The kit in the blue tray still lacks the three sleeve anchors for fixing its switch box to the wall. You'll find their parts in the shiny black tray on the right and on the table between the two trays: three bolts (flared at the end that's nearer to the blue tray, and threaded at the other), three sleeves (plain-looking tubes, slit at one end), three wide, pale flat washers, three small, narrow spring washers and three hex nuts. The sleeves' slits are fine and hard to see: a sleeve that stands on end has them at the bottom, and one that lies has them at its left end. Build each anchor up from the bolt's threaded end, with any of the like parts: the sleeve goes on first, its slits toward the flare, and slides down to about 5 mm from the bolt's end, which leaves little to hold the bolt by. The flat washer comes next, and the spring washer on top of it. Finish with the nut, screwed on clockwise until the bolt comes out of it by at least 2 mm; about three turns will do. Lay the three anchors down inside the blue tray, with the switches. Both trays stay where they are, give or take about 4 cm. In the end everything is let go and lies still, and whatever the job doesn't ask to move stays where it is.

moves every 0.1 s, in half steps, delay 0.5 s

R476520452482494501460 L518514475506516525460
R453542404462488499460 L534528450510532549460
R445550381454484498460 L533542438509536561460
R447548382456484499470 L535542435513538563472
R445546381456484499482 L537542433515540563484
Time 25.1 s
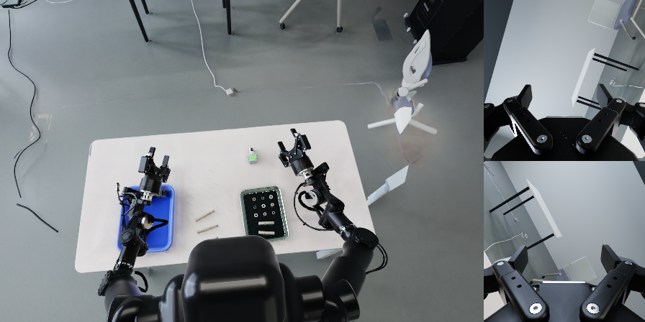C566 R538754390462496592545412515087e586728279 L421754375521487597467406494087e402741253

R445550381456484499492 L537540435515540563494
R443546383456484499500 L537540435517538564500e479486482
R443548383456486499500 L541536433521540562500e479484480
R443544383458484501500 L539534433524540556500
R443548381456484501500 L542540429524544558500
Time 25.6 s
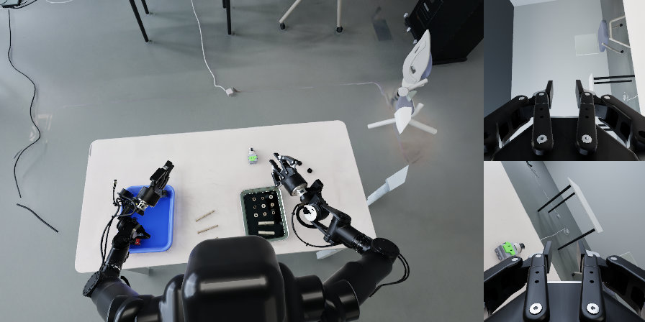C566 R526765366452527583541423549030e596723271 L432762361554494584511402486031e394736252

R445548383456486499500 L542542427526548558500
R439544383456484499500 L542540427526546556500
R437542385456484501500 L546540427526546554500
R439540387456484501500 L548538423528548552500e481458517
R444544395460486501500 L550538424528550550500e484460523
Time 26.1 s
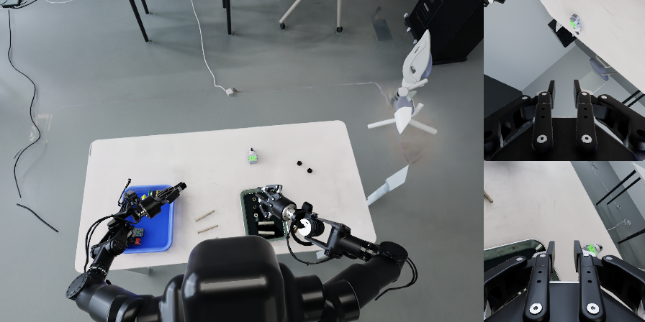C566 R511777335442557559532450580026e599720268 L443773343576521561554427458028e387729250

R449548408466488501500 L550542420528552550500
R470554444480492500500e472514522 L548548427526548548500
R486556473490496499500e481506519 L543554433524546548500
R500532498 L534552452519536538500e516490547
R498508500 L529546468516524529500e520492552
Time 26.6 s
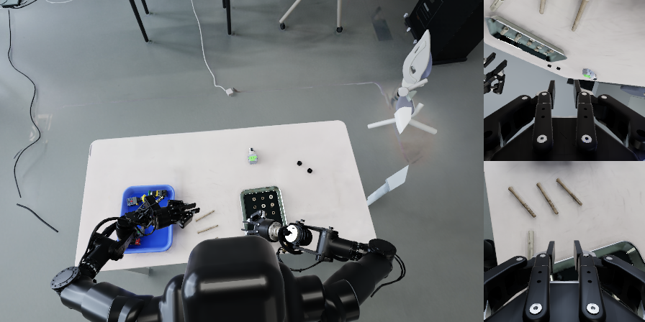C566 R497790305438575523520487597026e595725271 L455786323579551535553472420028e381719253

L511528487509514517500
L510504495502506502500
hold
hold
hold
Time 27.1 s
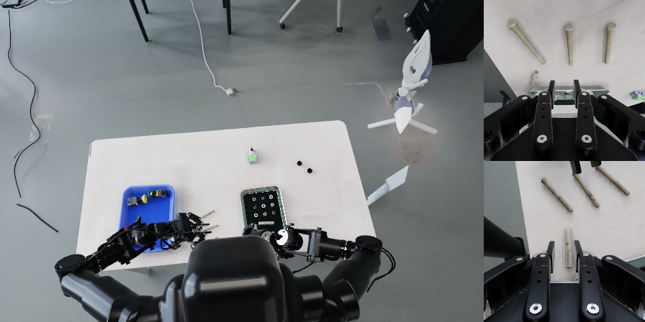C566 R491801294437577509515501599026e589729274 L464800307562576521523508403028e382716261

hold
L480502498490492523500
L462504497478486548500
L466492499476486552500
L468492504478486552500e554480578
L468494504478486552500e571462594
L463496507480490553500
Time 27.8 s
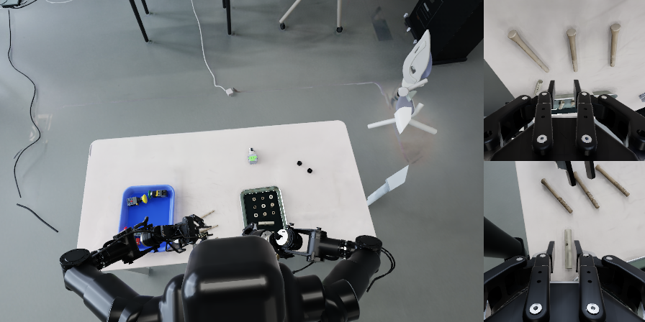C566 R491801294437577509515500599026e589729274 L464803305556581519519510402028e385715266

L481496513492496529500
L491496517503502512500
L498498504
hold
hold
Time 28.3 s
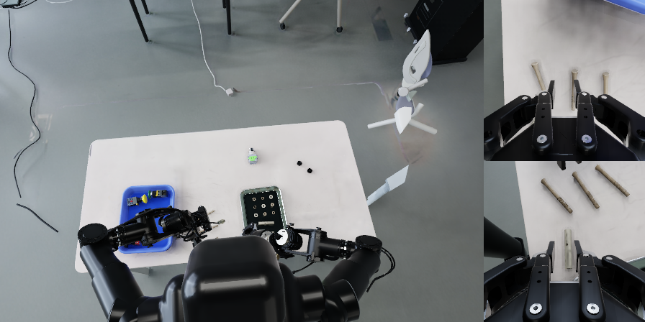C566 R491801294437577509515500599026e589729274 L453804302509600501532498405028e395710281

hold
hold
L498506500
L498512502
L498514502
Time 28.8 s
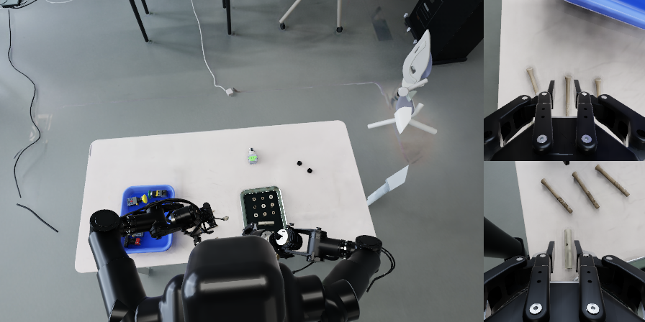C566 R491801294437577509515500599026e589729274 L452803304500600500533500405028e403705289

L498514500e517480515
L498516500e521474518
L495508510
L498506506
L500506502
L500506502e521476514
L500506500e525472518
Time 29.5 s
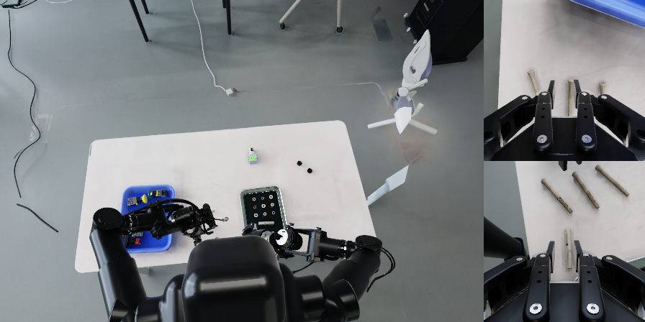C566 R491801294437577509515500599026e589729274 L451806303500600499533499406028e404703290

L495502510
L498502506
L500504502
L500504502e517484509
L500504502e519482510
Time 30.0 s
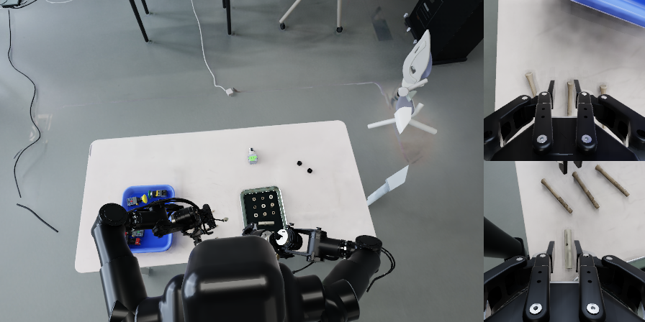C566 R491801294437577509515500599026e589729274 L451808304500600499533499406028e408700292

L498502506
hold
L500504500
L500504500
L500506500e512494505
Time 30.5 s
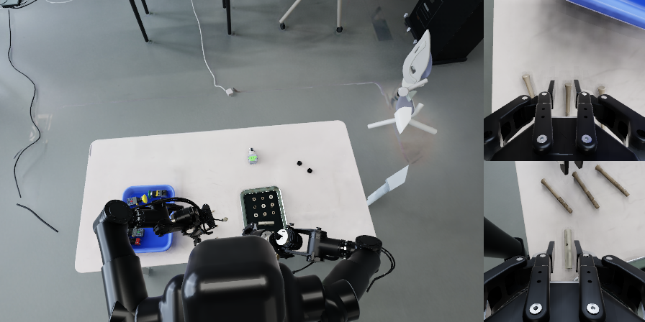C566 R491801294437577509515500599026e589729274 L451809304500600499533499406028e410698294

L500506500e514492505
L500502504
L502502502
L502504500
L500504500
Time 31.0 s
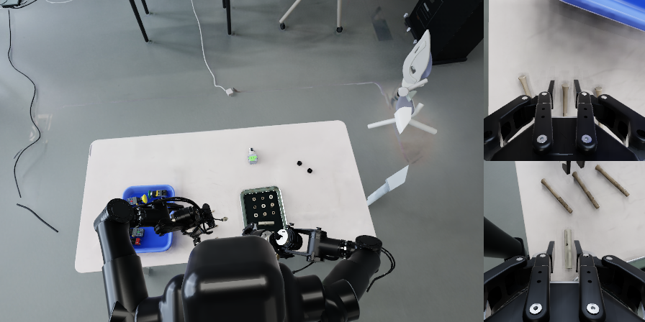C566 R491801294437577509515500599026e589729274 L450810305500600500533500406028e412697295

L500506500
L500506500
L500506500
L500506500
L500506498
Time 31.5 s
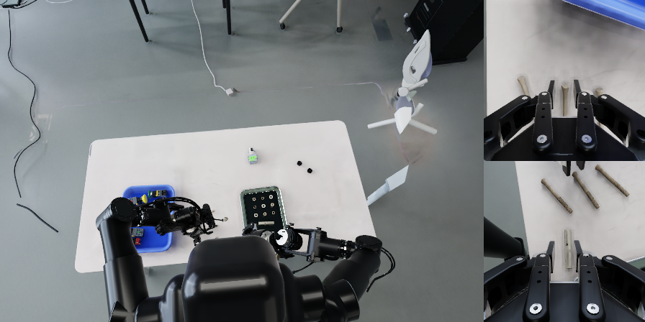C566 R491801294437577509515500599026e589729274 L450810305499600500533500405028e413696295

L500504498
L500504500
L500506500
L500506500
L500506500
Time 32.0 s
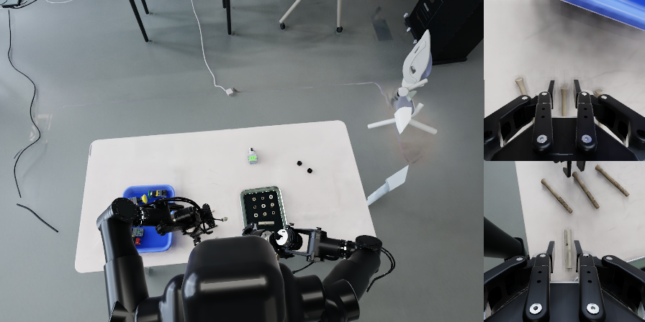C566 R491801294437577509515500599026e589729274 L450812305499600500533500406028e414697295

L500506500
L500506498
L500504498
L500504500
L500506500
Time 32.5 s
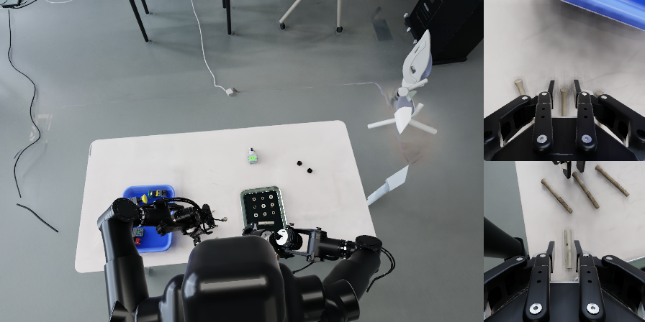C566 R491801294437577509515500599026e589729274 L450812305499600500533500406028e414698295

L500506498
L500500500
hold
L500498500
hold
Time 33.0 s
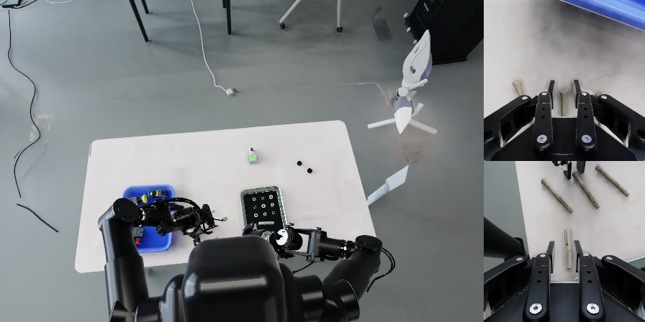C566 R491801294437577509515500599026e589729274 L450813306499600500533500406028e414698295

R493520508
R489542513
R492546505
R494538500
R498522496
R500508494
R500502496
R500502496
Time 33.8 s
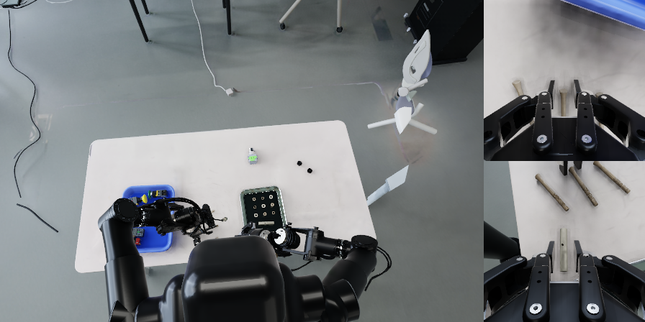C566 R490807297437577510515499599026e587731275 L450813306500600500533500405028e414698295

R500502496
R500500496
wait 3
R500502498
R500504500
R500504500
R500504500
R500504500
R500506500
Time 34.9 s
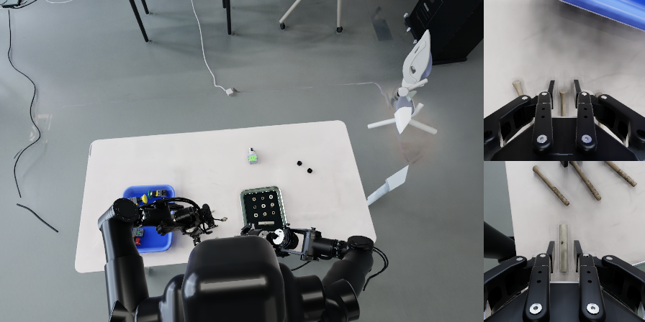C566 R489809296437577509515500599026e585733275 L450813306500600500533500405028e414698295

R500506500
R498504500
R498504500
R500504500
R500506500
R500506500
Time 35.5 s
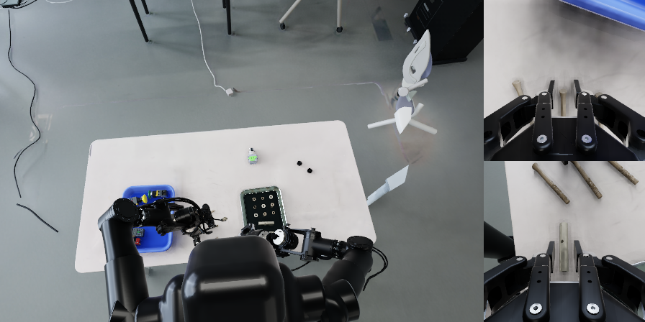C566 R489810296437577509515500599026e585733275 L450813306500600500533500405028e414698295

R500504500
R500504500
R500506500
R500506500e497496508
R502506500e497494508
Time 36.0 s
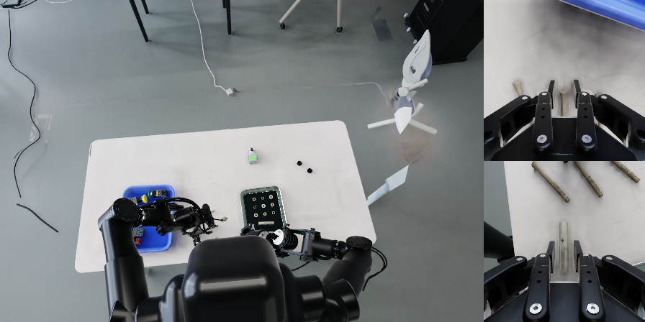C566 R489811296437577509515500599026e584733275 L450813306500600500533500405028e414698295

R500500500500500500500
hold
hold
hold
R504500500 L500500498
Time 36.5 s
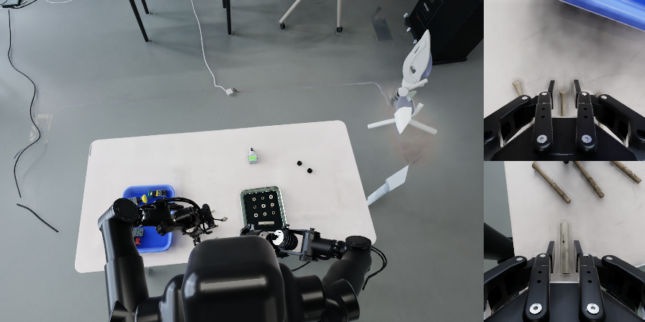C566 R489812296436576509515500599026e584733275 L450813306500600500533500405028e414698295

R506498500500500498500 L500500496
R506498500 L500500498
R502500502
R500500504502500500475 L502500500500500500472
R500498504502500500475 L502500500500500500472
R500500502500500500487 L500500500500500500486
R500500500500500500490 L500500500500500500491
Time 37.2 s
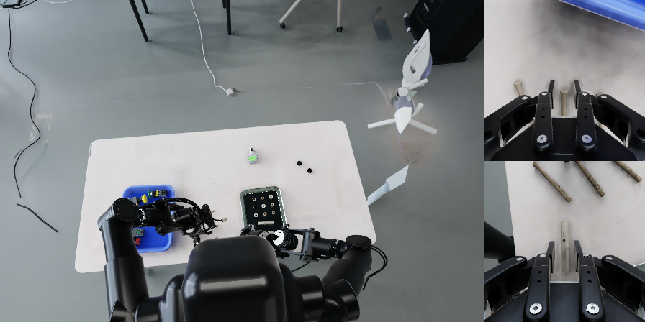C566 R489812296437577509515501599026e584733275 L450813305500600500532500405028e414698295

R500500500500500500490 L500500500500500500491
R500500502500500500490 L500500500500500500491
hold
hold
R488472499506498498490 L508478503505502492491
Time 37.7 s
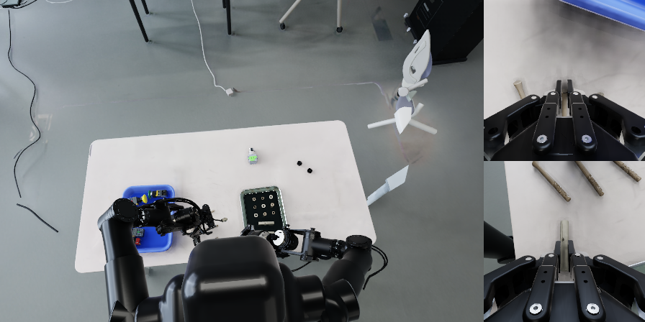C566 R489812296437577509515500599011e584733275 L450813305500600500532500405011e413698295

R478444498510496497490 L516456505507504487491
R481428507537484495490 L535454513519508467491
R495432518561474489490 L555464520528514448491
R507448513565472485490e504470526 L553470510528514444491
R511458513565472485490e500472526 L548476506526514446491
R515464513567470485491 L546478504524514448491
R515466513565470485491 L542482505524512452491
R519470512565472485491 L520494502512506475491
R519468515567474485491 L498506496
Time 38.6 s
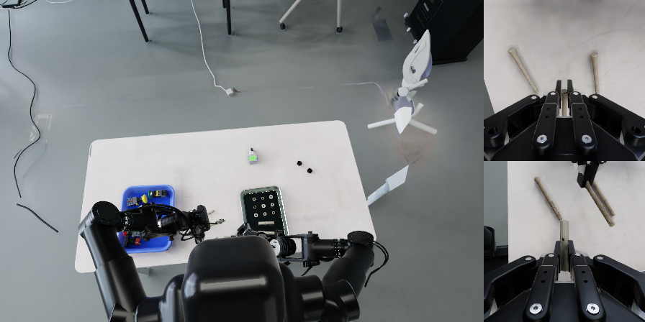C566 R488799299441576527501468595011e585729278 L460803310530594516525508403011e403694291

R527480510564478479491e546546393 L498502498
R535476517574478478491e539524417
R539476519582472476491e532504446
R533476515578470478491e525494466
R529480512568474481491
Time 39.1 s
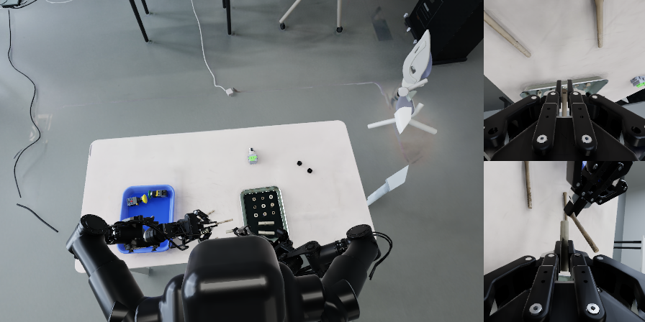C566 R490788303436556553473420553011e587725280 L471798312564572527519518404011e394700284

R525476514566474483491
R521476516567474483491
R521476520567476483491e510504473
R507496515551482486491
R491514511537486489491
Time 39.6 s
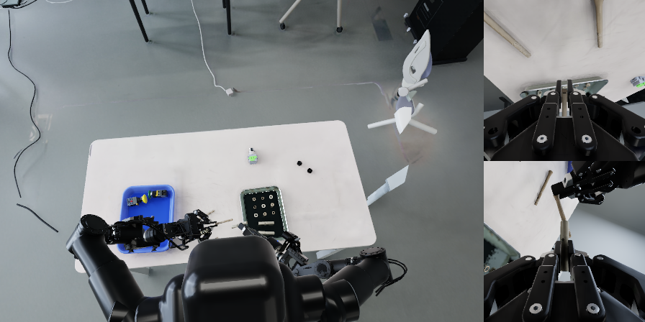C566 R495780307429527565455412487011e594729266 L471798312564572527519518404011e394700284

R488508503520492496491
R498502504e495512488
hold
hold
hold
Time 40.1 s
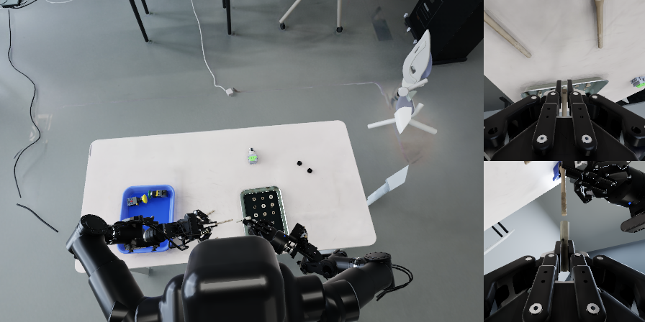C566 R498776311416502554454444431011e595730263 L471798311564573526519518404011e394700284

hold
R494502500
R488502501498498500491
R486502505
R487500509498498500491e494516479
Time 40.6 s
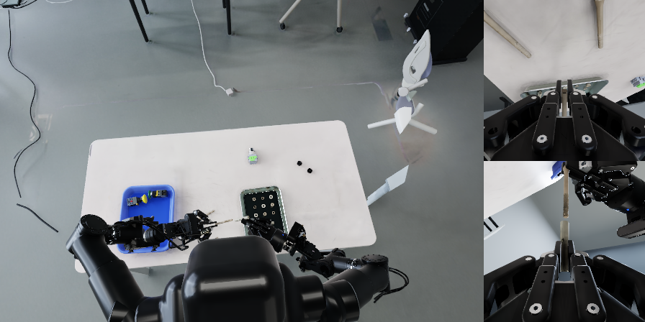C566 R497776312416501554454446430011e594732261 L471798311564573526519518404011e394700284

R492502505e494520469
R500506504
R498508500
R498506502
R498506500e492518471
R498506502e491520465
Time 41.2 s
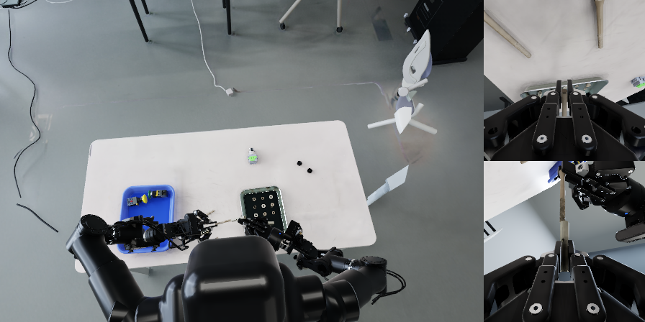C566 R494776312415502552455445429011e593734260 L471798311564573526519518404011e394700284

R500506502
R496506500
R494506500
R492508499e487514481
R496506500e489512481
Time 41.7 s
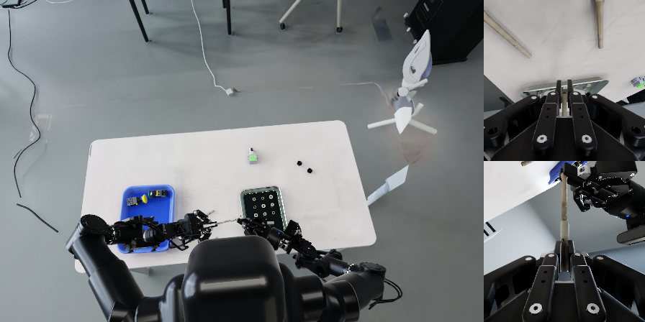C566 R494778312415502552456445429011e591737256 L471798311564573526519518404010e394700284

hold
hold
hold
R482516499
R462532499
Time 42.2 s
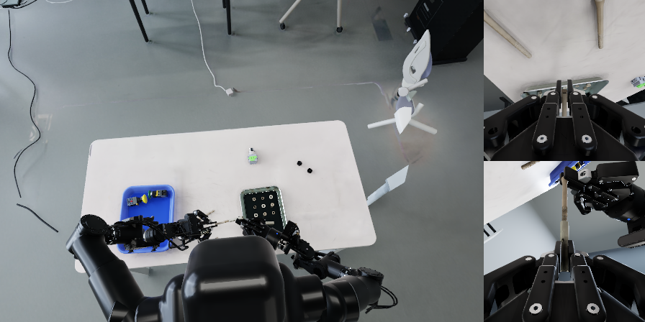C566 R492779312415502552455445429011e589740253 L471798311564573526519518404010e394700284

R452538498
R452538498502502502491e442538492
R470520498502502502516e463524487
R490504499500502502516
R500500502500500500512
hold
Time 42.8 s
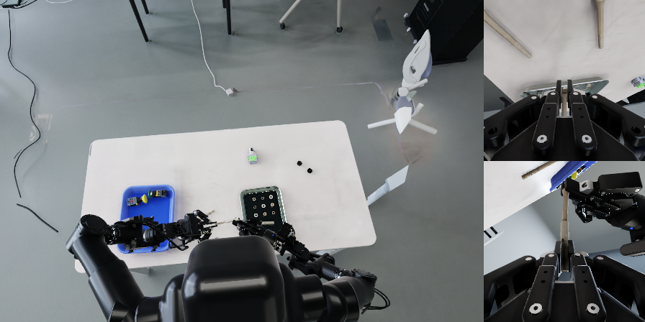C566 R488784312415503553455445430011e585743252 L471798311564573526519518404011e394700284

hold
hold
hold
R522478504498502498500
R542458505
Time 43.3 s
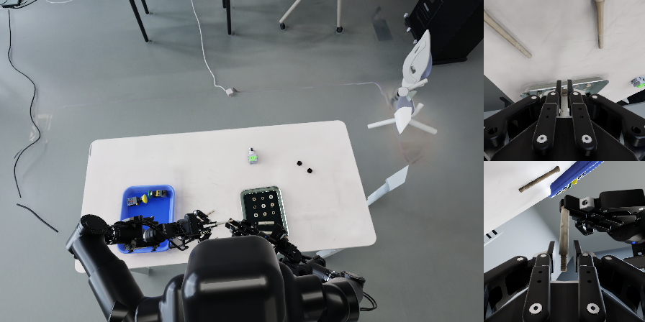C566 R483788312415502553455445430025e579747251 L471798311564573526519518404011e394700284

R551456514477512484500
R551464520456522473500
R539476515452524468500
R533502513448526466500
R525510512446526466500
R521512516448526466500
R548516530453530462500e469312768
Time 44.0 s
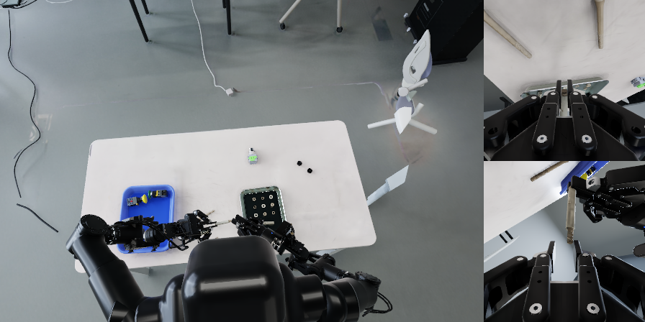C566 R492780315422521559442439445025e588741251 L471798311564573526519518404011e394700284

R503500514473514482500
R556526532463526457500e429266745
R590540553450538440500e389270694
R593538567443542433500e360290646
R585542569437544433500e340326604
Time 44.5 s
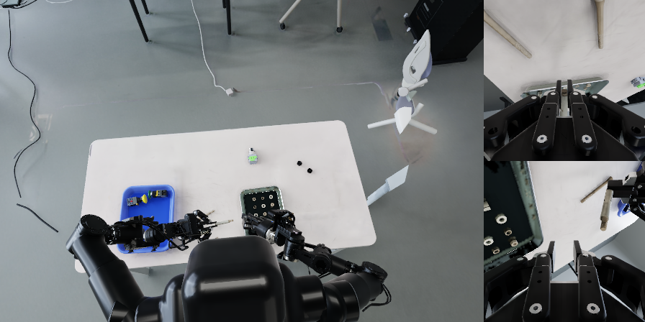C566 R498785316446566552419442488025e589735260 L471798311564573526519518404010e394700284

R575548568435546435500e310360574
R555560564448540450500e328426545
R535570565465532465500e352486523
R512564553487516483500e401522504
R502556522500502494500
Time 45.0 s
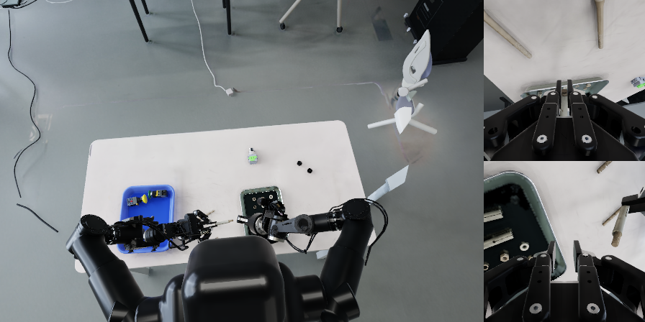C566 R501794315469591528409463517025e575706297 L471798311564573526519518404010e394700284

R502534494
R502512494
hold
hold
hold
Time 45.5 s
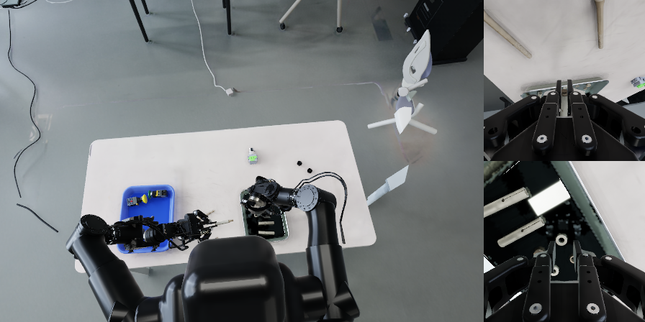C566 R511811325500600501410499544025e547697305 L471798311564573526519518404010e394700284

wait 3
R502502498
R502504498
R500504500
R500504500e480490500
R500504500e478488500
R500500500500500500500
hold
R500498500
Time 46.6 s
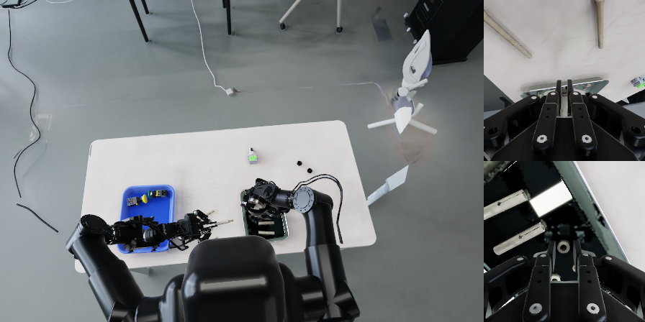C566 R512813324500600500410500544025e546700305 L471798311564573526519518404010e394700284

R500496500
hold
hold
R502498502500500500475
R502498502500500500475
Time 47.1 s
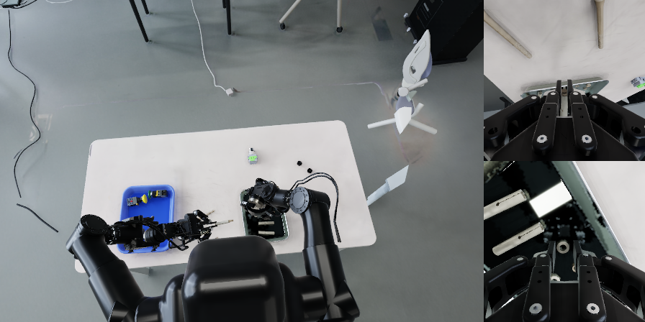C566 R511813324500600500410500544025e543698305 L471798311564573526519518404010e394700284

R500498502502500500487
R500500502502500500487
R500500500500500500487
R496472498498504504490
R492444495495510510490
R479430488488526529490
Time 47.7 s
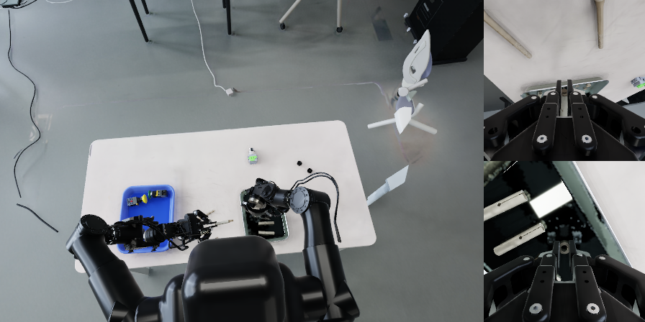C566 R511812324500600500410500544014e544697305 L471798311564573526519518404010e394700284

R469432482481542543490
R469434480478548548490e579464490
R468436477478548550490e575472484
R473440480478546546490
R472440478476546546490
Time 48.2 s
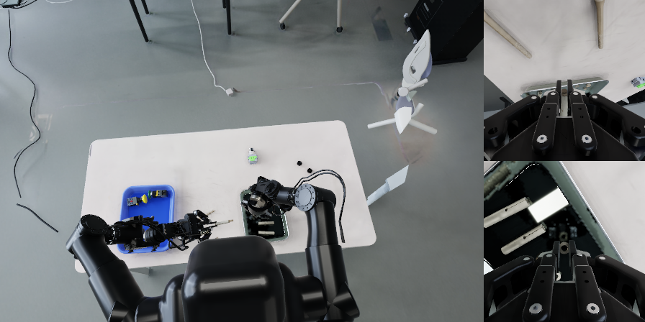C566 R510805322493600496413496550014e548693305 L471798311564573526519518404010e394700284

R470442474474546548490
R468442473476548548490
R465474479483534533490
R463502483488518519490
R475506490495506510490
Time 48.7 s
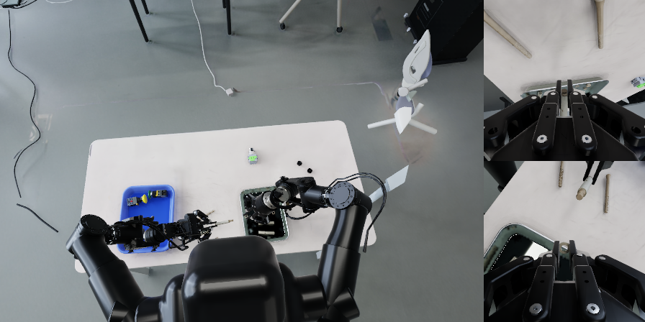C566 R500788316448585490449478583014e568687302 L471798311564573526519518404010e394700284

R490504493
hold
hold
hold
hold
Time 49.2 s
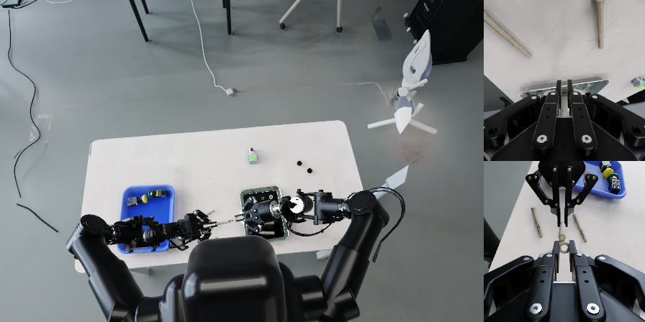C566 R491780312423564498482481597014e580692297 L471798311564573526519518404010e394700284

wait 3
R496502500
R490506499
R488506497
R490508497
R494508500
R496508500
R498508502
R498508502
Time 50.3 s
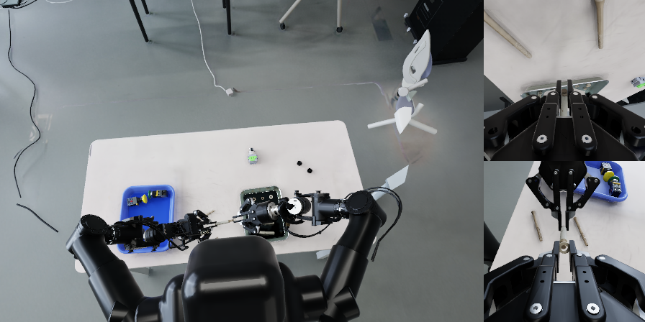C566 R489781311422563498482481596014e579694298 L471798311564573526519518404010e394700284

R498506500
R498504500
R496504500
R494504500
R490506499
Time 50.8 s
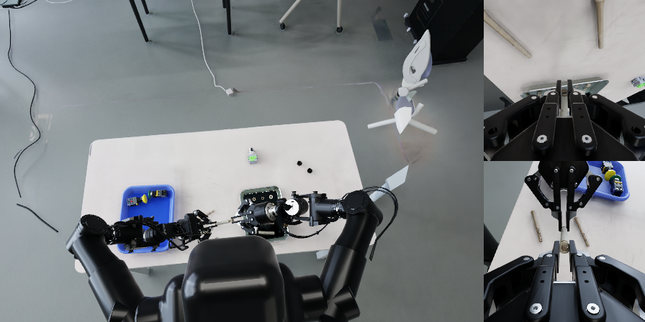C566 R488783312422563498482481597014e577695298 L471798311564573526519518404010e394700284

R490508499
R494506500
hold
hold
hold
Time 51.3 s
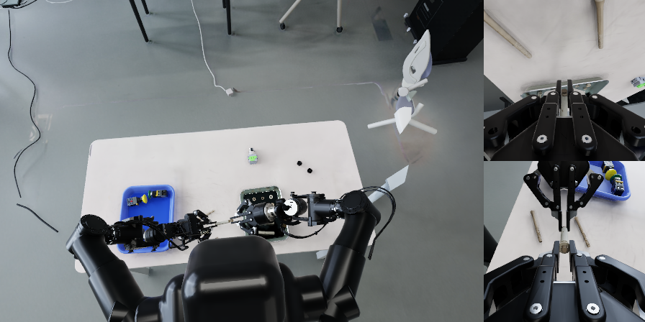C566 R487784312422563498482481596014e576696299 L471798311564573526519518404010e394700284

hold
R500500500498500500514
R500500500498500500512
R500500500500500500509
hold
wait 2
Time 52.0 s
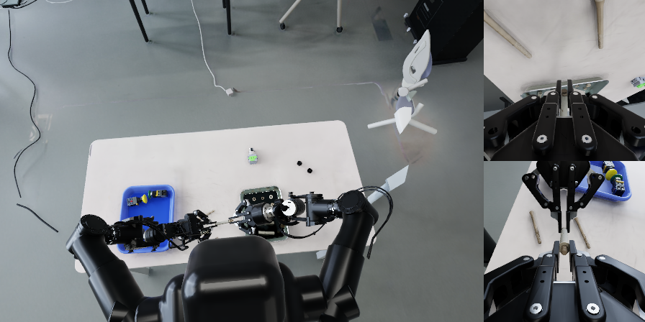C566 R486785312422563498482481597015e575697299 L471798311564573526519518404010e394700284

R522494504504488496500
R541486509511478491500
R544502531522462480500
R535522535528446474500
R527530538532442472500
R527532536532442472500
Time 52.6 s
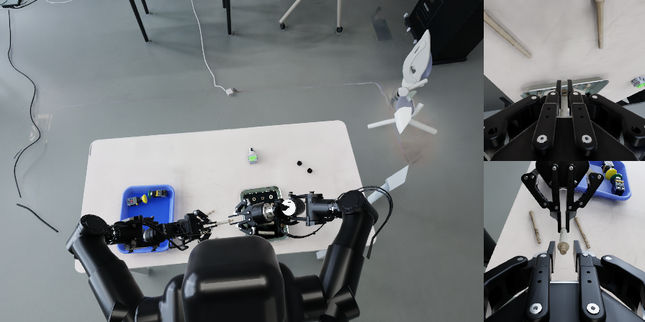C566 R486785311423563496480481596024e575697300 L471798311564573526519518404010e394700284

R527530534530440472500
R527532534530440472500
R525532534530442472500
R525530534530442470500e419490506
R525530534530440472500e422492502
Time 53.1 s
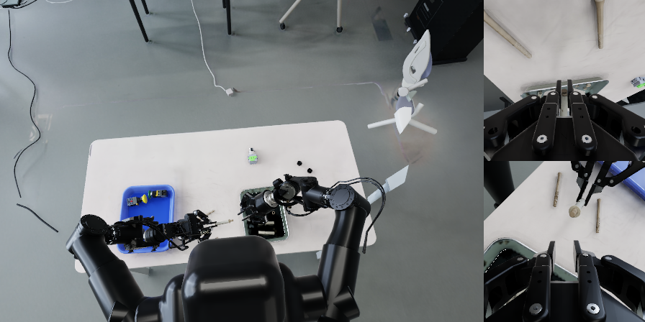C566 R497789317442580482438471573024e567692302 L471798311564573526519518404010e394700284

R525530534530438472500
R524538530528444472500
R520546528526446474500
R513550517515466485500
R504550504507486492500e496550496
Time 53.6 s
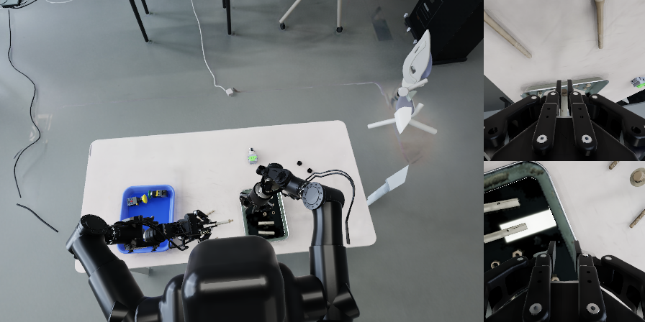C566 R505798326476596484404480521024e550692305 L471798311564573526519518404010e394700284

R504530500502496496500e506534498
R496510496
hold
hold
hold
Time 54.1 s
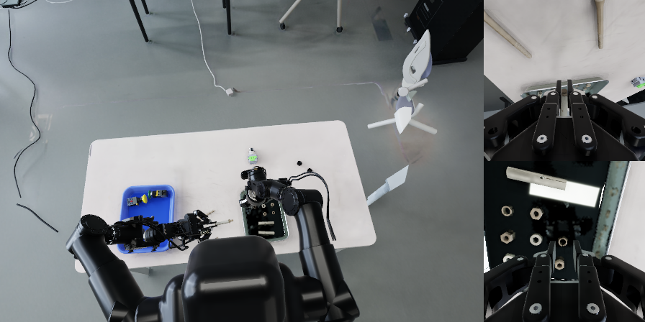C566 R511809333500600500403500476024e537696304 L471798311564573526519518404010e394700284

hold
R500504498
R500508498
R500506500500500500476
R502502502500500500476
R502500502500500500488
R502500500500500500491
R502500500500500500491
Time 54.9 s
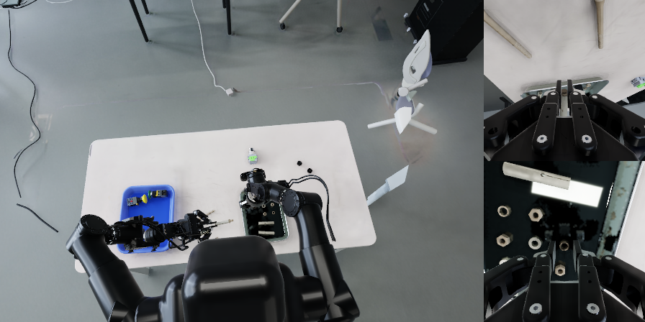C566 R511812333500600500403501475024e538700304 L471798311564573526519518404010e394700284

R502500500500500500491
R498468494496512506491
R493438487489524509491
R483432489480544521491
R476442476474560528491e564474505
R480448472470566530491
R478450470469566532491
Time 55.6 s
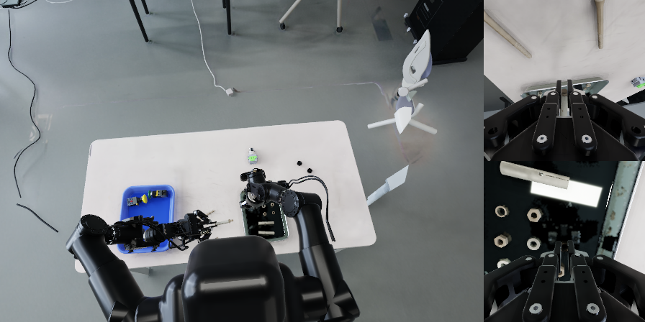C566 R511812332499600499403499477011e539700304 L471798311564573526519518404010e394700284

R482454471470566530491
R483454467468566530491e561476489
R480452468468566530491e561476485
R484452471470564528491
R478452470469566532491
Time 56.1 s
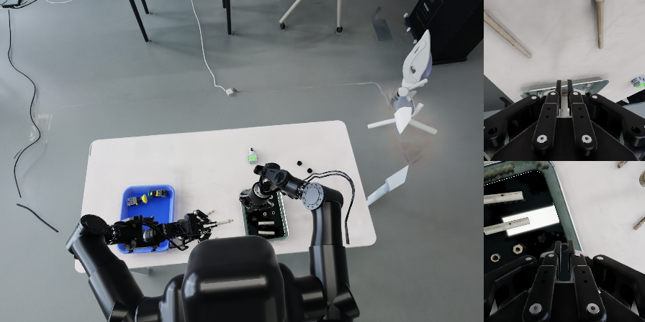C566 R504797325472595483406478527011e553692305 L471798311564573526519518404010e394700284

R479454466467566532491
R472478472474548524491
R463500479483532515491
R475504488491516507491
R491500491
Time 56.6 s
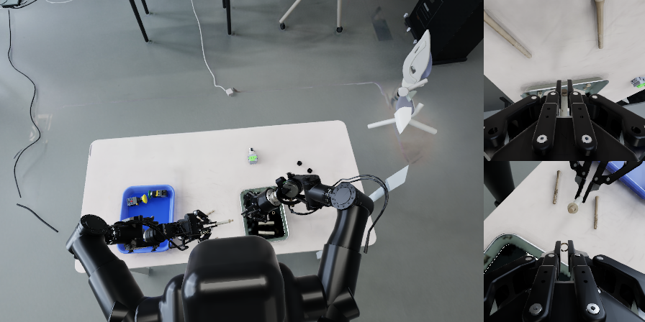C566 R497783316433574488455474585011e571689301 L471798311564573526519518404010e394700284

hold
hold
hold
hold
hold
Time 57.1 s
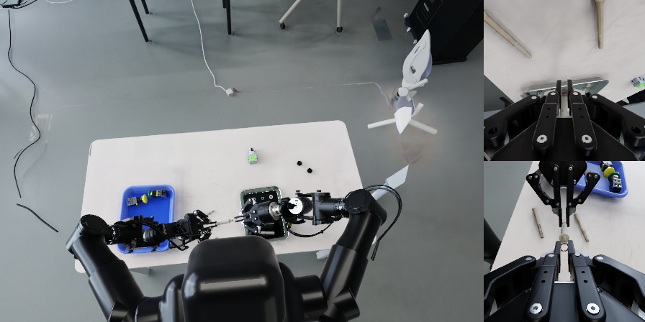C566 R491781312423564498483482597011e578692298 L471798311564573526519518404010e394700284

hold
R494502498
R488504497
R486506497
R488506499
R492508501
R496510502
R498510502
R500508502
R498506502
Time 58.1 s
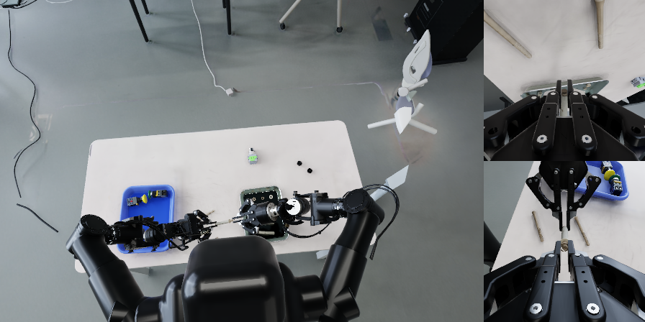C566 R489781311423563498483482597011e577693299 L471798311564573526519518404010e394700284

R498506502
R496506500
R494506500
R492506499
R490508499
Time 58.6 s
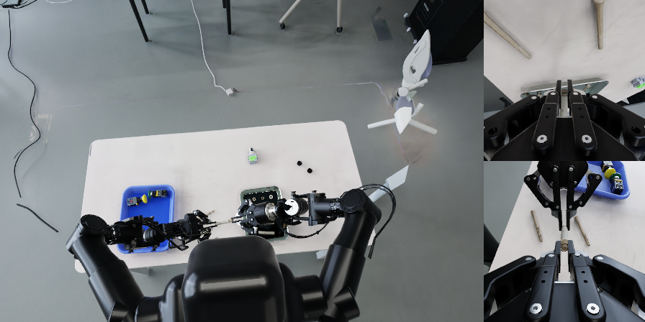C566 R488783311423563498483482597011e576694299 L470799311563573526519518404010e394700284

R494506500
hold
hold
hold
R500500500500500500516
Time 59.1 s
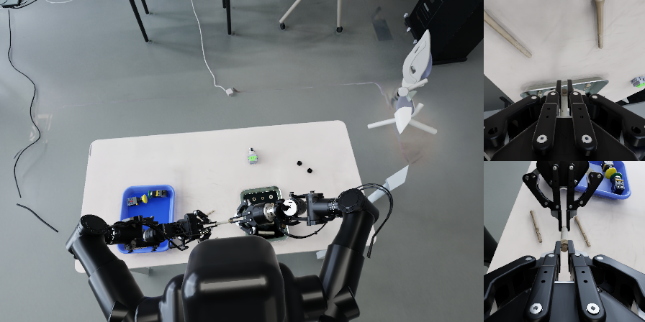C566 R486784311423563498483482597011e575695300 L471798311564572526519518404010e394700284

R500500500500500500516
R500500500500500500512
hold
hold
hold
hold
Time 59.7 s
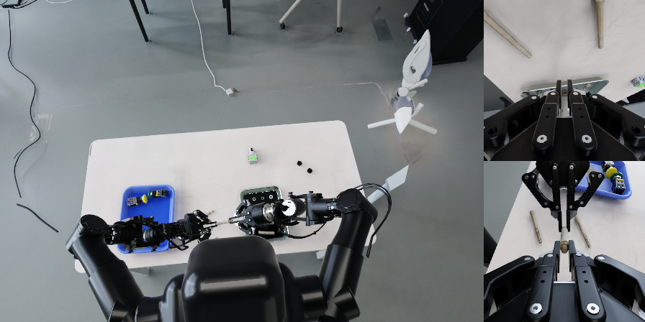C566 R486785311423563498483482597018e574696300 L471798311564573526519518404010e394700284

R528496506505492492500
R553490510507484485500
R568510525517468467500
R570536533526454454500
R565544537530448450500
R563544535528448448500
R562544535526450448500
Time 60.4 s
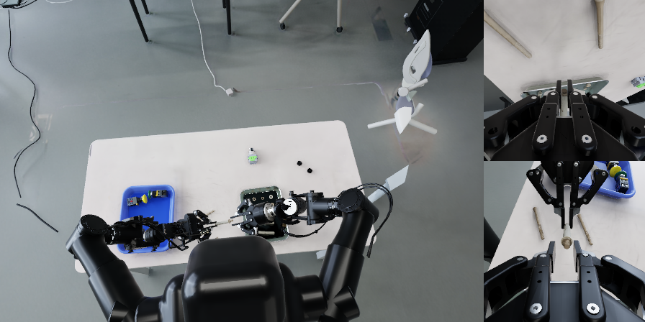C566 R489784311425566495478482596025e573694300 L471798311564573526519518404010e394700284

R562544535526448450500
R560550531526452454500
R556554528523456456500
R533554515512472471500e436528503
R512554503505488488500e460538501
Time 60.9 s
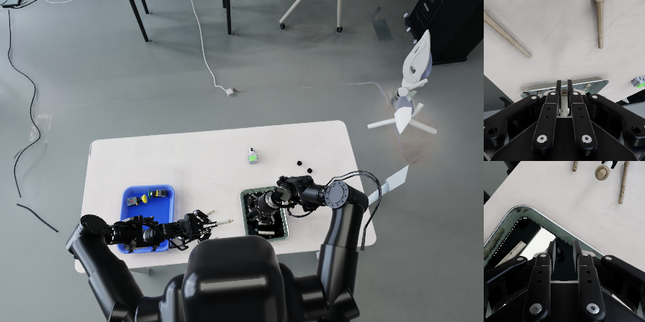C566 R510796319468594489429484569025e561686303 L471798311564573526519518404010e394700284

R506532500502494496500
R504510498
hold
hold
hold
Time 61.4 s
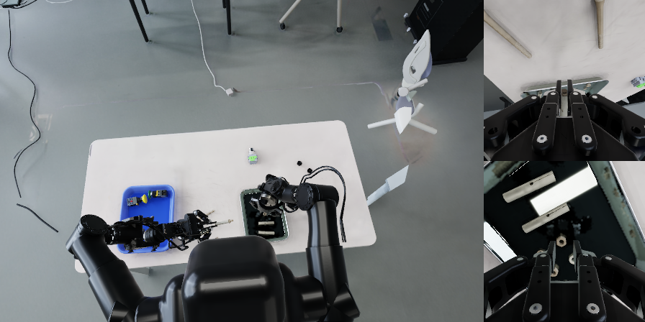C566 R520808325499600500409499542025e546689305 L471798311564573526519518404010e394700284

R502508502
R502514502
R500510498498500500475
R500504498498500500475
R500500500500500500488
R500500498500500500489
R500500498500500500489
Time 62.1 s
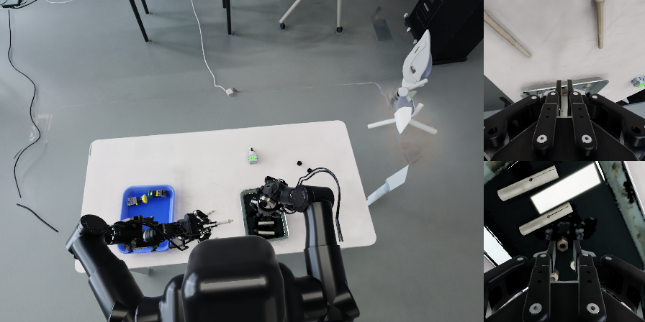C566 R521811325500600501409500541025e544692305 L471798311564573526519518404010e394700284

R500500498500500500489
R496472496506486502490
R490444495514472505490
R480440496525448508490
R473450492535428511490
R469458482535422513490e517458493
R471460482535422513490e522470496
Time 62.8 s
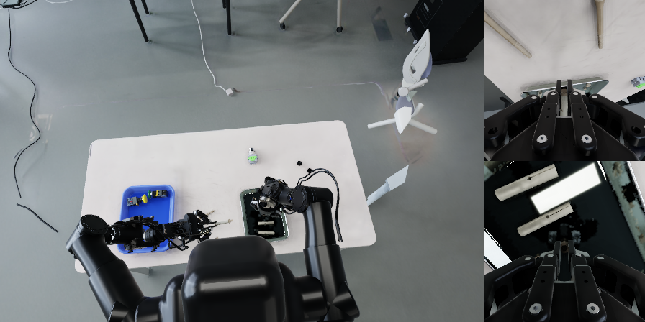C566 R520811324500600502407499537012e544690305 L471798311564573526519518404010e394700284

R469462482535426513490
R473464480535426511490
R471464480535422511490e504488496
R473464480533422511490e512494499
R475464486535426513490
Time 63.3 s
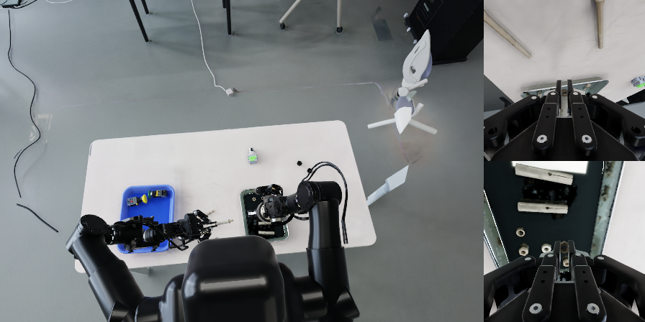C566 R514799323483596524403488479012e545678304 L471798311564573526519518404010e394700284

R475466486535426513490
R475466484535424511490e500500500
R475464490537424511490e532500502
R472464496537426515490
R468466494537426515490
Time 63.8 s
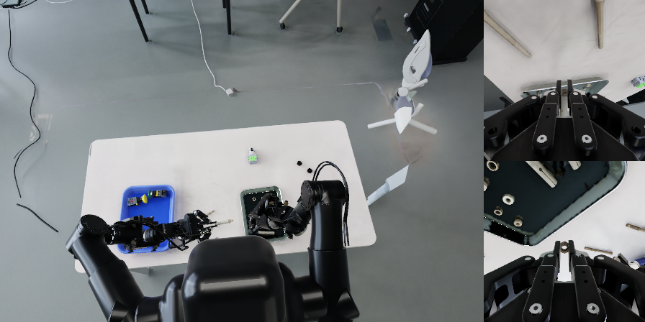C566 R505789318450581530445497417012e546675303 L471798311564573526519518404010e394700284

R464486497527448510490
R460504503517470507490e520526506
R474508498508484505490e520520506
R494500506
hold
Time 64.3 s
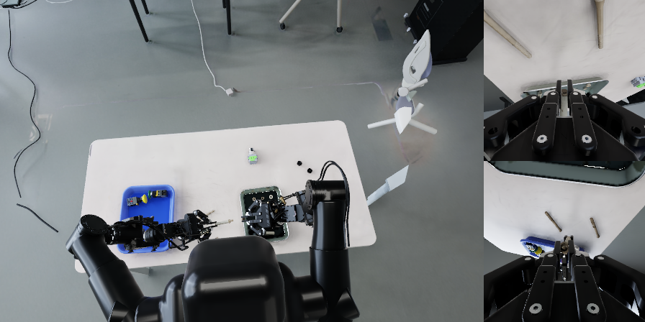C566 R496780312425566503522529407012e549675303 L471798311564573526519518404010e394700284

hold
hold
hold
R494500500
R488502497
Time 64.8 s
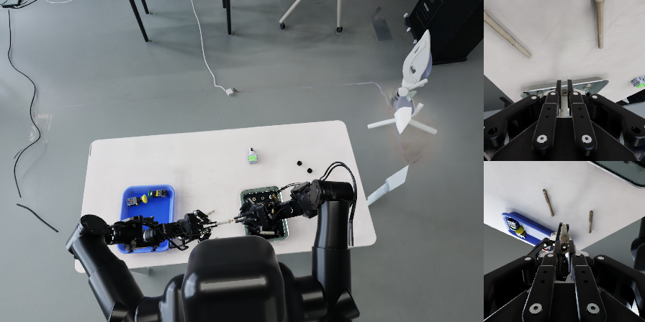C566 R491780312423564498533537413012e552678304 L471798311564573526519518404010e394700284

R486506497e524512502
R488506499e534516501
R494504504
R496506502
R498508502e528518500
R498508502e534520499
R500506504
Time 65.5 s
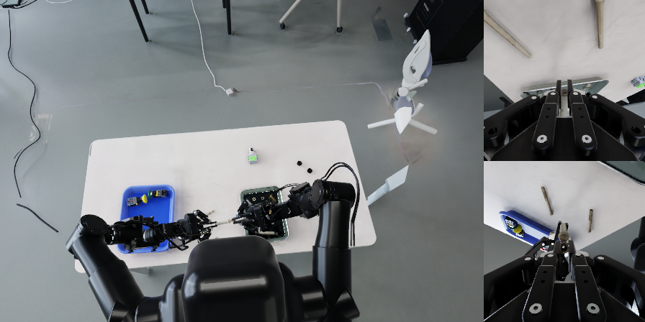C566 R489781311423564497533537413012e554679304 L471798311564573526519518404010e394700284

R498506502
R496504500
R496504500e520514498
R494502500e524516498
R496500500
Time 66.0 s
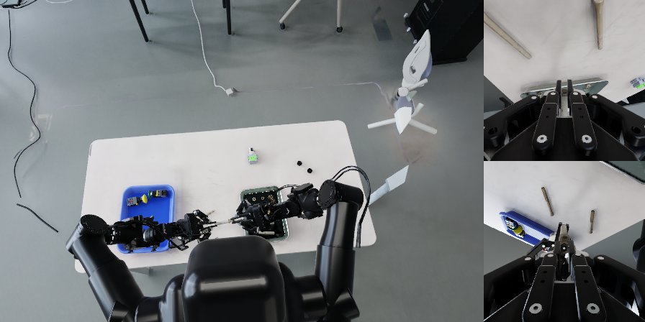C566 R488782312423563498533537413012e560683304 L470799311563573526519518404010e394700284

hold
hold
hold
hold
hold
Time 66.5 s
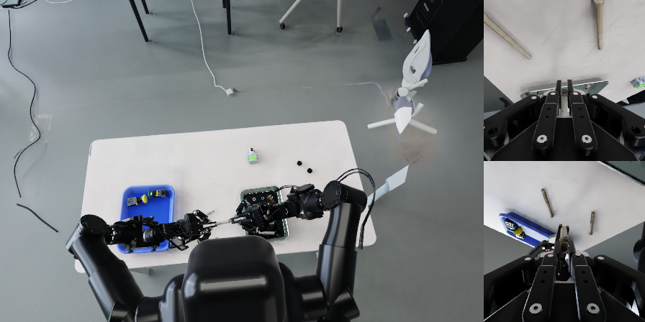C566 R487783312423564498533537413012e563685303 L470799311563573526519518404010e394700284

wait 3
R498500500466530501490
R498500500430560501490
R500500500420566500490
R500500500420566500490e535522491
R500500500418566500490e537524489
R498500500418566500490
R498500500420566500490
R500500498418566500490
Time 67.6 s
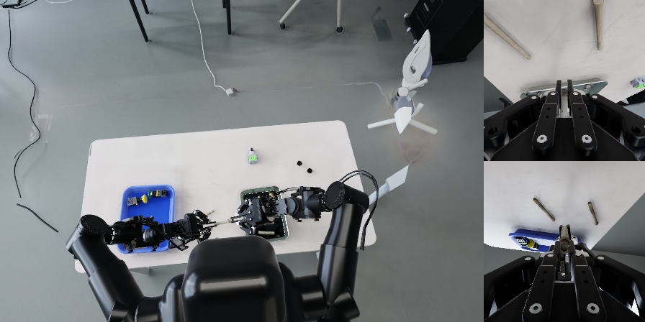C566 R487783312422563499505504400012e565687303 L470799311563573527520518404010e394700284

R500500498418566500490
R500502498420566500490
R500502498420566500490
R500502496418564500490
R498502496418564500490
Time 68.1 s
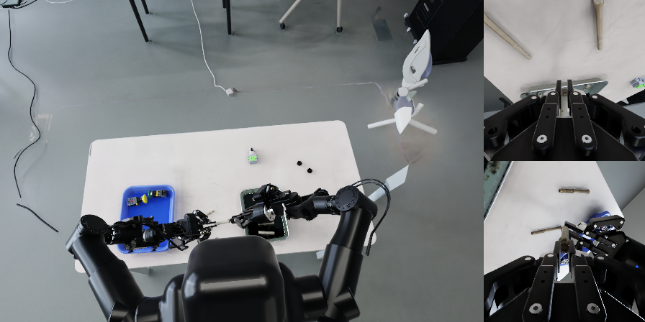C566 R487783312423563499449437441012e573692301 L470799311563573527520518404010e394700284

R498502496420564498490
R498500496420564498490
R498500494420566500490e519520487
R498500494420566500490e521522486
R498500494418566500490
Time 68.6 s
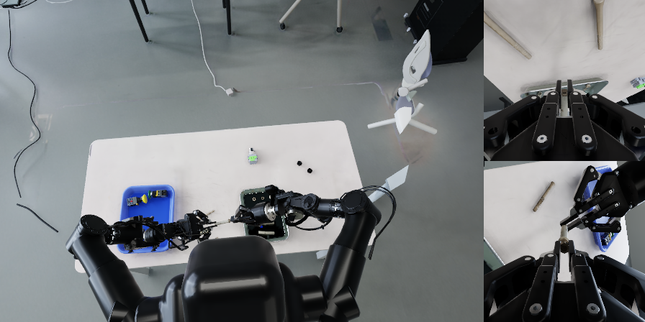C566 R488784312422563499441428537012e577696299 L470799311563573526520518404010e394700284

R498500494418564500490
R498498494418564502490
R498500494420566500490
R496500494420566500490
R496498494418564500490
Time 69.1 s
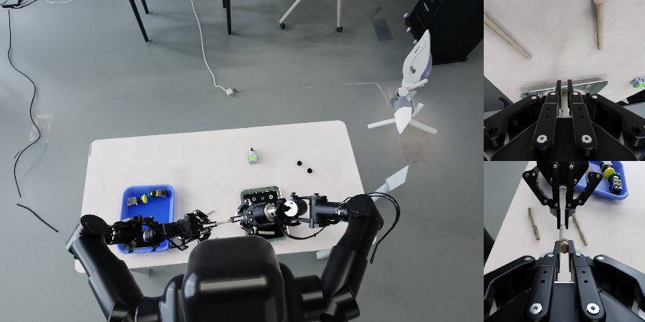C566 R487784312423564500494494600012e581700296 L470799311563573527520518404010e394700284

R496498494418564500490
R496498496420566500490e513530483
R496498496420566500490e514536479
R496500496454536500490
R498500496490506501490
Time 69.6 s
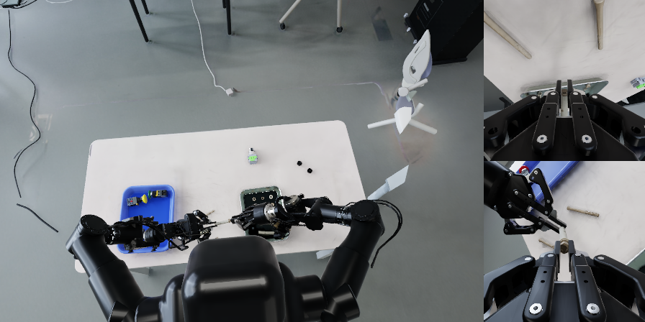C566 R487783312423564499546557568012e584704293 L470799311563573526519518404010e394700284

R496500496
R496500496
R498500496
R498500496
R496500498
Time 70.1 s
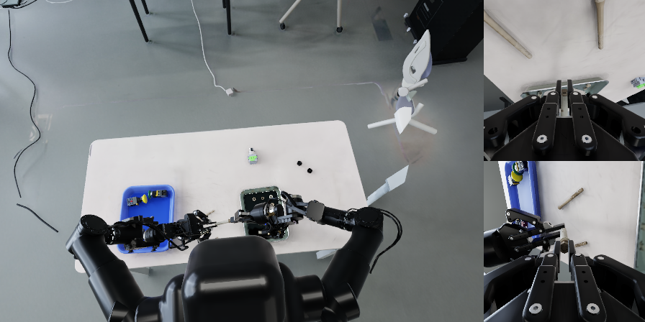C566 R487783312423564499564577499012e586709290 L471798311564573526519518404010e394700284

hold
R498498498500500500518
R498498498500500500518
R498498498500500500514
L494504502
L494504502
L496502500
hold
R502500502532474500500
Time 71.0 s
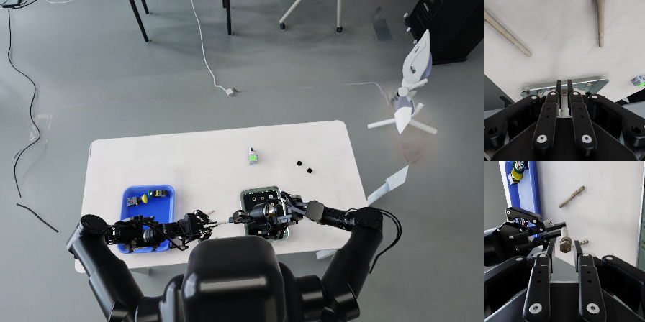C566 R487783311423563498563577499028e586710290 L471798311564572526519518404010e394700284

R504498504562448503500
R502498500590424503500
R504500504602418500500
R500498500578436500500
R498496498580432500500
R498498496560448501500
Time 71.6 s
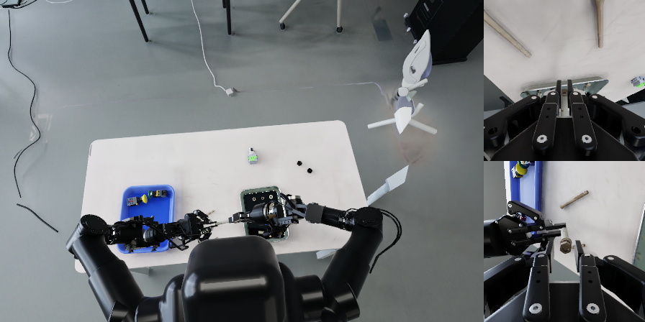C566 R486783311422563498560575530028e586709291 L471798311564572526519518404010e394700284

R500498498566442501500e496494504
R500500498556452500500e498496502
R500500502568444501500
R500500500558452500500
R500500502564448501500
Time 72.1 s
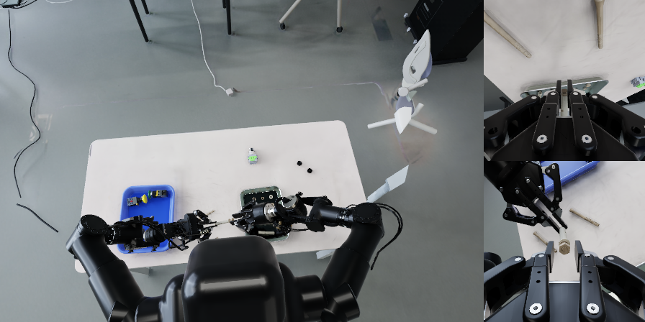C566 R487783312423564499524530592028e584706293 L471798311564572526519518404010e394700284

R500500500556454500500
R500500502564448501500
R500500502558452500500
R500500502564448501500
R500498502558452500500
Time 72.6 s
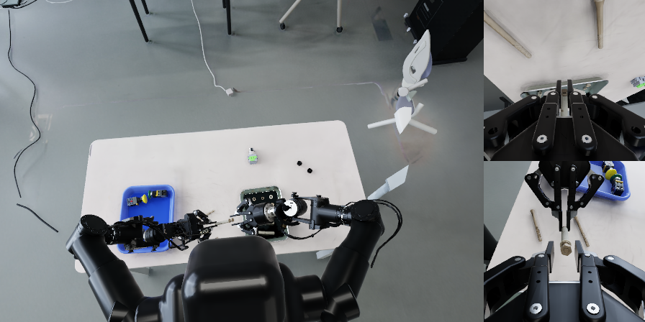C566 R487783311423564499476472593028e583703294 L471798311564573526519518404010e394700284

R500498502564448501500
R500500502558452500500
R500500502566448501500
R500500504560452501500
R498498502566446501500
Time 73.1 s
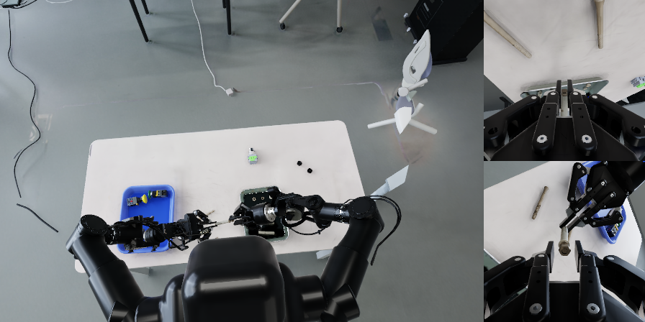C566 R487783311423564499442431543028e581701296 L471798311564572526519518404010e394700284

R498498502558452500500
R500498502568444501500
R500500502558454502500e498496502
R500500502566446501500e494494504
R500498504558454500500
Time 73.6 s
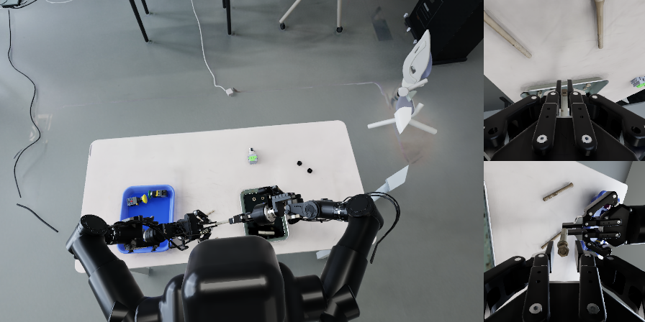C566 R487784311423564499440427468028e580699297 L471798311564573526519518404010e394700284

R498498502566446501500
R498498502556454502500
R498498500564448501500
R500498504558454500500
R496496498576436502500
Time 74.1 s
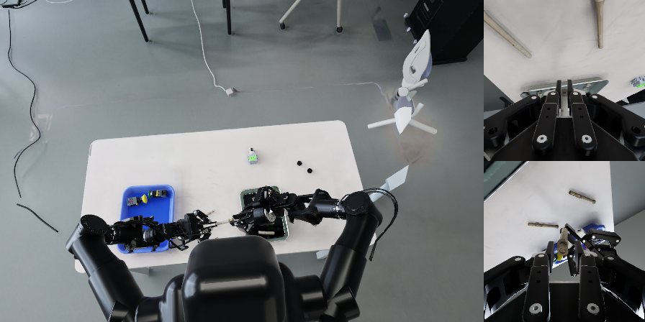C566 R488784312423563499472465411028e578696298 L471798311564573526519518404010e394700284

R498498502558452502500
R496496498524480502500
hold
hold
hold
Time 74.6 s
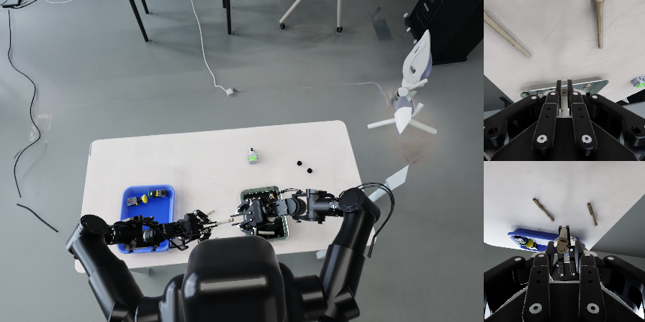C566 R487783312423563499518521404028e575693300 L471798311564573526519518404010e394700284

hold
R502502504500496502494
R502504506500492502494
R502504504500494502474
R500502500500498500477
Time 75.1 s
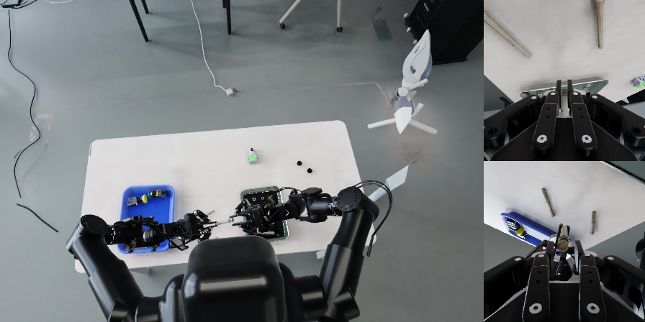C566 R487783312422563499531537413028e573692300 L471798311564573526519518404010e394700284

R500502500500500500489
R500502500500500500489
R500500500500500500489
R500500500464528499490
R500500500428558496490
R500500500418566496490
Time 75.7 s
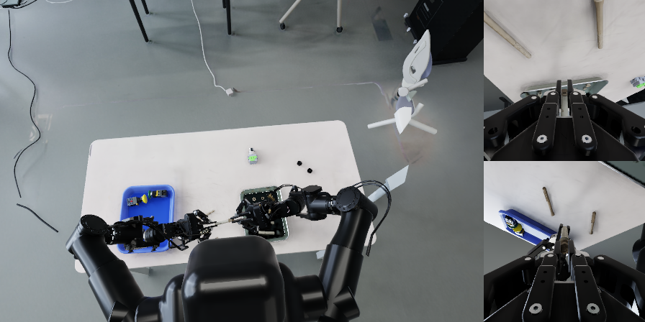C566 R487783313421562496534538414012e573693300 L471798311564573526519518404010e394700284

R500500502418566496490
R500500500418564498490
R500500500418564498490
R502500500418566496490
R502500500420566496490
R502500500420564496490
R500500500418564496490
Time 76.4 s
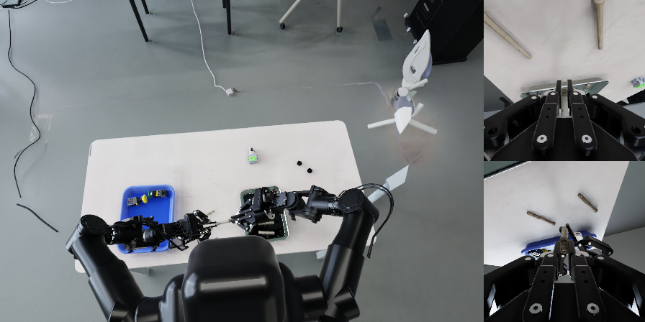C566 R487784313422562496483473405012e575695299 L470799311563573526519518404010e394700284

R500502500418566496490
R500502500420566496490
R502500500420564496490
R502500500420564496490
R502500500420566496490
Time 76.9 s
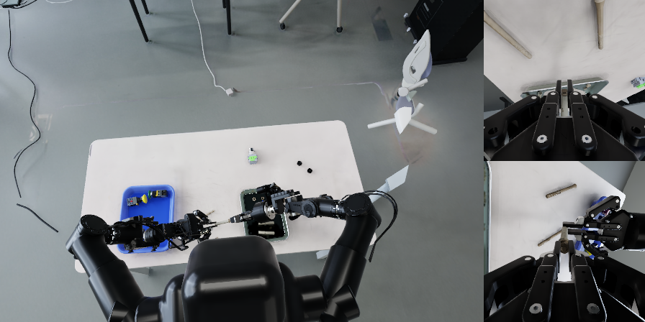C566 R487784312422563496440424476012e579699297 L470798311564573526519518404010e394700284

R502502500418566496490
R502502500418564496490
R500500500420564496490
R500500500420566496490
R502500500418566496490
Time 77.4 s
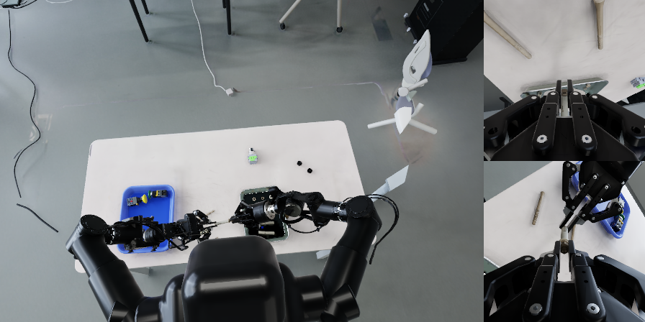C566 R487784312423563496457451576012e581702296 L470798311563573526519518404010e394700284

R502500498418566496490
R500500500420566496490
R500500500420566496490
R500500500418564498490
R500500500420564498490
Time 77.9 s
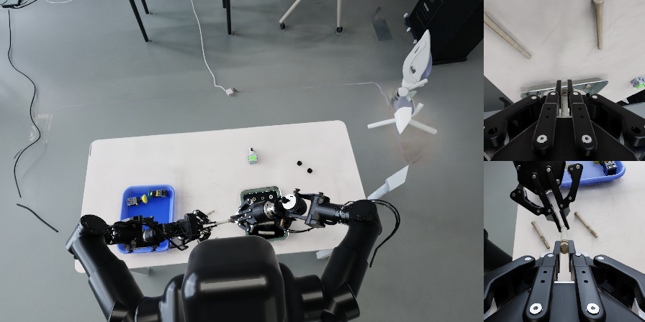C566 R487784312423563495509518598012e583705294 L470798311563573526519518404010e394700284

R500500500420566496490
R502500498454536496518
R502500498490506499518
R500500500500500500514
hold
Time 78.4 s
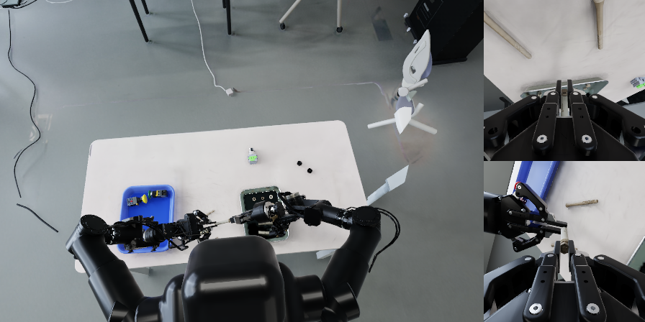C566 R487783312422562495557574536012e585710291 L470798311563573526519518404010e394700284

hold
hold
hold
R500500500532476502500
R500500502562450503500
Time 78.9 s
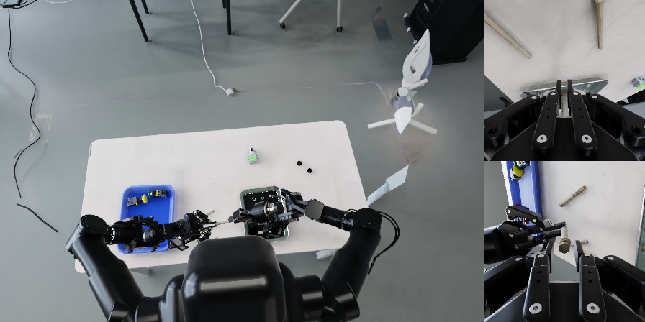C566 R487783312422562495562578501028e585712290 L470798311564573526519518404010e394700284

R500498498592424505500
R500498504606418506500
R498498496580434504500
R501498490594420503500
R500498496616404505500
R498496496628394506500
R498498498626396506500
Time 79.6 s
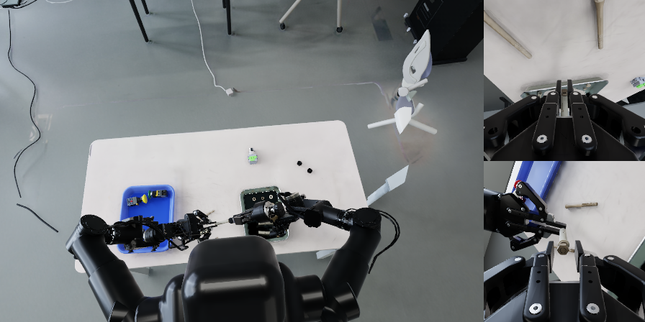C566 R487784313422563497549564559028e585711290 L470798311564573526519518404010e394700284

R498498496588428505500
R498498496582432502500
R500498496560448503500
R498496500562448503500
R500500502558454502500
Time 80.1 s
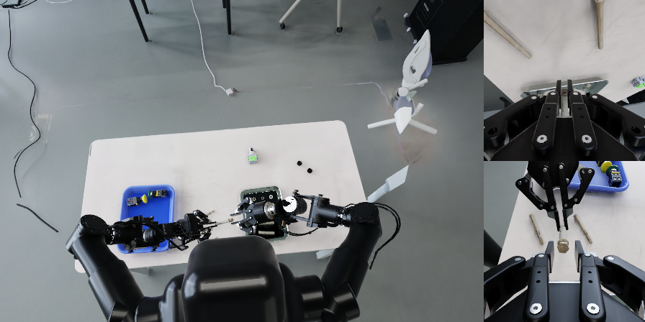C566 R487784313422563497482482597028e583706293 L470798311564573526519518404010e394700284

R498498502564450505500
R500500500560452503500
R498498500566448503500
R498498502560452503500
R498498500566446503500
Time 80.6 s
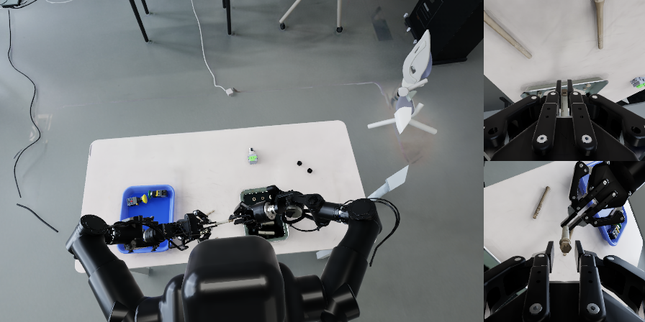C566 R487784312422563497441430541028e582704295 L470798311564573526519518404010e394700284

R498498500558452502500
R498498502568444503500
R500498502560454505500e498496502
R498498500576440506500e496492504
R500498502604416506500
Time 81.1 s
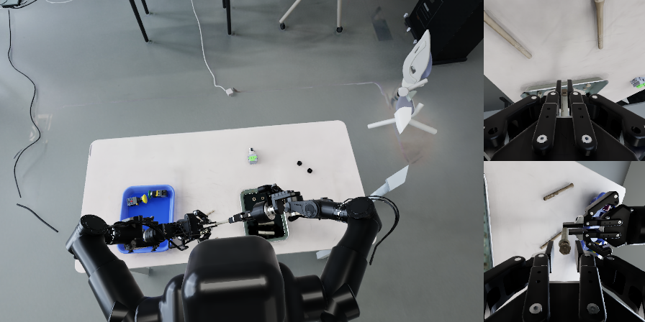C566 R487784312422563497442426466028e581702296 L471798311564573526519518404010e394700284

R498498496572440504500
R498498502572444504500
R498498500560454503500
R496494496574438504500
R498496500558452504500
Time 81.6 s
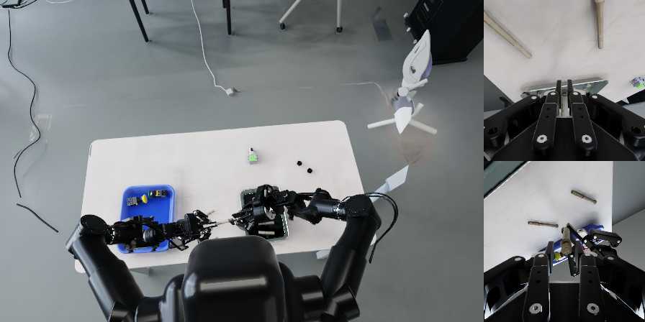C566 R487784313422562496489480403028e579700297 L471798311564573526519518404010e394700284

R498496500522480502500
hold
hold
hold
hold
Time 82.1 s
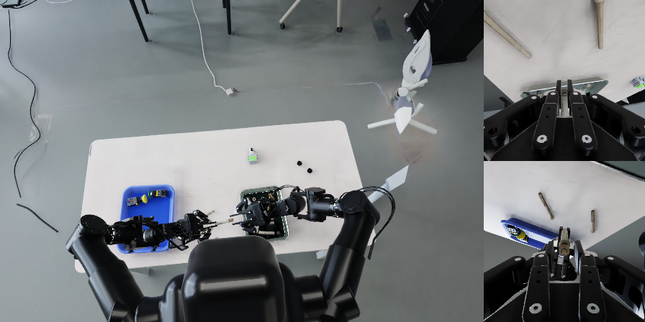C566 R487784313422562496530533411028e576697299 L471798311564573526519518404010e394700284

R500500500500500500472
R500500500500500500472
R500500500500500500485
R500500500500500500489
R500500500500500500489
R500500500500500500489
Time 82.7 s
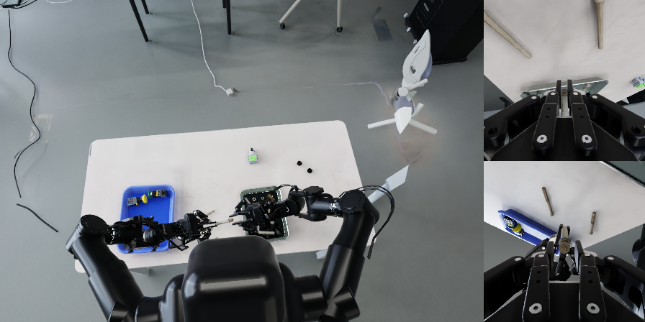C566 R487784313422562496535538414022e576696299 L471798311564573526519518404010e394700284

R500500500464530497490
R498500502428558494490
R498500500420564496490
R500498500420566496490
R500498500418566496490
R500500500420566498490
R500500500420566498490
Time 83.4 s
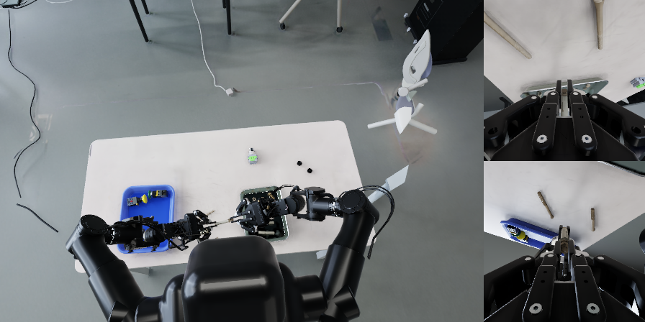C566 R487784313422563496521519404012e576696299 L470798311563573526519518404010e394700284

R500500500420566496490
R500500500420566496490
R500500500420566496490
R500500500420566498490
R500500500420566498490
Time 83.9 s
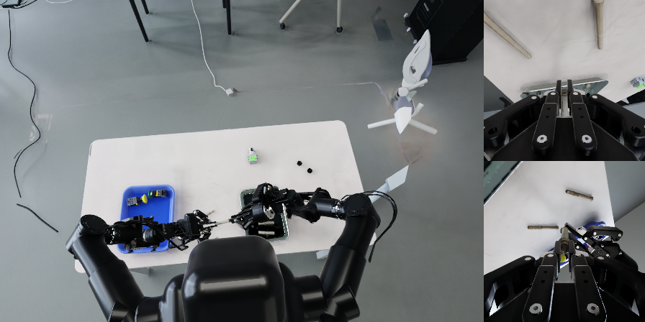C566 R487784313423563496461447425012e579700297 L470798311563573526519518404010e394700284

R500502498420566496490
R502502498420564496490
R502500498420564496490
R500502500418566496490
R500502500418566496490
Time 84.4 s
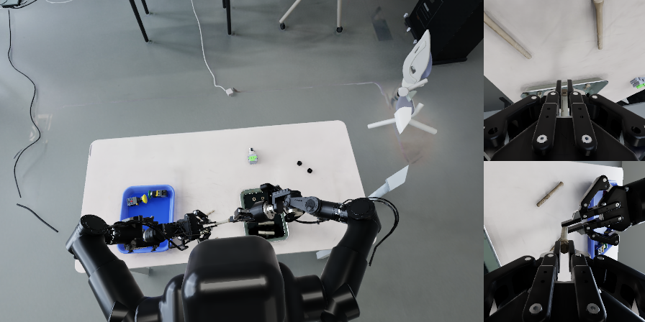C566 R487784312423563496437424516012e581704295 L470798311563573526519518404010e394700284

R502502498420566496490
R502500498420566496490
R502500498418566496490
R502502498418566496490
R500502498420564496490
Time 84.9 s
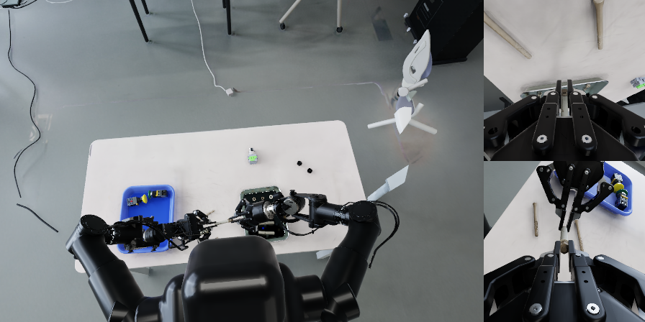C566 R486784312423563495472472592012e583706294 L470799311563573526519518404010e394700284

R500502498420566496490
R500500498418566496490
R500500498418564496490
R500500498420564496490
R500502498456536497514
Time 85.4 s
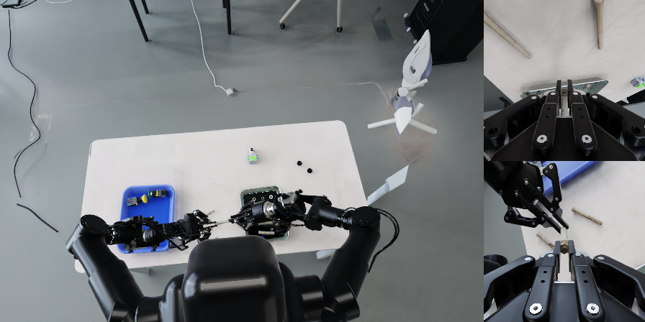C566 R486784312423563495532546583012e585711291 L470798311563573526519518404010e394700284

R500502500492508499514
R500500500500500500511
hold
hold
hold
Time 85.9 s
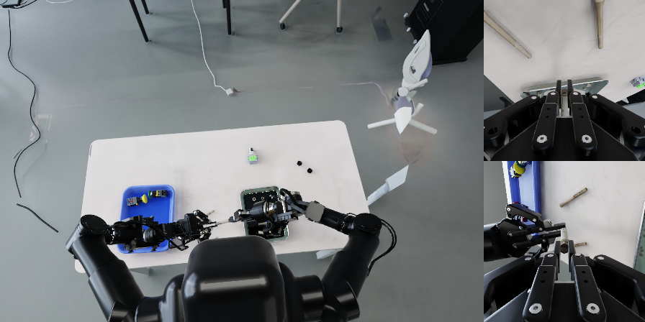C566 R486784313422563495563578504013e586716287 L471798311564573526519518404010e394700284

hold
R516486499514488501500
R534472501528478502500
R538470505542468503500
R532476504554458502500
R516486501532474502500e510468505
R504494502506494500500e501478508
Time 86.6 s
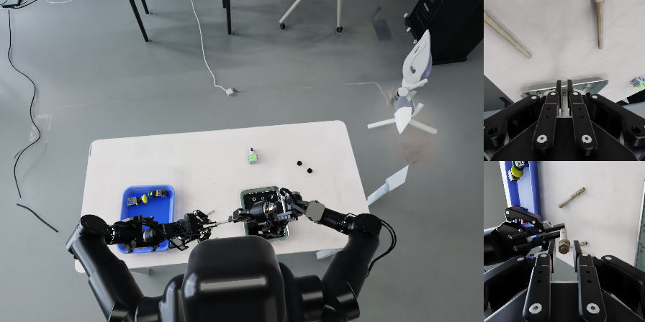C566 R487783312422563495563578504024e586716287 L471798311564573526519518404010e394700284

R504500504
R504500504
hold
hold
L470488500496492506491
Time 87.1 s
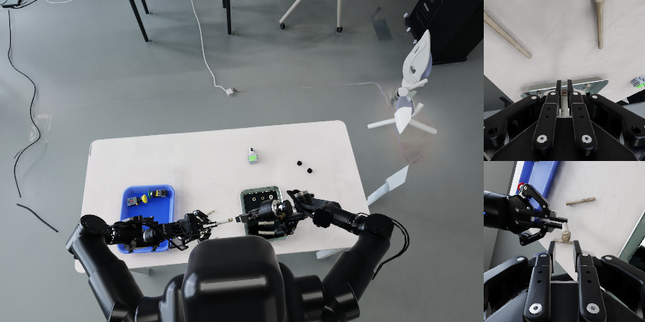C566 R493778312422563495555572543024e591710286 L471798311564573526519518404010e394700284

L442476500489486511491
L409478513485478517491
L392486526480474523491
L381492533480472527491
L381494539480472525491
L379496539480470525491
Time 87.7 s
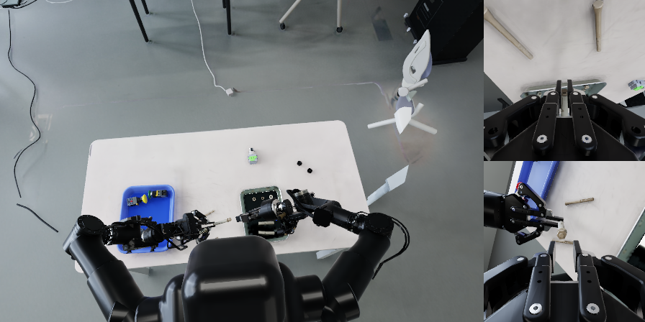C566 R493778313423563495555571544024e591709286 L467797311561575526522516404010e393697283

L377496539480470527491
L379496537478470526491
L379494539478470526491e506496506
L387502537480472525491e513508515
L393510536482472523491
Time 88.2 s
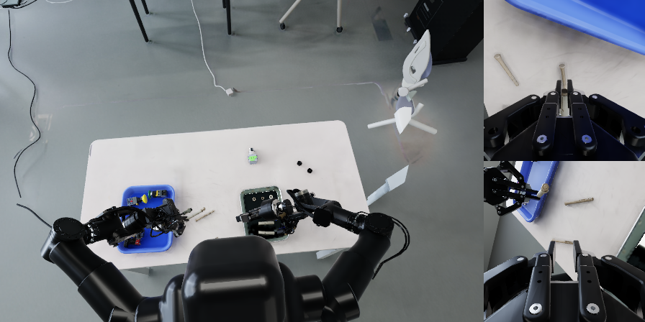C566 R493778313423563495555571544024e591709286 L439795317537590521543504410010e388686279

L430538521487484515491
L465562511495492508491
L490568495
L496562494
L500546496
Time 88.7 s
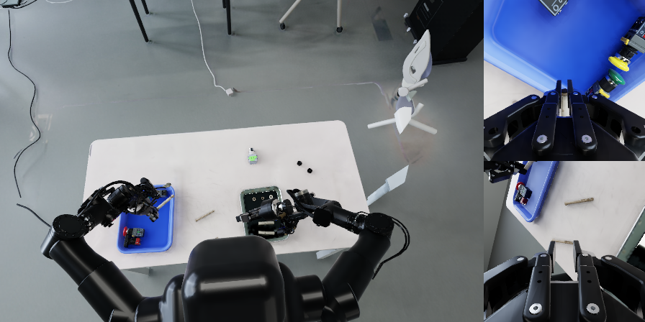C566 R493778313423563495555571544024e591709286 L408795326511599508565499424010e389684281

L500536496
L500520498
L500508496
hold
hold
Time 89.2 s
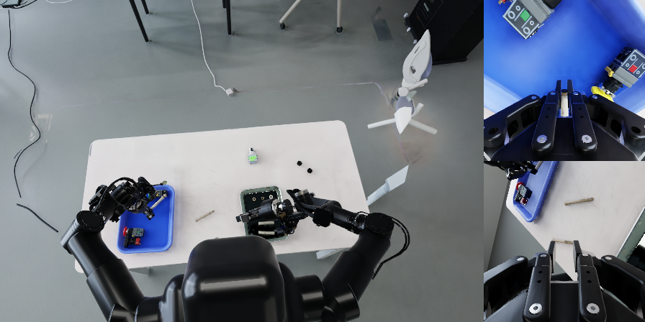C566 R493778313423563495555571544024e591709286 L400808328505600505570500428011e395694285

hold
R502496500522482500500 L500500500500500500514
R506494500544466499500 L500500500500500500511
R508492499552458500500 L500500500500500500507
R512494497554454500500
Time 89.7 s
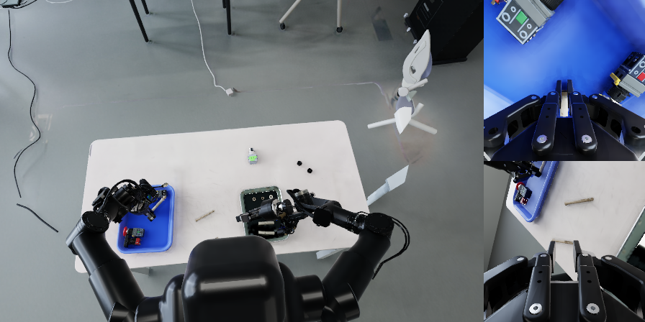C566 R493778313423563495555571544024e591709286 L400812327505600505570500428010e396697286

R518500499556452500500e506472504 L500464500
R526504498556454498500e506472500 L500428500
R554528502544464499500 L519418487502504498507
R578552504530472502500 L543428467502508498507
R602576506522480502500 L575466438504512494505
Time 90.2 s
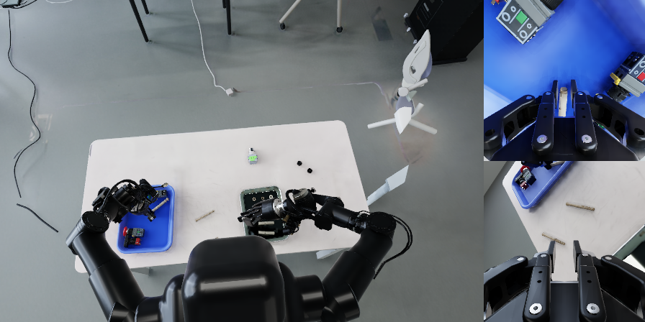C566 R495777313424565496540551576024e592707286 L400812327505600505570500428020e395696285

R606578506520484504500 L598496425507514492500
R596580503516488501500 L607510408503516492500
R580580502512490501500 L607510410503516492500
R542570497506494500500e475534514 L605512408503516490500
R516562495e468528520 L607512408503518490500
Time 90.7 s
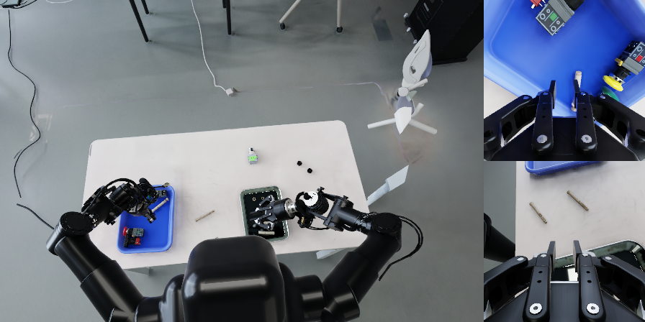C566 R508784314424565497507512599024e594704284 L407797322506600505567500426026e391685282

R498532496 L601518412503516492500
R496510498 L595524419502514494500
R496502496 L560538444498510496500
R498502496 L530550470498506496500e514558503
R498502496e491492511 L504534494e502536496
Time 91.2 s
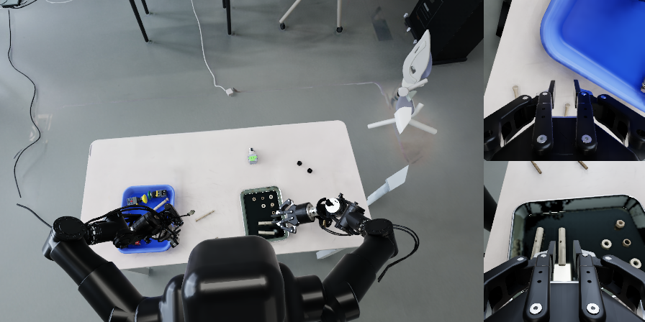C566 R527802316424565498498500600024e593712282 L433799301514599510556500417027e389687280

R498502496e491492511 L500512494
hold
hold
hold
hold
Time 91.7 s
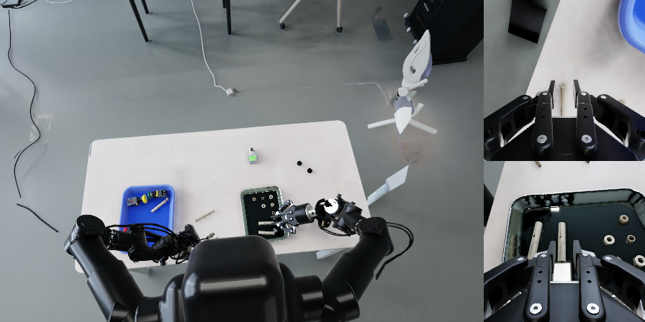C566 R527805316424565498497500600024e591713284 L449807288518598510549500413027e393699284

hold
hold
hold
hold
hold
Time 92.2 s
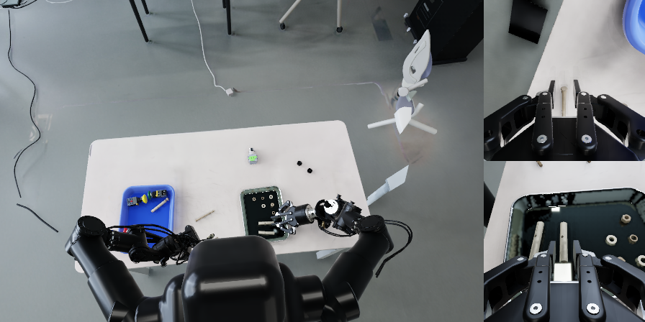C566 R527805315424565497497500600024e590713285 L449808288518598510549500413027e393700283

R496510502 L510510505488500519500
R492522501 L519520510477500538500
R490528497500498500500 L529518520488504525500
R488528495 L517520515499504508500
R494518496 L500512504
R498508496e491500507 L498504498e512496507
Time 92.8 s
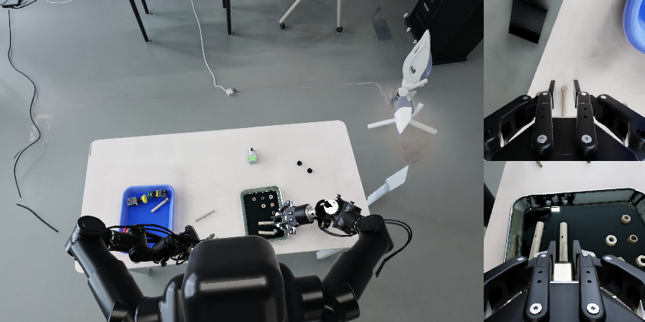C566 R527805316424565498497500600024e590713285 L449809287515599507550499413027e395701284

R500502496500500500476e493494508 L498502498500500502473e510492507
R500500498500498500476 L496500502500500502473
R498498500500500500488 L496500504500500500486
R500500498500500500491 L496500502500500500491
R502500498500500500491 L496500502500500502491
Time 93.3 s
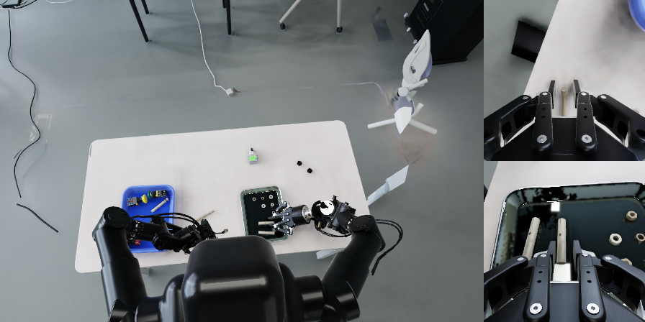C566 R525810316424565498497500600024e587717286 L452813289501600500549499413027e407705291

R502500500500500500491 L498500502500500502491
hold
hold
R498468498500500498491 L508476507505504492491
R494436500500500494491 L513454515509508487491
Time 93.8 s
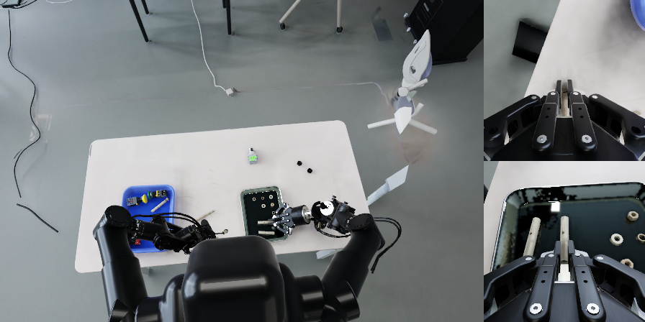C566 R525810315424565497496499600011e586716287 L452813289500600499549499413011e408704292

R472408500500500476491 L533454541523516468491
R452396498501502460491 L551464562534526450491
R426380494504498452491 L546472560532528448491
R421382490502498442491 L544474556530528448491
R413382487503496440491e389394560 L538476557532526452491
R409384485503494436491e335378557 L536480555530524454491
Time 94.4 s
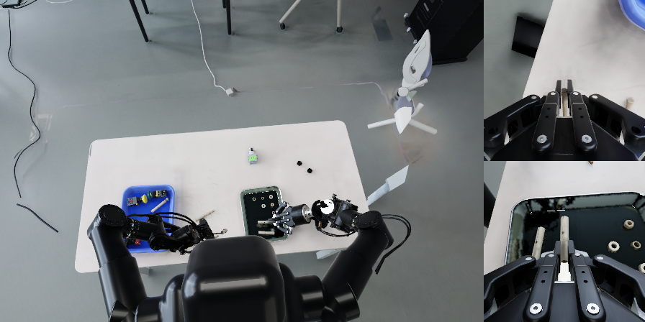C566 R524803314428569497497501600011e588707288 L455808292509599506544501410011e404701291

R420432492505490456491 L516494529514512475491
R436482503508490481491 L495506508
R474504500503498490491
R494502502e476488500
hold
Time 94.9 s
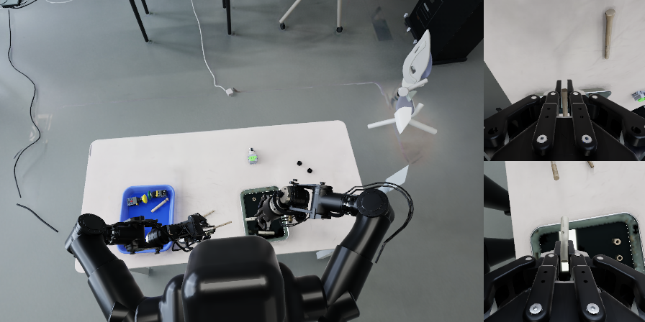C566 R506774311475597496503505600011e576680297 L471798310563574526519517403011e394699284

hold
hold
hold
R494500502498498498491
R488500505496496498491
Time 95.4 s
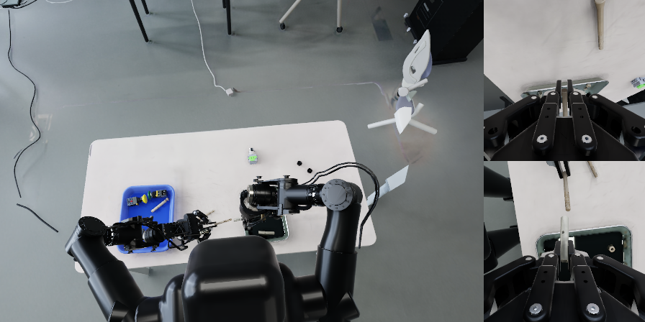C566 R498772311484599498500502600011e557671301 L470799311564572526519518403011e393701283

R490502505498496496491
R492502505498496496491e454476492
R490502505496496496491e447472490
R493500512500496494491
R494504504
R498508500
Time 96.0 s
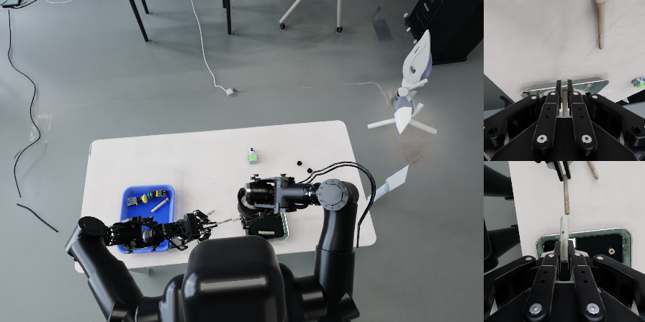C566 R497772312485599496498504600011e554670301 L470798311564572526519518403011e393701283

R500508502e471484490
R500508500e467482489
R500504502
R498506502
R496506502
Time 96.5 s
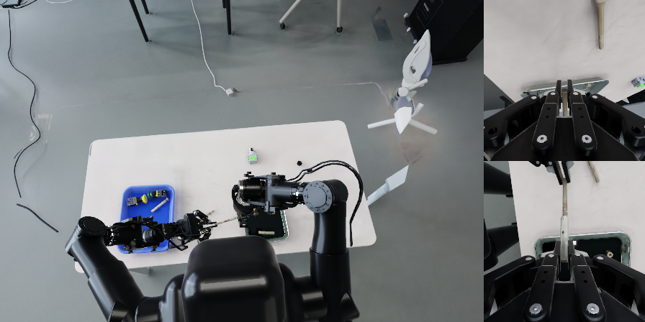C566 R494773313488599494496505600011e546667300 L470798311564572526519518403011e393701283

R494506500e482496495
R492506497e478496494
R494506502
R496504502
hold
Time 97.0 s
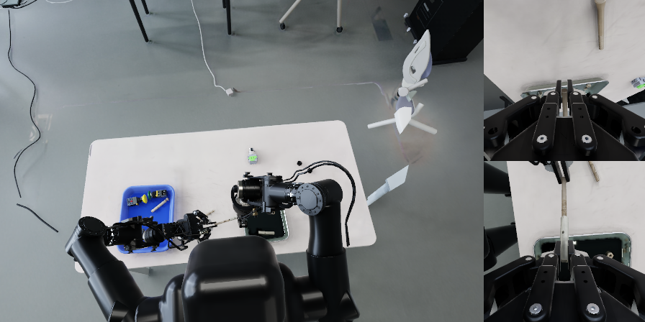C566 R494774313489599494496505600011e541665299 L470799311564572526519517403011e393701283

hold
hold
R480518496
R462534495
R454540492
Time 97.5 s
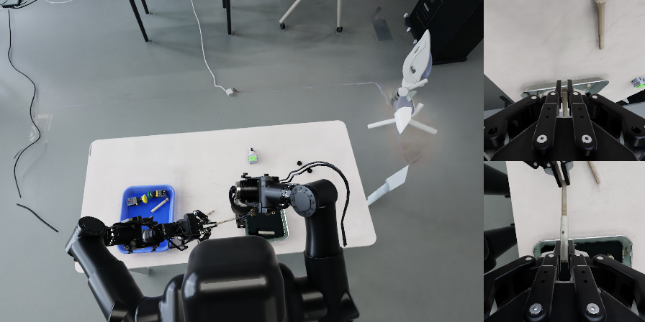C566 R493775313489599494496505600011e538666298 L470799311564572526520517403011e393701283

R454540492
R474524494498498500516
R492508495498498500516
R500502500500500500512
hold
hold
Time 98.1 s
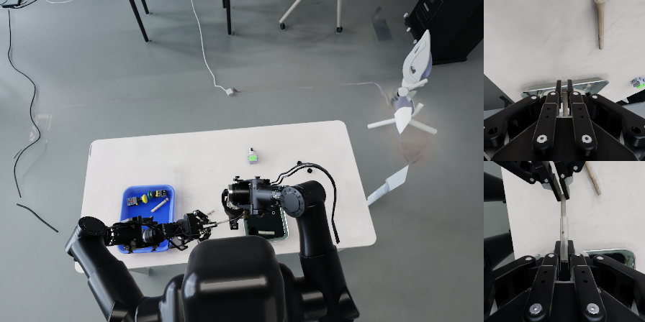C566 R486782313488599495496505600011e533671299 L470799311564572526520517404011e393701283

hold
hold
R522484502500496500500
R546470506500492498500
R562484529506466496500
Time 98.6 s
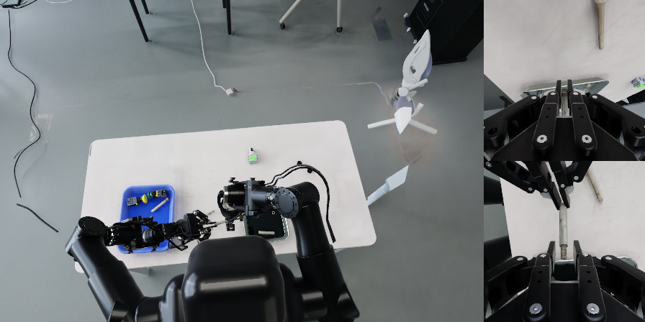C566 R483784313488599494495505600025e531673300 L470799311564572526520517403011e393701283

R565508543508440497500
R567524545506434496500e525520512
R565532545506436496500e525528516
R563544541506438496500
R563552543506434494500
R563564543506434494500
R561574541506434496500
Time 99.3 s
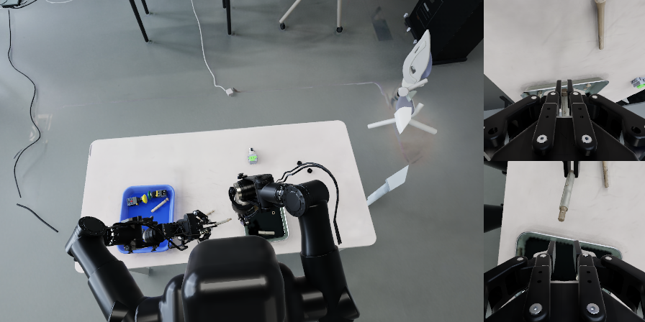C566 R496783318492600494462502593025e535671300 L470799311564572526520517403011e393701283

R552578532504446496500
R540576525504458496500
R521564514502476498500
R510554503500492500500e512556501
R502530500e514532501
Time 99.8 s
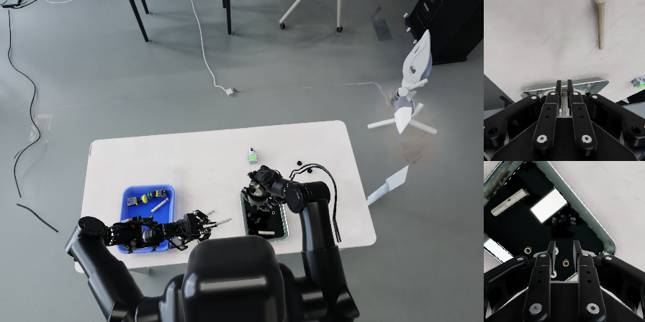C566 R512796329498600498414499552025e538681303 L470799311564572526520517403011e393701283

R502510500
R502498506
R502498504
hold
hold
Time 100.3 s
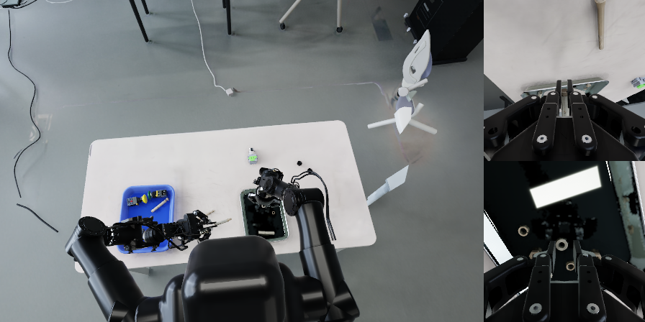C566 R519811334500600500404500526025e538695304 L470799311564572526520517403011e393701283

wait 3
R500502500
hold
R500504500
R500506500
R500506500
R498506500
R498506498
R500500500
hold
hold
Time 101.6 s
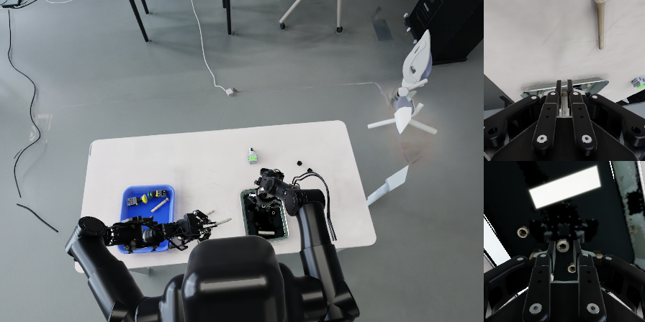C566 R520813334500600501404500527025e539697305 L470799311564572526520517403011e393701283

hold
hold
R500502500500500500475
R500502500500500500475
R500500500500500500487
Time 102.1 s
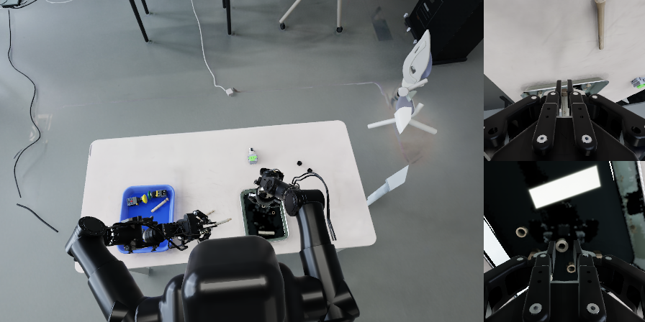C566 R520813334500600501404500527025e539697304 L470799311564572526520517403011e393701283

R500500498500500500487
R500502498500500500487
R494472494498506504490
R489444489495512510490
R467426483486530525490
R450424470477546538490
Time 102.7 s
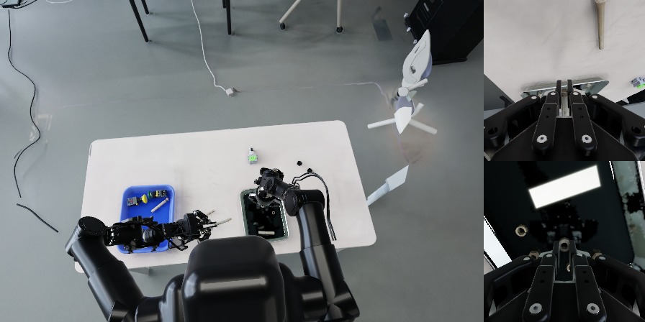C566 R520813335500600501404500527014e540696305 L470799311564572526520517403010e393701283

R447428462475552542490
R447430460475554542490
R447430462475554542490
R447430462473554544490
R447434460473552542490
R447440458475552540490
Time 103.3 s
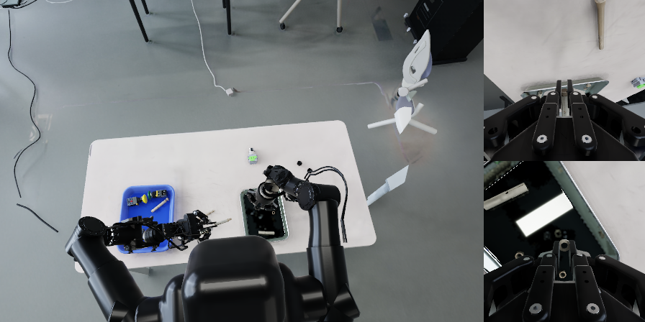C566 R511799327478597489416486552014e549687305 L470799311564572526520517403010e393701283

R452472470484534527490
R461502481491516515490
R477506490496506506490
R490502493
hold
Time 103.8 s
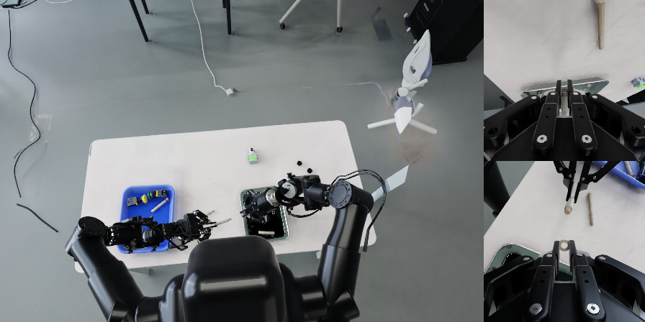C566 R496781316436576489459479589014e566682302 L470799311564572526520517403010e393701283

hold
hold
hold
R494500500
R490502499
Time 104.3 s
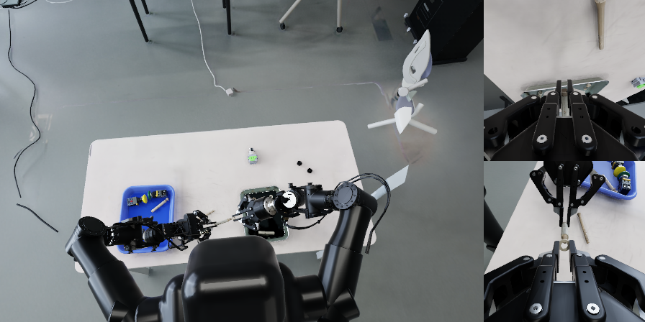C566 R489780313428569493472481594014e569685301 L470799311564572526520517403010e393701283

R488504499
R488504501
R492506501
R496508502
R498508500
R498506500
R498506500
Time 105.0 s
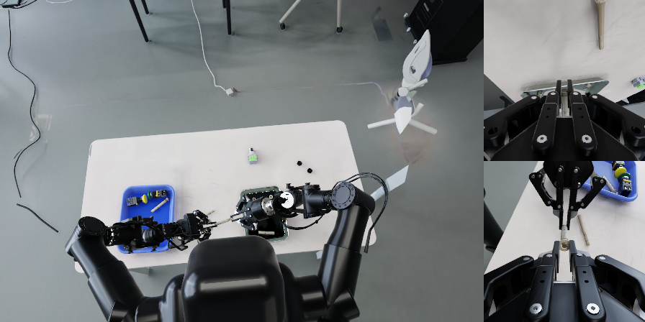C566 R487780313428569493472481594014e568686302 L470799311564572526520517403010e393701283

R498506502
R496506500
R494504500
R490506497
R488508499
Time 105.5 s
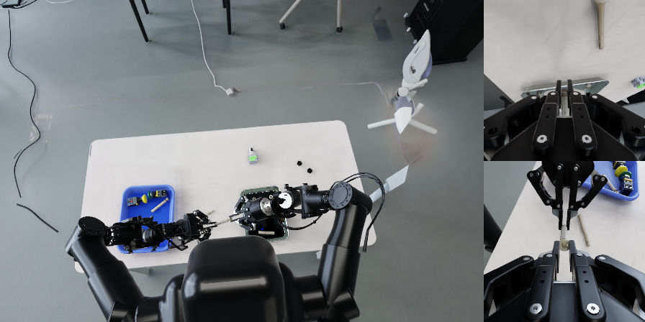C566 R487782313428569493472481594014e567687302 L470799311564572526520517403010e393701283

R492506499
R496502500
hold
hold
hold
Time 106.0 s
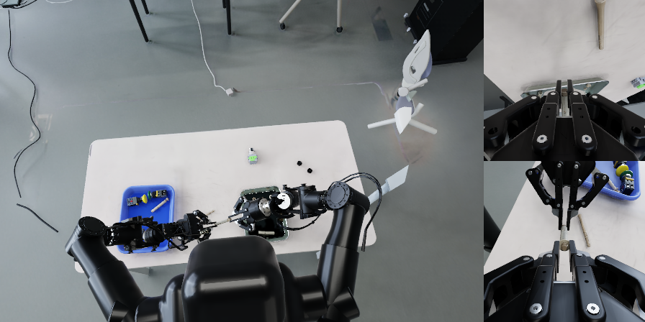C566 R485784313428569493472481594014e566688303 L470799311564572526520517403010e393701283

R500500500500500500514
R500500500500500500512
R500500500500500500509
hold
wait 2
R524492504502496496500
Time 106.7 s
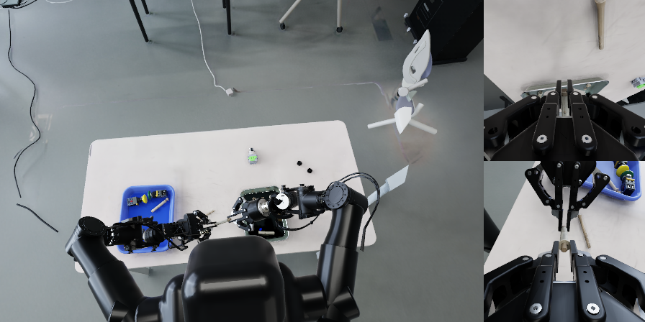C566 R484784313428569493472481594024e565689303 L470799311564572526520517403010e393701283

R548482508503492490500
R579510522512480471500
R596542533522468454500
R601556538524464448500
R598554536522462448500
R600556536522462448500
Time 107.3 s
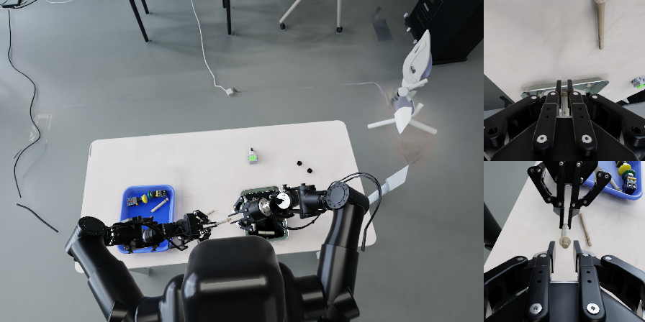C566 R487783313430571491470481593024e565688303 L470799311564572526520517403010e393701283

R598556536522462448500
R582558528517468455500
R564556523515474463500
R539556509508484479500
R514550499503494492500
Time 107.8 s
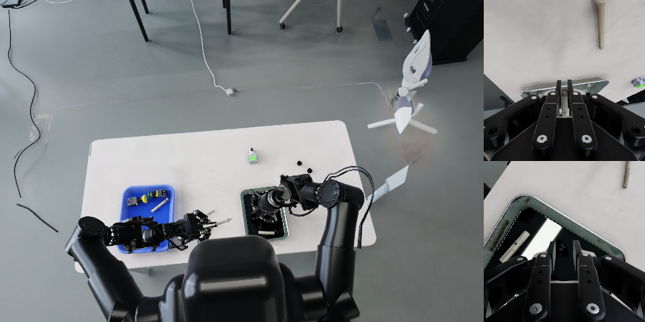C566 R513795320468594491437486576024e558682304 L470799311564572526520517403010e393701283

R506530496
R504510498
hold
hold
hold
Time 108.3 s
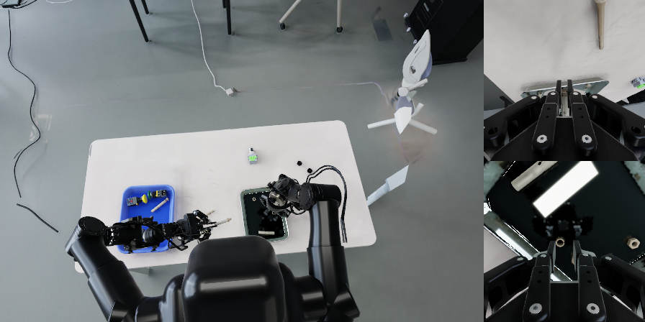C566 R529809327500600501419499559024e547688305 L470799311564572526520517403010e393701283

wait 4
R500504500
R500506498
R500504498498500500476
R500502500498500500476
R500500500500500500488
R498500498500500500491
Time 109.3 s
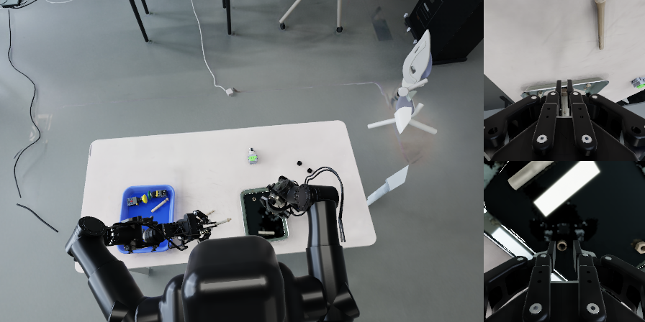C566 R530812327501600501419500559024e547691305 L470799311564572526520517403010e393701283

R498500498500500500491
R498500498500500500491
R494474496498502504491
R488448495497504508491
R458430493492518525491
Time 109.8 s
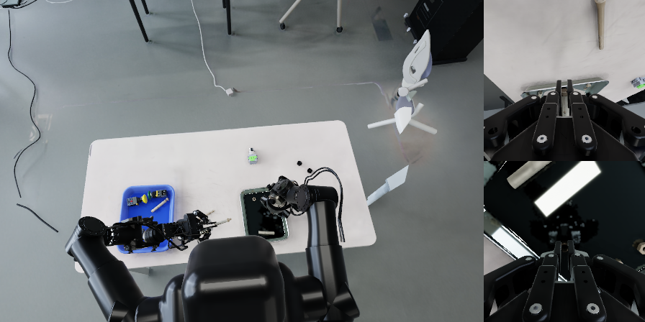C566 R530813327501600501419500559011e547691305 L470799311564572526520517403010e393701283

R427424480485530541491
R419422478482536547491
R415424477482536551491
R415424477482536551491
R418424476480538551491
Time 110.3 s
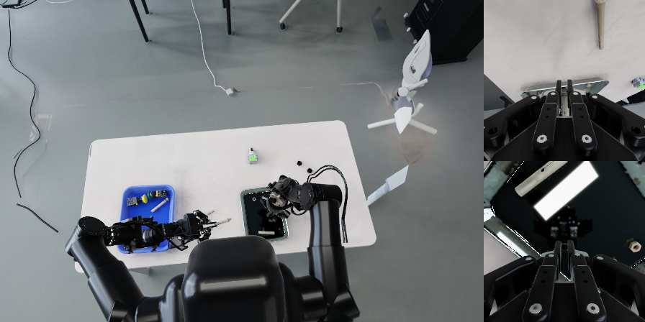C566 R527806325495600498421498562011e549686305 L470799311564572526520517403010e393701283

R420434474480534547491
R426442474483532543491
R441474481488520527491
R461506489493508512491
R478510496
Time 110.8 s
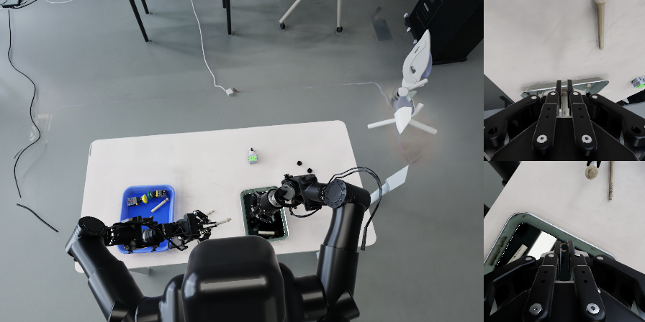C566 R502785317446584490454481587011e564680302 L470799311564572526520517403010e393701283

R492504499
R500500504
R500500504
R500500504
hold
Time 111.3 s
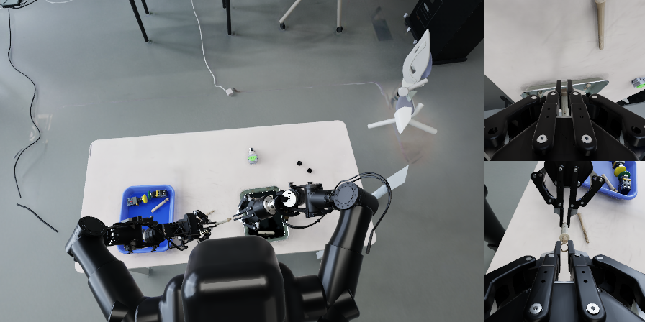C566 R489779312429570492472482594011e569684301 L470799311564572526520517403010e393701283

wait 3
R494502500
R490504499
R488504499
R490506499
R494508500
R498508500
R498508502
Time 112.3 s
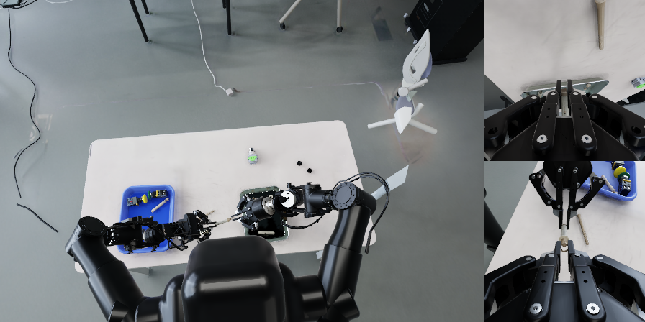C566 R488779313428569492472482594011e568685302 L470799311564572526520517403010e393701283

R498508502
R498506500
R498506500
R496506500
R496506500
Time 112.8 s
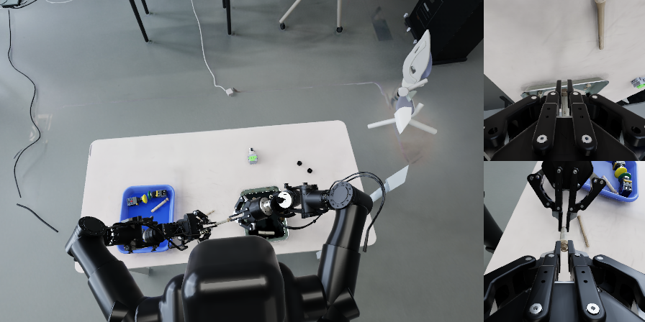C566 R486781313429570492472482594011e567686302 L470799311564572526520517403010e393701283

R500500500 L504496500
R500500500 L506496500
L506496500
L506496500
R498502498 L504496500
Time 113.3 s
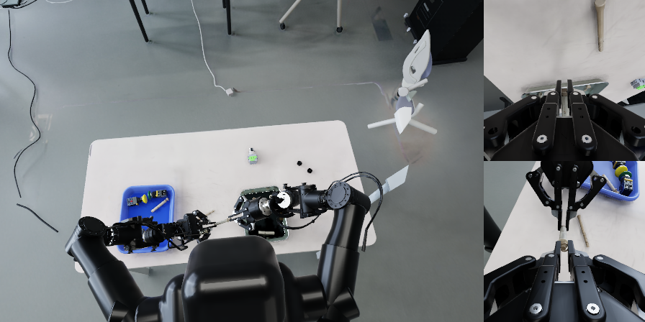C566 R486782313429570492472482594011e566687303 L470799311563573526520517403010e393701283

R496504498 L504496500
R494506496 L504496500
R500500500 L506496500
R500500500
L492506499
L494506500
L494506500
L496504500
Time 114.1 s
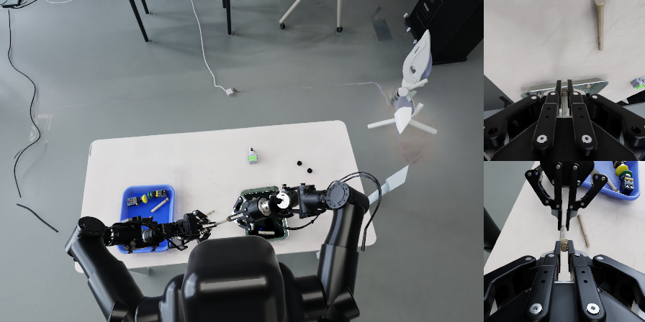C566 R485783313429570493472482594011e566688303 L471798311564572526520517404011e393701283

hold
hold
hold
R500500500500500500516
R500500500500500500516
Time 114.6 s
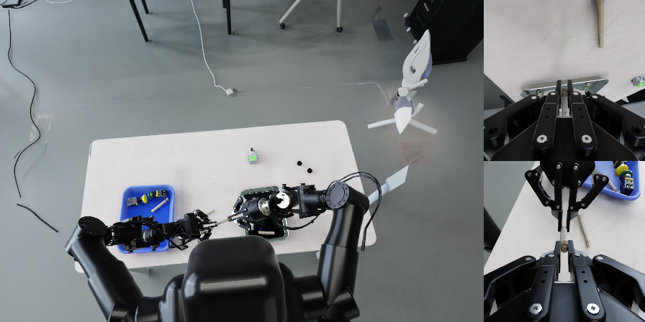C566 R485783313429570492472482594011e565688303 L471798311564572526520518404011e393701283

R500500500500500500512
hold
hold
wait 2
R517494507510486495500
R535490513519472491500
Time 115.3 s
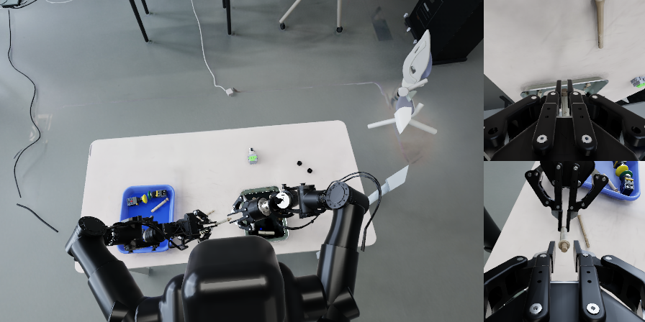C566 R485783313429570492472482594025e565687303 L471798311564572526519518404011e393701283

R532508527529454484500
R524532532538442479500
R521540534540436477500
R531542537538436473500
R536540547539438469500
R538540551537438467500
R542540559537440465500e450520502
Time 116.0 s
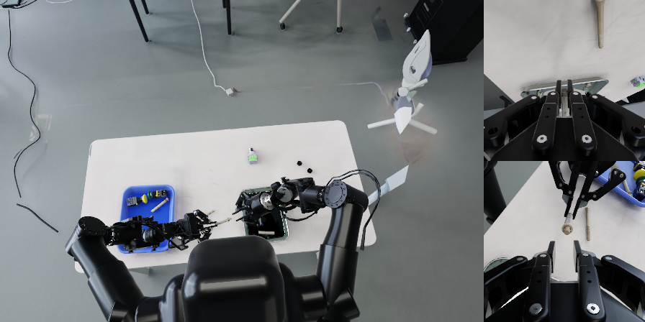C566 R491785317440579486442469575025e561685303 L471798311564572526519518404011e393701283

R541540563537442463500e456526499
R535544563533448464500
R533550561531452464500
R521556538520470477500
R505558512509488493500e494562496
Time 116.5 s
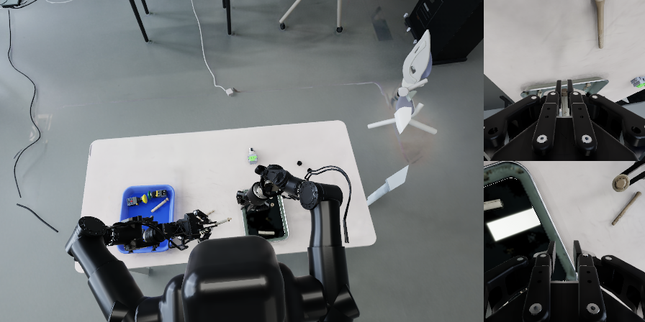C566 R501796328470595490406473522025e547687305 L471798311564572526519518403011e393701283

R504536502e506540498
R500512496
hold
hold
R500506502
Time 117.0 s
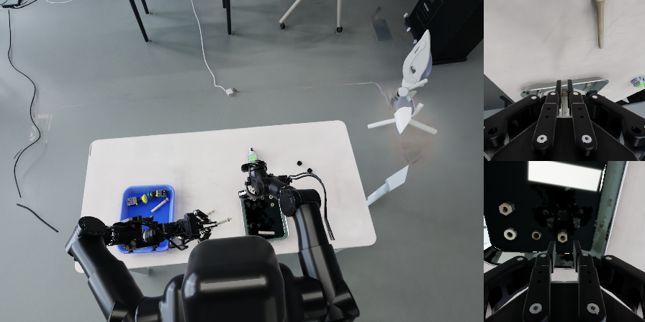C566 R510807342498600509402500480025e536696304 L471798311564572526519518403011e393701283

R500514502
R500512500500500500475
R500506498498500498475
R502502498498500498488
R500502498500500500489
R502502498500500500489
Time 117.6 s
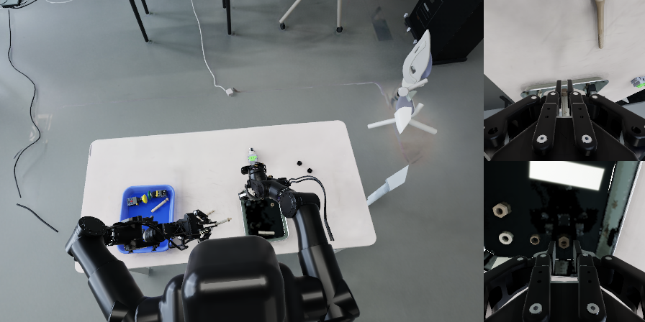C566 R510811342498600510402500480025e537700304 L471798311564572526519518403011e393701283

R502500498500500500489
R498472494504490502490
R495444488508478507490
R485434483519454515490e563420511
R478440472528432522490e580428504
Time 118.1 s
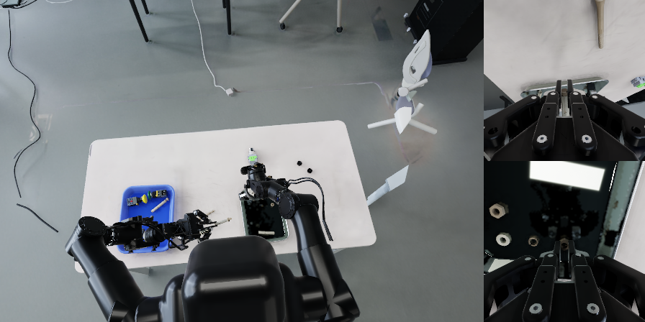C566 R510812343498600509402500480012e537701303 L471798311564572526519518403011e393701283

R471448456526428528490
R477450456528428526490
R481452456528426524490
R479452456528426524490
R481452460528428524490
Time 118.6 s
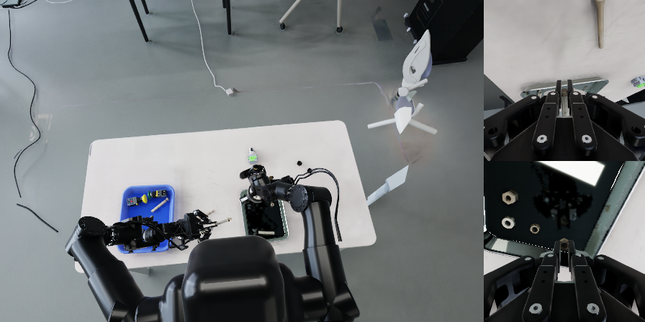C566 R508803340488598518411498454012e544690305 L471798311564572526519518403011e393701283

R481454460526428524490
R479454462528428524490
R481454462530428524490
R479456464530428524490e532510496
R479458466528428524490e536520497
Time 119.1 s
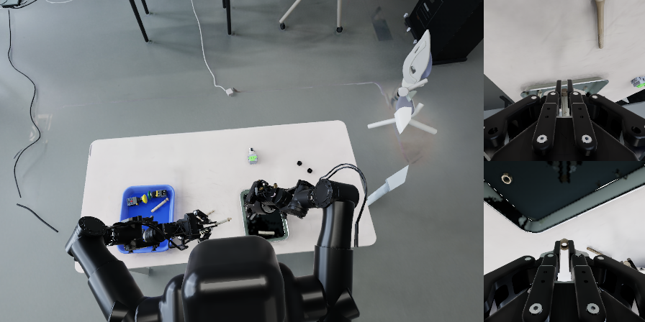C566 R500791328450584521465502406012e556679304 L471798311564572526519518403011e393701283

R471480480519452519490
R467506489511474511490
R475508490506488504490
R488500495e512512499
Re516508497
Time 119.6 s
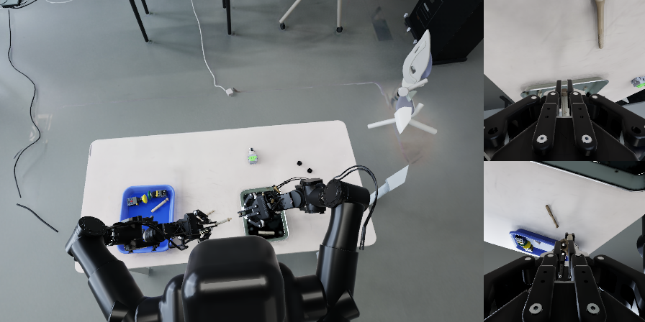C566 R494779316426567495531528409012e562679302 L471798311564572526519518403011e393701283

hold
hold
hold
R494500498
R490504497
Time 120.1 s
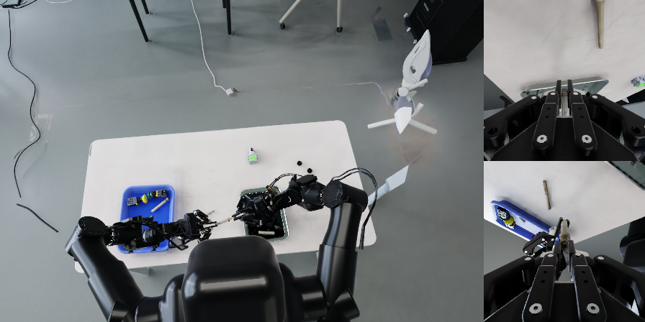C566 R489779314423563487545537419012e563684303 L471798311564572526519518403011e393701283

R486504495e514520499
R486504495500500502490e518522497
R492504499
R498508502
R498508504
R496506502e510518499
R496506502e514518497
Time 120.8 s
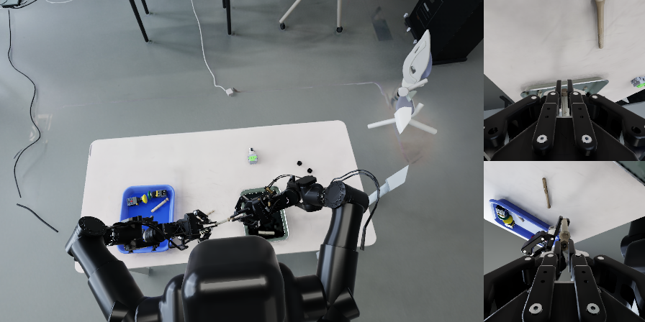C566 R487779313423563486545537419012e564686303 L471798311564572526519518403011e393701283

R500506504
R498504502
R498504500
R496504502
R496504502
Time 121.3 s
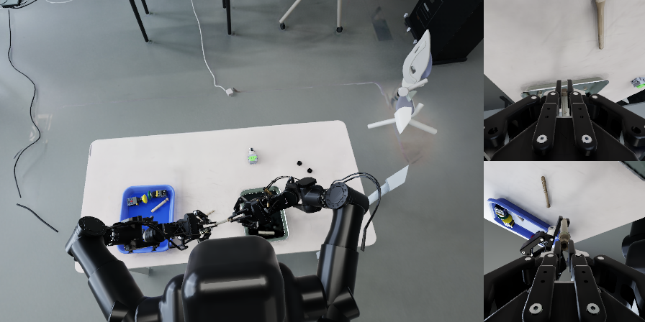C566 R486781313423562486545537419012e566689303 L471798311564572526519517403011e393701283

hold
Re508508499
Re508508499
R500500500 L502498500
L502498500
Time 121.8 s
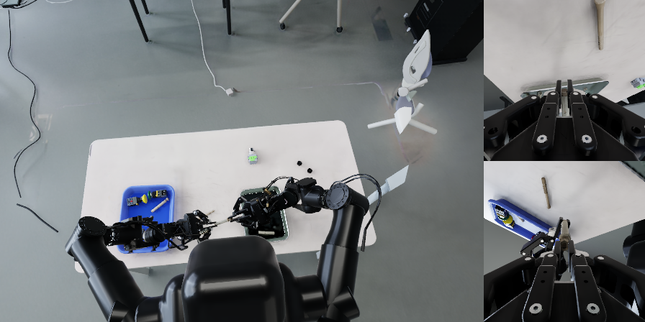C566 R485781313423562486544537418012e566690303 L470799311564573526519518403011e393701283

L502496500
L502498500
R500500502466532495490
R500500504433562491490
R500500502425570490490
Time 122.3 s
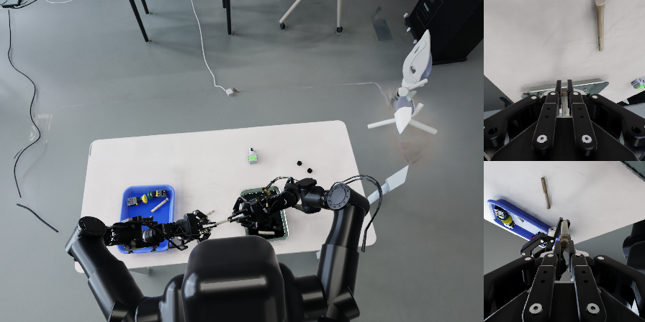C566 R485782313423562486544537418012e567691302 L470799311564573526519517403011e393701283

R500500500425572490490
R500500500424572492490
R500500500424570492490
R500502498424570492490
R500502498424570492490
R500502498424570492490
R502500498424570492490
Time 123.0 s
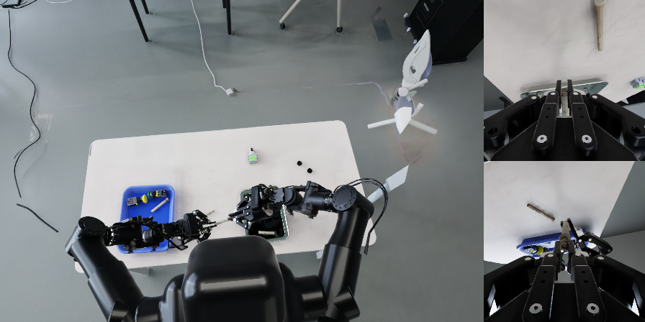C566 R485782314422562495489478403012e571693301 L470799311564573526520518404011e393701283

R502500496424570492490
R500500496424570492490
R500502496424570492490
R500502498425570490490e508518495
R500500496425570490490e506520494
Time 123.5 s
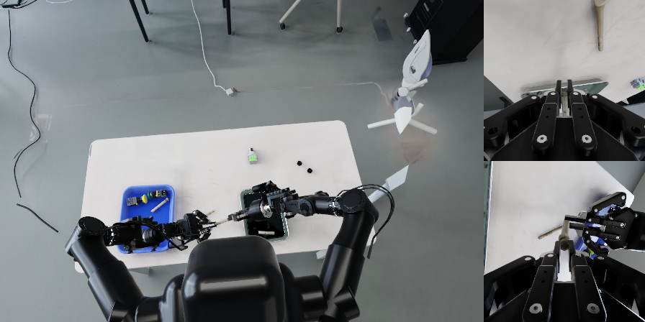C566 R486783315426567500436430469012e575695299 L470799311564573526520517404011e393701283

R498500496426572492490
R498500498426572492490
R498500496424572492490
R498500496424570492490
R498500498426570492490
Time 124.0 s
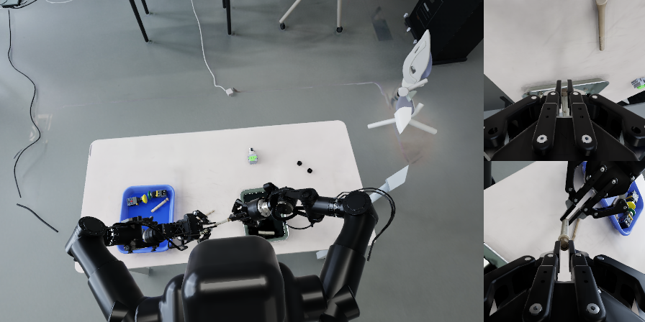C566 R487783314433574497442449563012e577698298 L470799311564573526519517403011e393701283

R496500498427572490490
R496500498425572490490
R496498498424572492490
R496498498424572492490e498506500
R496500498426570492490e496494504
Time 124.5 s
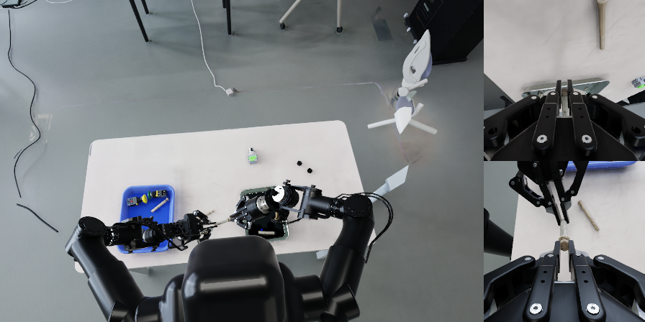C566 R487783313435575489501516599012e578703297 L470799311564572526519517403011e393701283

R498500500423574488490
R500500500452546492490
R502502500480516496490
hold
hold
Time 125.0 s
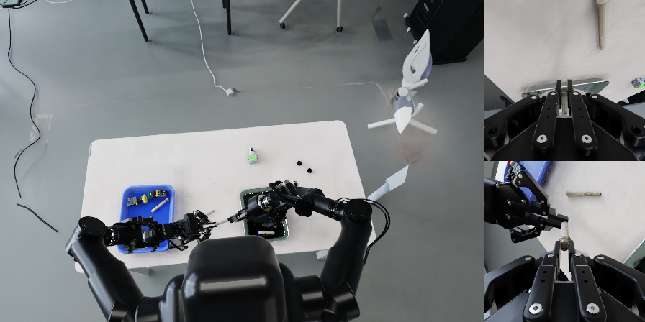C566 R486782312430569482557569545012e578708296 L470799311564573526519517403011e393701283

R500502500502500500518
R500502500502500500518
R500500500500502500514
L496502500
L496502500
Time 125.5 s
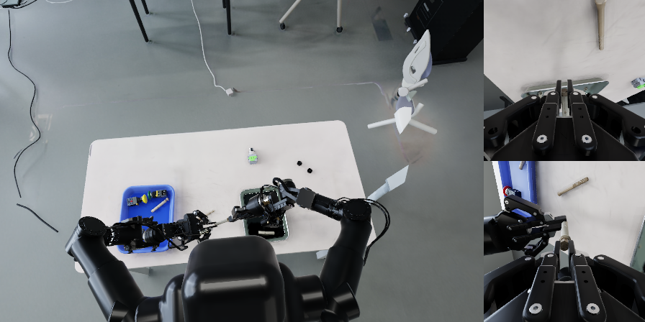C566 R485782312428567481567574508012e578708296 L470799311564572526519517403011e393701283

hold
hold
R502498506536480505500
R501498508571460510500
R498494500593426517500
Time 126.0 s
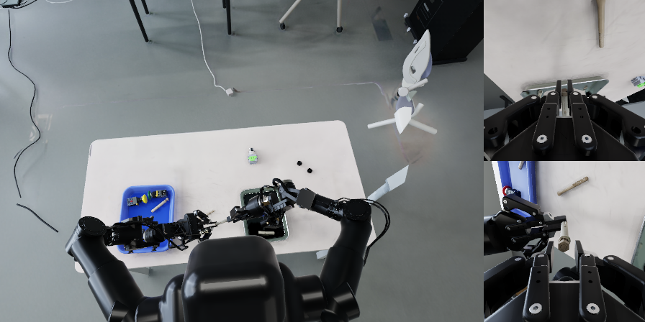C566 R485783312428567481567574509028e578708296 L471798311564572526519518403011e393701283

R498496494607398516500
R500500494625378514500e485462519
R501498490639362515500e480456521
R503498482647350513500e478458520
R506500480654344512500e479462518
R505502482648350511500e481468515
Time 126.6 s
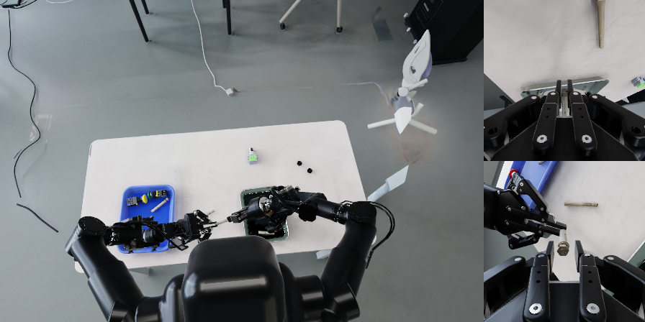C566 R485782314428569492549559564028e581707294 L471798311564572526519517403010e393701283

R506502480612382509500e485478511
R505500482606390508500e489484507
R503500484578416506500
R501500492576424508500
R498498500558444506500
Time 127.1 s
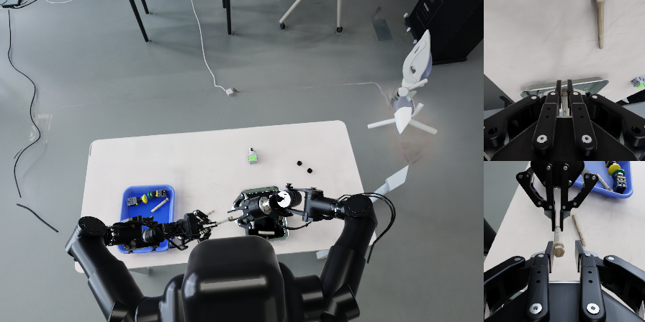C566 R485782315427569495469473591029e578701297 L471798311564572526520518404010e393701283

R498498500560444507500
R498498500556446508500
R498498500562440509500
R500500502554448506500
R498496502564440507500
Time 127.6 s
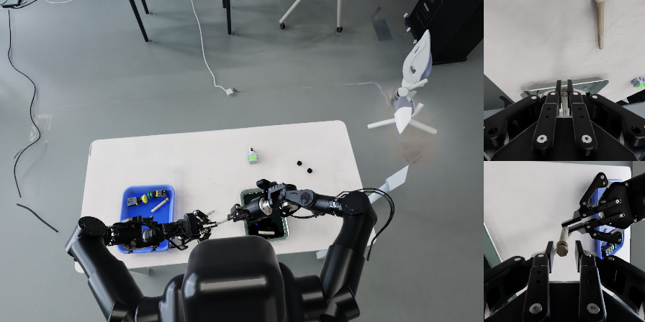C566 R486783313428569492430428505029e576698299 L471798311564572526520517404010e393701283

R498498502556448506500
R496496496569430509500
R498498498603400514500
R498498500611392515500
R498498496571428510500
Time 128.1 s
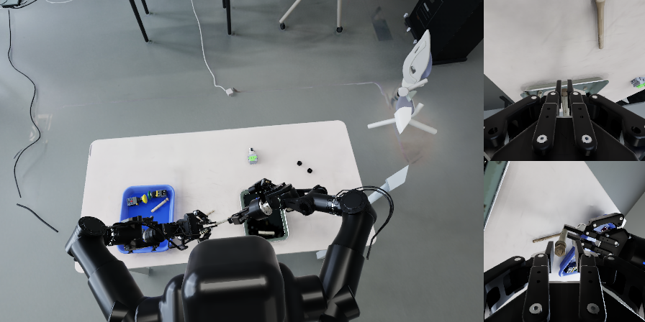C566 R486783313428569492452442434029e575697299 L471798311564572526520517403010e393701283

R496496496577424510500
R498498502556448506500
R496496498520480504500
hold
hold
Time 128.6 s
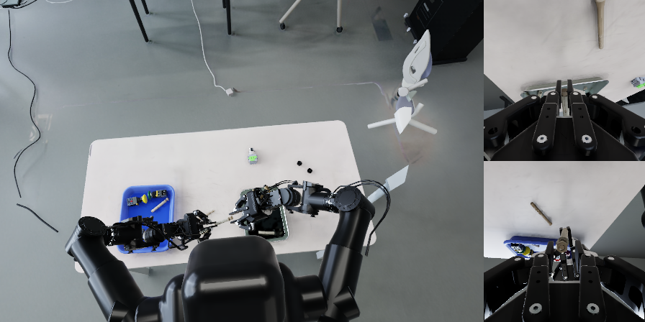C566 R486783314427568491520509402029e572693301 L471798311564572526520517403010e393701283

hold
R500500502498494506493
R502502506495488512493
R505508508498494506474
R504506504500500500477
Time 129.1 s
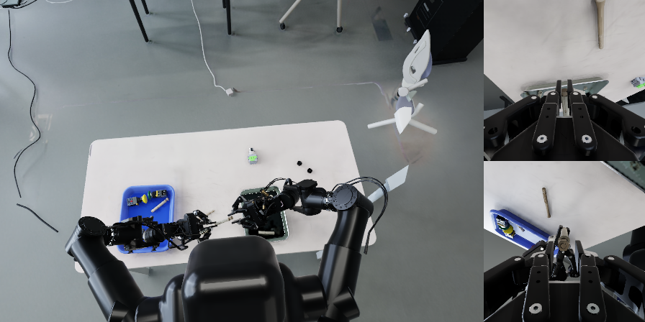C566 R486783314427568491544537418029e570691302 L471798311564572526520517403010e393701283

R500502500500500500488
R500502500500500500488
R500502500500500500488
R500502500466530493490
R500500502431560487490
R500500500421568486490
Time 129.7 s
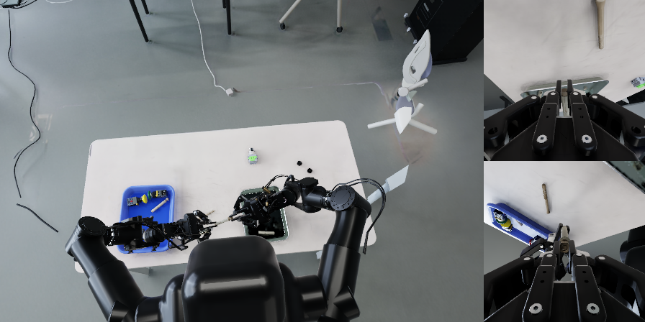C566 R486783314425564486547537420013e569693302 L471798311564572526519517403010e393701283

R500500500423568486490
R500500500423566486490
R500500500421566486490
R500500500421568488490
R500500500423568486490
R500500498423568486490
R500500498423568486490
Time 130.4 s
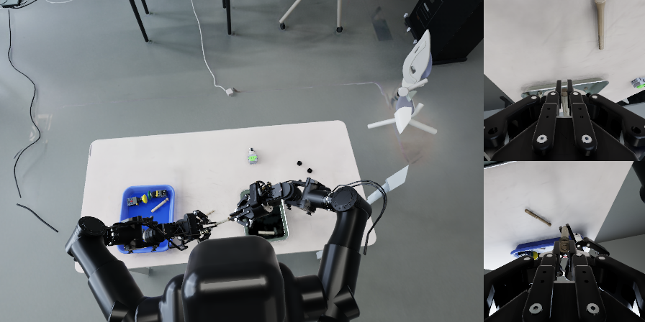C566 R486783315425565487495475403014e571695301 L470799311564572526519517403010e393701283

R500500498421566488490
R500500498421566488490
R500502500427564486490
R500500498457538491490
R500500498453540490490e504506496
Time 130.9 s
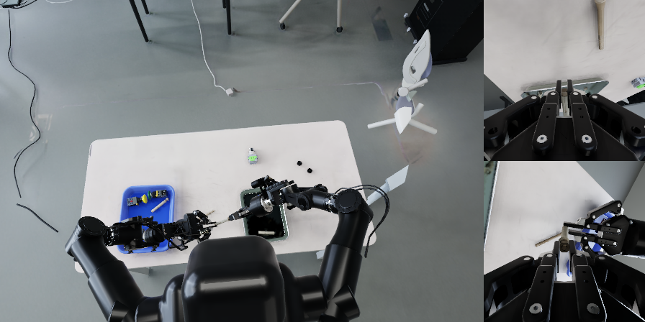C566 R486783315425565488441426467014e573698300 L470799311564572526519517403010e393701283

R500500498429560488490e506508496
R500500498423566488490
R502500500423566486490
R502500500421568484490
R500500500421568486490
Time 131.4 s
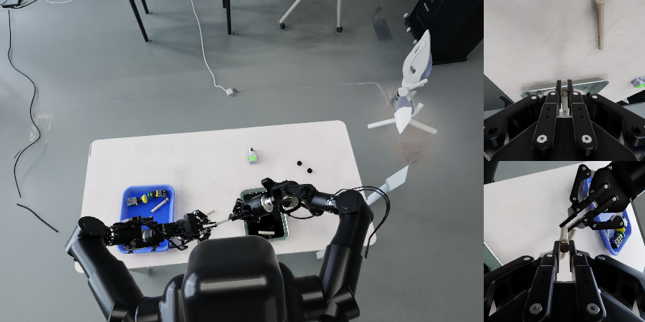C566 R486783314426566487437438546014e574699300 L470799311564572526519517403010e393701283

R500500500423568486490
R500502500421568486490
R500502500423568486490
R500500500423568486490
R502500498421568486490
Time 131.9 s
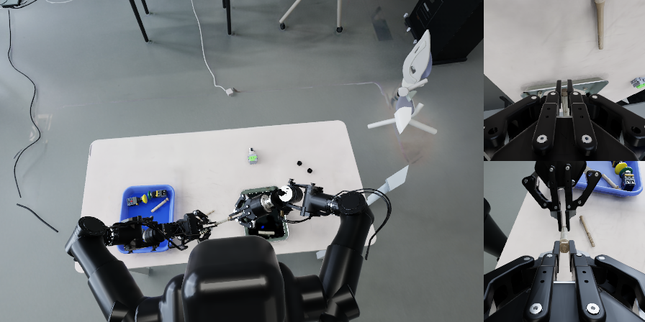C566 R486783314426565486483502598014e575701299 L470798311564572526520518404010e393701283

R502500500421568486490
R502502500423566486490
R502502500459536491517
R502502500492508497517
R502502500500500500513
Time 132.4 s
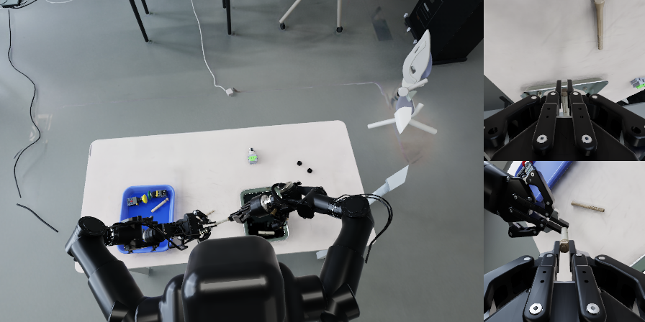C566 R486783314425565486545566561014e577704297 L470799311564572526520518404010e393701283

L498502502
L498502502
hold
hold
R500500502530474504500
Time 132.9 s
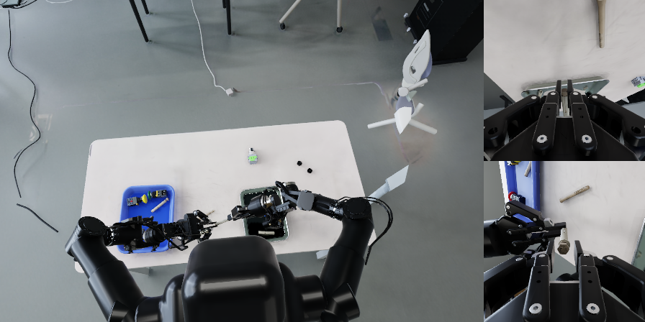C566 R486783314425564486564576511028e578706296 L471798311564572526519517403010e393701283

R500498502559448511500
R496496502589424519500
R496496500613404523500
R498496494629386524500e487474513
R497496488637374525500e483472515
R499496486643370523500
R501496486645368523500
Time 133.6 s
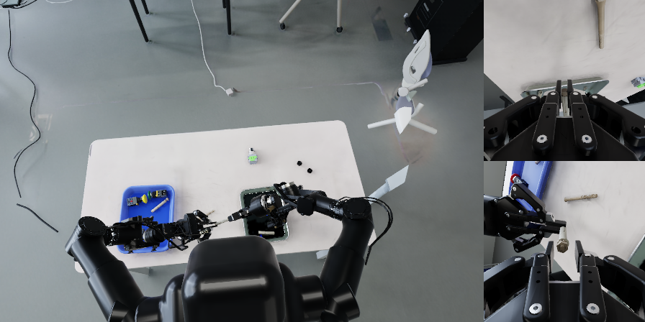C566 R486783314425565486552570549029e578706296 L471798311564572526519517403010e393701283

R499496490633380522500
R497494484599404518500
R497494484591412515500
R499496488571430514500
R496496494569436513500
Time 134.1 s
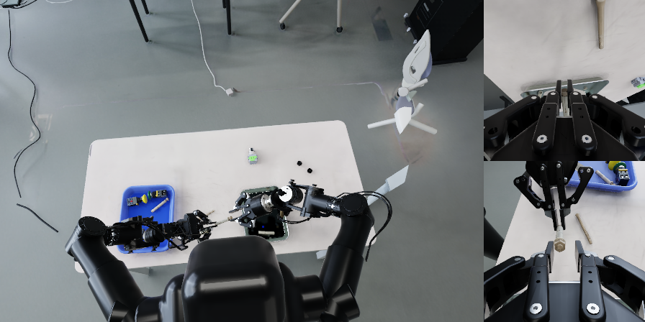C566 R486784316426566489474486596029e576702298 L471798311564572526519517403010e393701283

R498498498559448513500
R496496500561446513500
R498498498557450510500
R498496498579430516500
R498498498609404520500
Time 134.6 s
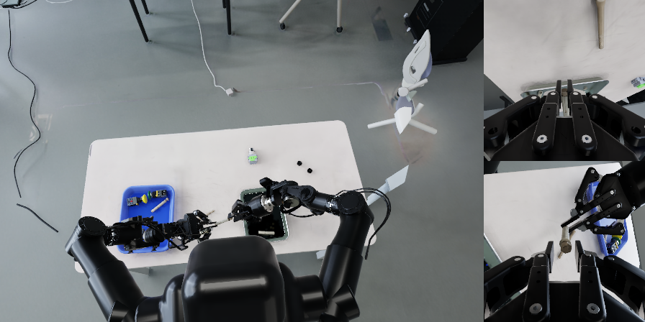C566 R487784314426566487433428519029e575700299 L471798311564572526519517403010e393701283

R498498496627388524500
R499496492635378524500
R499496490639374523500
R499494490641372525500
R497494488591414517500
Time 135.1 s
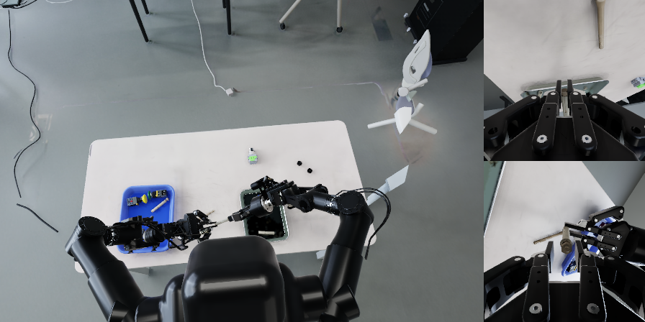C566 R486784315425565489460442429029e574699300 L471798311564572526519517403010e393701283

R495492484543454509500
R497496492506490502500e506504498
Re508506497
hold
R502502502
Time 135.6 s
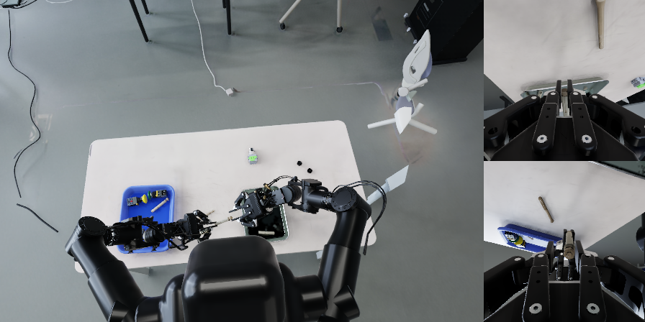C566 R486784316425565489537527411029e570695301 L471798311564572526519517403010e393701283

hold
R502500502502502496493
R502498502502500494493
R498496500502498498474
R498498500502500498477
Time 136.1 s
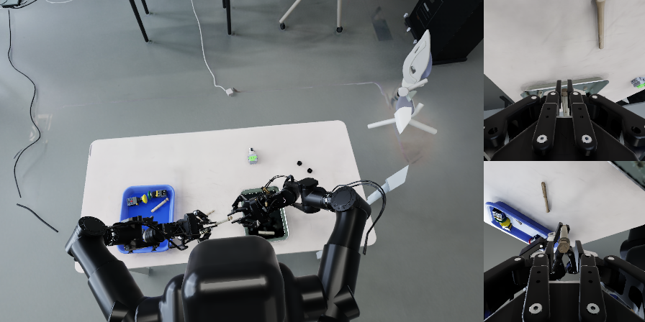C566 R485783314424564485547537420029e570695302 L471798311564572526519517403010e393701283

R498500498500500498488
R500500498500500500488
R500500500500500500488
R498500500466532493490
R498500500433562489490
R500500498423568488490
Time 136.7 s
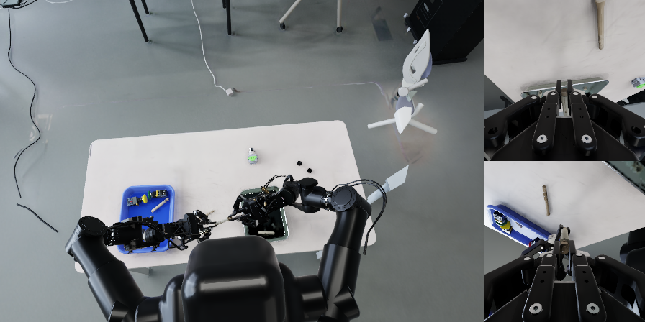C566 R486783315426566487547537420013e570694302 L471798311564572526519517403010e393701283

R500500498423568486490e504506498
R500500498423568486490e506506498
R500500498423568486490
R500500498423570488490
R500502500423570488490
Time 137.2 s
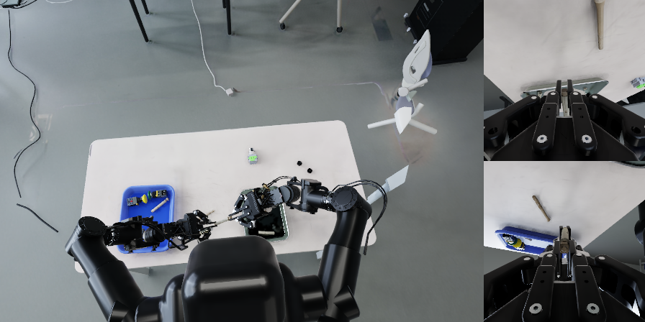C566 R486783315426566488521506402013e571695301 L470798311564572526520517403010e393701283

R500502500423568486490
R500502498423568486490
R500500498423570486490
R502502498425568486490
R502502498423568486490
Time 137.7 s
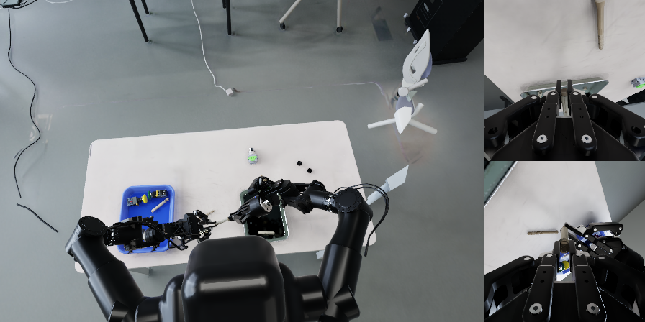C566 R486783315426566488457440433013e573697300 L471798311564572526520517404010e393701283

R502502498421570486490
R502502498421572486490
R500502498421572486490
R502502498423568486490
R502502498423568486490
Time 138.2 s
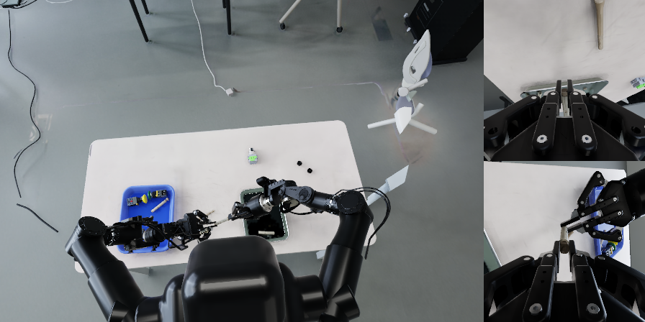C566 R486783314427567488432430524013e574699299 L470798311564572526520518404010e393701283

R500502496423570488490
R500502496423570488490
R500500496423568486490
R500500498423568486490
R500502498423570488490
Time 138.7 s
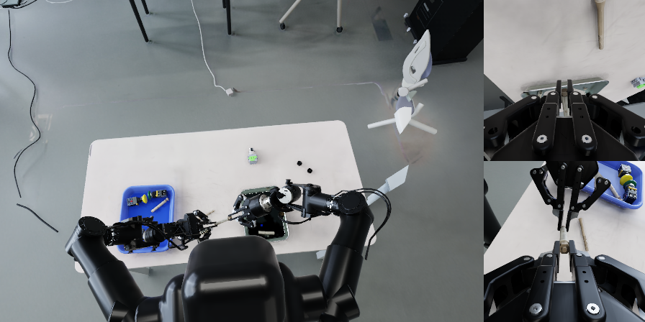C566 R486783314427567487470486594013e575700299 L471798311564572526519517403010e393701283

R500502498425570488490
R500502496425568486490
R500500496423568486490e500504498
R500500498456538493514e498496502
R500502498488510497513
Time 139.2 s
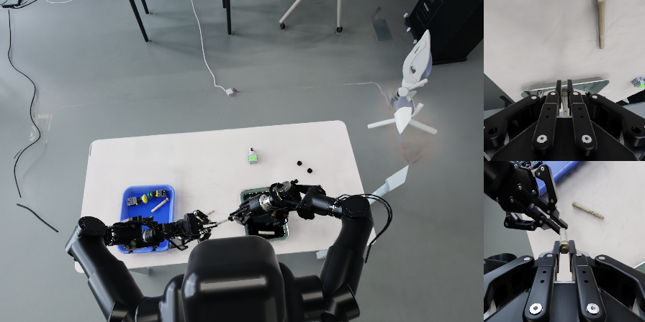C566 R485783314427567486536555576013e577704297 L471798311564572526519517403010e393701283

R500502500498502500510
hold
hold
hold
hold
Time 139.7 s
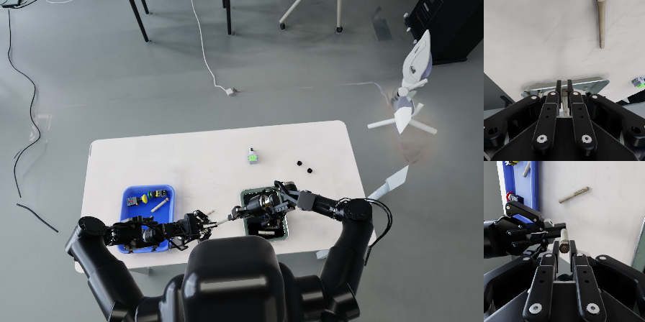C566 R485783314426566486565575511019e579707296 L471798311564572526519517403010e393701283

R516486503514488503500
R532470506528476504500
R533468509542464507500
R527470508551454510500
R514482503530474506500e506474500
R504490504506496502500e498480504
hold
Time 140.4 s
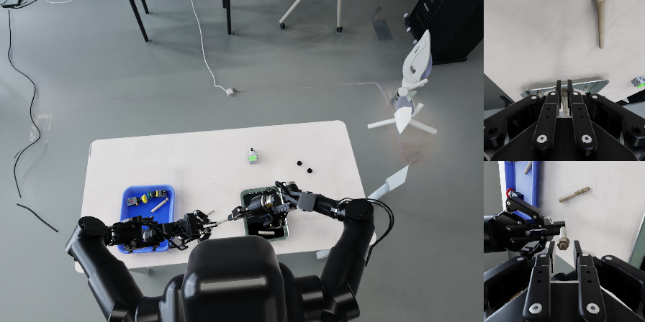C566 R487782314427566486563575520025e580706295 L471798311564572526519517403010e393701283

hold
hold
hold
L472490498494488506491
L446478496487476509491
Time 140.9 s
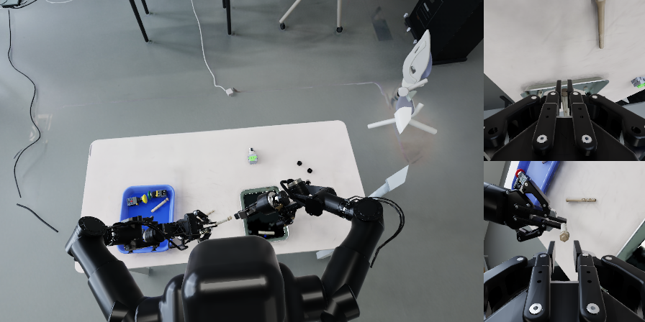C566 R492777315426566486552568551025e583701294 L471798311564572526519517403010e393700283

L416476494481464513491
L397484488475454518491
L387490487470448520491
L389492485470446520491
L386494489472444520491
L388492489470446520491e475476460
L386492489470446520491
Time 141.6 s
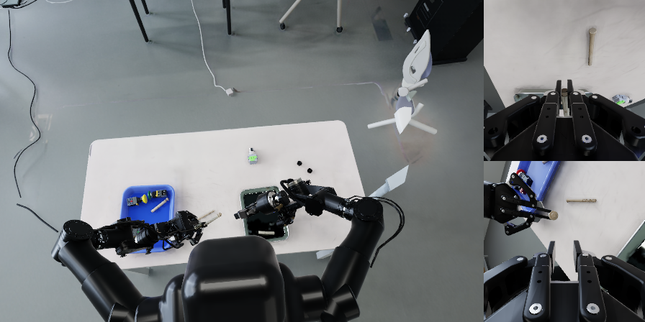C566 R492777315426566486552568552025e583701294 L458796310552580529539508408011e387694278

L386494491472444520491
L394506490474450520491
L404514495477456518491
L442540500487474511491
L476560504496490506491
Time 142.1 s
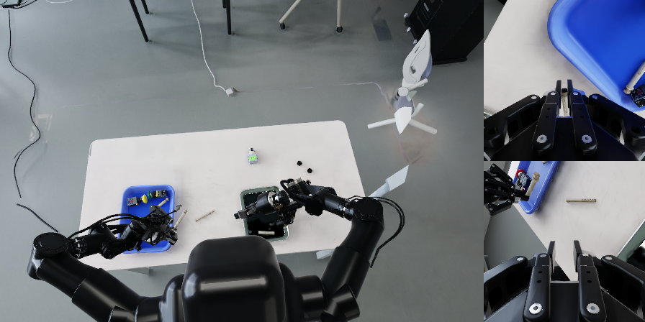C566 R492777315426566486552568552025e583701294 L427795305521596521579496439011e380686269

L495564490
L499554492
L502542494
L502532494
L500518496
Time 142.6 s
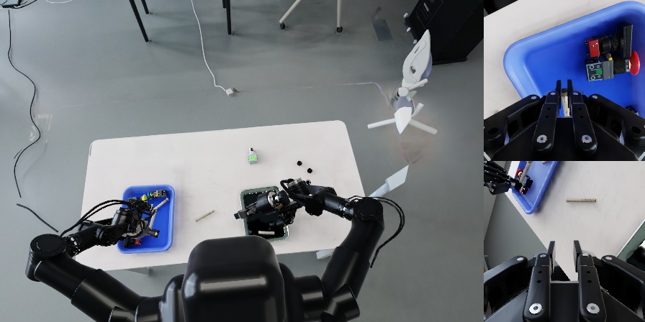C566 R492777315426566486552568552025e583701294 L405800304502600507596500472011e380686269

L500508496
hold
hold
hold
hold
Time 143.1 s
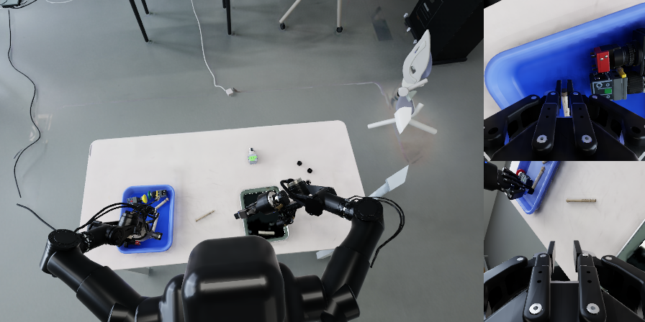C566 R492777315426566486552568552025e583701294 L405811303501600505596500473011e383693273

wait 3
R504498500524484502500 L500500500500500500514
R508496501546468504500 L500500500500500500511
R510492497554462506500 L500500500500500500507
R512492497558460506500
R525502492558462506500 L500466500
R535510487556462506500 L500432500
R566540473538476505500 L521420514502512500507
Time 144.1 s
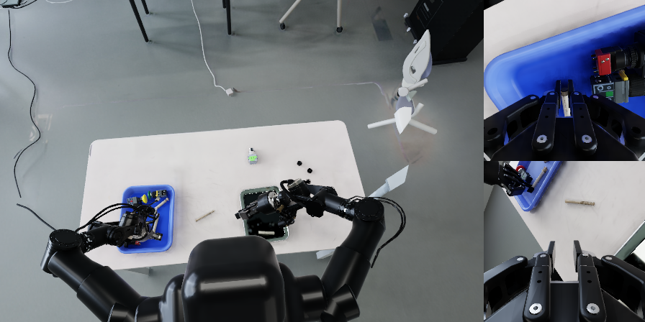C566 R493777316427568489547561564025e584700294 L405812303501600505596500473016e383694273

R587560467522488504500 L546424524502524500507
R601574462516492501500 L585464537500544500505
R601574466516492501500 L611502549500558502500
R589576467514494501500 L629516546498564502500
R574574472512496501500 L627516546498564502500
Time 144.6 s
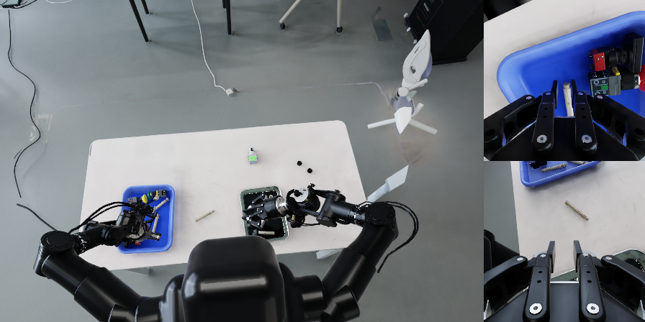C566 R500778315426567499515519597025e590697289 L406804302501600503596500471021e382690273

R544566481 L615522541498558502500
R517558489 L603528538498550502500
R498530494 L562538523498530502500
R496510496 L525546510500512502500e551524518
R496502498 L504532500e525512508
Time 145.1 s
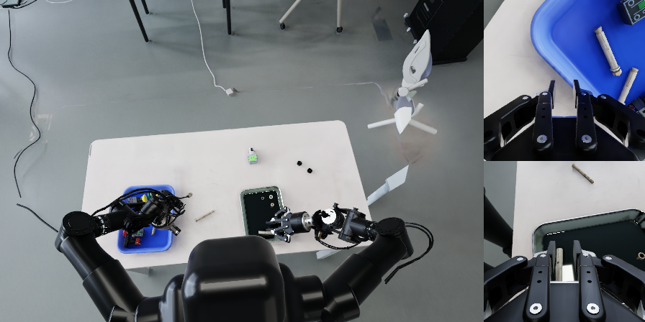C566 R523796307424565504506501600025e598702281 L430800311501600501573501431027e394689285

R496500498 L502508498
R496500498 L500500502
R496500498
R496500498
hold
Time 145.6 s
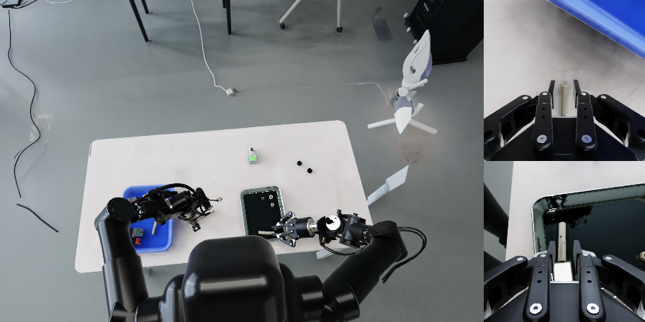C566 R527805305424565504506500600025e597708280 L447808317500600500549500413027e412696295

hold
hold
R496510500 L500508498
R492522499 L500516498
R490528499 L498520500
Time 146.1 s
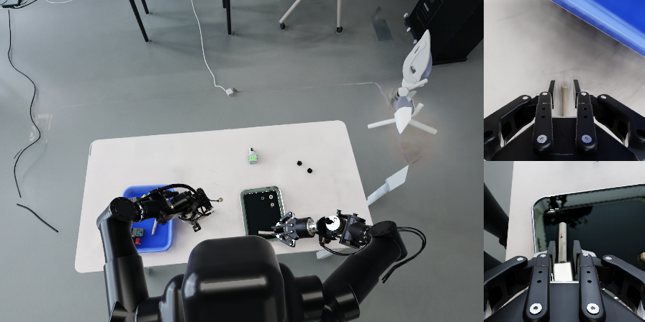C566 R527805305424565504505500600025e596709280 L447809317499600500549500413027e414696296

R490528499 L500520500
R494516500 L500512500
R498504500 L500504498
R500500502502500500475 L500500500500500498473
R500500502502500500475 L500500502500500498473
R500500502500500500487 L498500500500500500486
R500500502500500500491 L496500500500500500491
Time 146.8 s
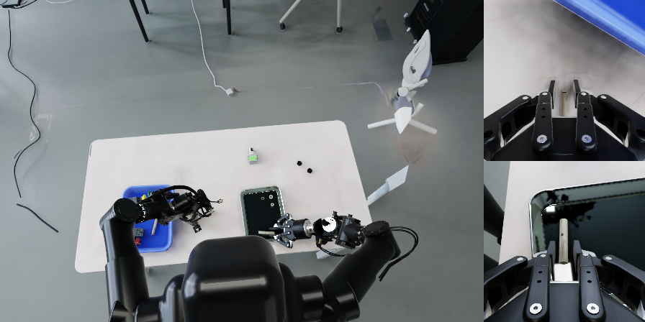C566 R525810305424565504505500600025e594713281 L447813317499600500549500413027e415699295

R500500502500500500490 L498500500500500500491
R502500502500500500491 L498500500500500500491
hold
hold
R496468500500500498491 L510478499505504492491
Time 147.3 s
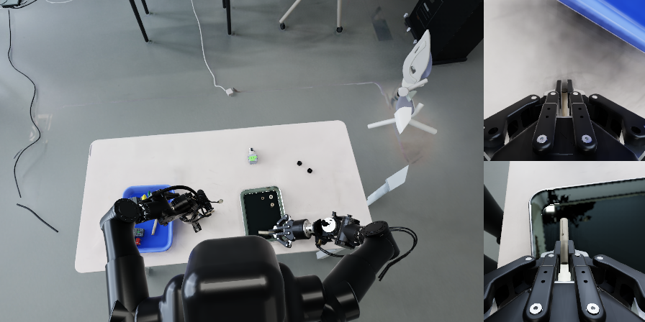C566 R525810305424565504505500600011e594714281 L447813317500600500549500413010e415699295

R494436502500500496491 L518454495509508487491
R475408512500498476490 L542452495523518468491
R456398519499496458491 L565462491534526450491
R430386527501492456491 L566470475532528446491
R448422518504494470491 L532486478516516471491
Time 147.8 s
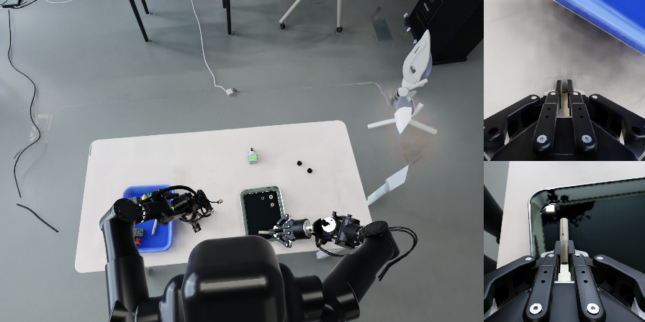C566 R525810305424565504505500600011e594712282 L447812317501600500548500412010e413699295

R441422515503490464491 L529486482516514471491
R436412517496492446491 L555476488529524456491
R408386525502486444491 L556480474528524454491
R422438518505490464491 L527490484514512475491
R448482526510492475491e362426515 L500502496
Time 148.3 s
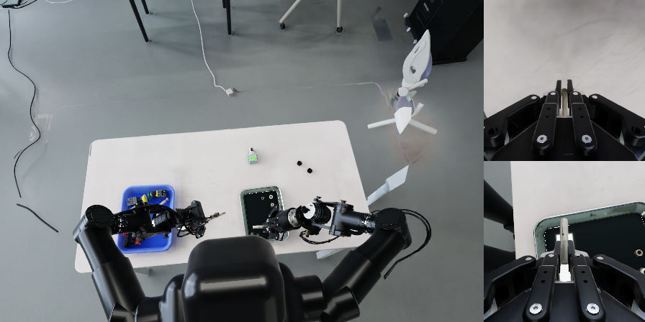C566 R516789308446584501504501600011e592692287 L460803314536591519531507405010e400695289

R473500510503496488491e429470505 L498500504
R492500505
hold
hold
hold
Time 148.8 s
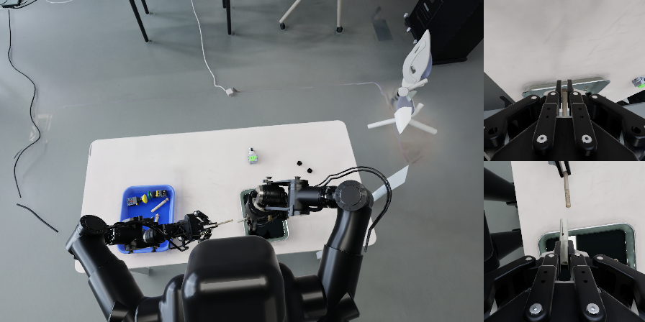C566 R500772311481598497501503600011e564673300 L471798311564572526520518404010e394700284

hold
R494500504
R490502505500498498491
R492502501e470480496
R492500501498498498491e464476493
R491500507
R492500505
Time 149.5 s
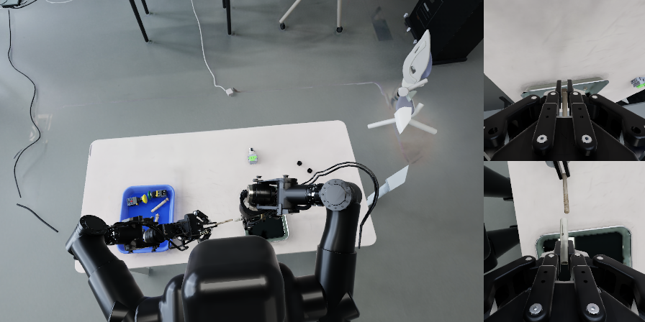C566 R498772312484599498499502600011e556670301 L471798311564572526520518404010e394700284

R496504502e473484492
R498506500e467480489
R502506504
R498506502
R498506500
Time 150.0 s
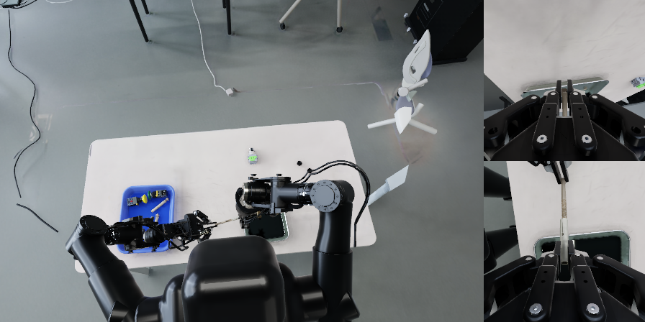C566 R496772313485599497498503600011e550667300 L471798311564572526520518404010e394700284

R498506500e476490494
R496506500e473488492
R496504502
R494506500
R492506499
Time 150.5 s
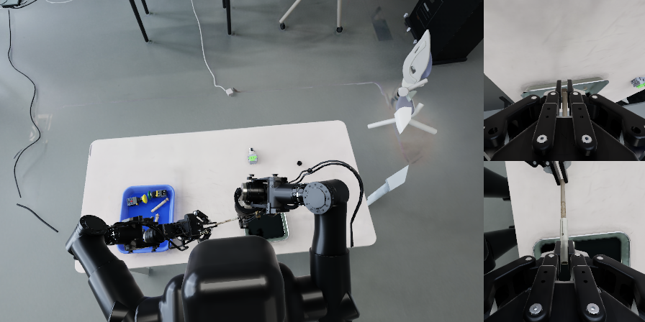C566 R495774313485599497498503600011e545665299 L471798311564572526520518404010e394700284

R494504500
R496502500
hold
hold
hold
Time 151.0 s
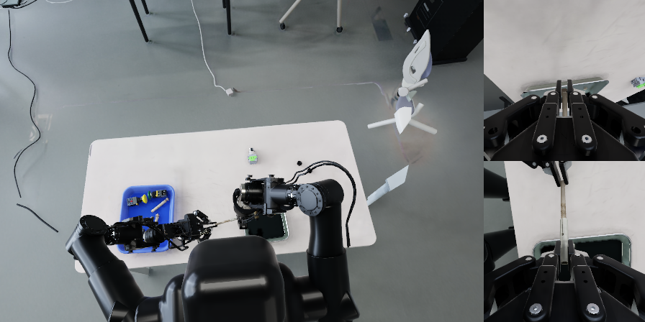C566 R494775313486599497498503600011e542664298 L471798311564572526520518404010e394700284

R486512499
R474522498
R470528496
R470530496
R470530496
R470528496498498500491
R484518497498498500516
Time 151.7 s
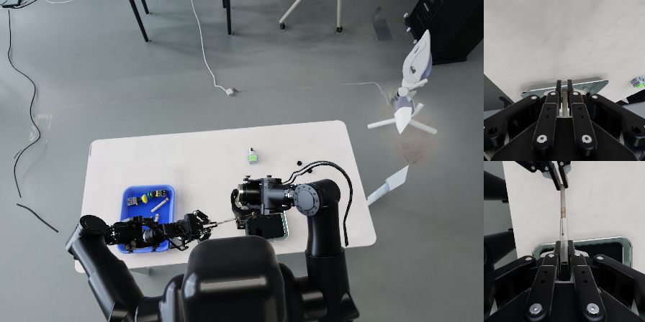C566 R491777313485599497498503600011e540666299 L471798311564572526520518404010e394700284

R496506498500500500516
R500502498500500500512
hold
hold
hold
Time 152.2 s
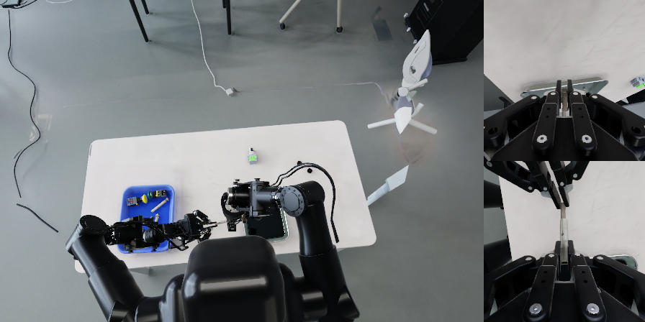C566 R484783312485599496497503600012e533673300 L471798311564572527520518404010e394700284

hold
R524486504500496500500
R548470508500494500500
R567494537504468496500
R576528558506442494500
R581548564509436493500
R581550562509436493500e521546518
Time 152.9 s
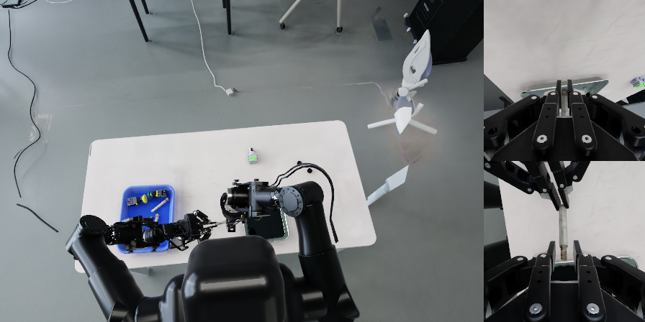C566 R484784312485599496496504600024e533673300 L471798311564572526520518404010e394700284

R579552562507434492500e519552517
R577552562504436494500
R579552562507434492500
R580554560507434492500
R566556553506444494500
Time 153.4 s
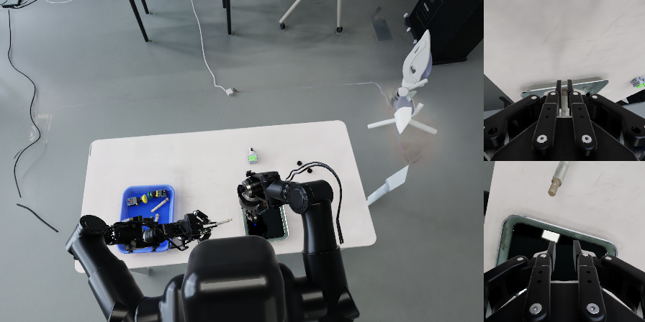C566 R502788323491600496453499588024e538675302 L471798311564572526520518404010e394700284

R557558544506454496500
R530556522502472498500
R513554507500490498500
R500532500
R502510500
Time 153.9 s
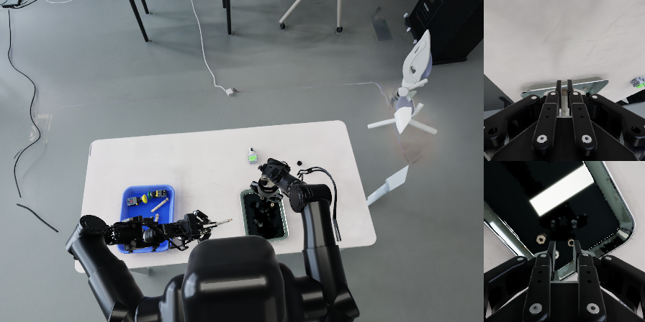C566 R522801339499600499410500544024e541689305 L471798311564572526520518404010e394700284

hold
hold
hold
hold
hold
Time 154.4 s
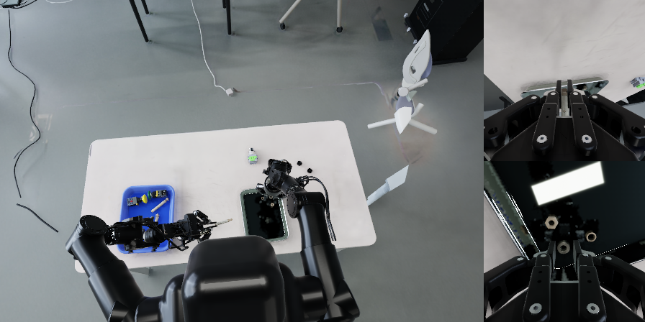C566 R528812344501600500404501527024e541702304 L471798311564572526520518404010e394700284

hold
R500502500
hold
R500504500
R498504500
R498506498
R500506498
R500504500
R500500500
R500500500
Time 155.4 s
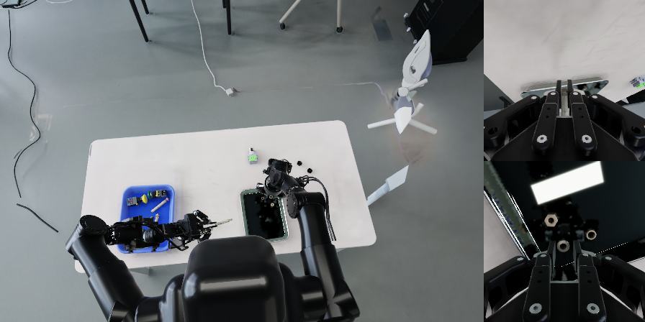C566 R528812344501600501404500527024e541702304 L471798311564572526520518404010e394700284

hold
hold
hold
hold
R500500500500500500475
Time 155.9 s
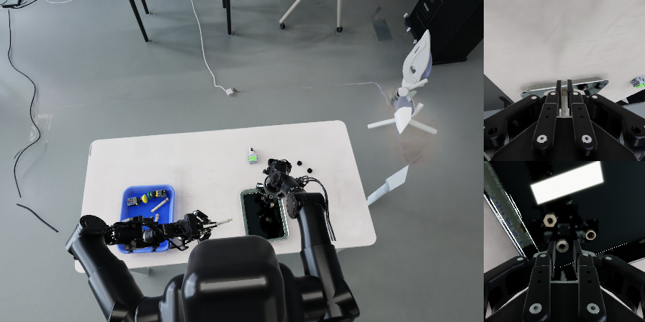C566 R528813344501600501404500527025e541703304 L471798311564572526520518404010e394700284

R500500500500500500475
R498500500500500500487
R498500500500500500487
R500500500500500500487
R492470493498506506490
R485442485495512510490
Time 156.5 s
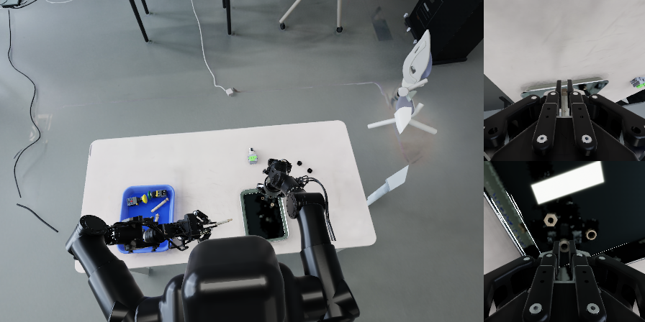C566 R528813344501600501404501527014e541702304 L471798311564572526520518404010e394700284

R460424471486532525490
R436426447477550540490
R433428439475554544490
R433428437473554544490
R431430438473556544490
R431430436473556544490
R433432437473554544490
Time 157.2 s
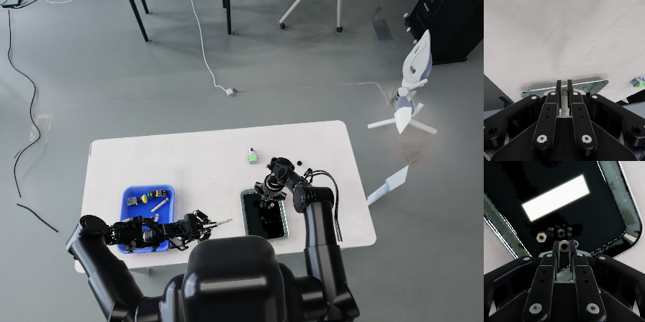C566 R519801336481598491413488548014e548691305 L471798311564572526520518404010e394700284

R433436439473552542490
R445472458482534527490
R456506473491514511490
R475510488496506504490
R491502491
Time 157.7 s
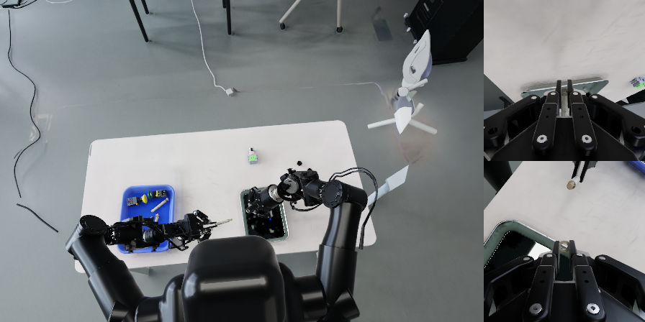C566 R501785320442580488452478585014e562682303 L471798311564572526520518404010e394700284

hold
hold
hold
hold
R496502502
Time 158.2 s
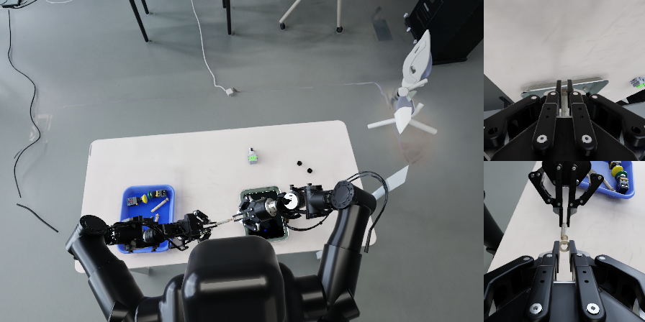C566 R490780313427568494475482595014e568684302 L471798311564572526520518404010e394700284

R492504501
R488506499
R488506499502500502490
R492506499
R496508500
R496506502
R496506502
R496506500
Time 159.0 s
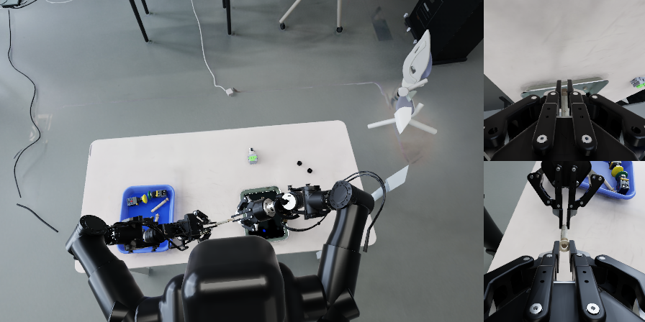C566 R488781312427568494476482595014e567684302 L471798311564572526520518404010e394700284

R496506500
R496504500
R494504500
R490506499
R488508499
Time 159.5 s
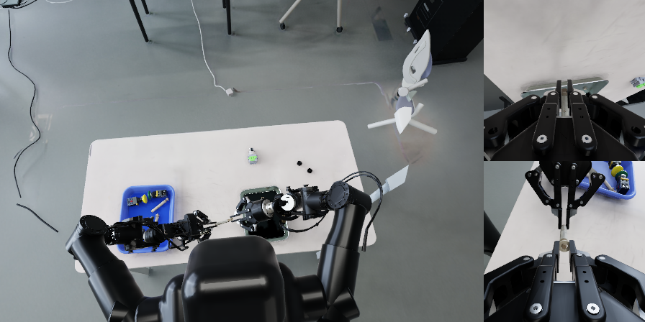C566 R487782312427568495476481595014e566686303 L471798311564572526520518404010e394700284

R492506499
hold
hold
hold
hold
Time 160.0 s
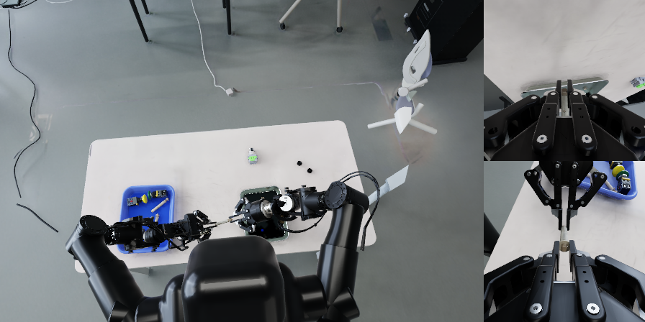C566 R486784312427568495476481595014e565687303 L471798311564572526520518404010e394700284

R500500500500500500514
R500500500500500500512
R500500500500500500509
hold
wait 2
R516496505508486497500
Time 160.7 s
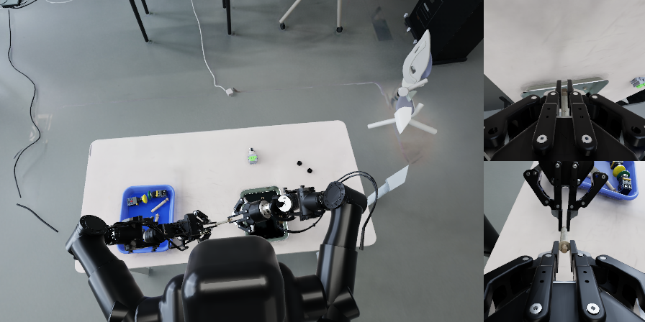C566 R485784312427568494475481595020e564688303 L471798311564572526520518404010e394700284

R529490508517472491500
R529510520529456484500
R520532526538442481500
R530542530536436475500
R543542535534438471500
R558540549535440469500
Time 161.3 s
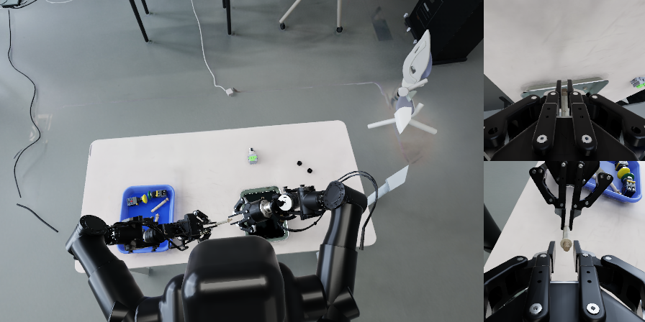C566 R487784312428569491468478592024e563687303 L471798311564572526520518404010e394700284

R566540555533440464500
R571540572533442460500
R572540580533444456500e462534501
R568546577529452460500e470550498
R555548570523462466500
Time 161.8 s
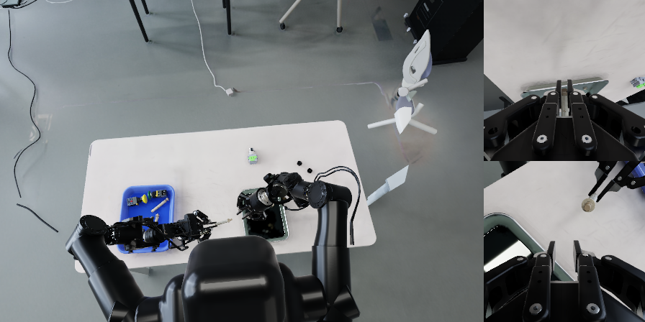C566 R497793319452586483422467553024e552687305 L471798311564572526520518404010e394700284

R533552541514478479500
R511554513505490492500
R506534498
R504512498
hold
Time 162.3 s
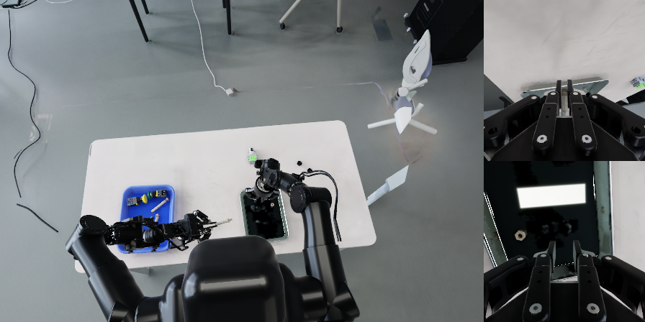C566 R516804339493600497400493500024e542694305 L471798311564572526520518404010e394700284

hold
hold
hold
hold
hold
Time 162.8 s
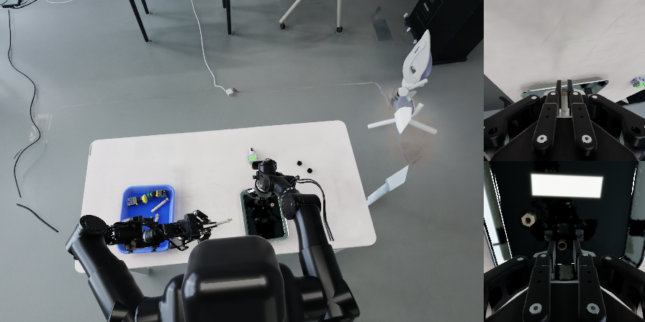C566 R519812343499600501400499492024e538704303 L471798311564572526520518404010e394700284

hold
R500504500
R500506500
R500506498500500500476
R500502500500500500476
R500500500500500500488
R500500500500500500491
R500500500500502500491
R500500500500500500491
R494472494498508504491
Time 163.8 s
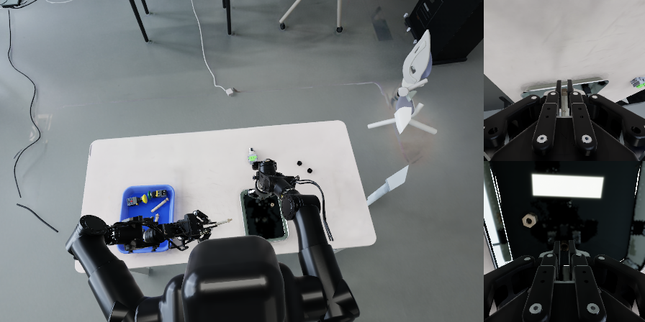C566 R519813343500600500400500492012e538705303 L471798311564572526520518404010e394700284

R489444487493516508491
R476430478485534517491
R463436463476552528491e560454509
R461442455473560532491e568460503
R462442453473562532491
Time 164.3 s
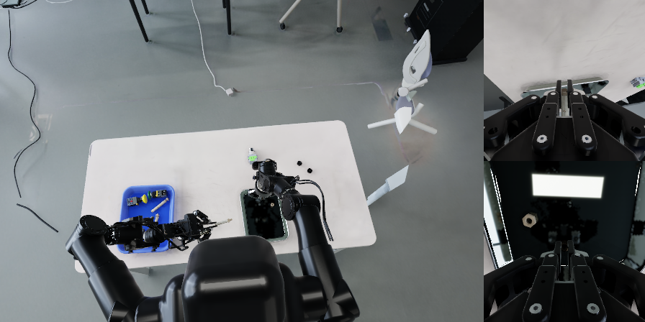C566 R519812342499600500400499493011e539703303 L471798311564572526520518404010e394700284

R464444453472558530491
R462444453471558532491
R462444453471560532491
R462444451471560532491e560468483
R460444451471558532491e558474480
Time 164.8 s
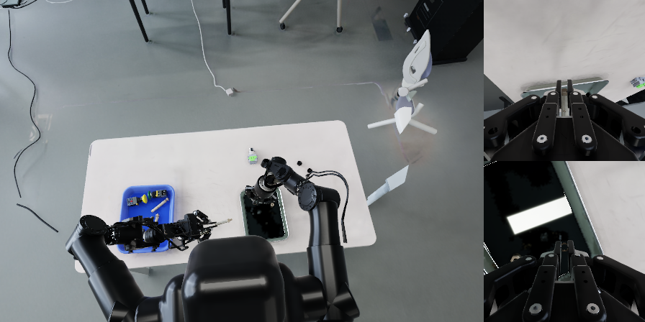C566 R510797332474596486409481536011e550692305 L471798311564572526520518404010e394700284

R462448451472556530491
R461476465480540521491
R464506475489520511491
R477508488496508506491
R492502493
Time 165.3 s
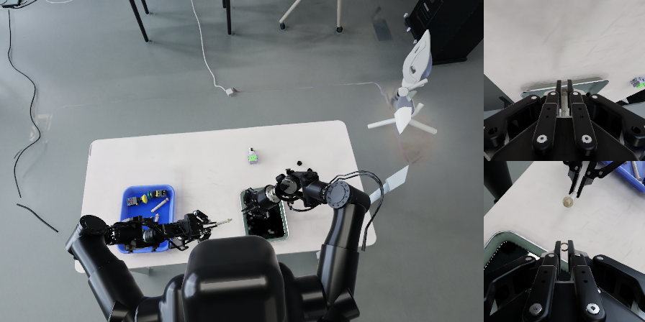C566 R498783319439578486450475583011e566685302 L471798311564572526520518404010e394700284

hold
hold
hold
hold
hold
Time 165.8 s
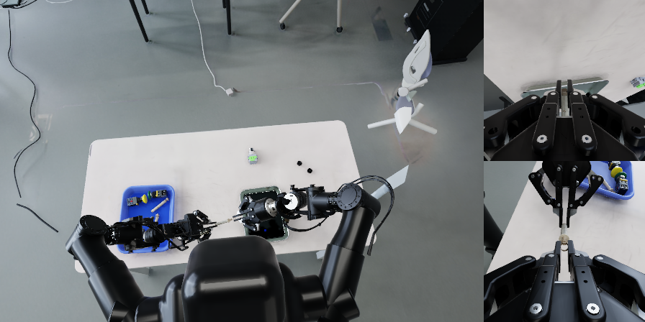C566 R490780312427568494475481595011e572686301 L471798311564572526520518404010e394700284

hold
R494502498
R490504497
R488506497
R488506497
R492508499
R496508502
R498508502
R498506502
R496506502
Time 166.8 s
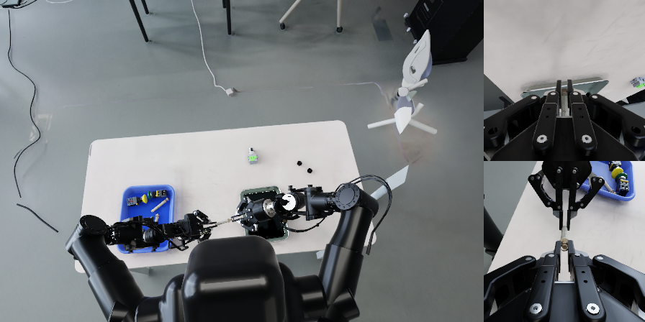C566 R488780312427568494475481595011e571687301 L471798311564572526520518404010e394700284

R496506502
R494504500
R494504500
R492506499
R490506499
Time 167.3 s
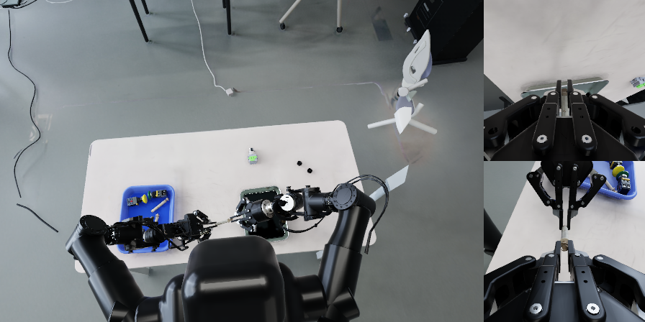C566 R487782312427568494475482595011e570688302 L471798311564572526520518404010e394700284

R492504499
hold
hold
hold
hold
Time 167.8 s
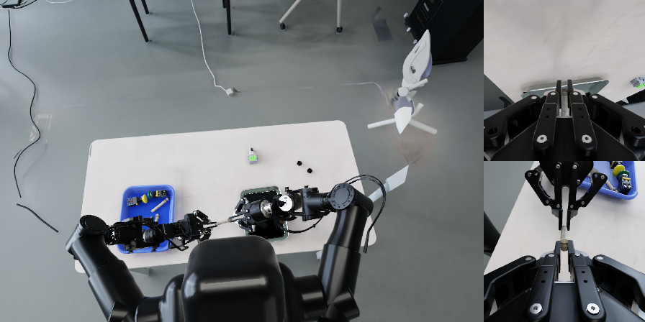C566 R486783312427568494475481595011e569689302 L471798311564572526520518404010e394700284

R500500500500500500516
R500500500500500500516
R500500500500500500512
hold
hold
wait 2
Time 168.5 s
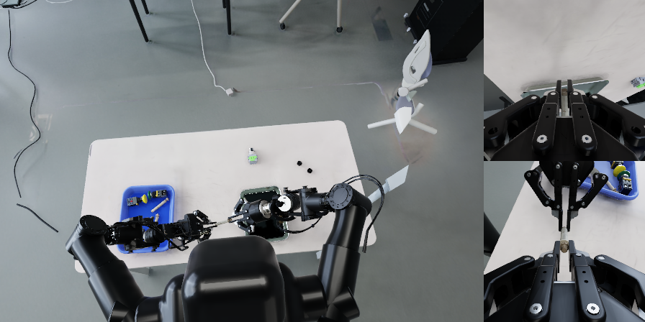C566 R485784312427568494475481595018e568690302 L471798311564572526520518404010e394700284

R525492508500496494500
R549482514503494488500
R577508540510488469500
R592542549516478451500
R596554560518474445500
R592552557516474445500
R594552559516474445500
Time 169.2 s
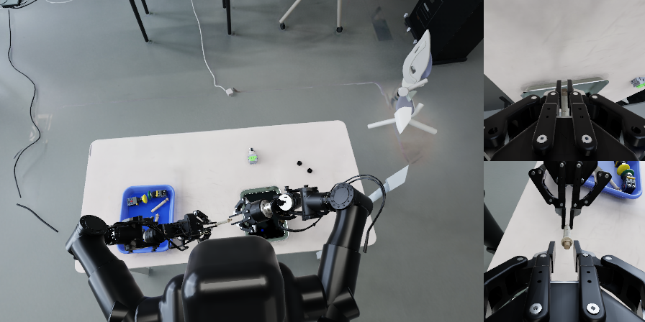C566 R488783312429570493473482595025e568688302 L471798311564572526520518404010e394700284

R594554557516474445500
R579556548514478453500
R563558537511482463500
R539556519506488478500
R516552503501496490500
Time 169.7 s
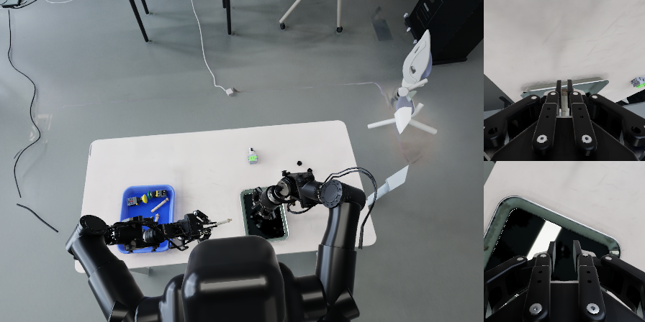C566 R513794325468594493448489584025e560683304 L471798311564572526520518404010e394700284

R506530496
R504510496
hold
hold
hold
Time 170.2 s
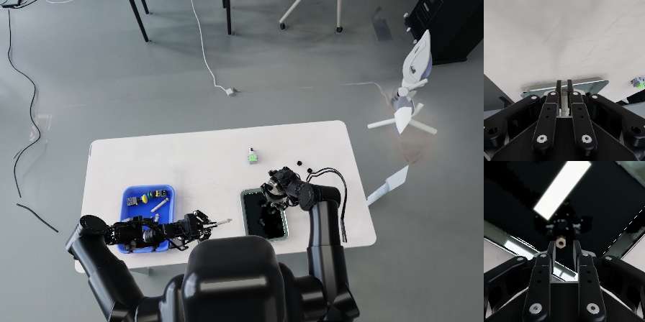C566 R528808335500600500433500575025e548691305 L471798311564572526520518404010e394700284

hold
hold
hold
hold
R500508500
R500514500
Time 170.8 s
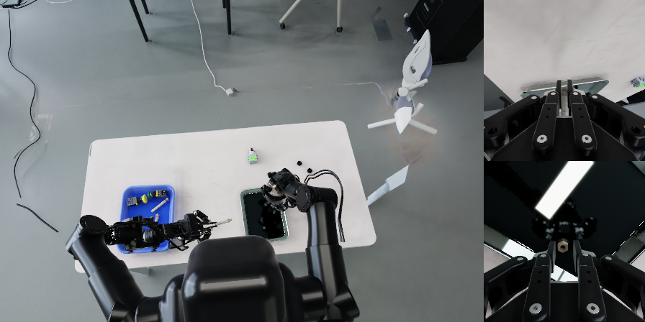C566 R529810335501600500433501575025e547694305 L471798311564572526520518404010e394700284

R500512498500500500476
R500504500500500500476
R498500502500500500488
R498500500500500502489
R498500500500500502489
R500500500500500500489
R494472496508484501490
R487442491514468503490
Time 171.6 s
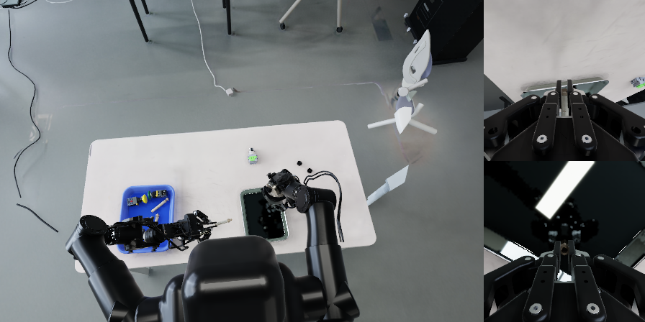C566 R529812335501600500433501575012e546696305 L471798311564572526520518404010e394700284

R473438490524444504490
R465452487534424505490
R460460473536418505490
R462462473534418505490e505460492
R462464471534416505490e511472493
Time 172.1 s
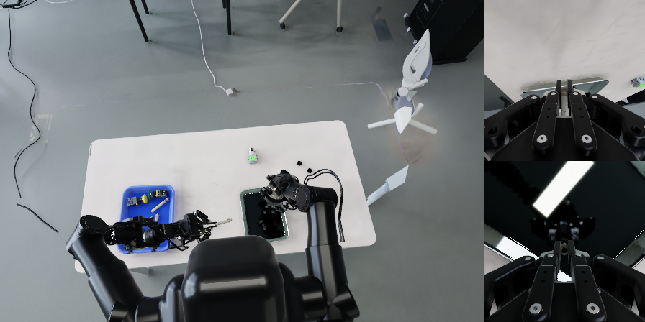C566 R528809333500600503427498568012e546692305 L471798311564572526520518404010e394700284

R460464475533420509490
R464466471534420505490
R464466473534418505490
R464466471534418505490e498494498
R466466473536420503490e502498500
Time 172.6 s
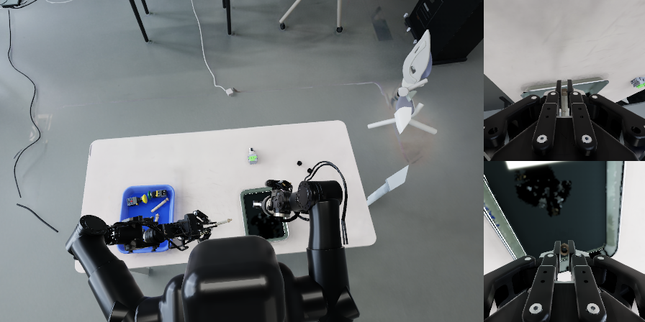C566 R519798330484594529401483500012e544677303 L471798311564572526520518404010e394700284

R468468477534422505490
R468470475534420505490
R466468477536418505490
R463462483538420507490e548492502
R461464485538420507490e538492499
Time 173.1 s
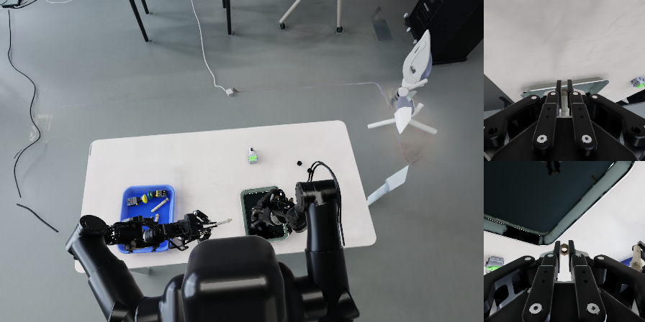C566 R508789323452581533434491426012e542673302 L471798311564572526520518404010e394700284

R461466487538420507490
R460486493528444506490
R456506497518466503490e508520507
R472510494508484503490e514518505
R492500503
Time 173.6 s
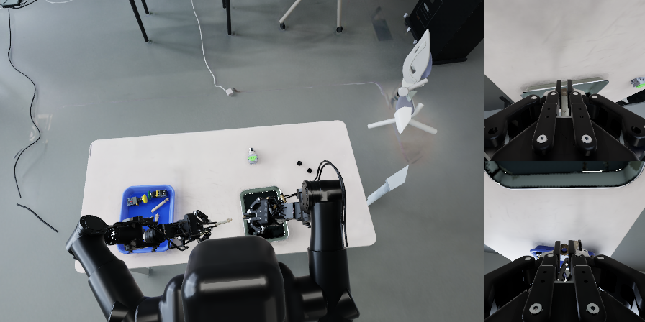C566 R497780314429570507513522403012e546673302 L471798311564572526520518404010e394700284

hold
hold
hold
hold
hold
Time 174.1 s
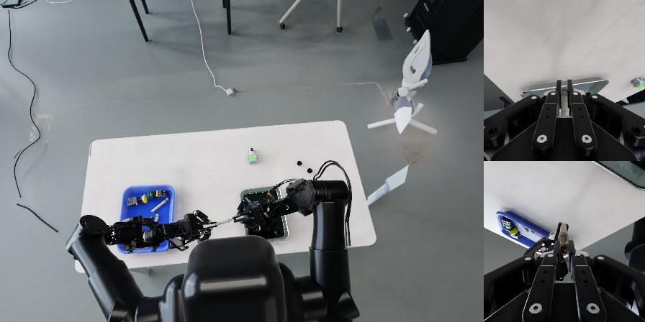C566 R489779312427568495539536416012e547675303 L471798311564572526520518404010e394700284

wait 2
R494502500
R490506499
R486508497498498498490
R490506497e532512502
R492504499e546516504
R496502506
R498506504
R498508502e526516502
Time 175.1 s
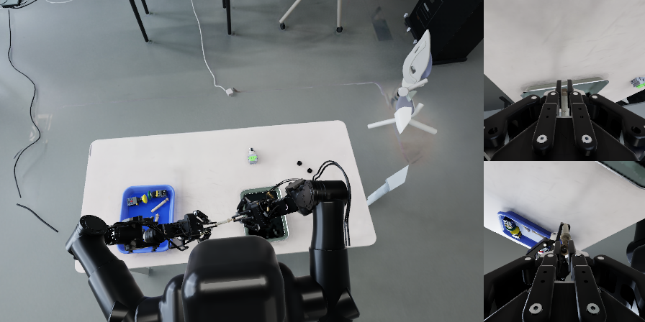C566 R489779313427568495539536415012e548675303 L471798311564572526520518404010e394700284

R496506500e534518501
R496502502
R496502502
R496502500
R494502500e518514499
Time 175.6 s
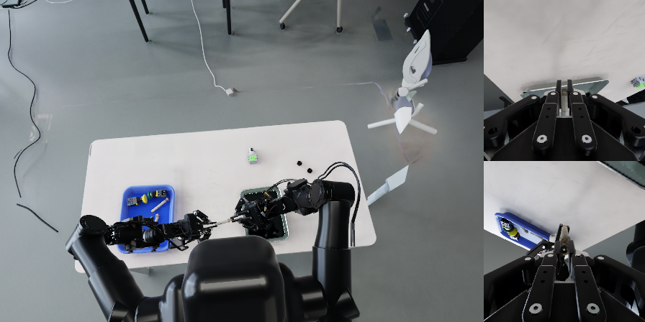C566 R487781313427568494540536416012e553678304 L471798311564572526520518404010e394700284

R494502500e522516500
R496500500
hold
hold
hold
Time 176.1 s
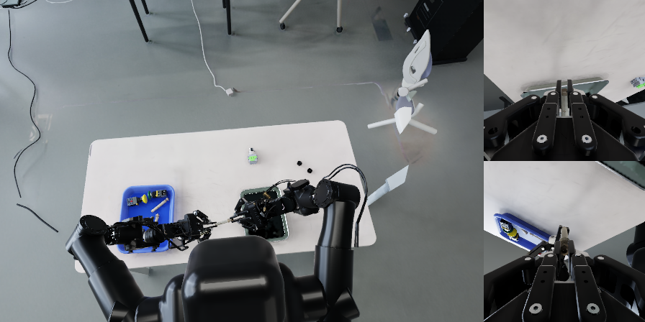C566 R487782313427569495540536416012e557680304 L470798311564573526520518404010e394700284

hold
R498500498466530499490
R500500500434562497490
R500500498424570494490
R500500498422570494490
R500500498424570496490
R500500498424572496490
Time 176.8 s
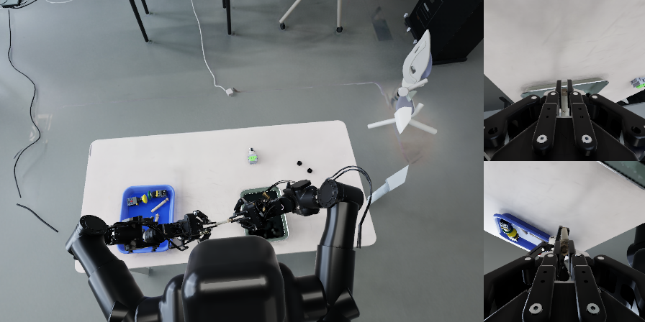C566 R486782313427568494535531412012e560682304 L470799311563573526520518404010e394700284

R500500498422572494490
R500500498422570494490
R500500498424570496490e529524492
R500500498424570494490e527522492
R500500498422572494490
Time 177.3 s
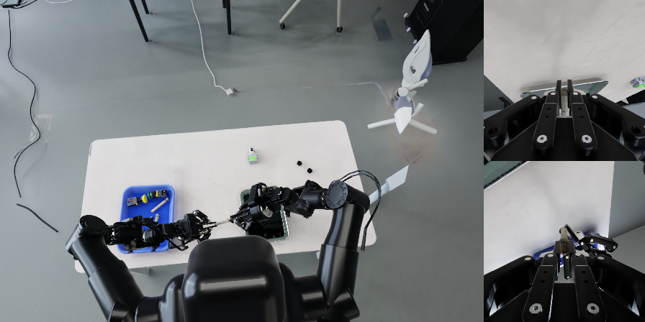C566 R487783313427568495472462412012e566686303 L470799311563573527520518404010e394700284

R500500498424570494490
R500500498424570494490
R500500498424570494490
R500500498424570494490
R500500498424570496490
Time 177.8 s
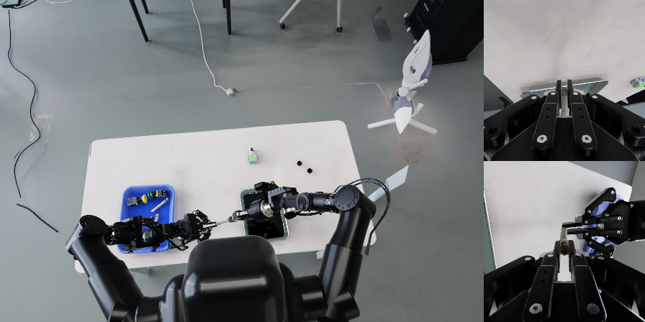C566 R486783312427568495432427493012e572691301 L470798311563573527520518404010e394700284

R500502498424570496490
R500502498422570494490
R500502498422570494490
R500500496424568494490
R500500496422570494490
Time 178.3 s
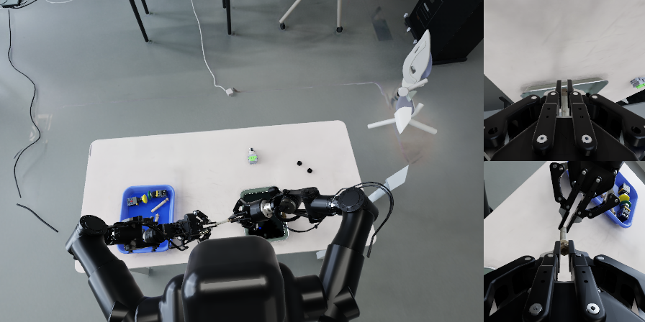C566 R486782312426568495462465586012e575694300 L470798311564573527520518404010e394700284

R500502496422570496490e521532486
R500502496424570496490e521534484
R500502496422570496490
R500500496422570494490
R500502496424570494490
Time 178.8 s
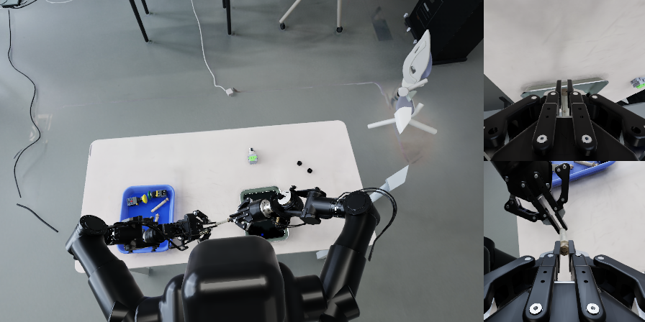C566 R486782313427568495521530593012e578697298 L470798311564573526520518404010e394700284

R500500496458538497490
R498500494488508501490
R498500494
R498500496
R498500496
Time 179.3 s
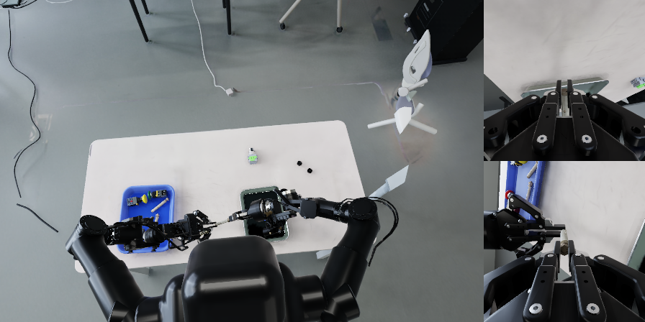C566 R486782313427568495566572519012e581704295 L470798311564572526520518404010e394700284

R498500496
R498500496
hold
hold
R500500498500500502518
R500500498500500500518
R500500500500500500514
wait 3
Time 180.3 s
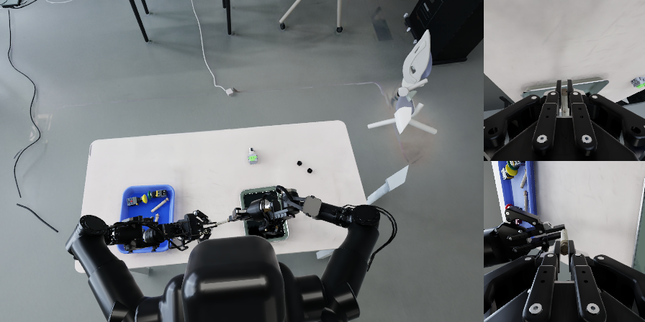C566 R486782313427568495568573504014e584710292 L471798311564573526520518404010e394700284

hold
R502500502530472502500
R502498498558444504500
R502498496586418507500
R502498498610398508500
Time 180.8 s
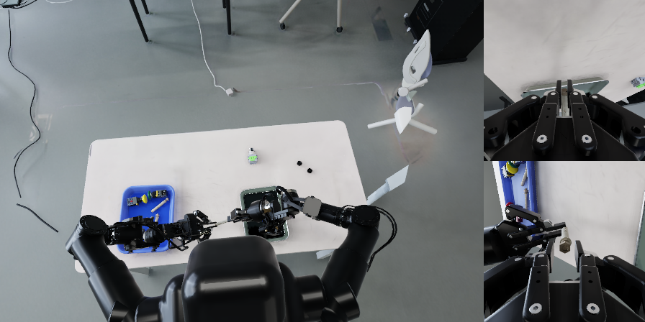C566 R486782312427568494568574504028e584710292 L471798311564572526520518404010e394700284

R500498498618390509500
R503498490590412505500e491472513
R503500484602398504500e489470515
R501500492614390507500
R498498496614392507500
R498498494574428504500
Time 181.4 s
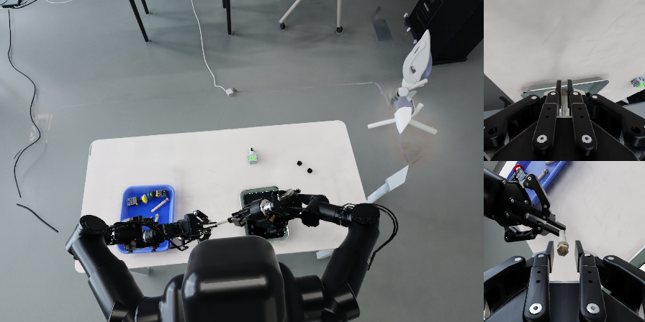C566 R486782314427568496542549576028e583707293 L471798311564572526520518404010e394700284

R498496498570432505500
R498498498556446504500
R498500500558446504500
R498498498554448506500
R498498498558444504500
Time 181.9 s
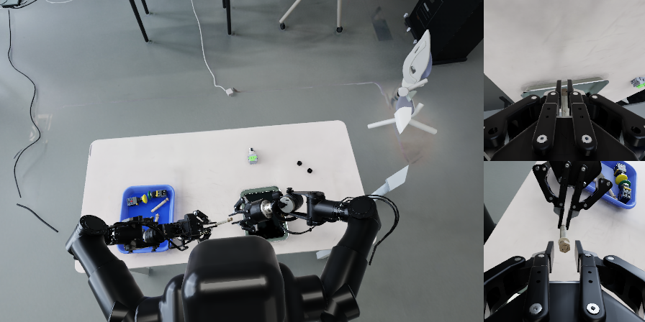C566 R487782312428569496462465586028e581701296 L471798311564572526520518404010e394700284

R498500500554450504500
R496496500560444507500
R498498498554448504500
R498498500562442505500
R498498500556448504500
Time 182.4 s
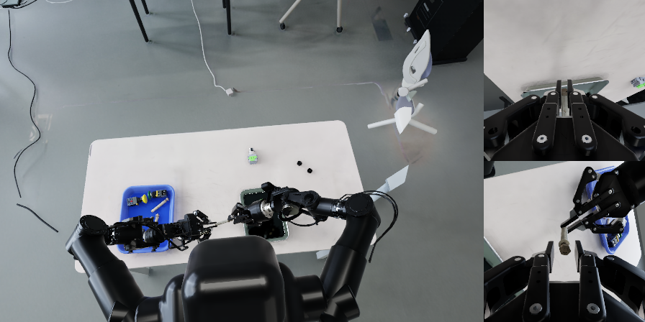C566 R487783312427569495432430523028e579699297 L471798311564572526520518404010e394700284

R498498500564442505500
R498498498554450506500
R496498494562438505500
R498500496554448504500
R496496498562440505500e494494504
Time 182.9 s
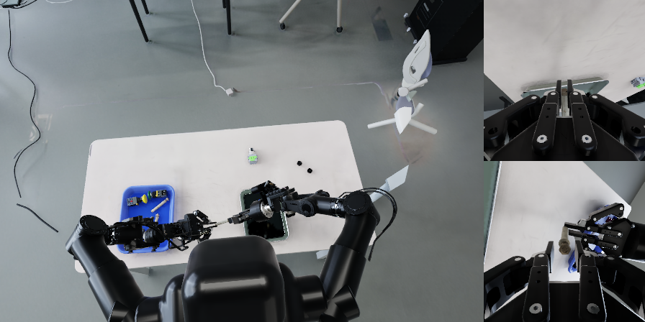C566 R487783313427568496443436449028e577697298 L471798311564572526520518404010e394700284

R498498498552450504500e498496502
R496498498564440505500
R500500498554450504500
R498498494568434505500
R498498496552450504500
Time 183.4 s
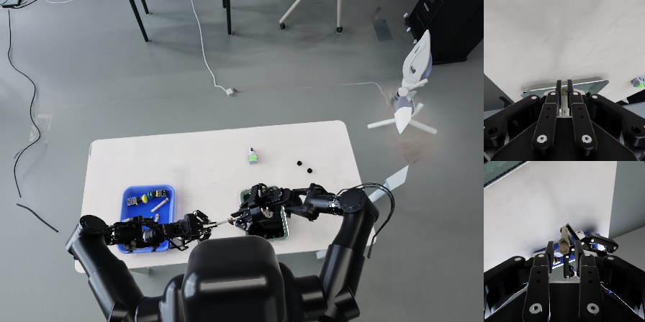C566 R487783313427568496486478404028e575693300 L471798311564572526520518404010e394700284

R496496494518478503500
R496498496
hold
hold
hold
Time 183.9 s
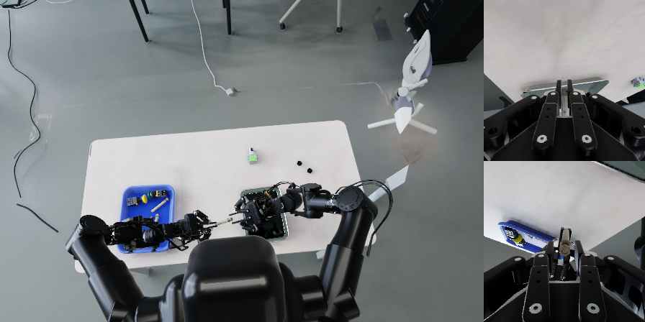C566 R487782313427568496535532412028e573691301 L471798311564572526520518404010e394700284

hold
R500502500500498500494
R500504502500494500494
R500502502500496500474
R500502500500498500477e490494503
R500500498500500500489e492492503
R500500498500500498489
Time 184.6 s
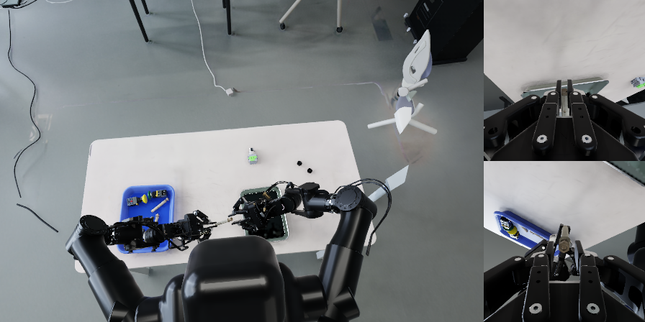C566 R486782313426567494540537416028e572691301 L471798311564572526520518404010e394700284

R500500500500500498489
R500500500466530497490
R500500500432562493490
R500500500424570492490
R500500500424570492490
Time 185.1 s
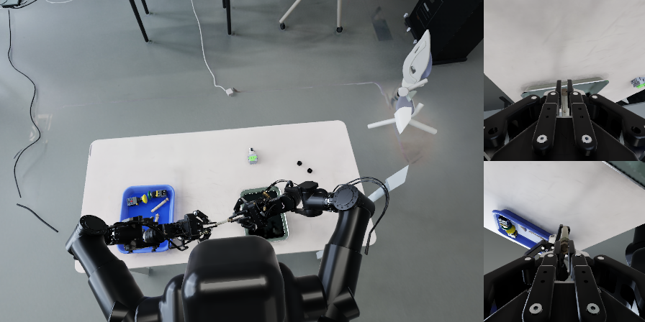C566 R486782313426567493542537417012e571690301 L471798311564573526520518404010e394700284

R500502500424572492490
R500502500424572492490
R500502500424570492490
R502502500424570492490
R502502498422572492490
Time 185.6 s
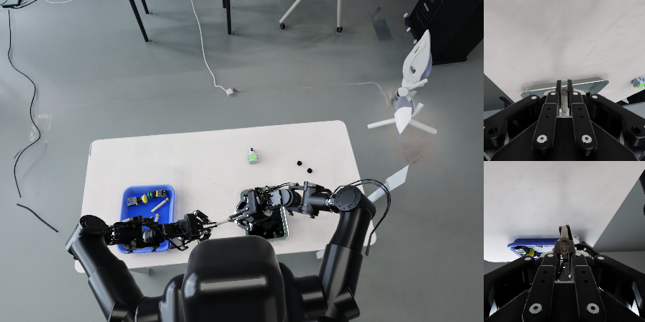C566 R486782313427568493501491400012e572692301 L471798311564572526520518404010e394700284

R502502498422572492490
R502502498424570492490
R502504498425570490490
R502504498423570490490
R502502498424570492490
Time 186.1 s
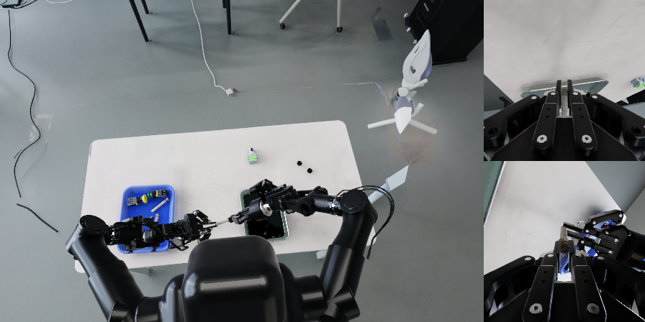C566 R486783313427568493443433452012e576696299 L470798311564573526520518404010e394700284

R502502498424570492490
R502502498423568490490
R502502496422568492490
R502502496422570492490e513520489
R502504496422570492490
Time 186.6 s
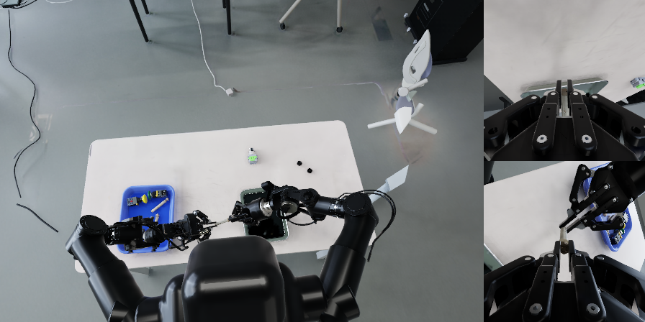C566 R486783313427568493442442557012e578700298 L470798311563573527520518404010e394700284

R502502496422570492490
R502502496422570492490
R500502496422570492490
R500502496424570492490
R500500494424570492490
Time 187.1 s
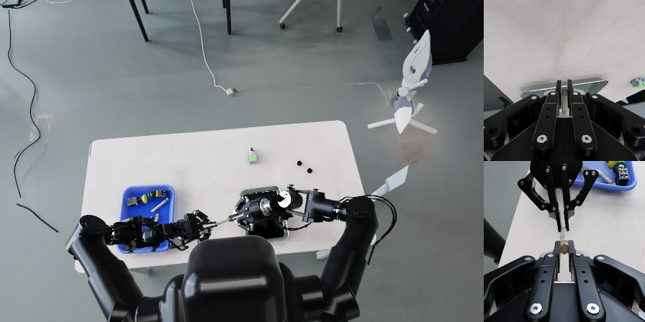C566 R486782313427568493491501600012e580703296 L470798311564573527520518404010e394700284

R500500494422570492490
R500500496422570494490
R498500496456538497518
R498502496490508499518
R498500498498500500514
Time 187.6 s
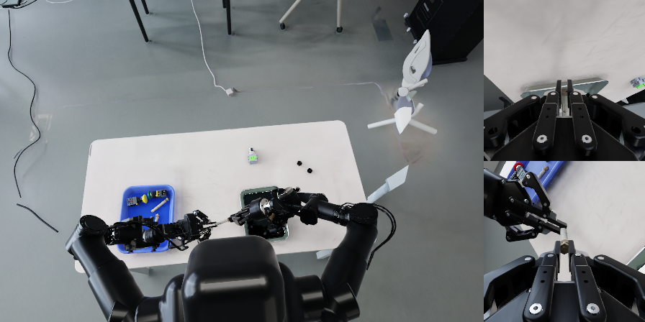C566 R486783313427568493552562558012e582709293 L470798311564573526520518404010e394700284

R496498498
R496498498
R496498498
hold
R498498498530472504500
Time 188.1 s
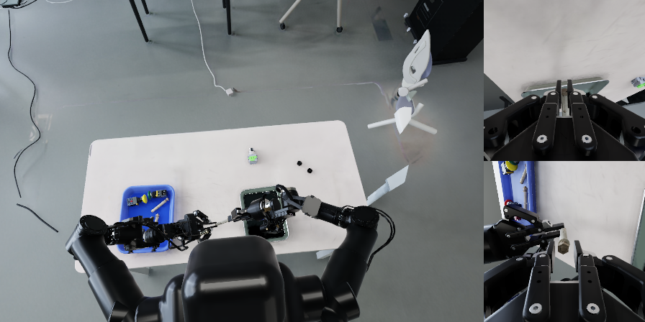C566 R486783313427568492568573507027e583711292 L471798311564572526520518404010e394700284

R498498500558446506500
R500498496586418509500
R500498498610398510500
R500498496627378514500e486456521
R501498488643362513500e482452525
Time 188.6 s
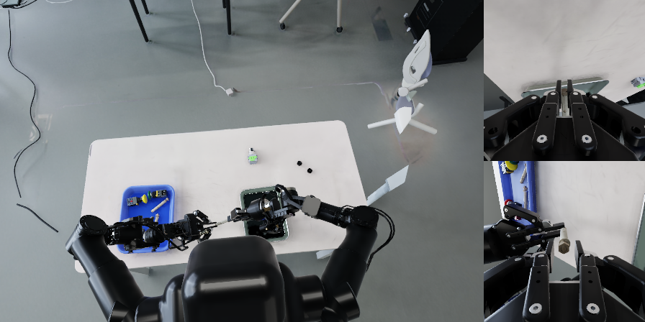C566 R486783313427568492567573513028e583711292 L471798311564572526520518404010e394700284

R505500482652350510500e480454523
R506502476658342508500e480460521
R506502478654348508500e483466517
R506502476616380507500e487476511
R504500480610386506500e489482509
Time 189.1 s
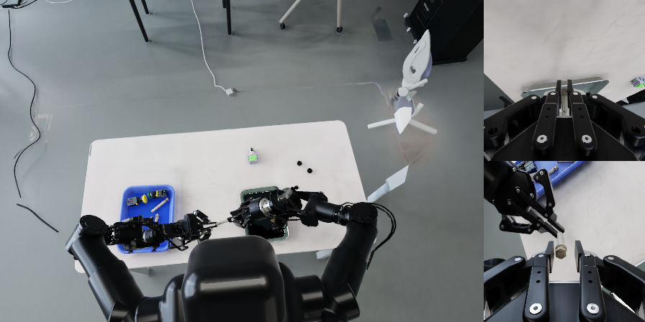C566 R485782315426568496526533591028e582708294 L471798311564572526520518404010e394700284

R503502482582414504500
R501500490580420506500
R500498494558442506500
R498498498560444507500
R500500498554448504500
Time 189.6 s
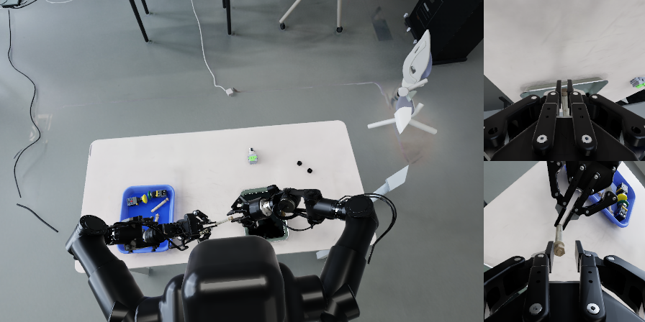C566 R486783314427568496441440553029e579701297 L470798311564572527520518404010e394700284

R498498498562442507500
R498498498556448506500
R498498498564440507500
R498498496554448506500
R498498494570432507500
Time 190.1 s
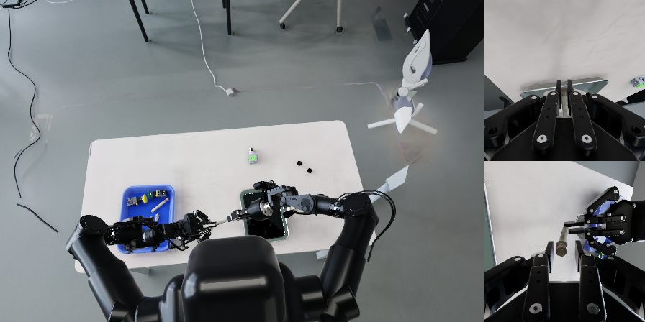C566 R486783313427568493436429470029e577699298 L471798311564572527520518404010e394700284

R498500498606402510500
R498498496612394511500
R499498492572428506500
R498498494580424506500
R498498498556448506500
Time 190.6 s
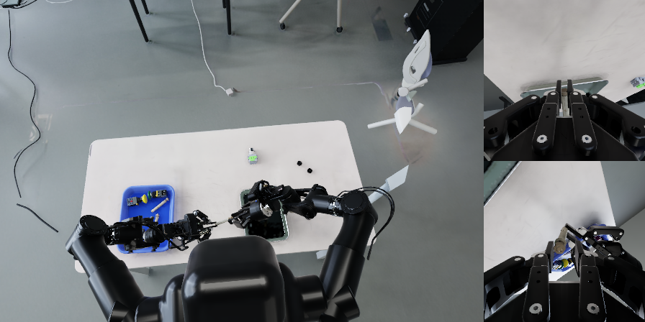C566 R486783314427568494475465410029e575696299 L471798311564572527520518404010e394700284

R496498494520478504500
hold
hold
hold
hold
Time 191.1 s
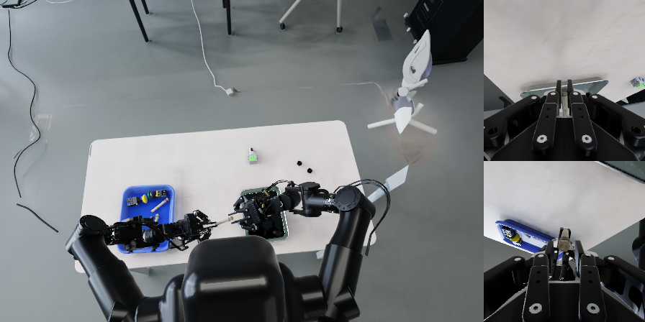C566 R486783314427568494538532413029e572692301 L471798311564572527520518404010e394700284

R504502504497494508493
R507506509495490514493
R509512509497494508474
R502508502498498502477
R498502498498500500488
R498500498500500500488
R498500498500500500488
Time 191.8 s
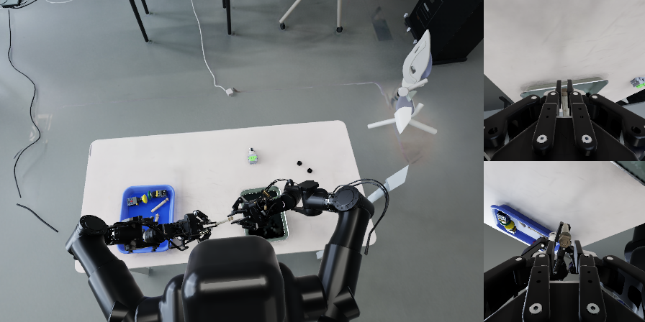C566 R486782314424564489543538418025e571693301 L471798311564572527520518404010e394700284

R498500498464530495490
R500500498429560488490
R500500498421566488490
R500500498419564488490
R500500498419564488490
R500500498421566488490
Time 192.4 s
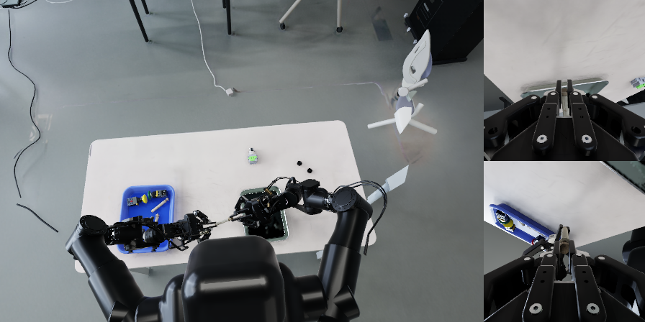C566 R486784314423562488536528411013e571695301 L470799311563573527520518404010e394700284

R500500498421566488490
R500502498421564488490
R500502498419564488490
R500502498419566488490
R500500498421566488490
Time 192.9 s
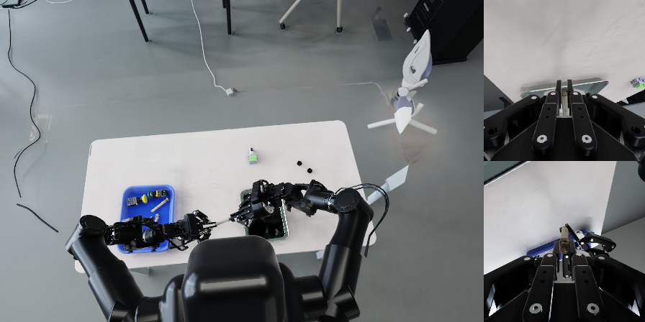C566 R487784314423563489481460411013e573697300 L470799311563573526520518404010e394700284

R500500498421564488490
R502502498421564488490
R502502498423562488490
R502502498452538492490
R502502498453538490490
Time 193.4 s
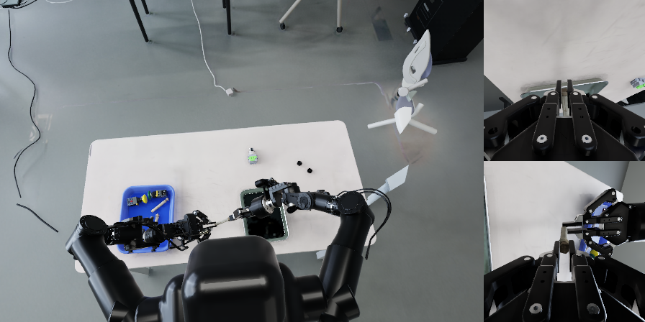C566 R486784314423563489438423489013e575700299 L470799311563573527520518404010e394700284

R500502498429558486490
R500502498421564486490e508512495
R500502496421564488490e511514493
R500500496421566488490
R500502496419566488490
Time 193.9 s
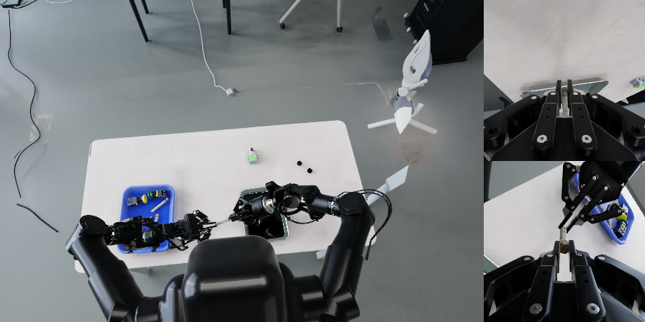C566 R486784314423563488446447565013e576701299 L470799311563573526520518404010e394700284

R500500496419564488490
R500500496419564488490
R500502496421566488490
R500502496421566488490
R500502496421566488490
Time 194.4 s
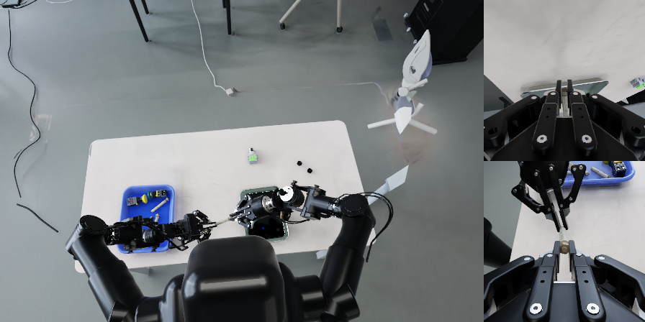C566 R486784314424564488505525597013e577703297 L470799311563573526520518404010e394700284

R500502496421564488490
R500502496454536492514
R500502496490506499513
R500502496500500500510
L496504500
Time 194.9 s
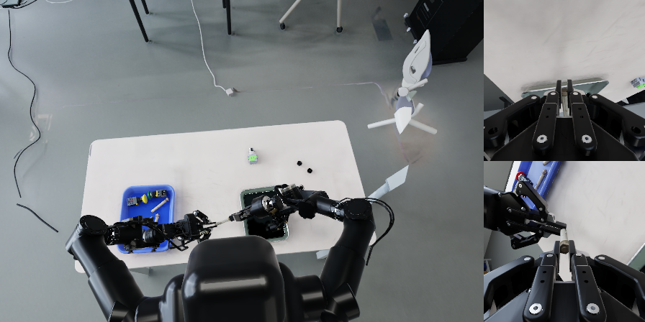C566 R486784314423563488554573542013e579706296 L470799311564573526520518404010e394700284

L496504500
L496502500
hold
R518486503514488501500
R534472505528476504500
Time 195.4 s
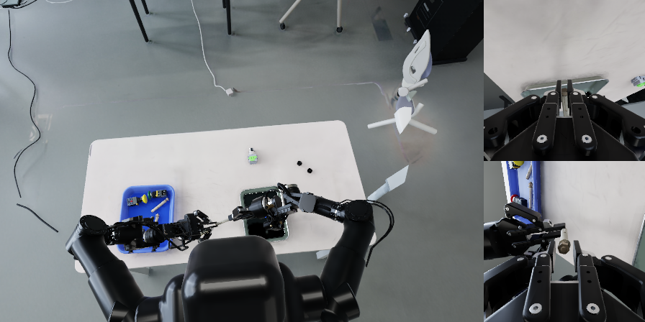C566 R486784314423563487562578508024e580707295 L471798311564572526520518404010e394700284

R533468509542466507500
R527474508552458508500
R514482505532476506500
R504492502508494503500
hold
hold
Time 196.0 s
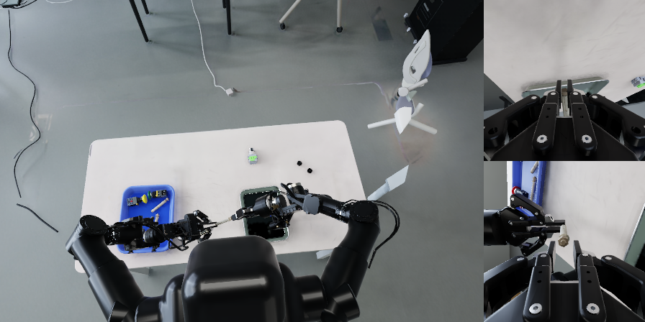C566 R490781314424563487558576528024e583705294 L471798311564572526520518404010e394700284

hold
L472488500496494506491
L442476500491490511491
L411478509487484515491
L392486518485480519491
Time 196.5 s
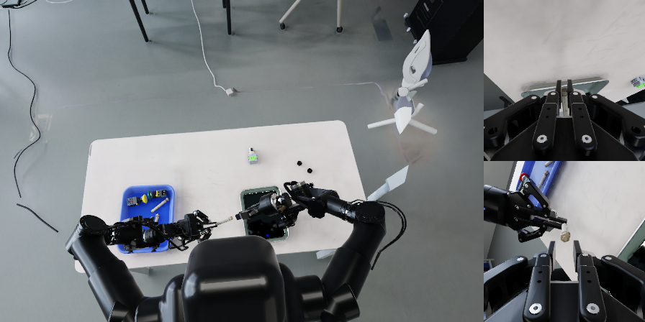C566 R493778315423563487550571549024e585703293 L471798311564572526520518404010e393698283

L382492525484480521491
L382494527485480519491
L375496530484478521491
L375496530484478521491
L379496531486480521491e489486483
L377498529484480521491e493492489
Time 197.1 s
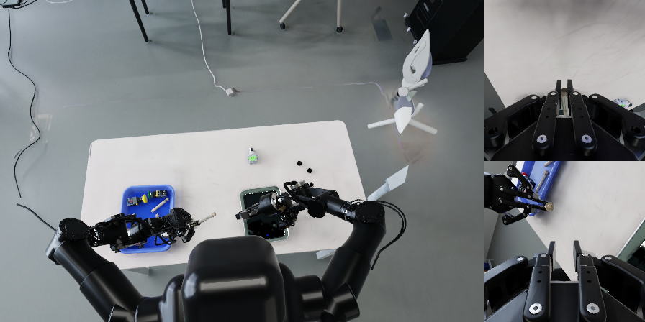C566 R493778315423563487550571550024e585703293 L448795312549584524531509405010e387689278

L381496529485478519491
L379496529484478521491
L386504527484480521491
L392510526486482519491
L431538515491488511491
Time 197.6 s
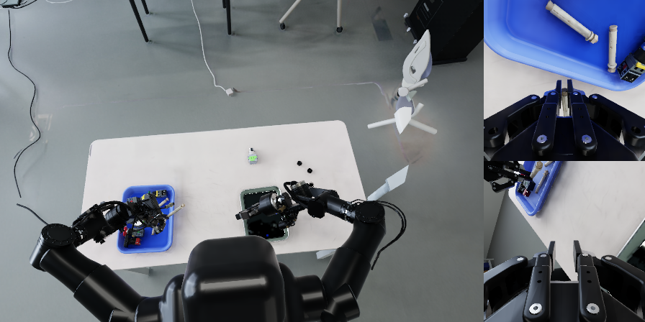C566 R493778315423563487550571550024e585703293 L419795318529594517545502411010e384683275

L465564505494494506491
L494570496
L502562498
L506546498
L506536496
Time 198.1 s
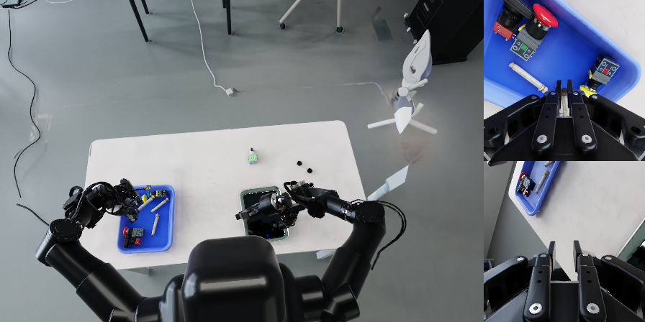C566 R493778315423563487550571550024e585703293 L389796325510599509561501420010e387685278

L506520498
L506508498
L506502502
L506502500
L506502500
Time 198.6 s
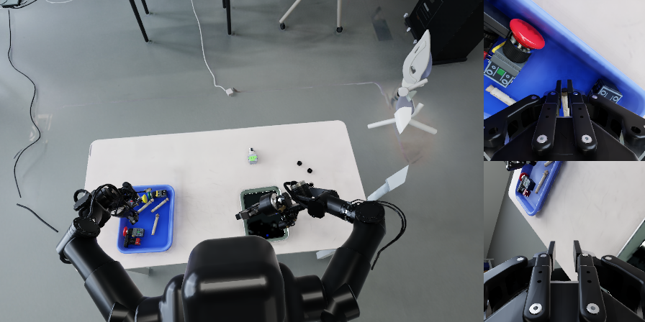C566 R493778315423563487550571550024e585703293 L386810325508599506562500421010e391698282

hold
hold
hold
L500500500500500500514
L500500500500500500511
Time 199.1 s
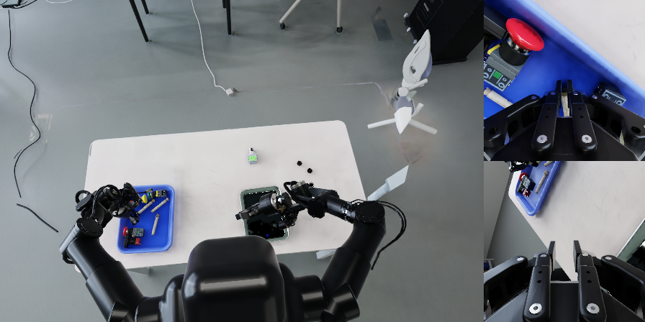C566 R493778315423563487550571550024e585703293 L386811325508599506562500421010e392699282

L500500500500500500508
hold
hold
hold
hold
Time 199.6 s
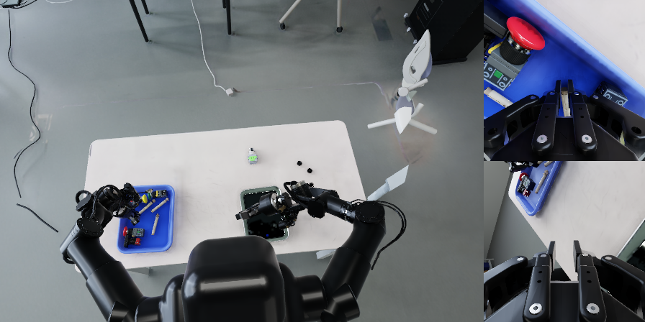C566 R493778315423563487550571550024e585703293 L387812325508599506562499421016e391699282

hold
L500472500
L500444500
L498422502
L500414498502504502500
L523414488502514504520
L542416475500524504520
L546434475500524504512
L536450481500518504500
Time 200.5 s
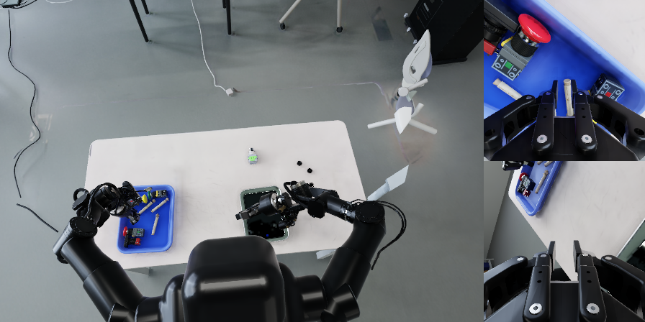C566 R493778315423563487550571550024e585703293 L388803324509599505562499421020e389691280

L517474489500510502500e508468497
L502490498e508482501
L496498500
hold
hold
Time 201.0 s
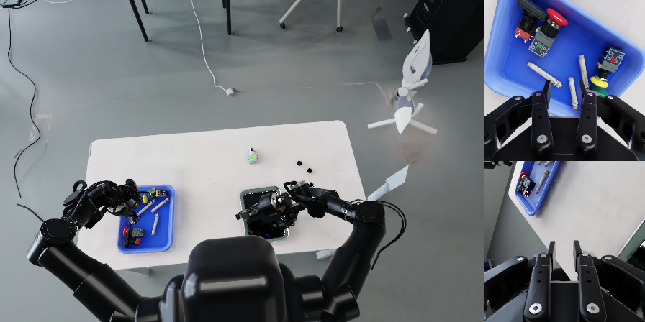C566 R493778315423563487550571550024e585703293 L396786319507600504549500413040e387676276

hold
hold
hold
hold
hold
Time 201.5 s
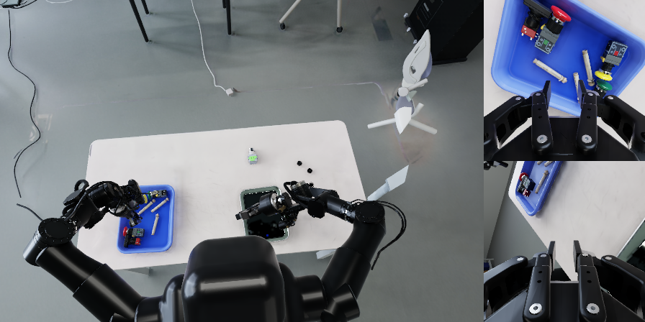C566 R493778315423563487550571550024e585703293 L397784318507600503547500412040e387672275

hold
hold
hold
hold
hold
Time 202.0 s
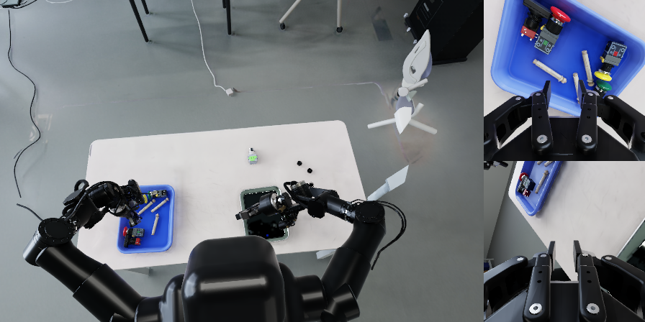C566 R493778315423563487550571550024e585703293 L397784318506600503547500412040e387672275

hold
hold
hold
hold
hold
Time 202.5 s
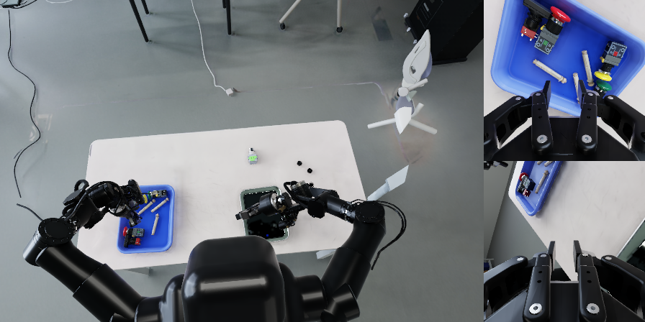C566 R493778315423563487550571550024e585703293 L397784318506600503547500412040e387672275

done
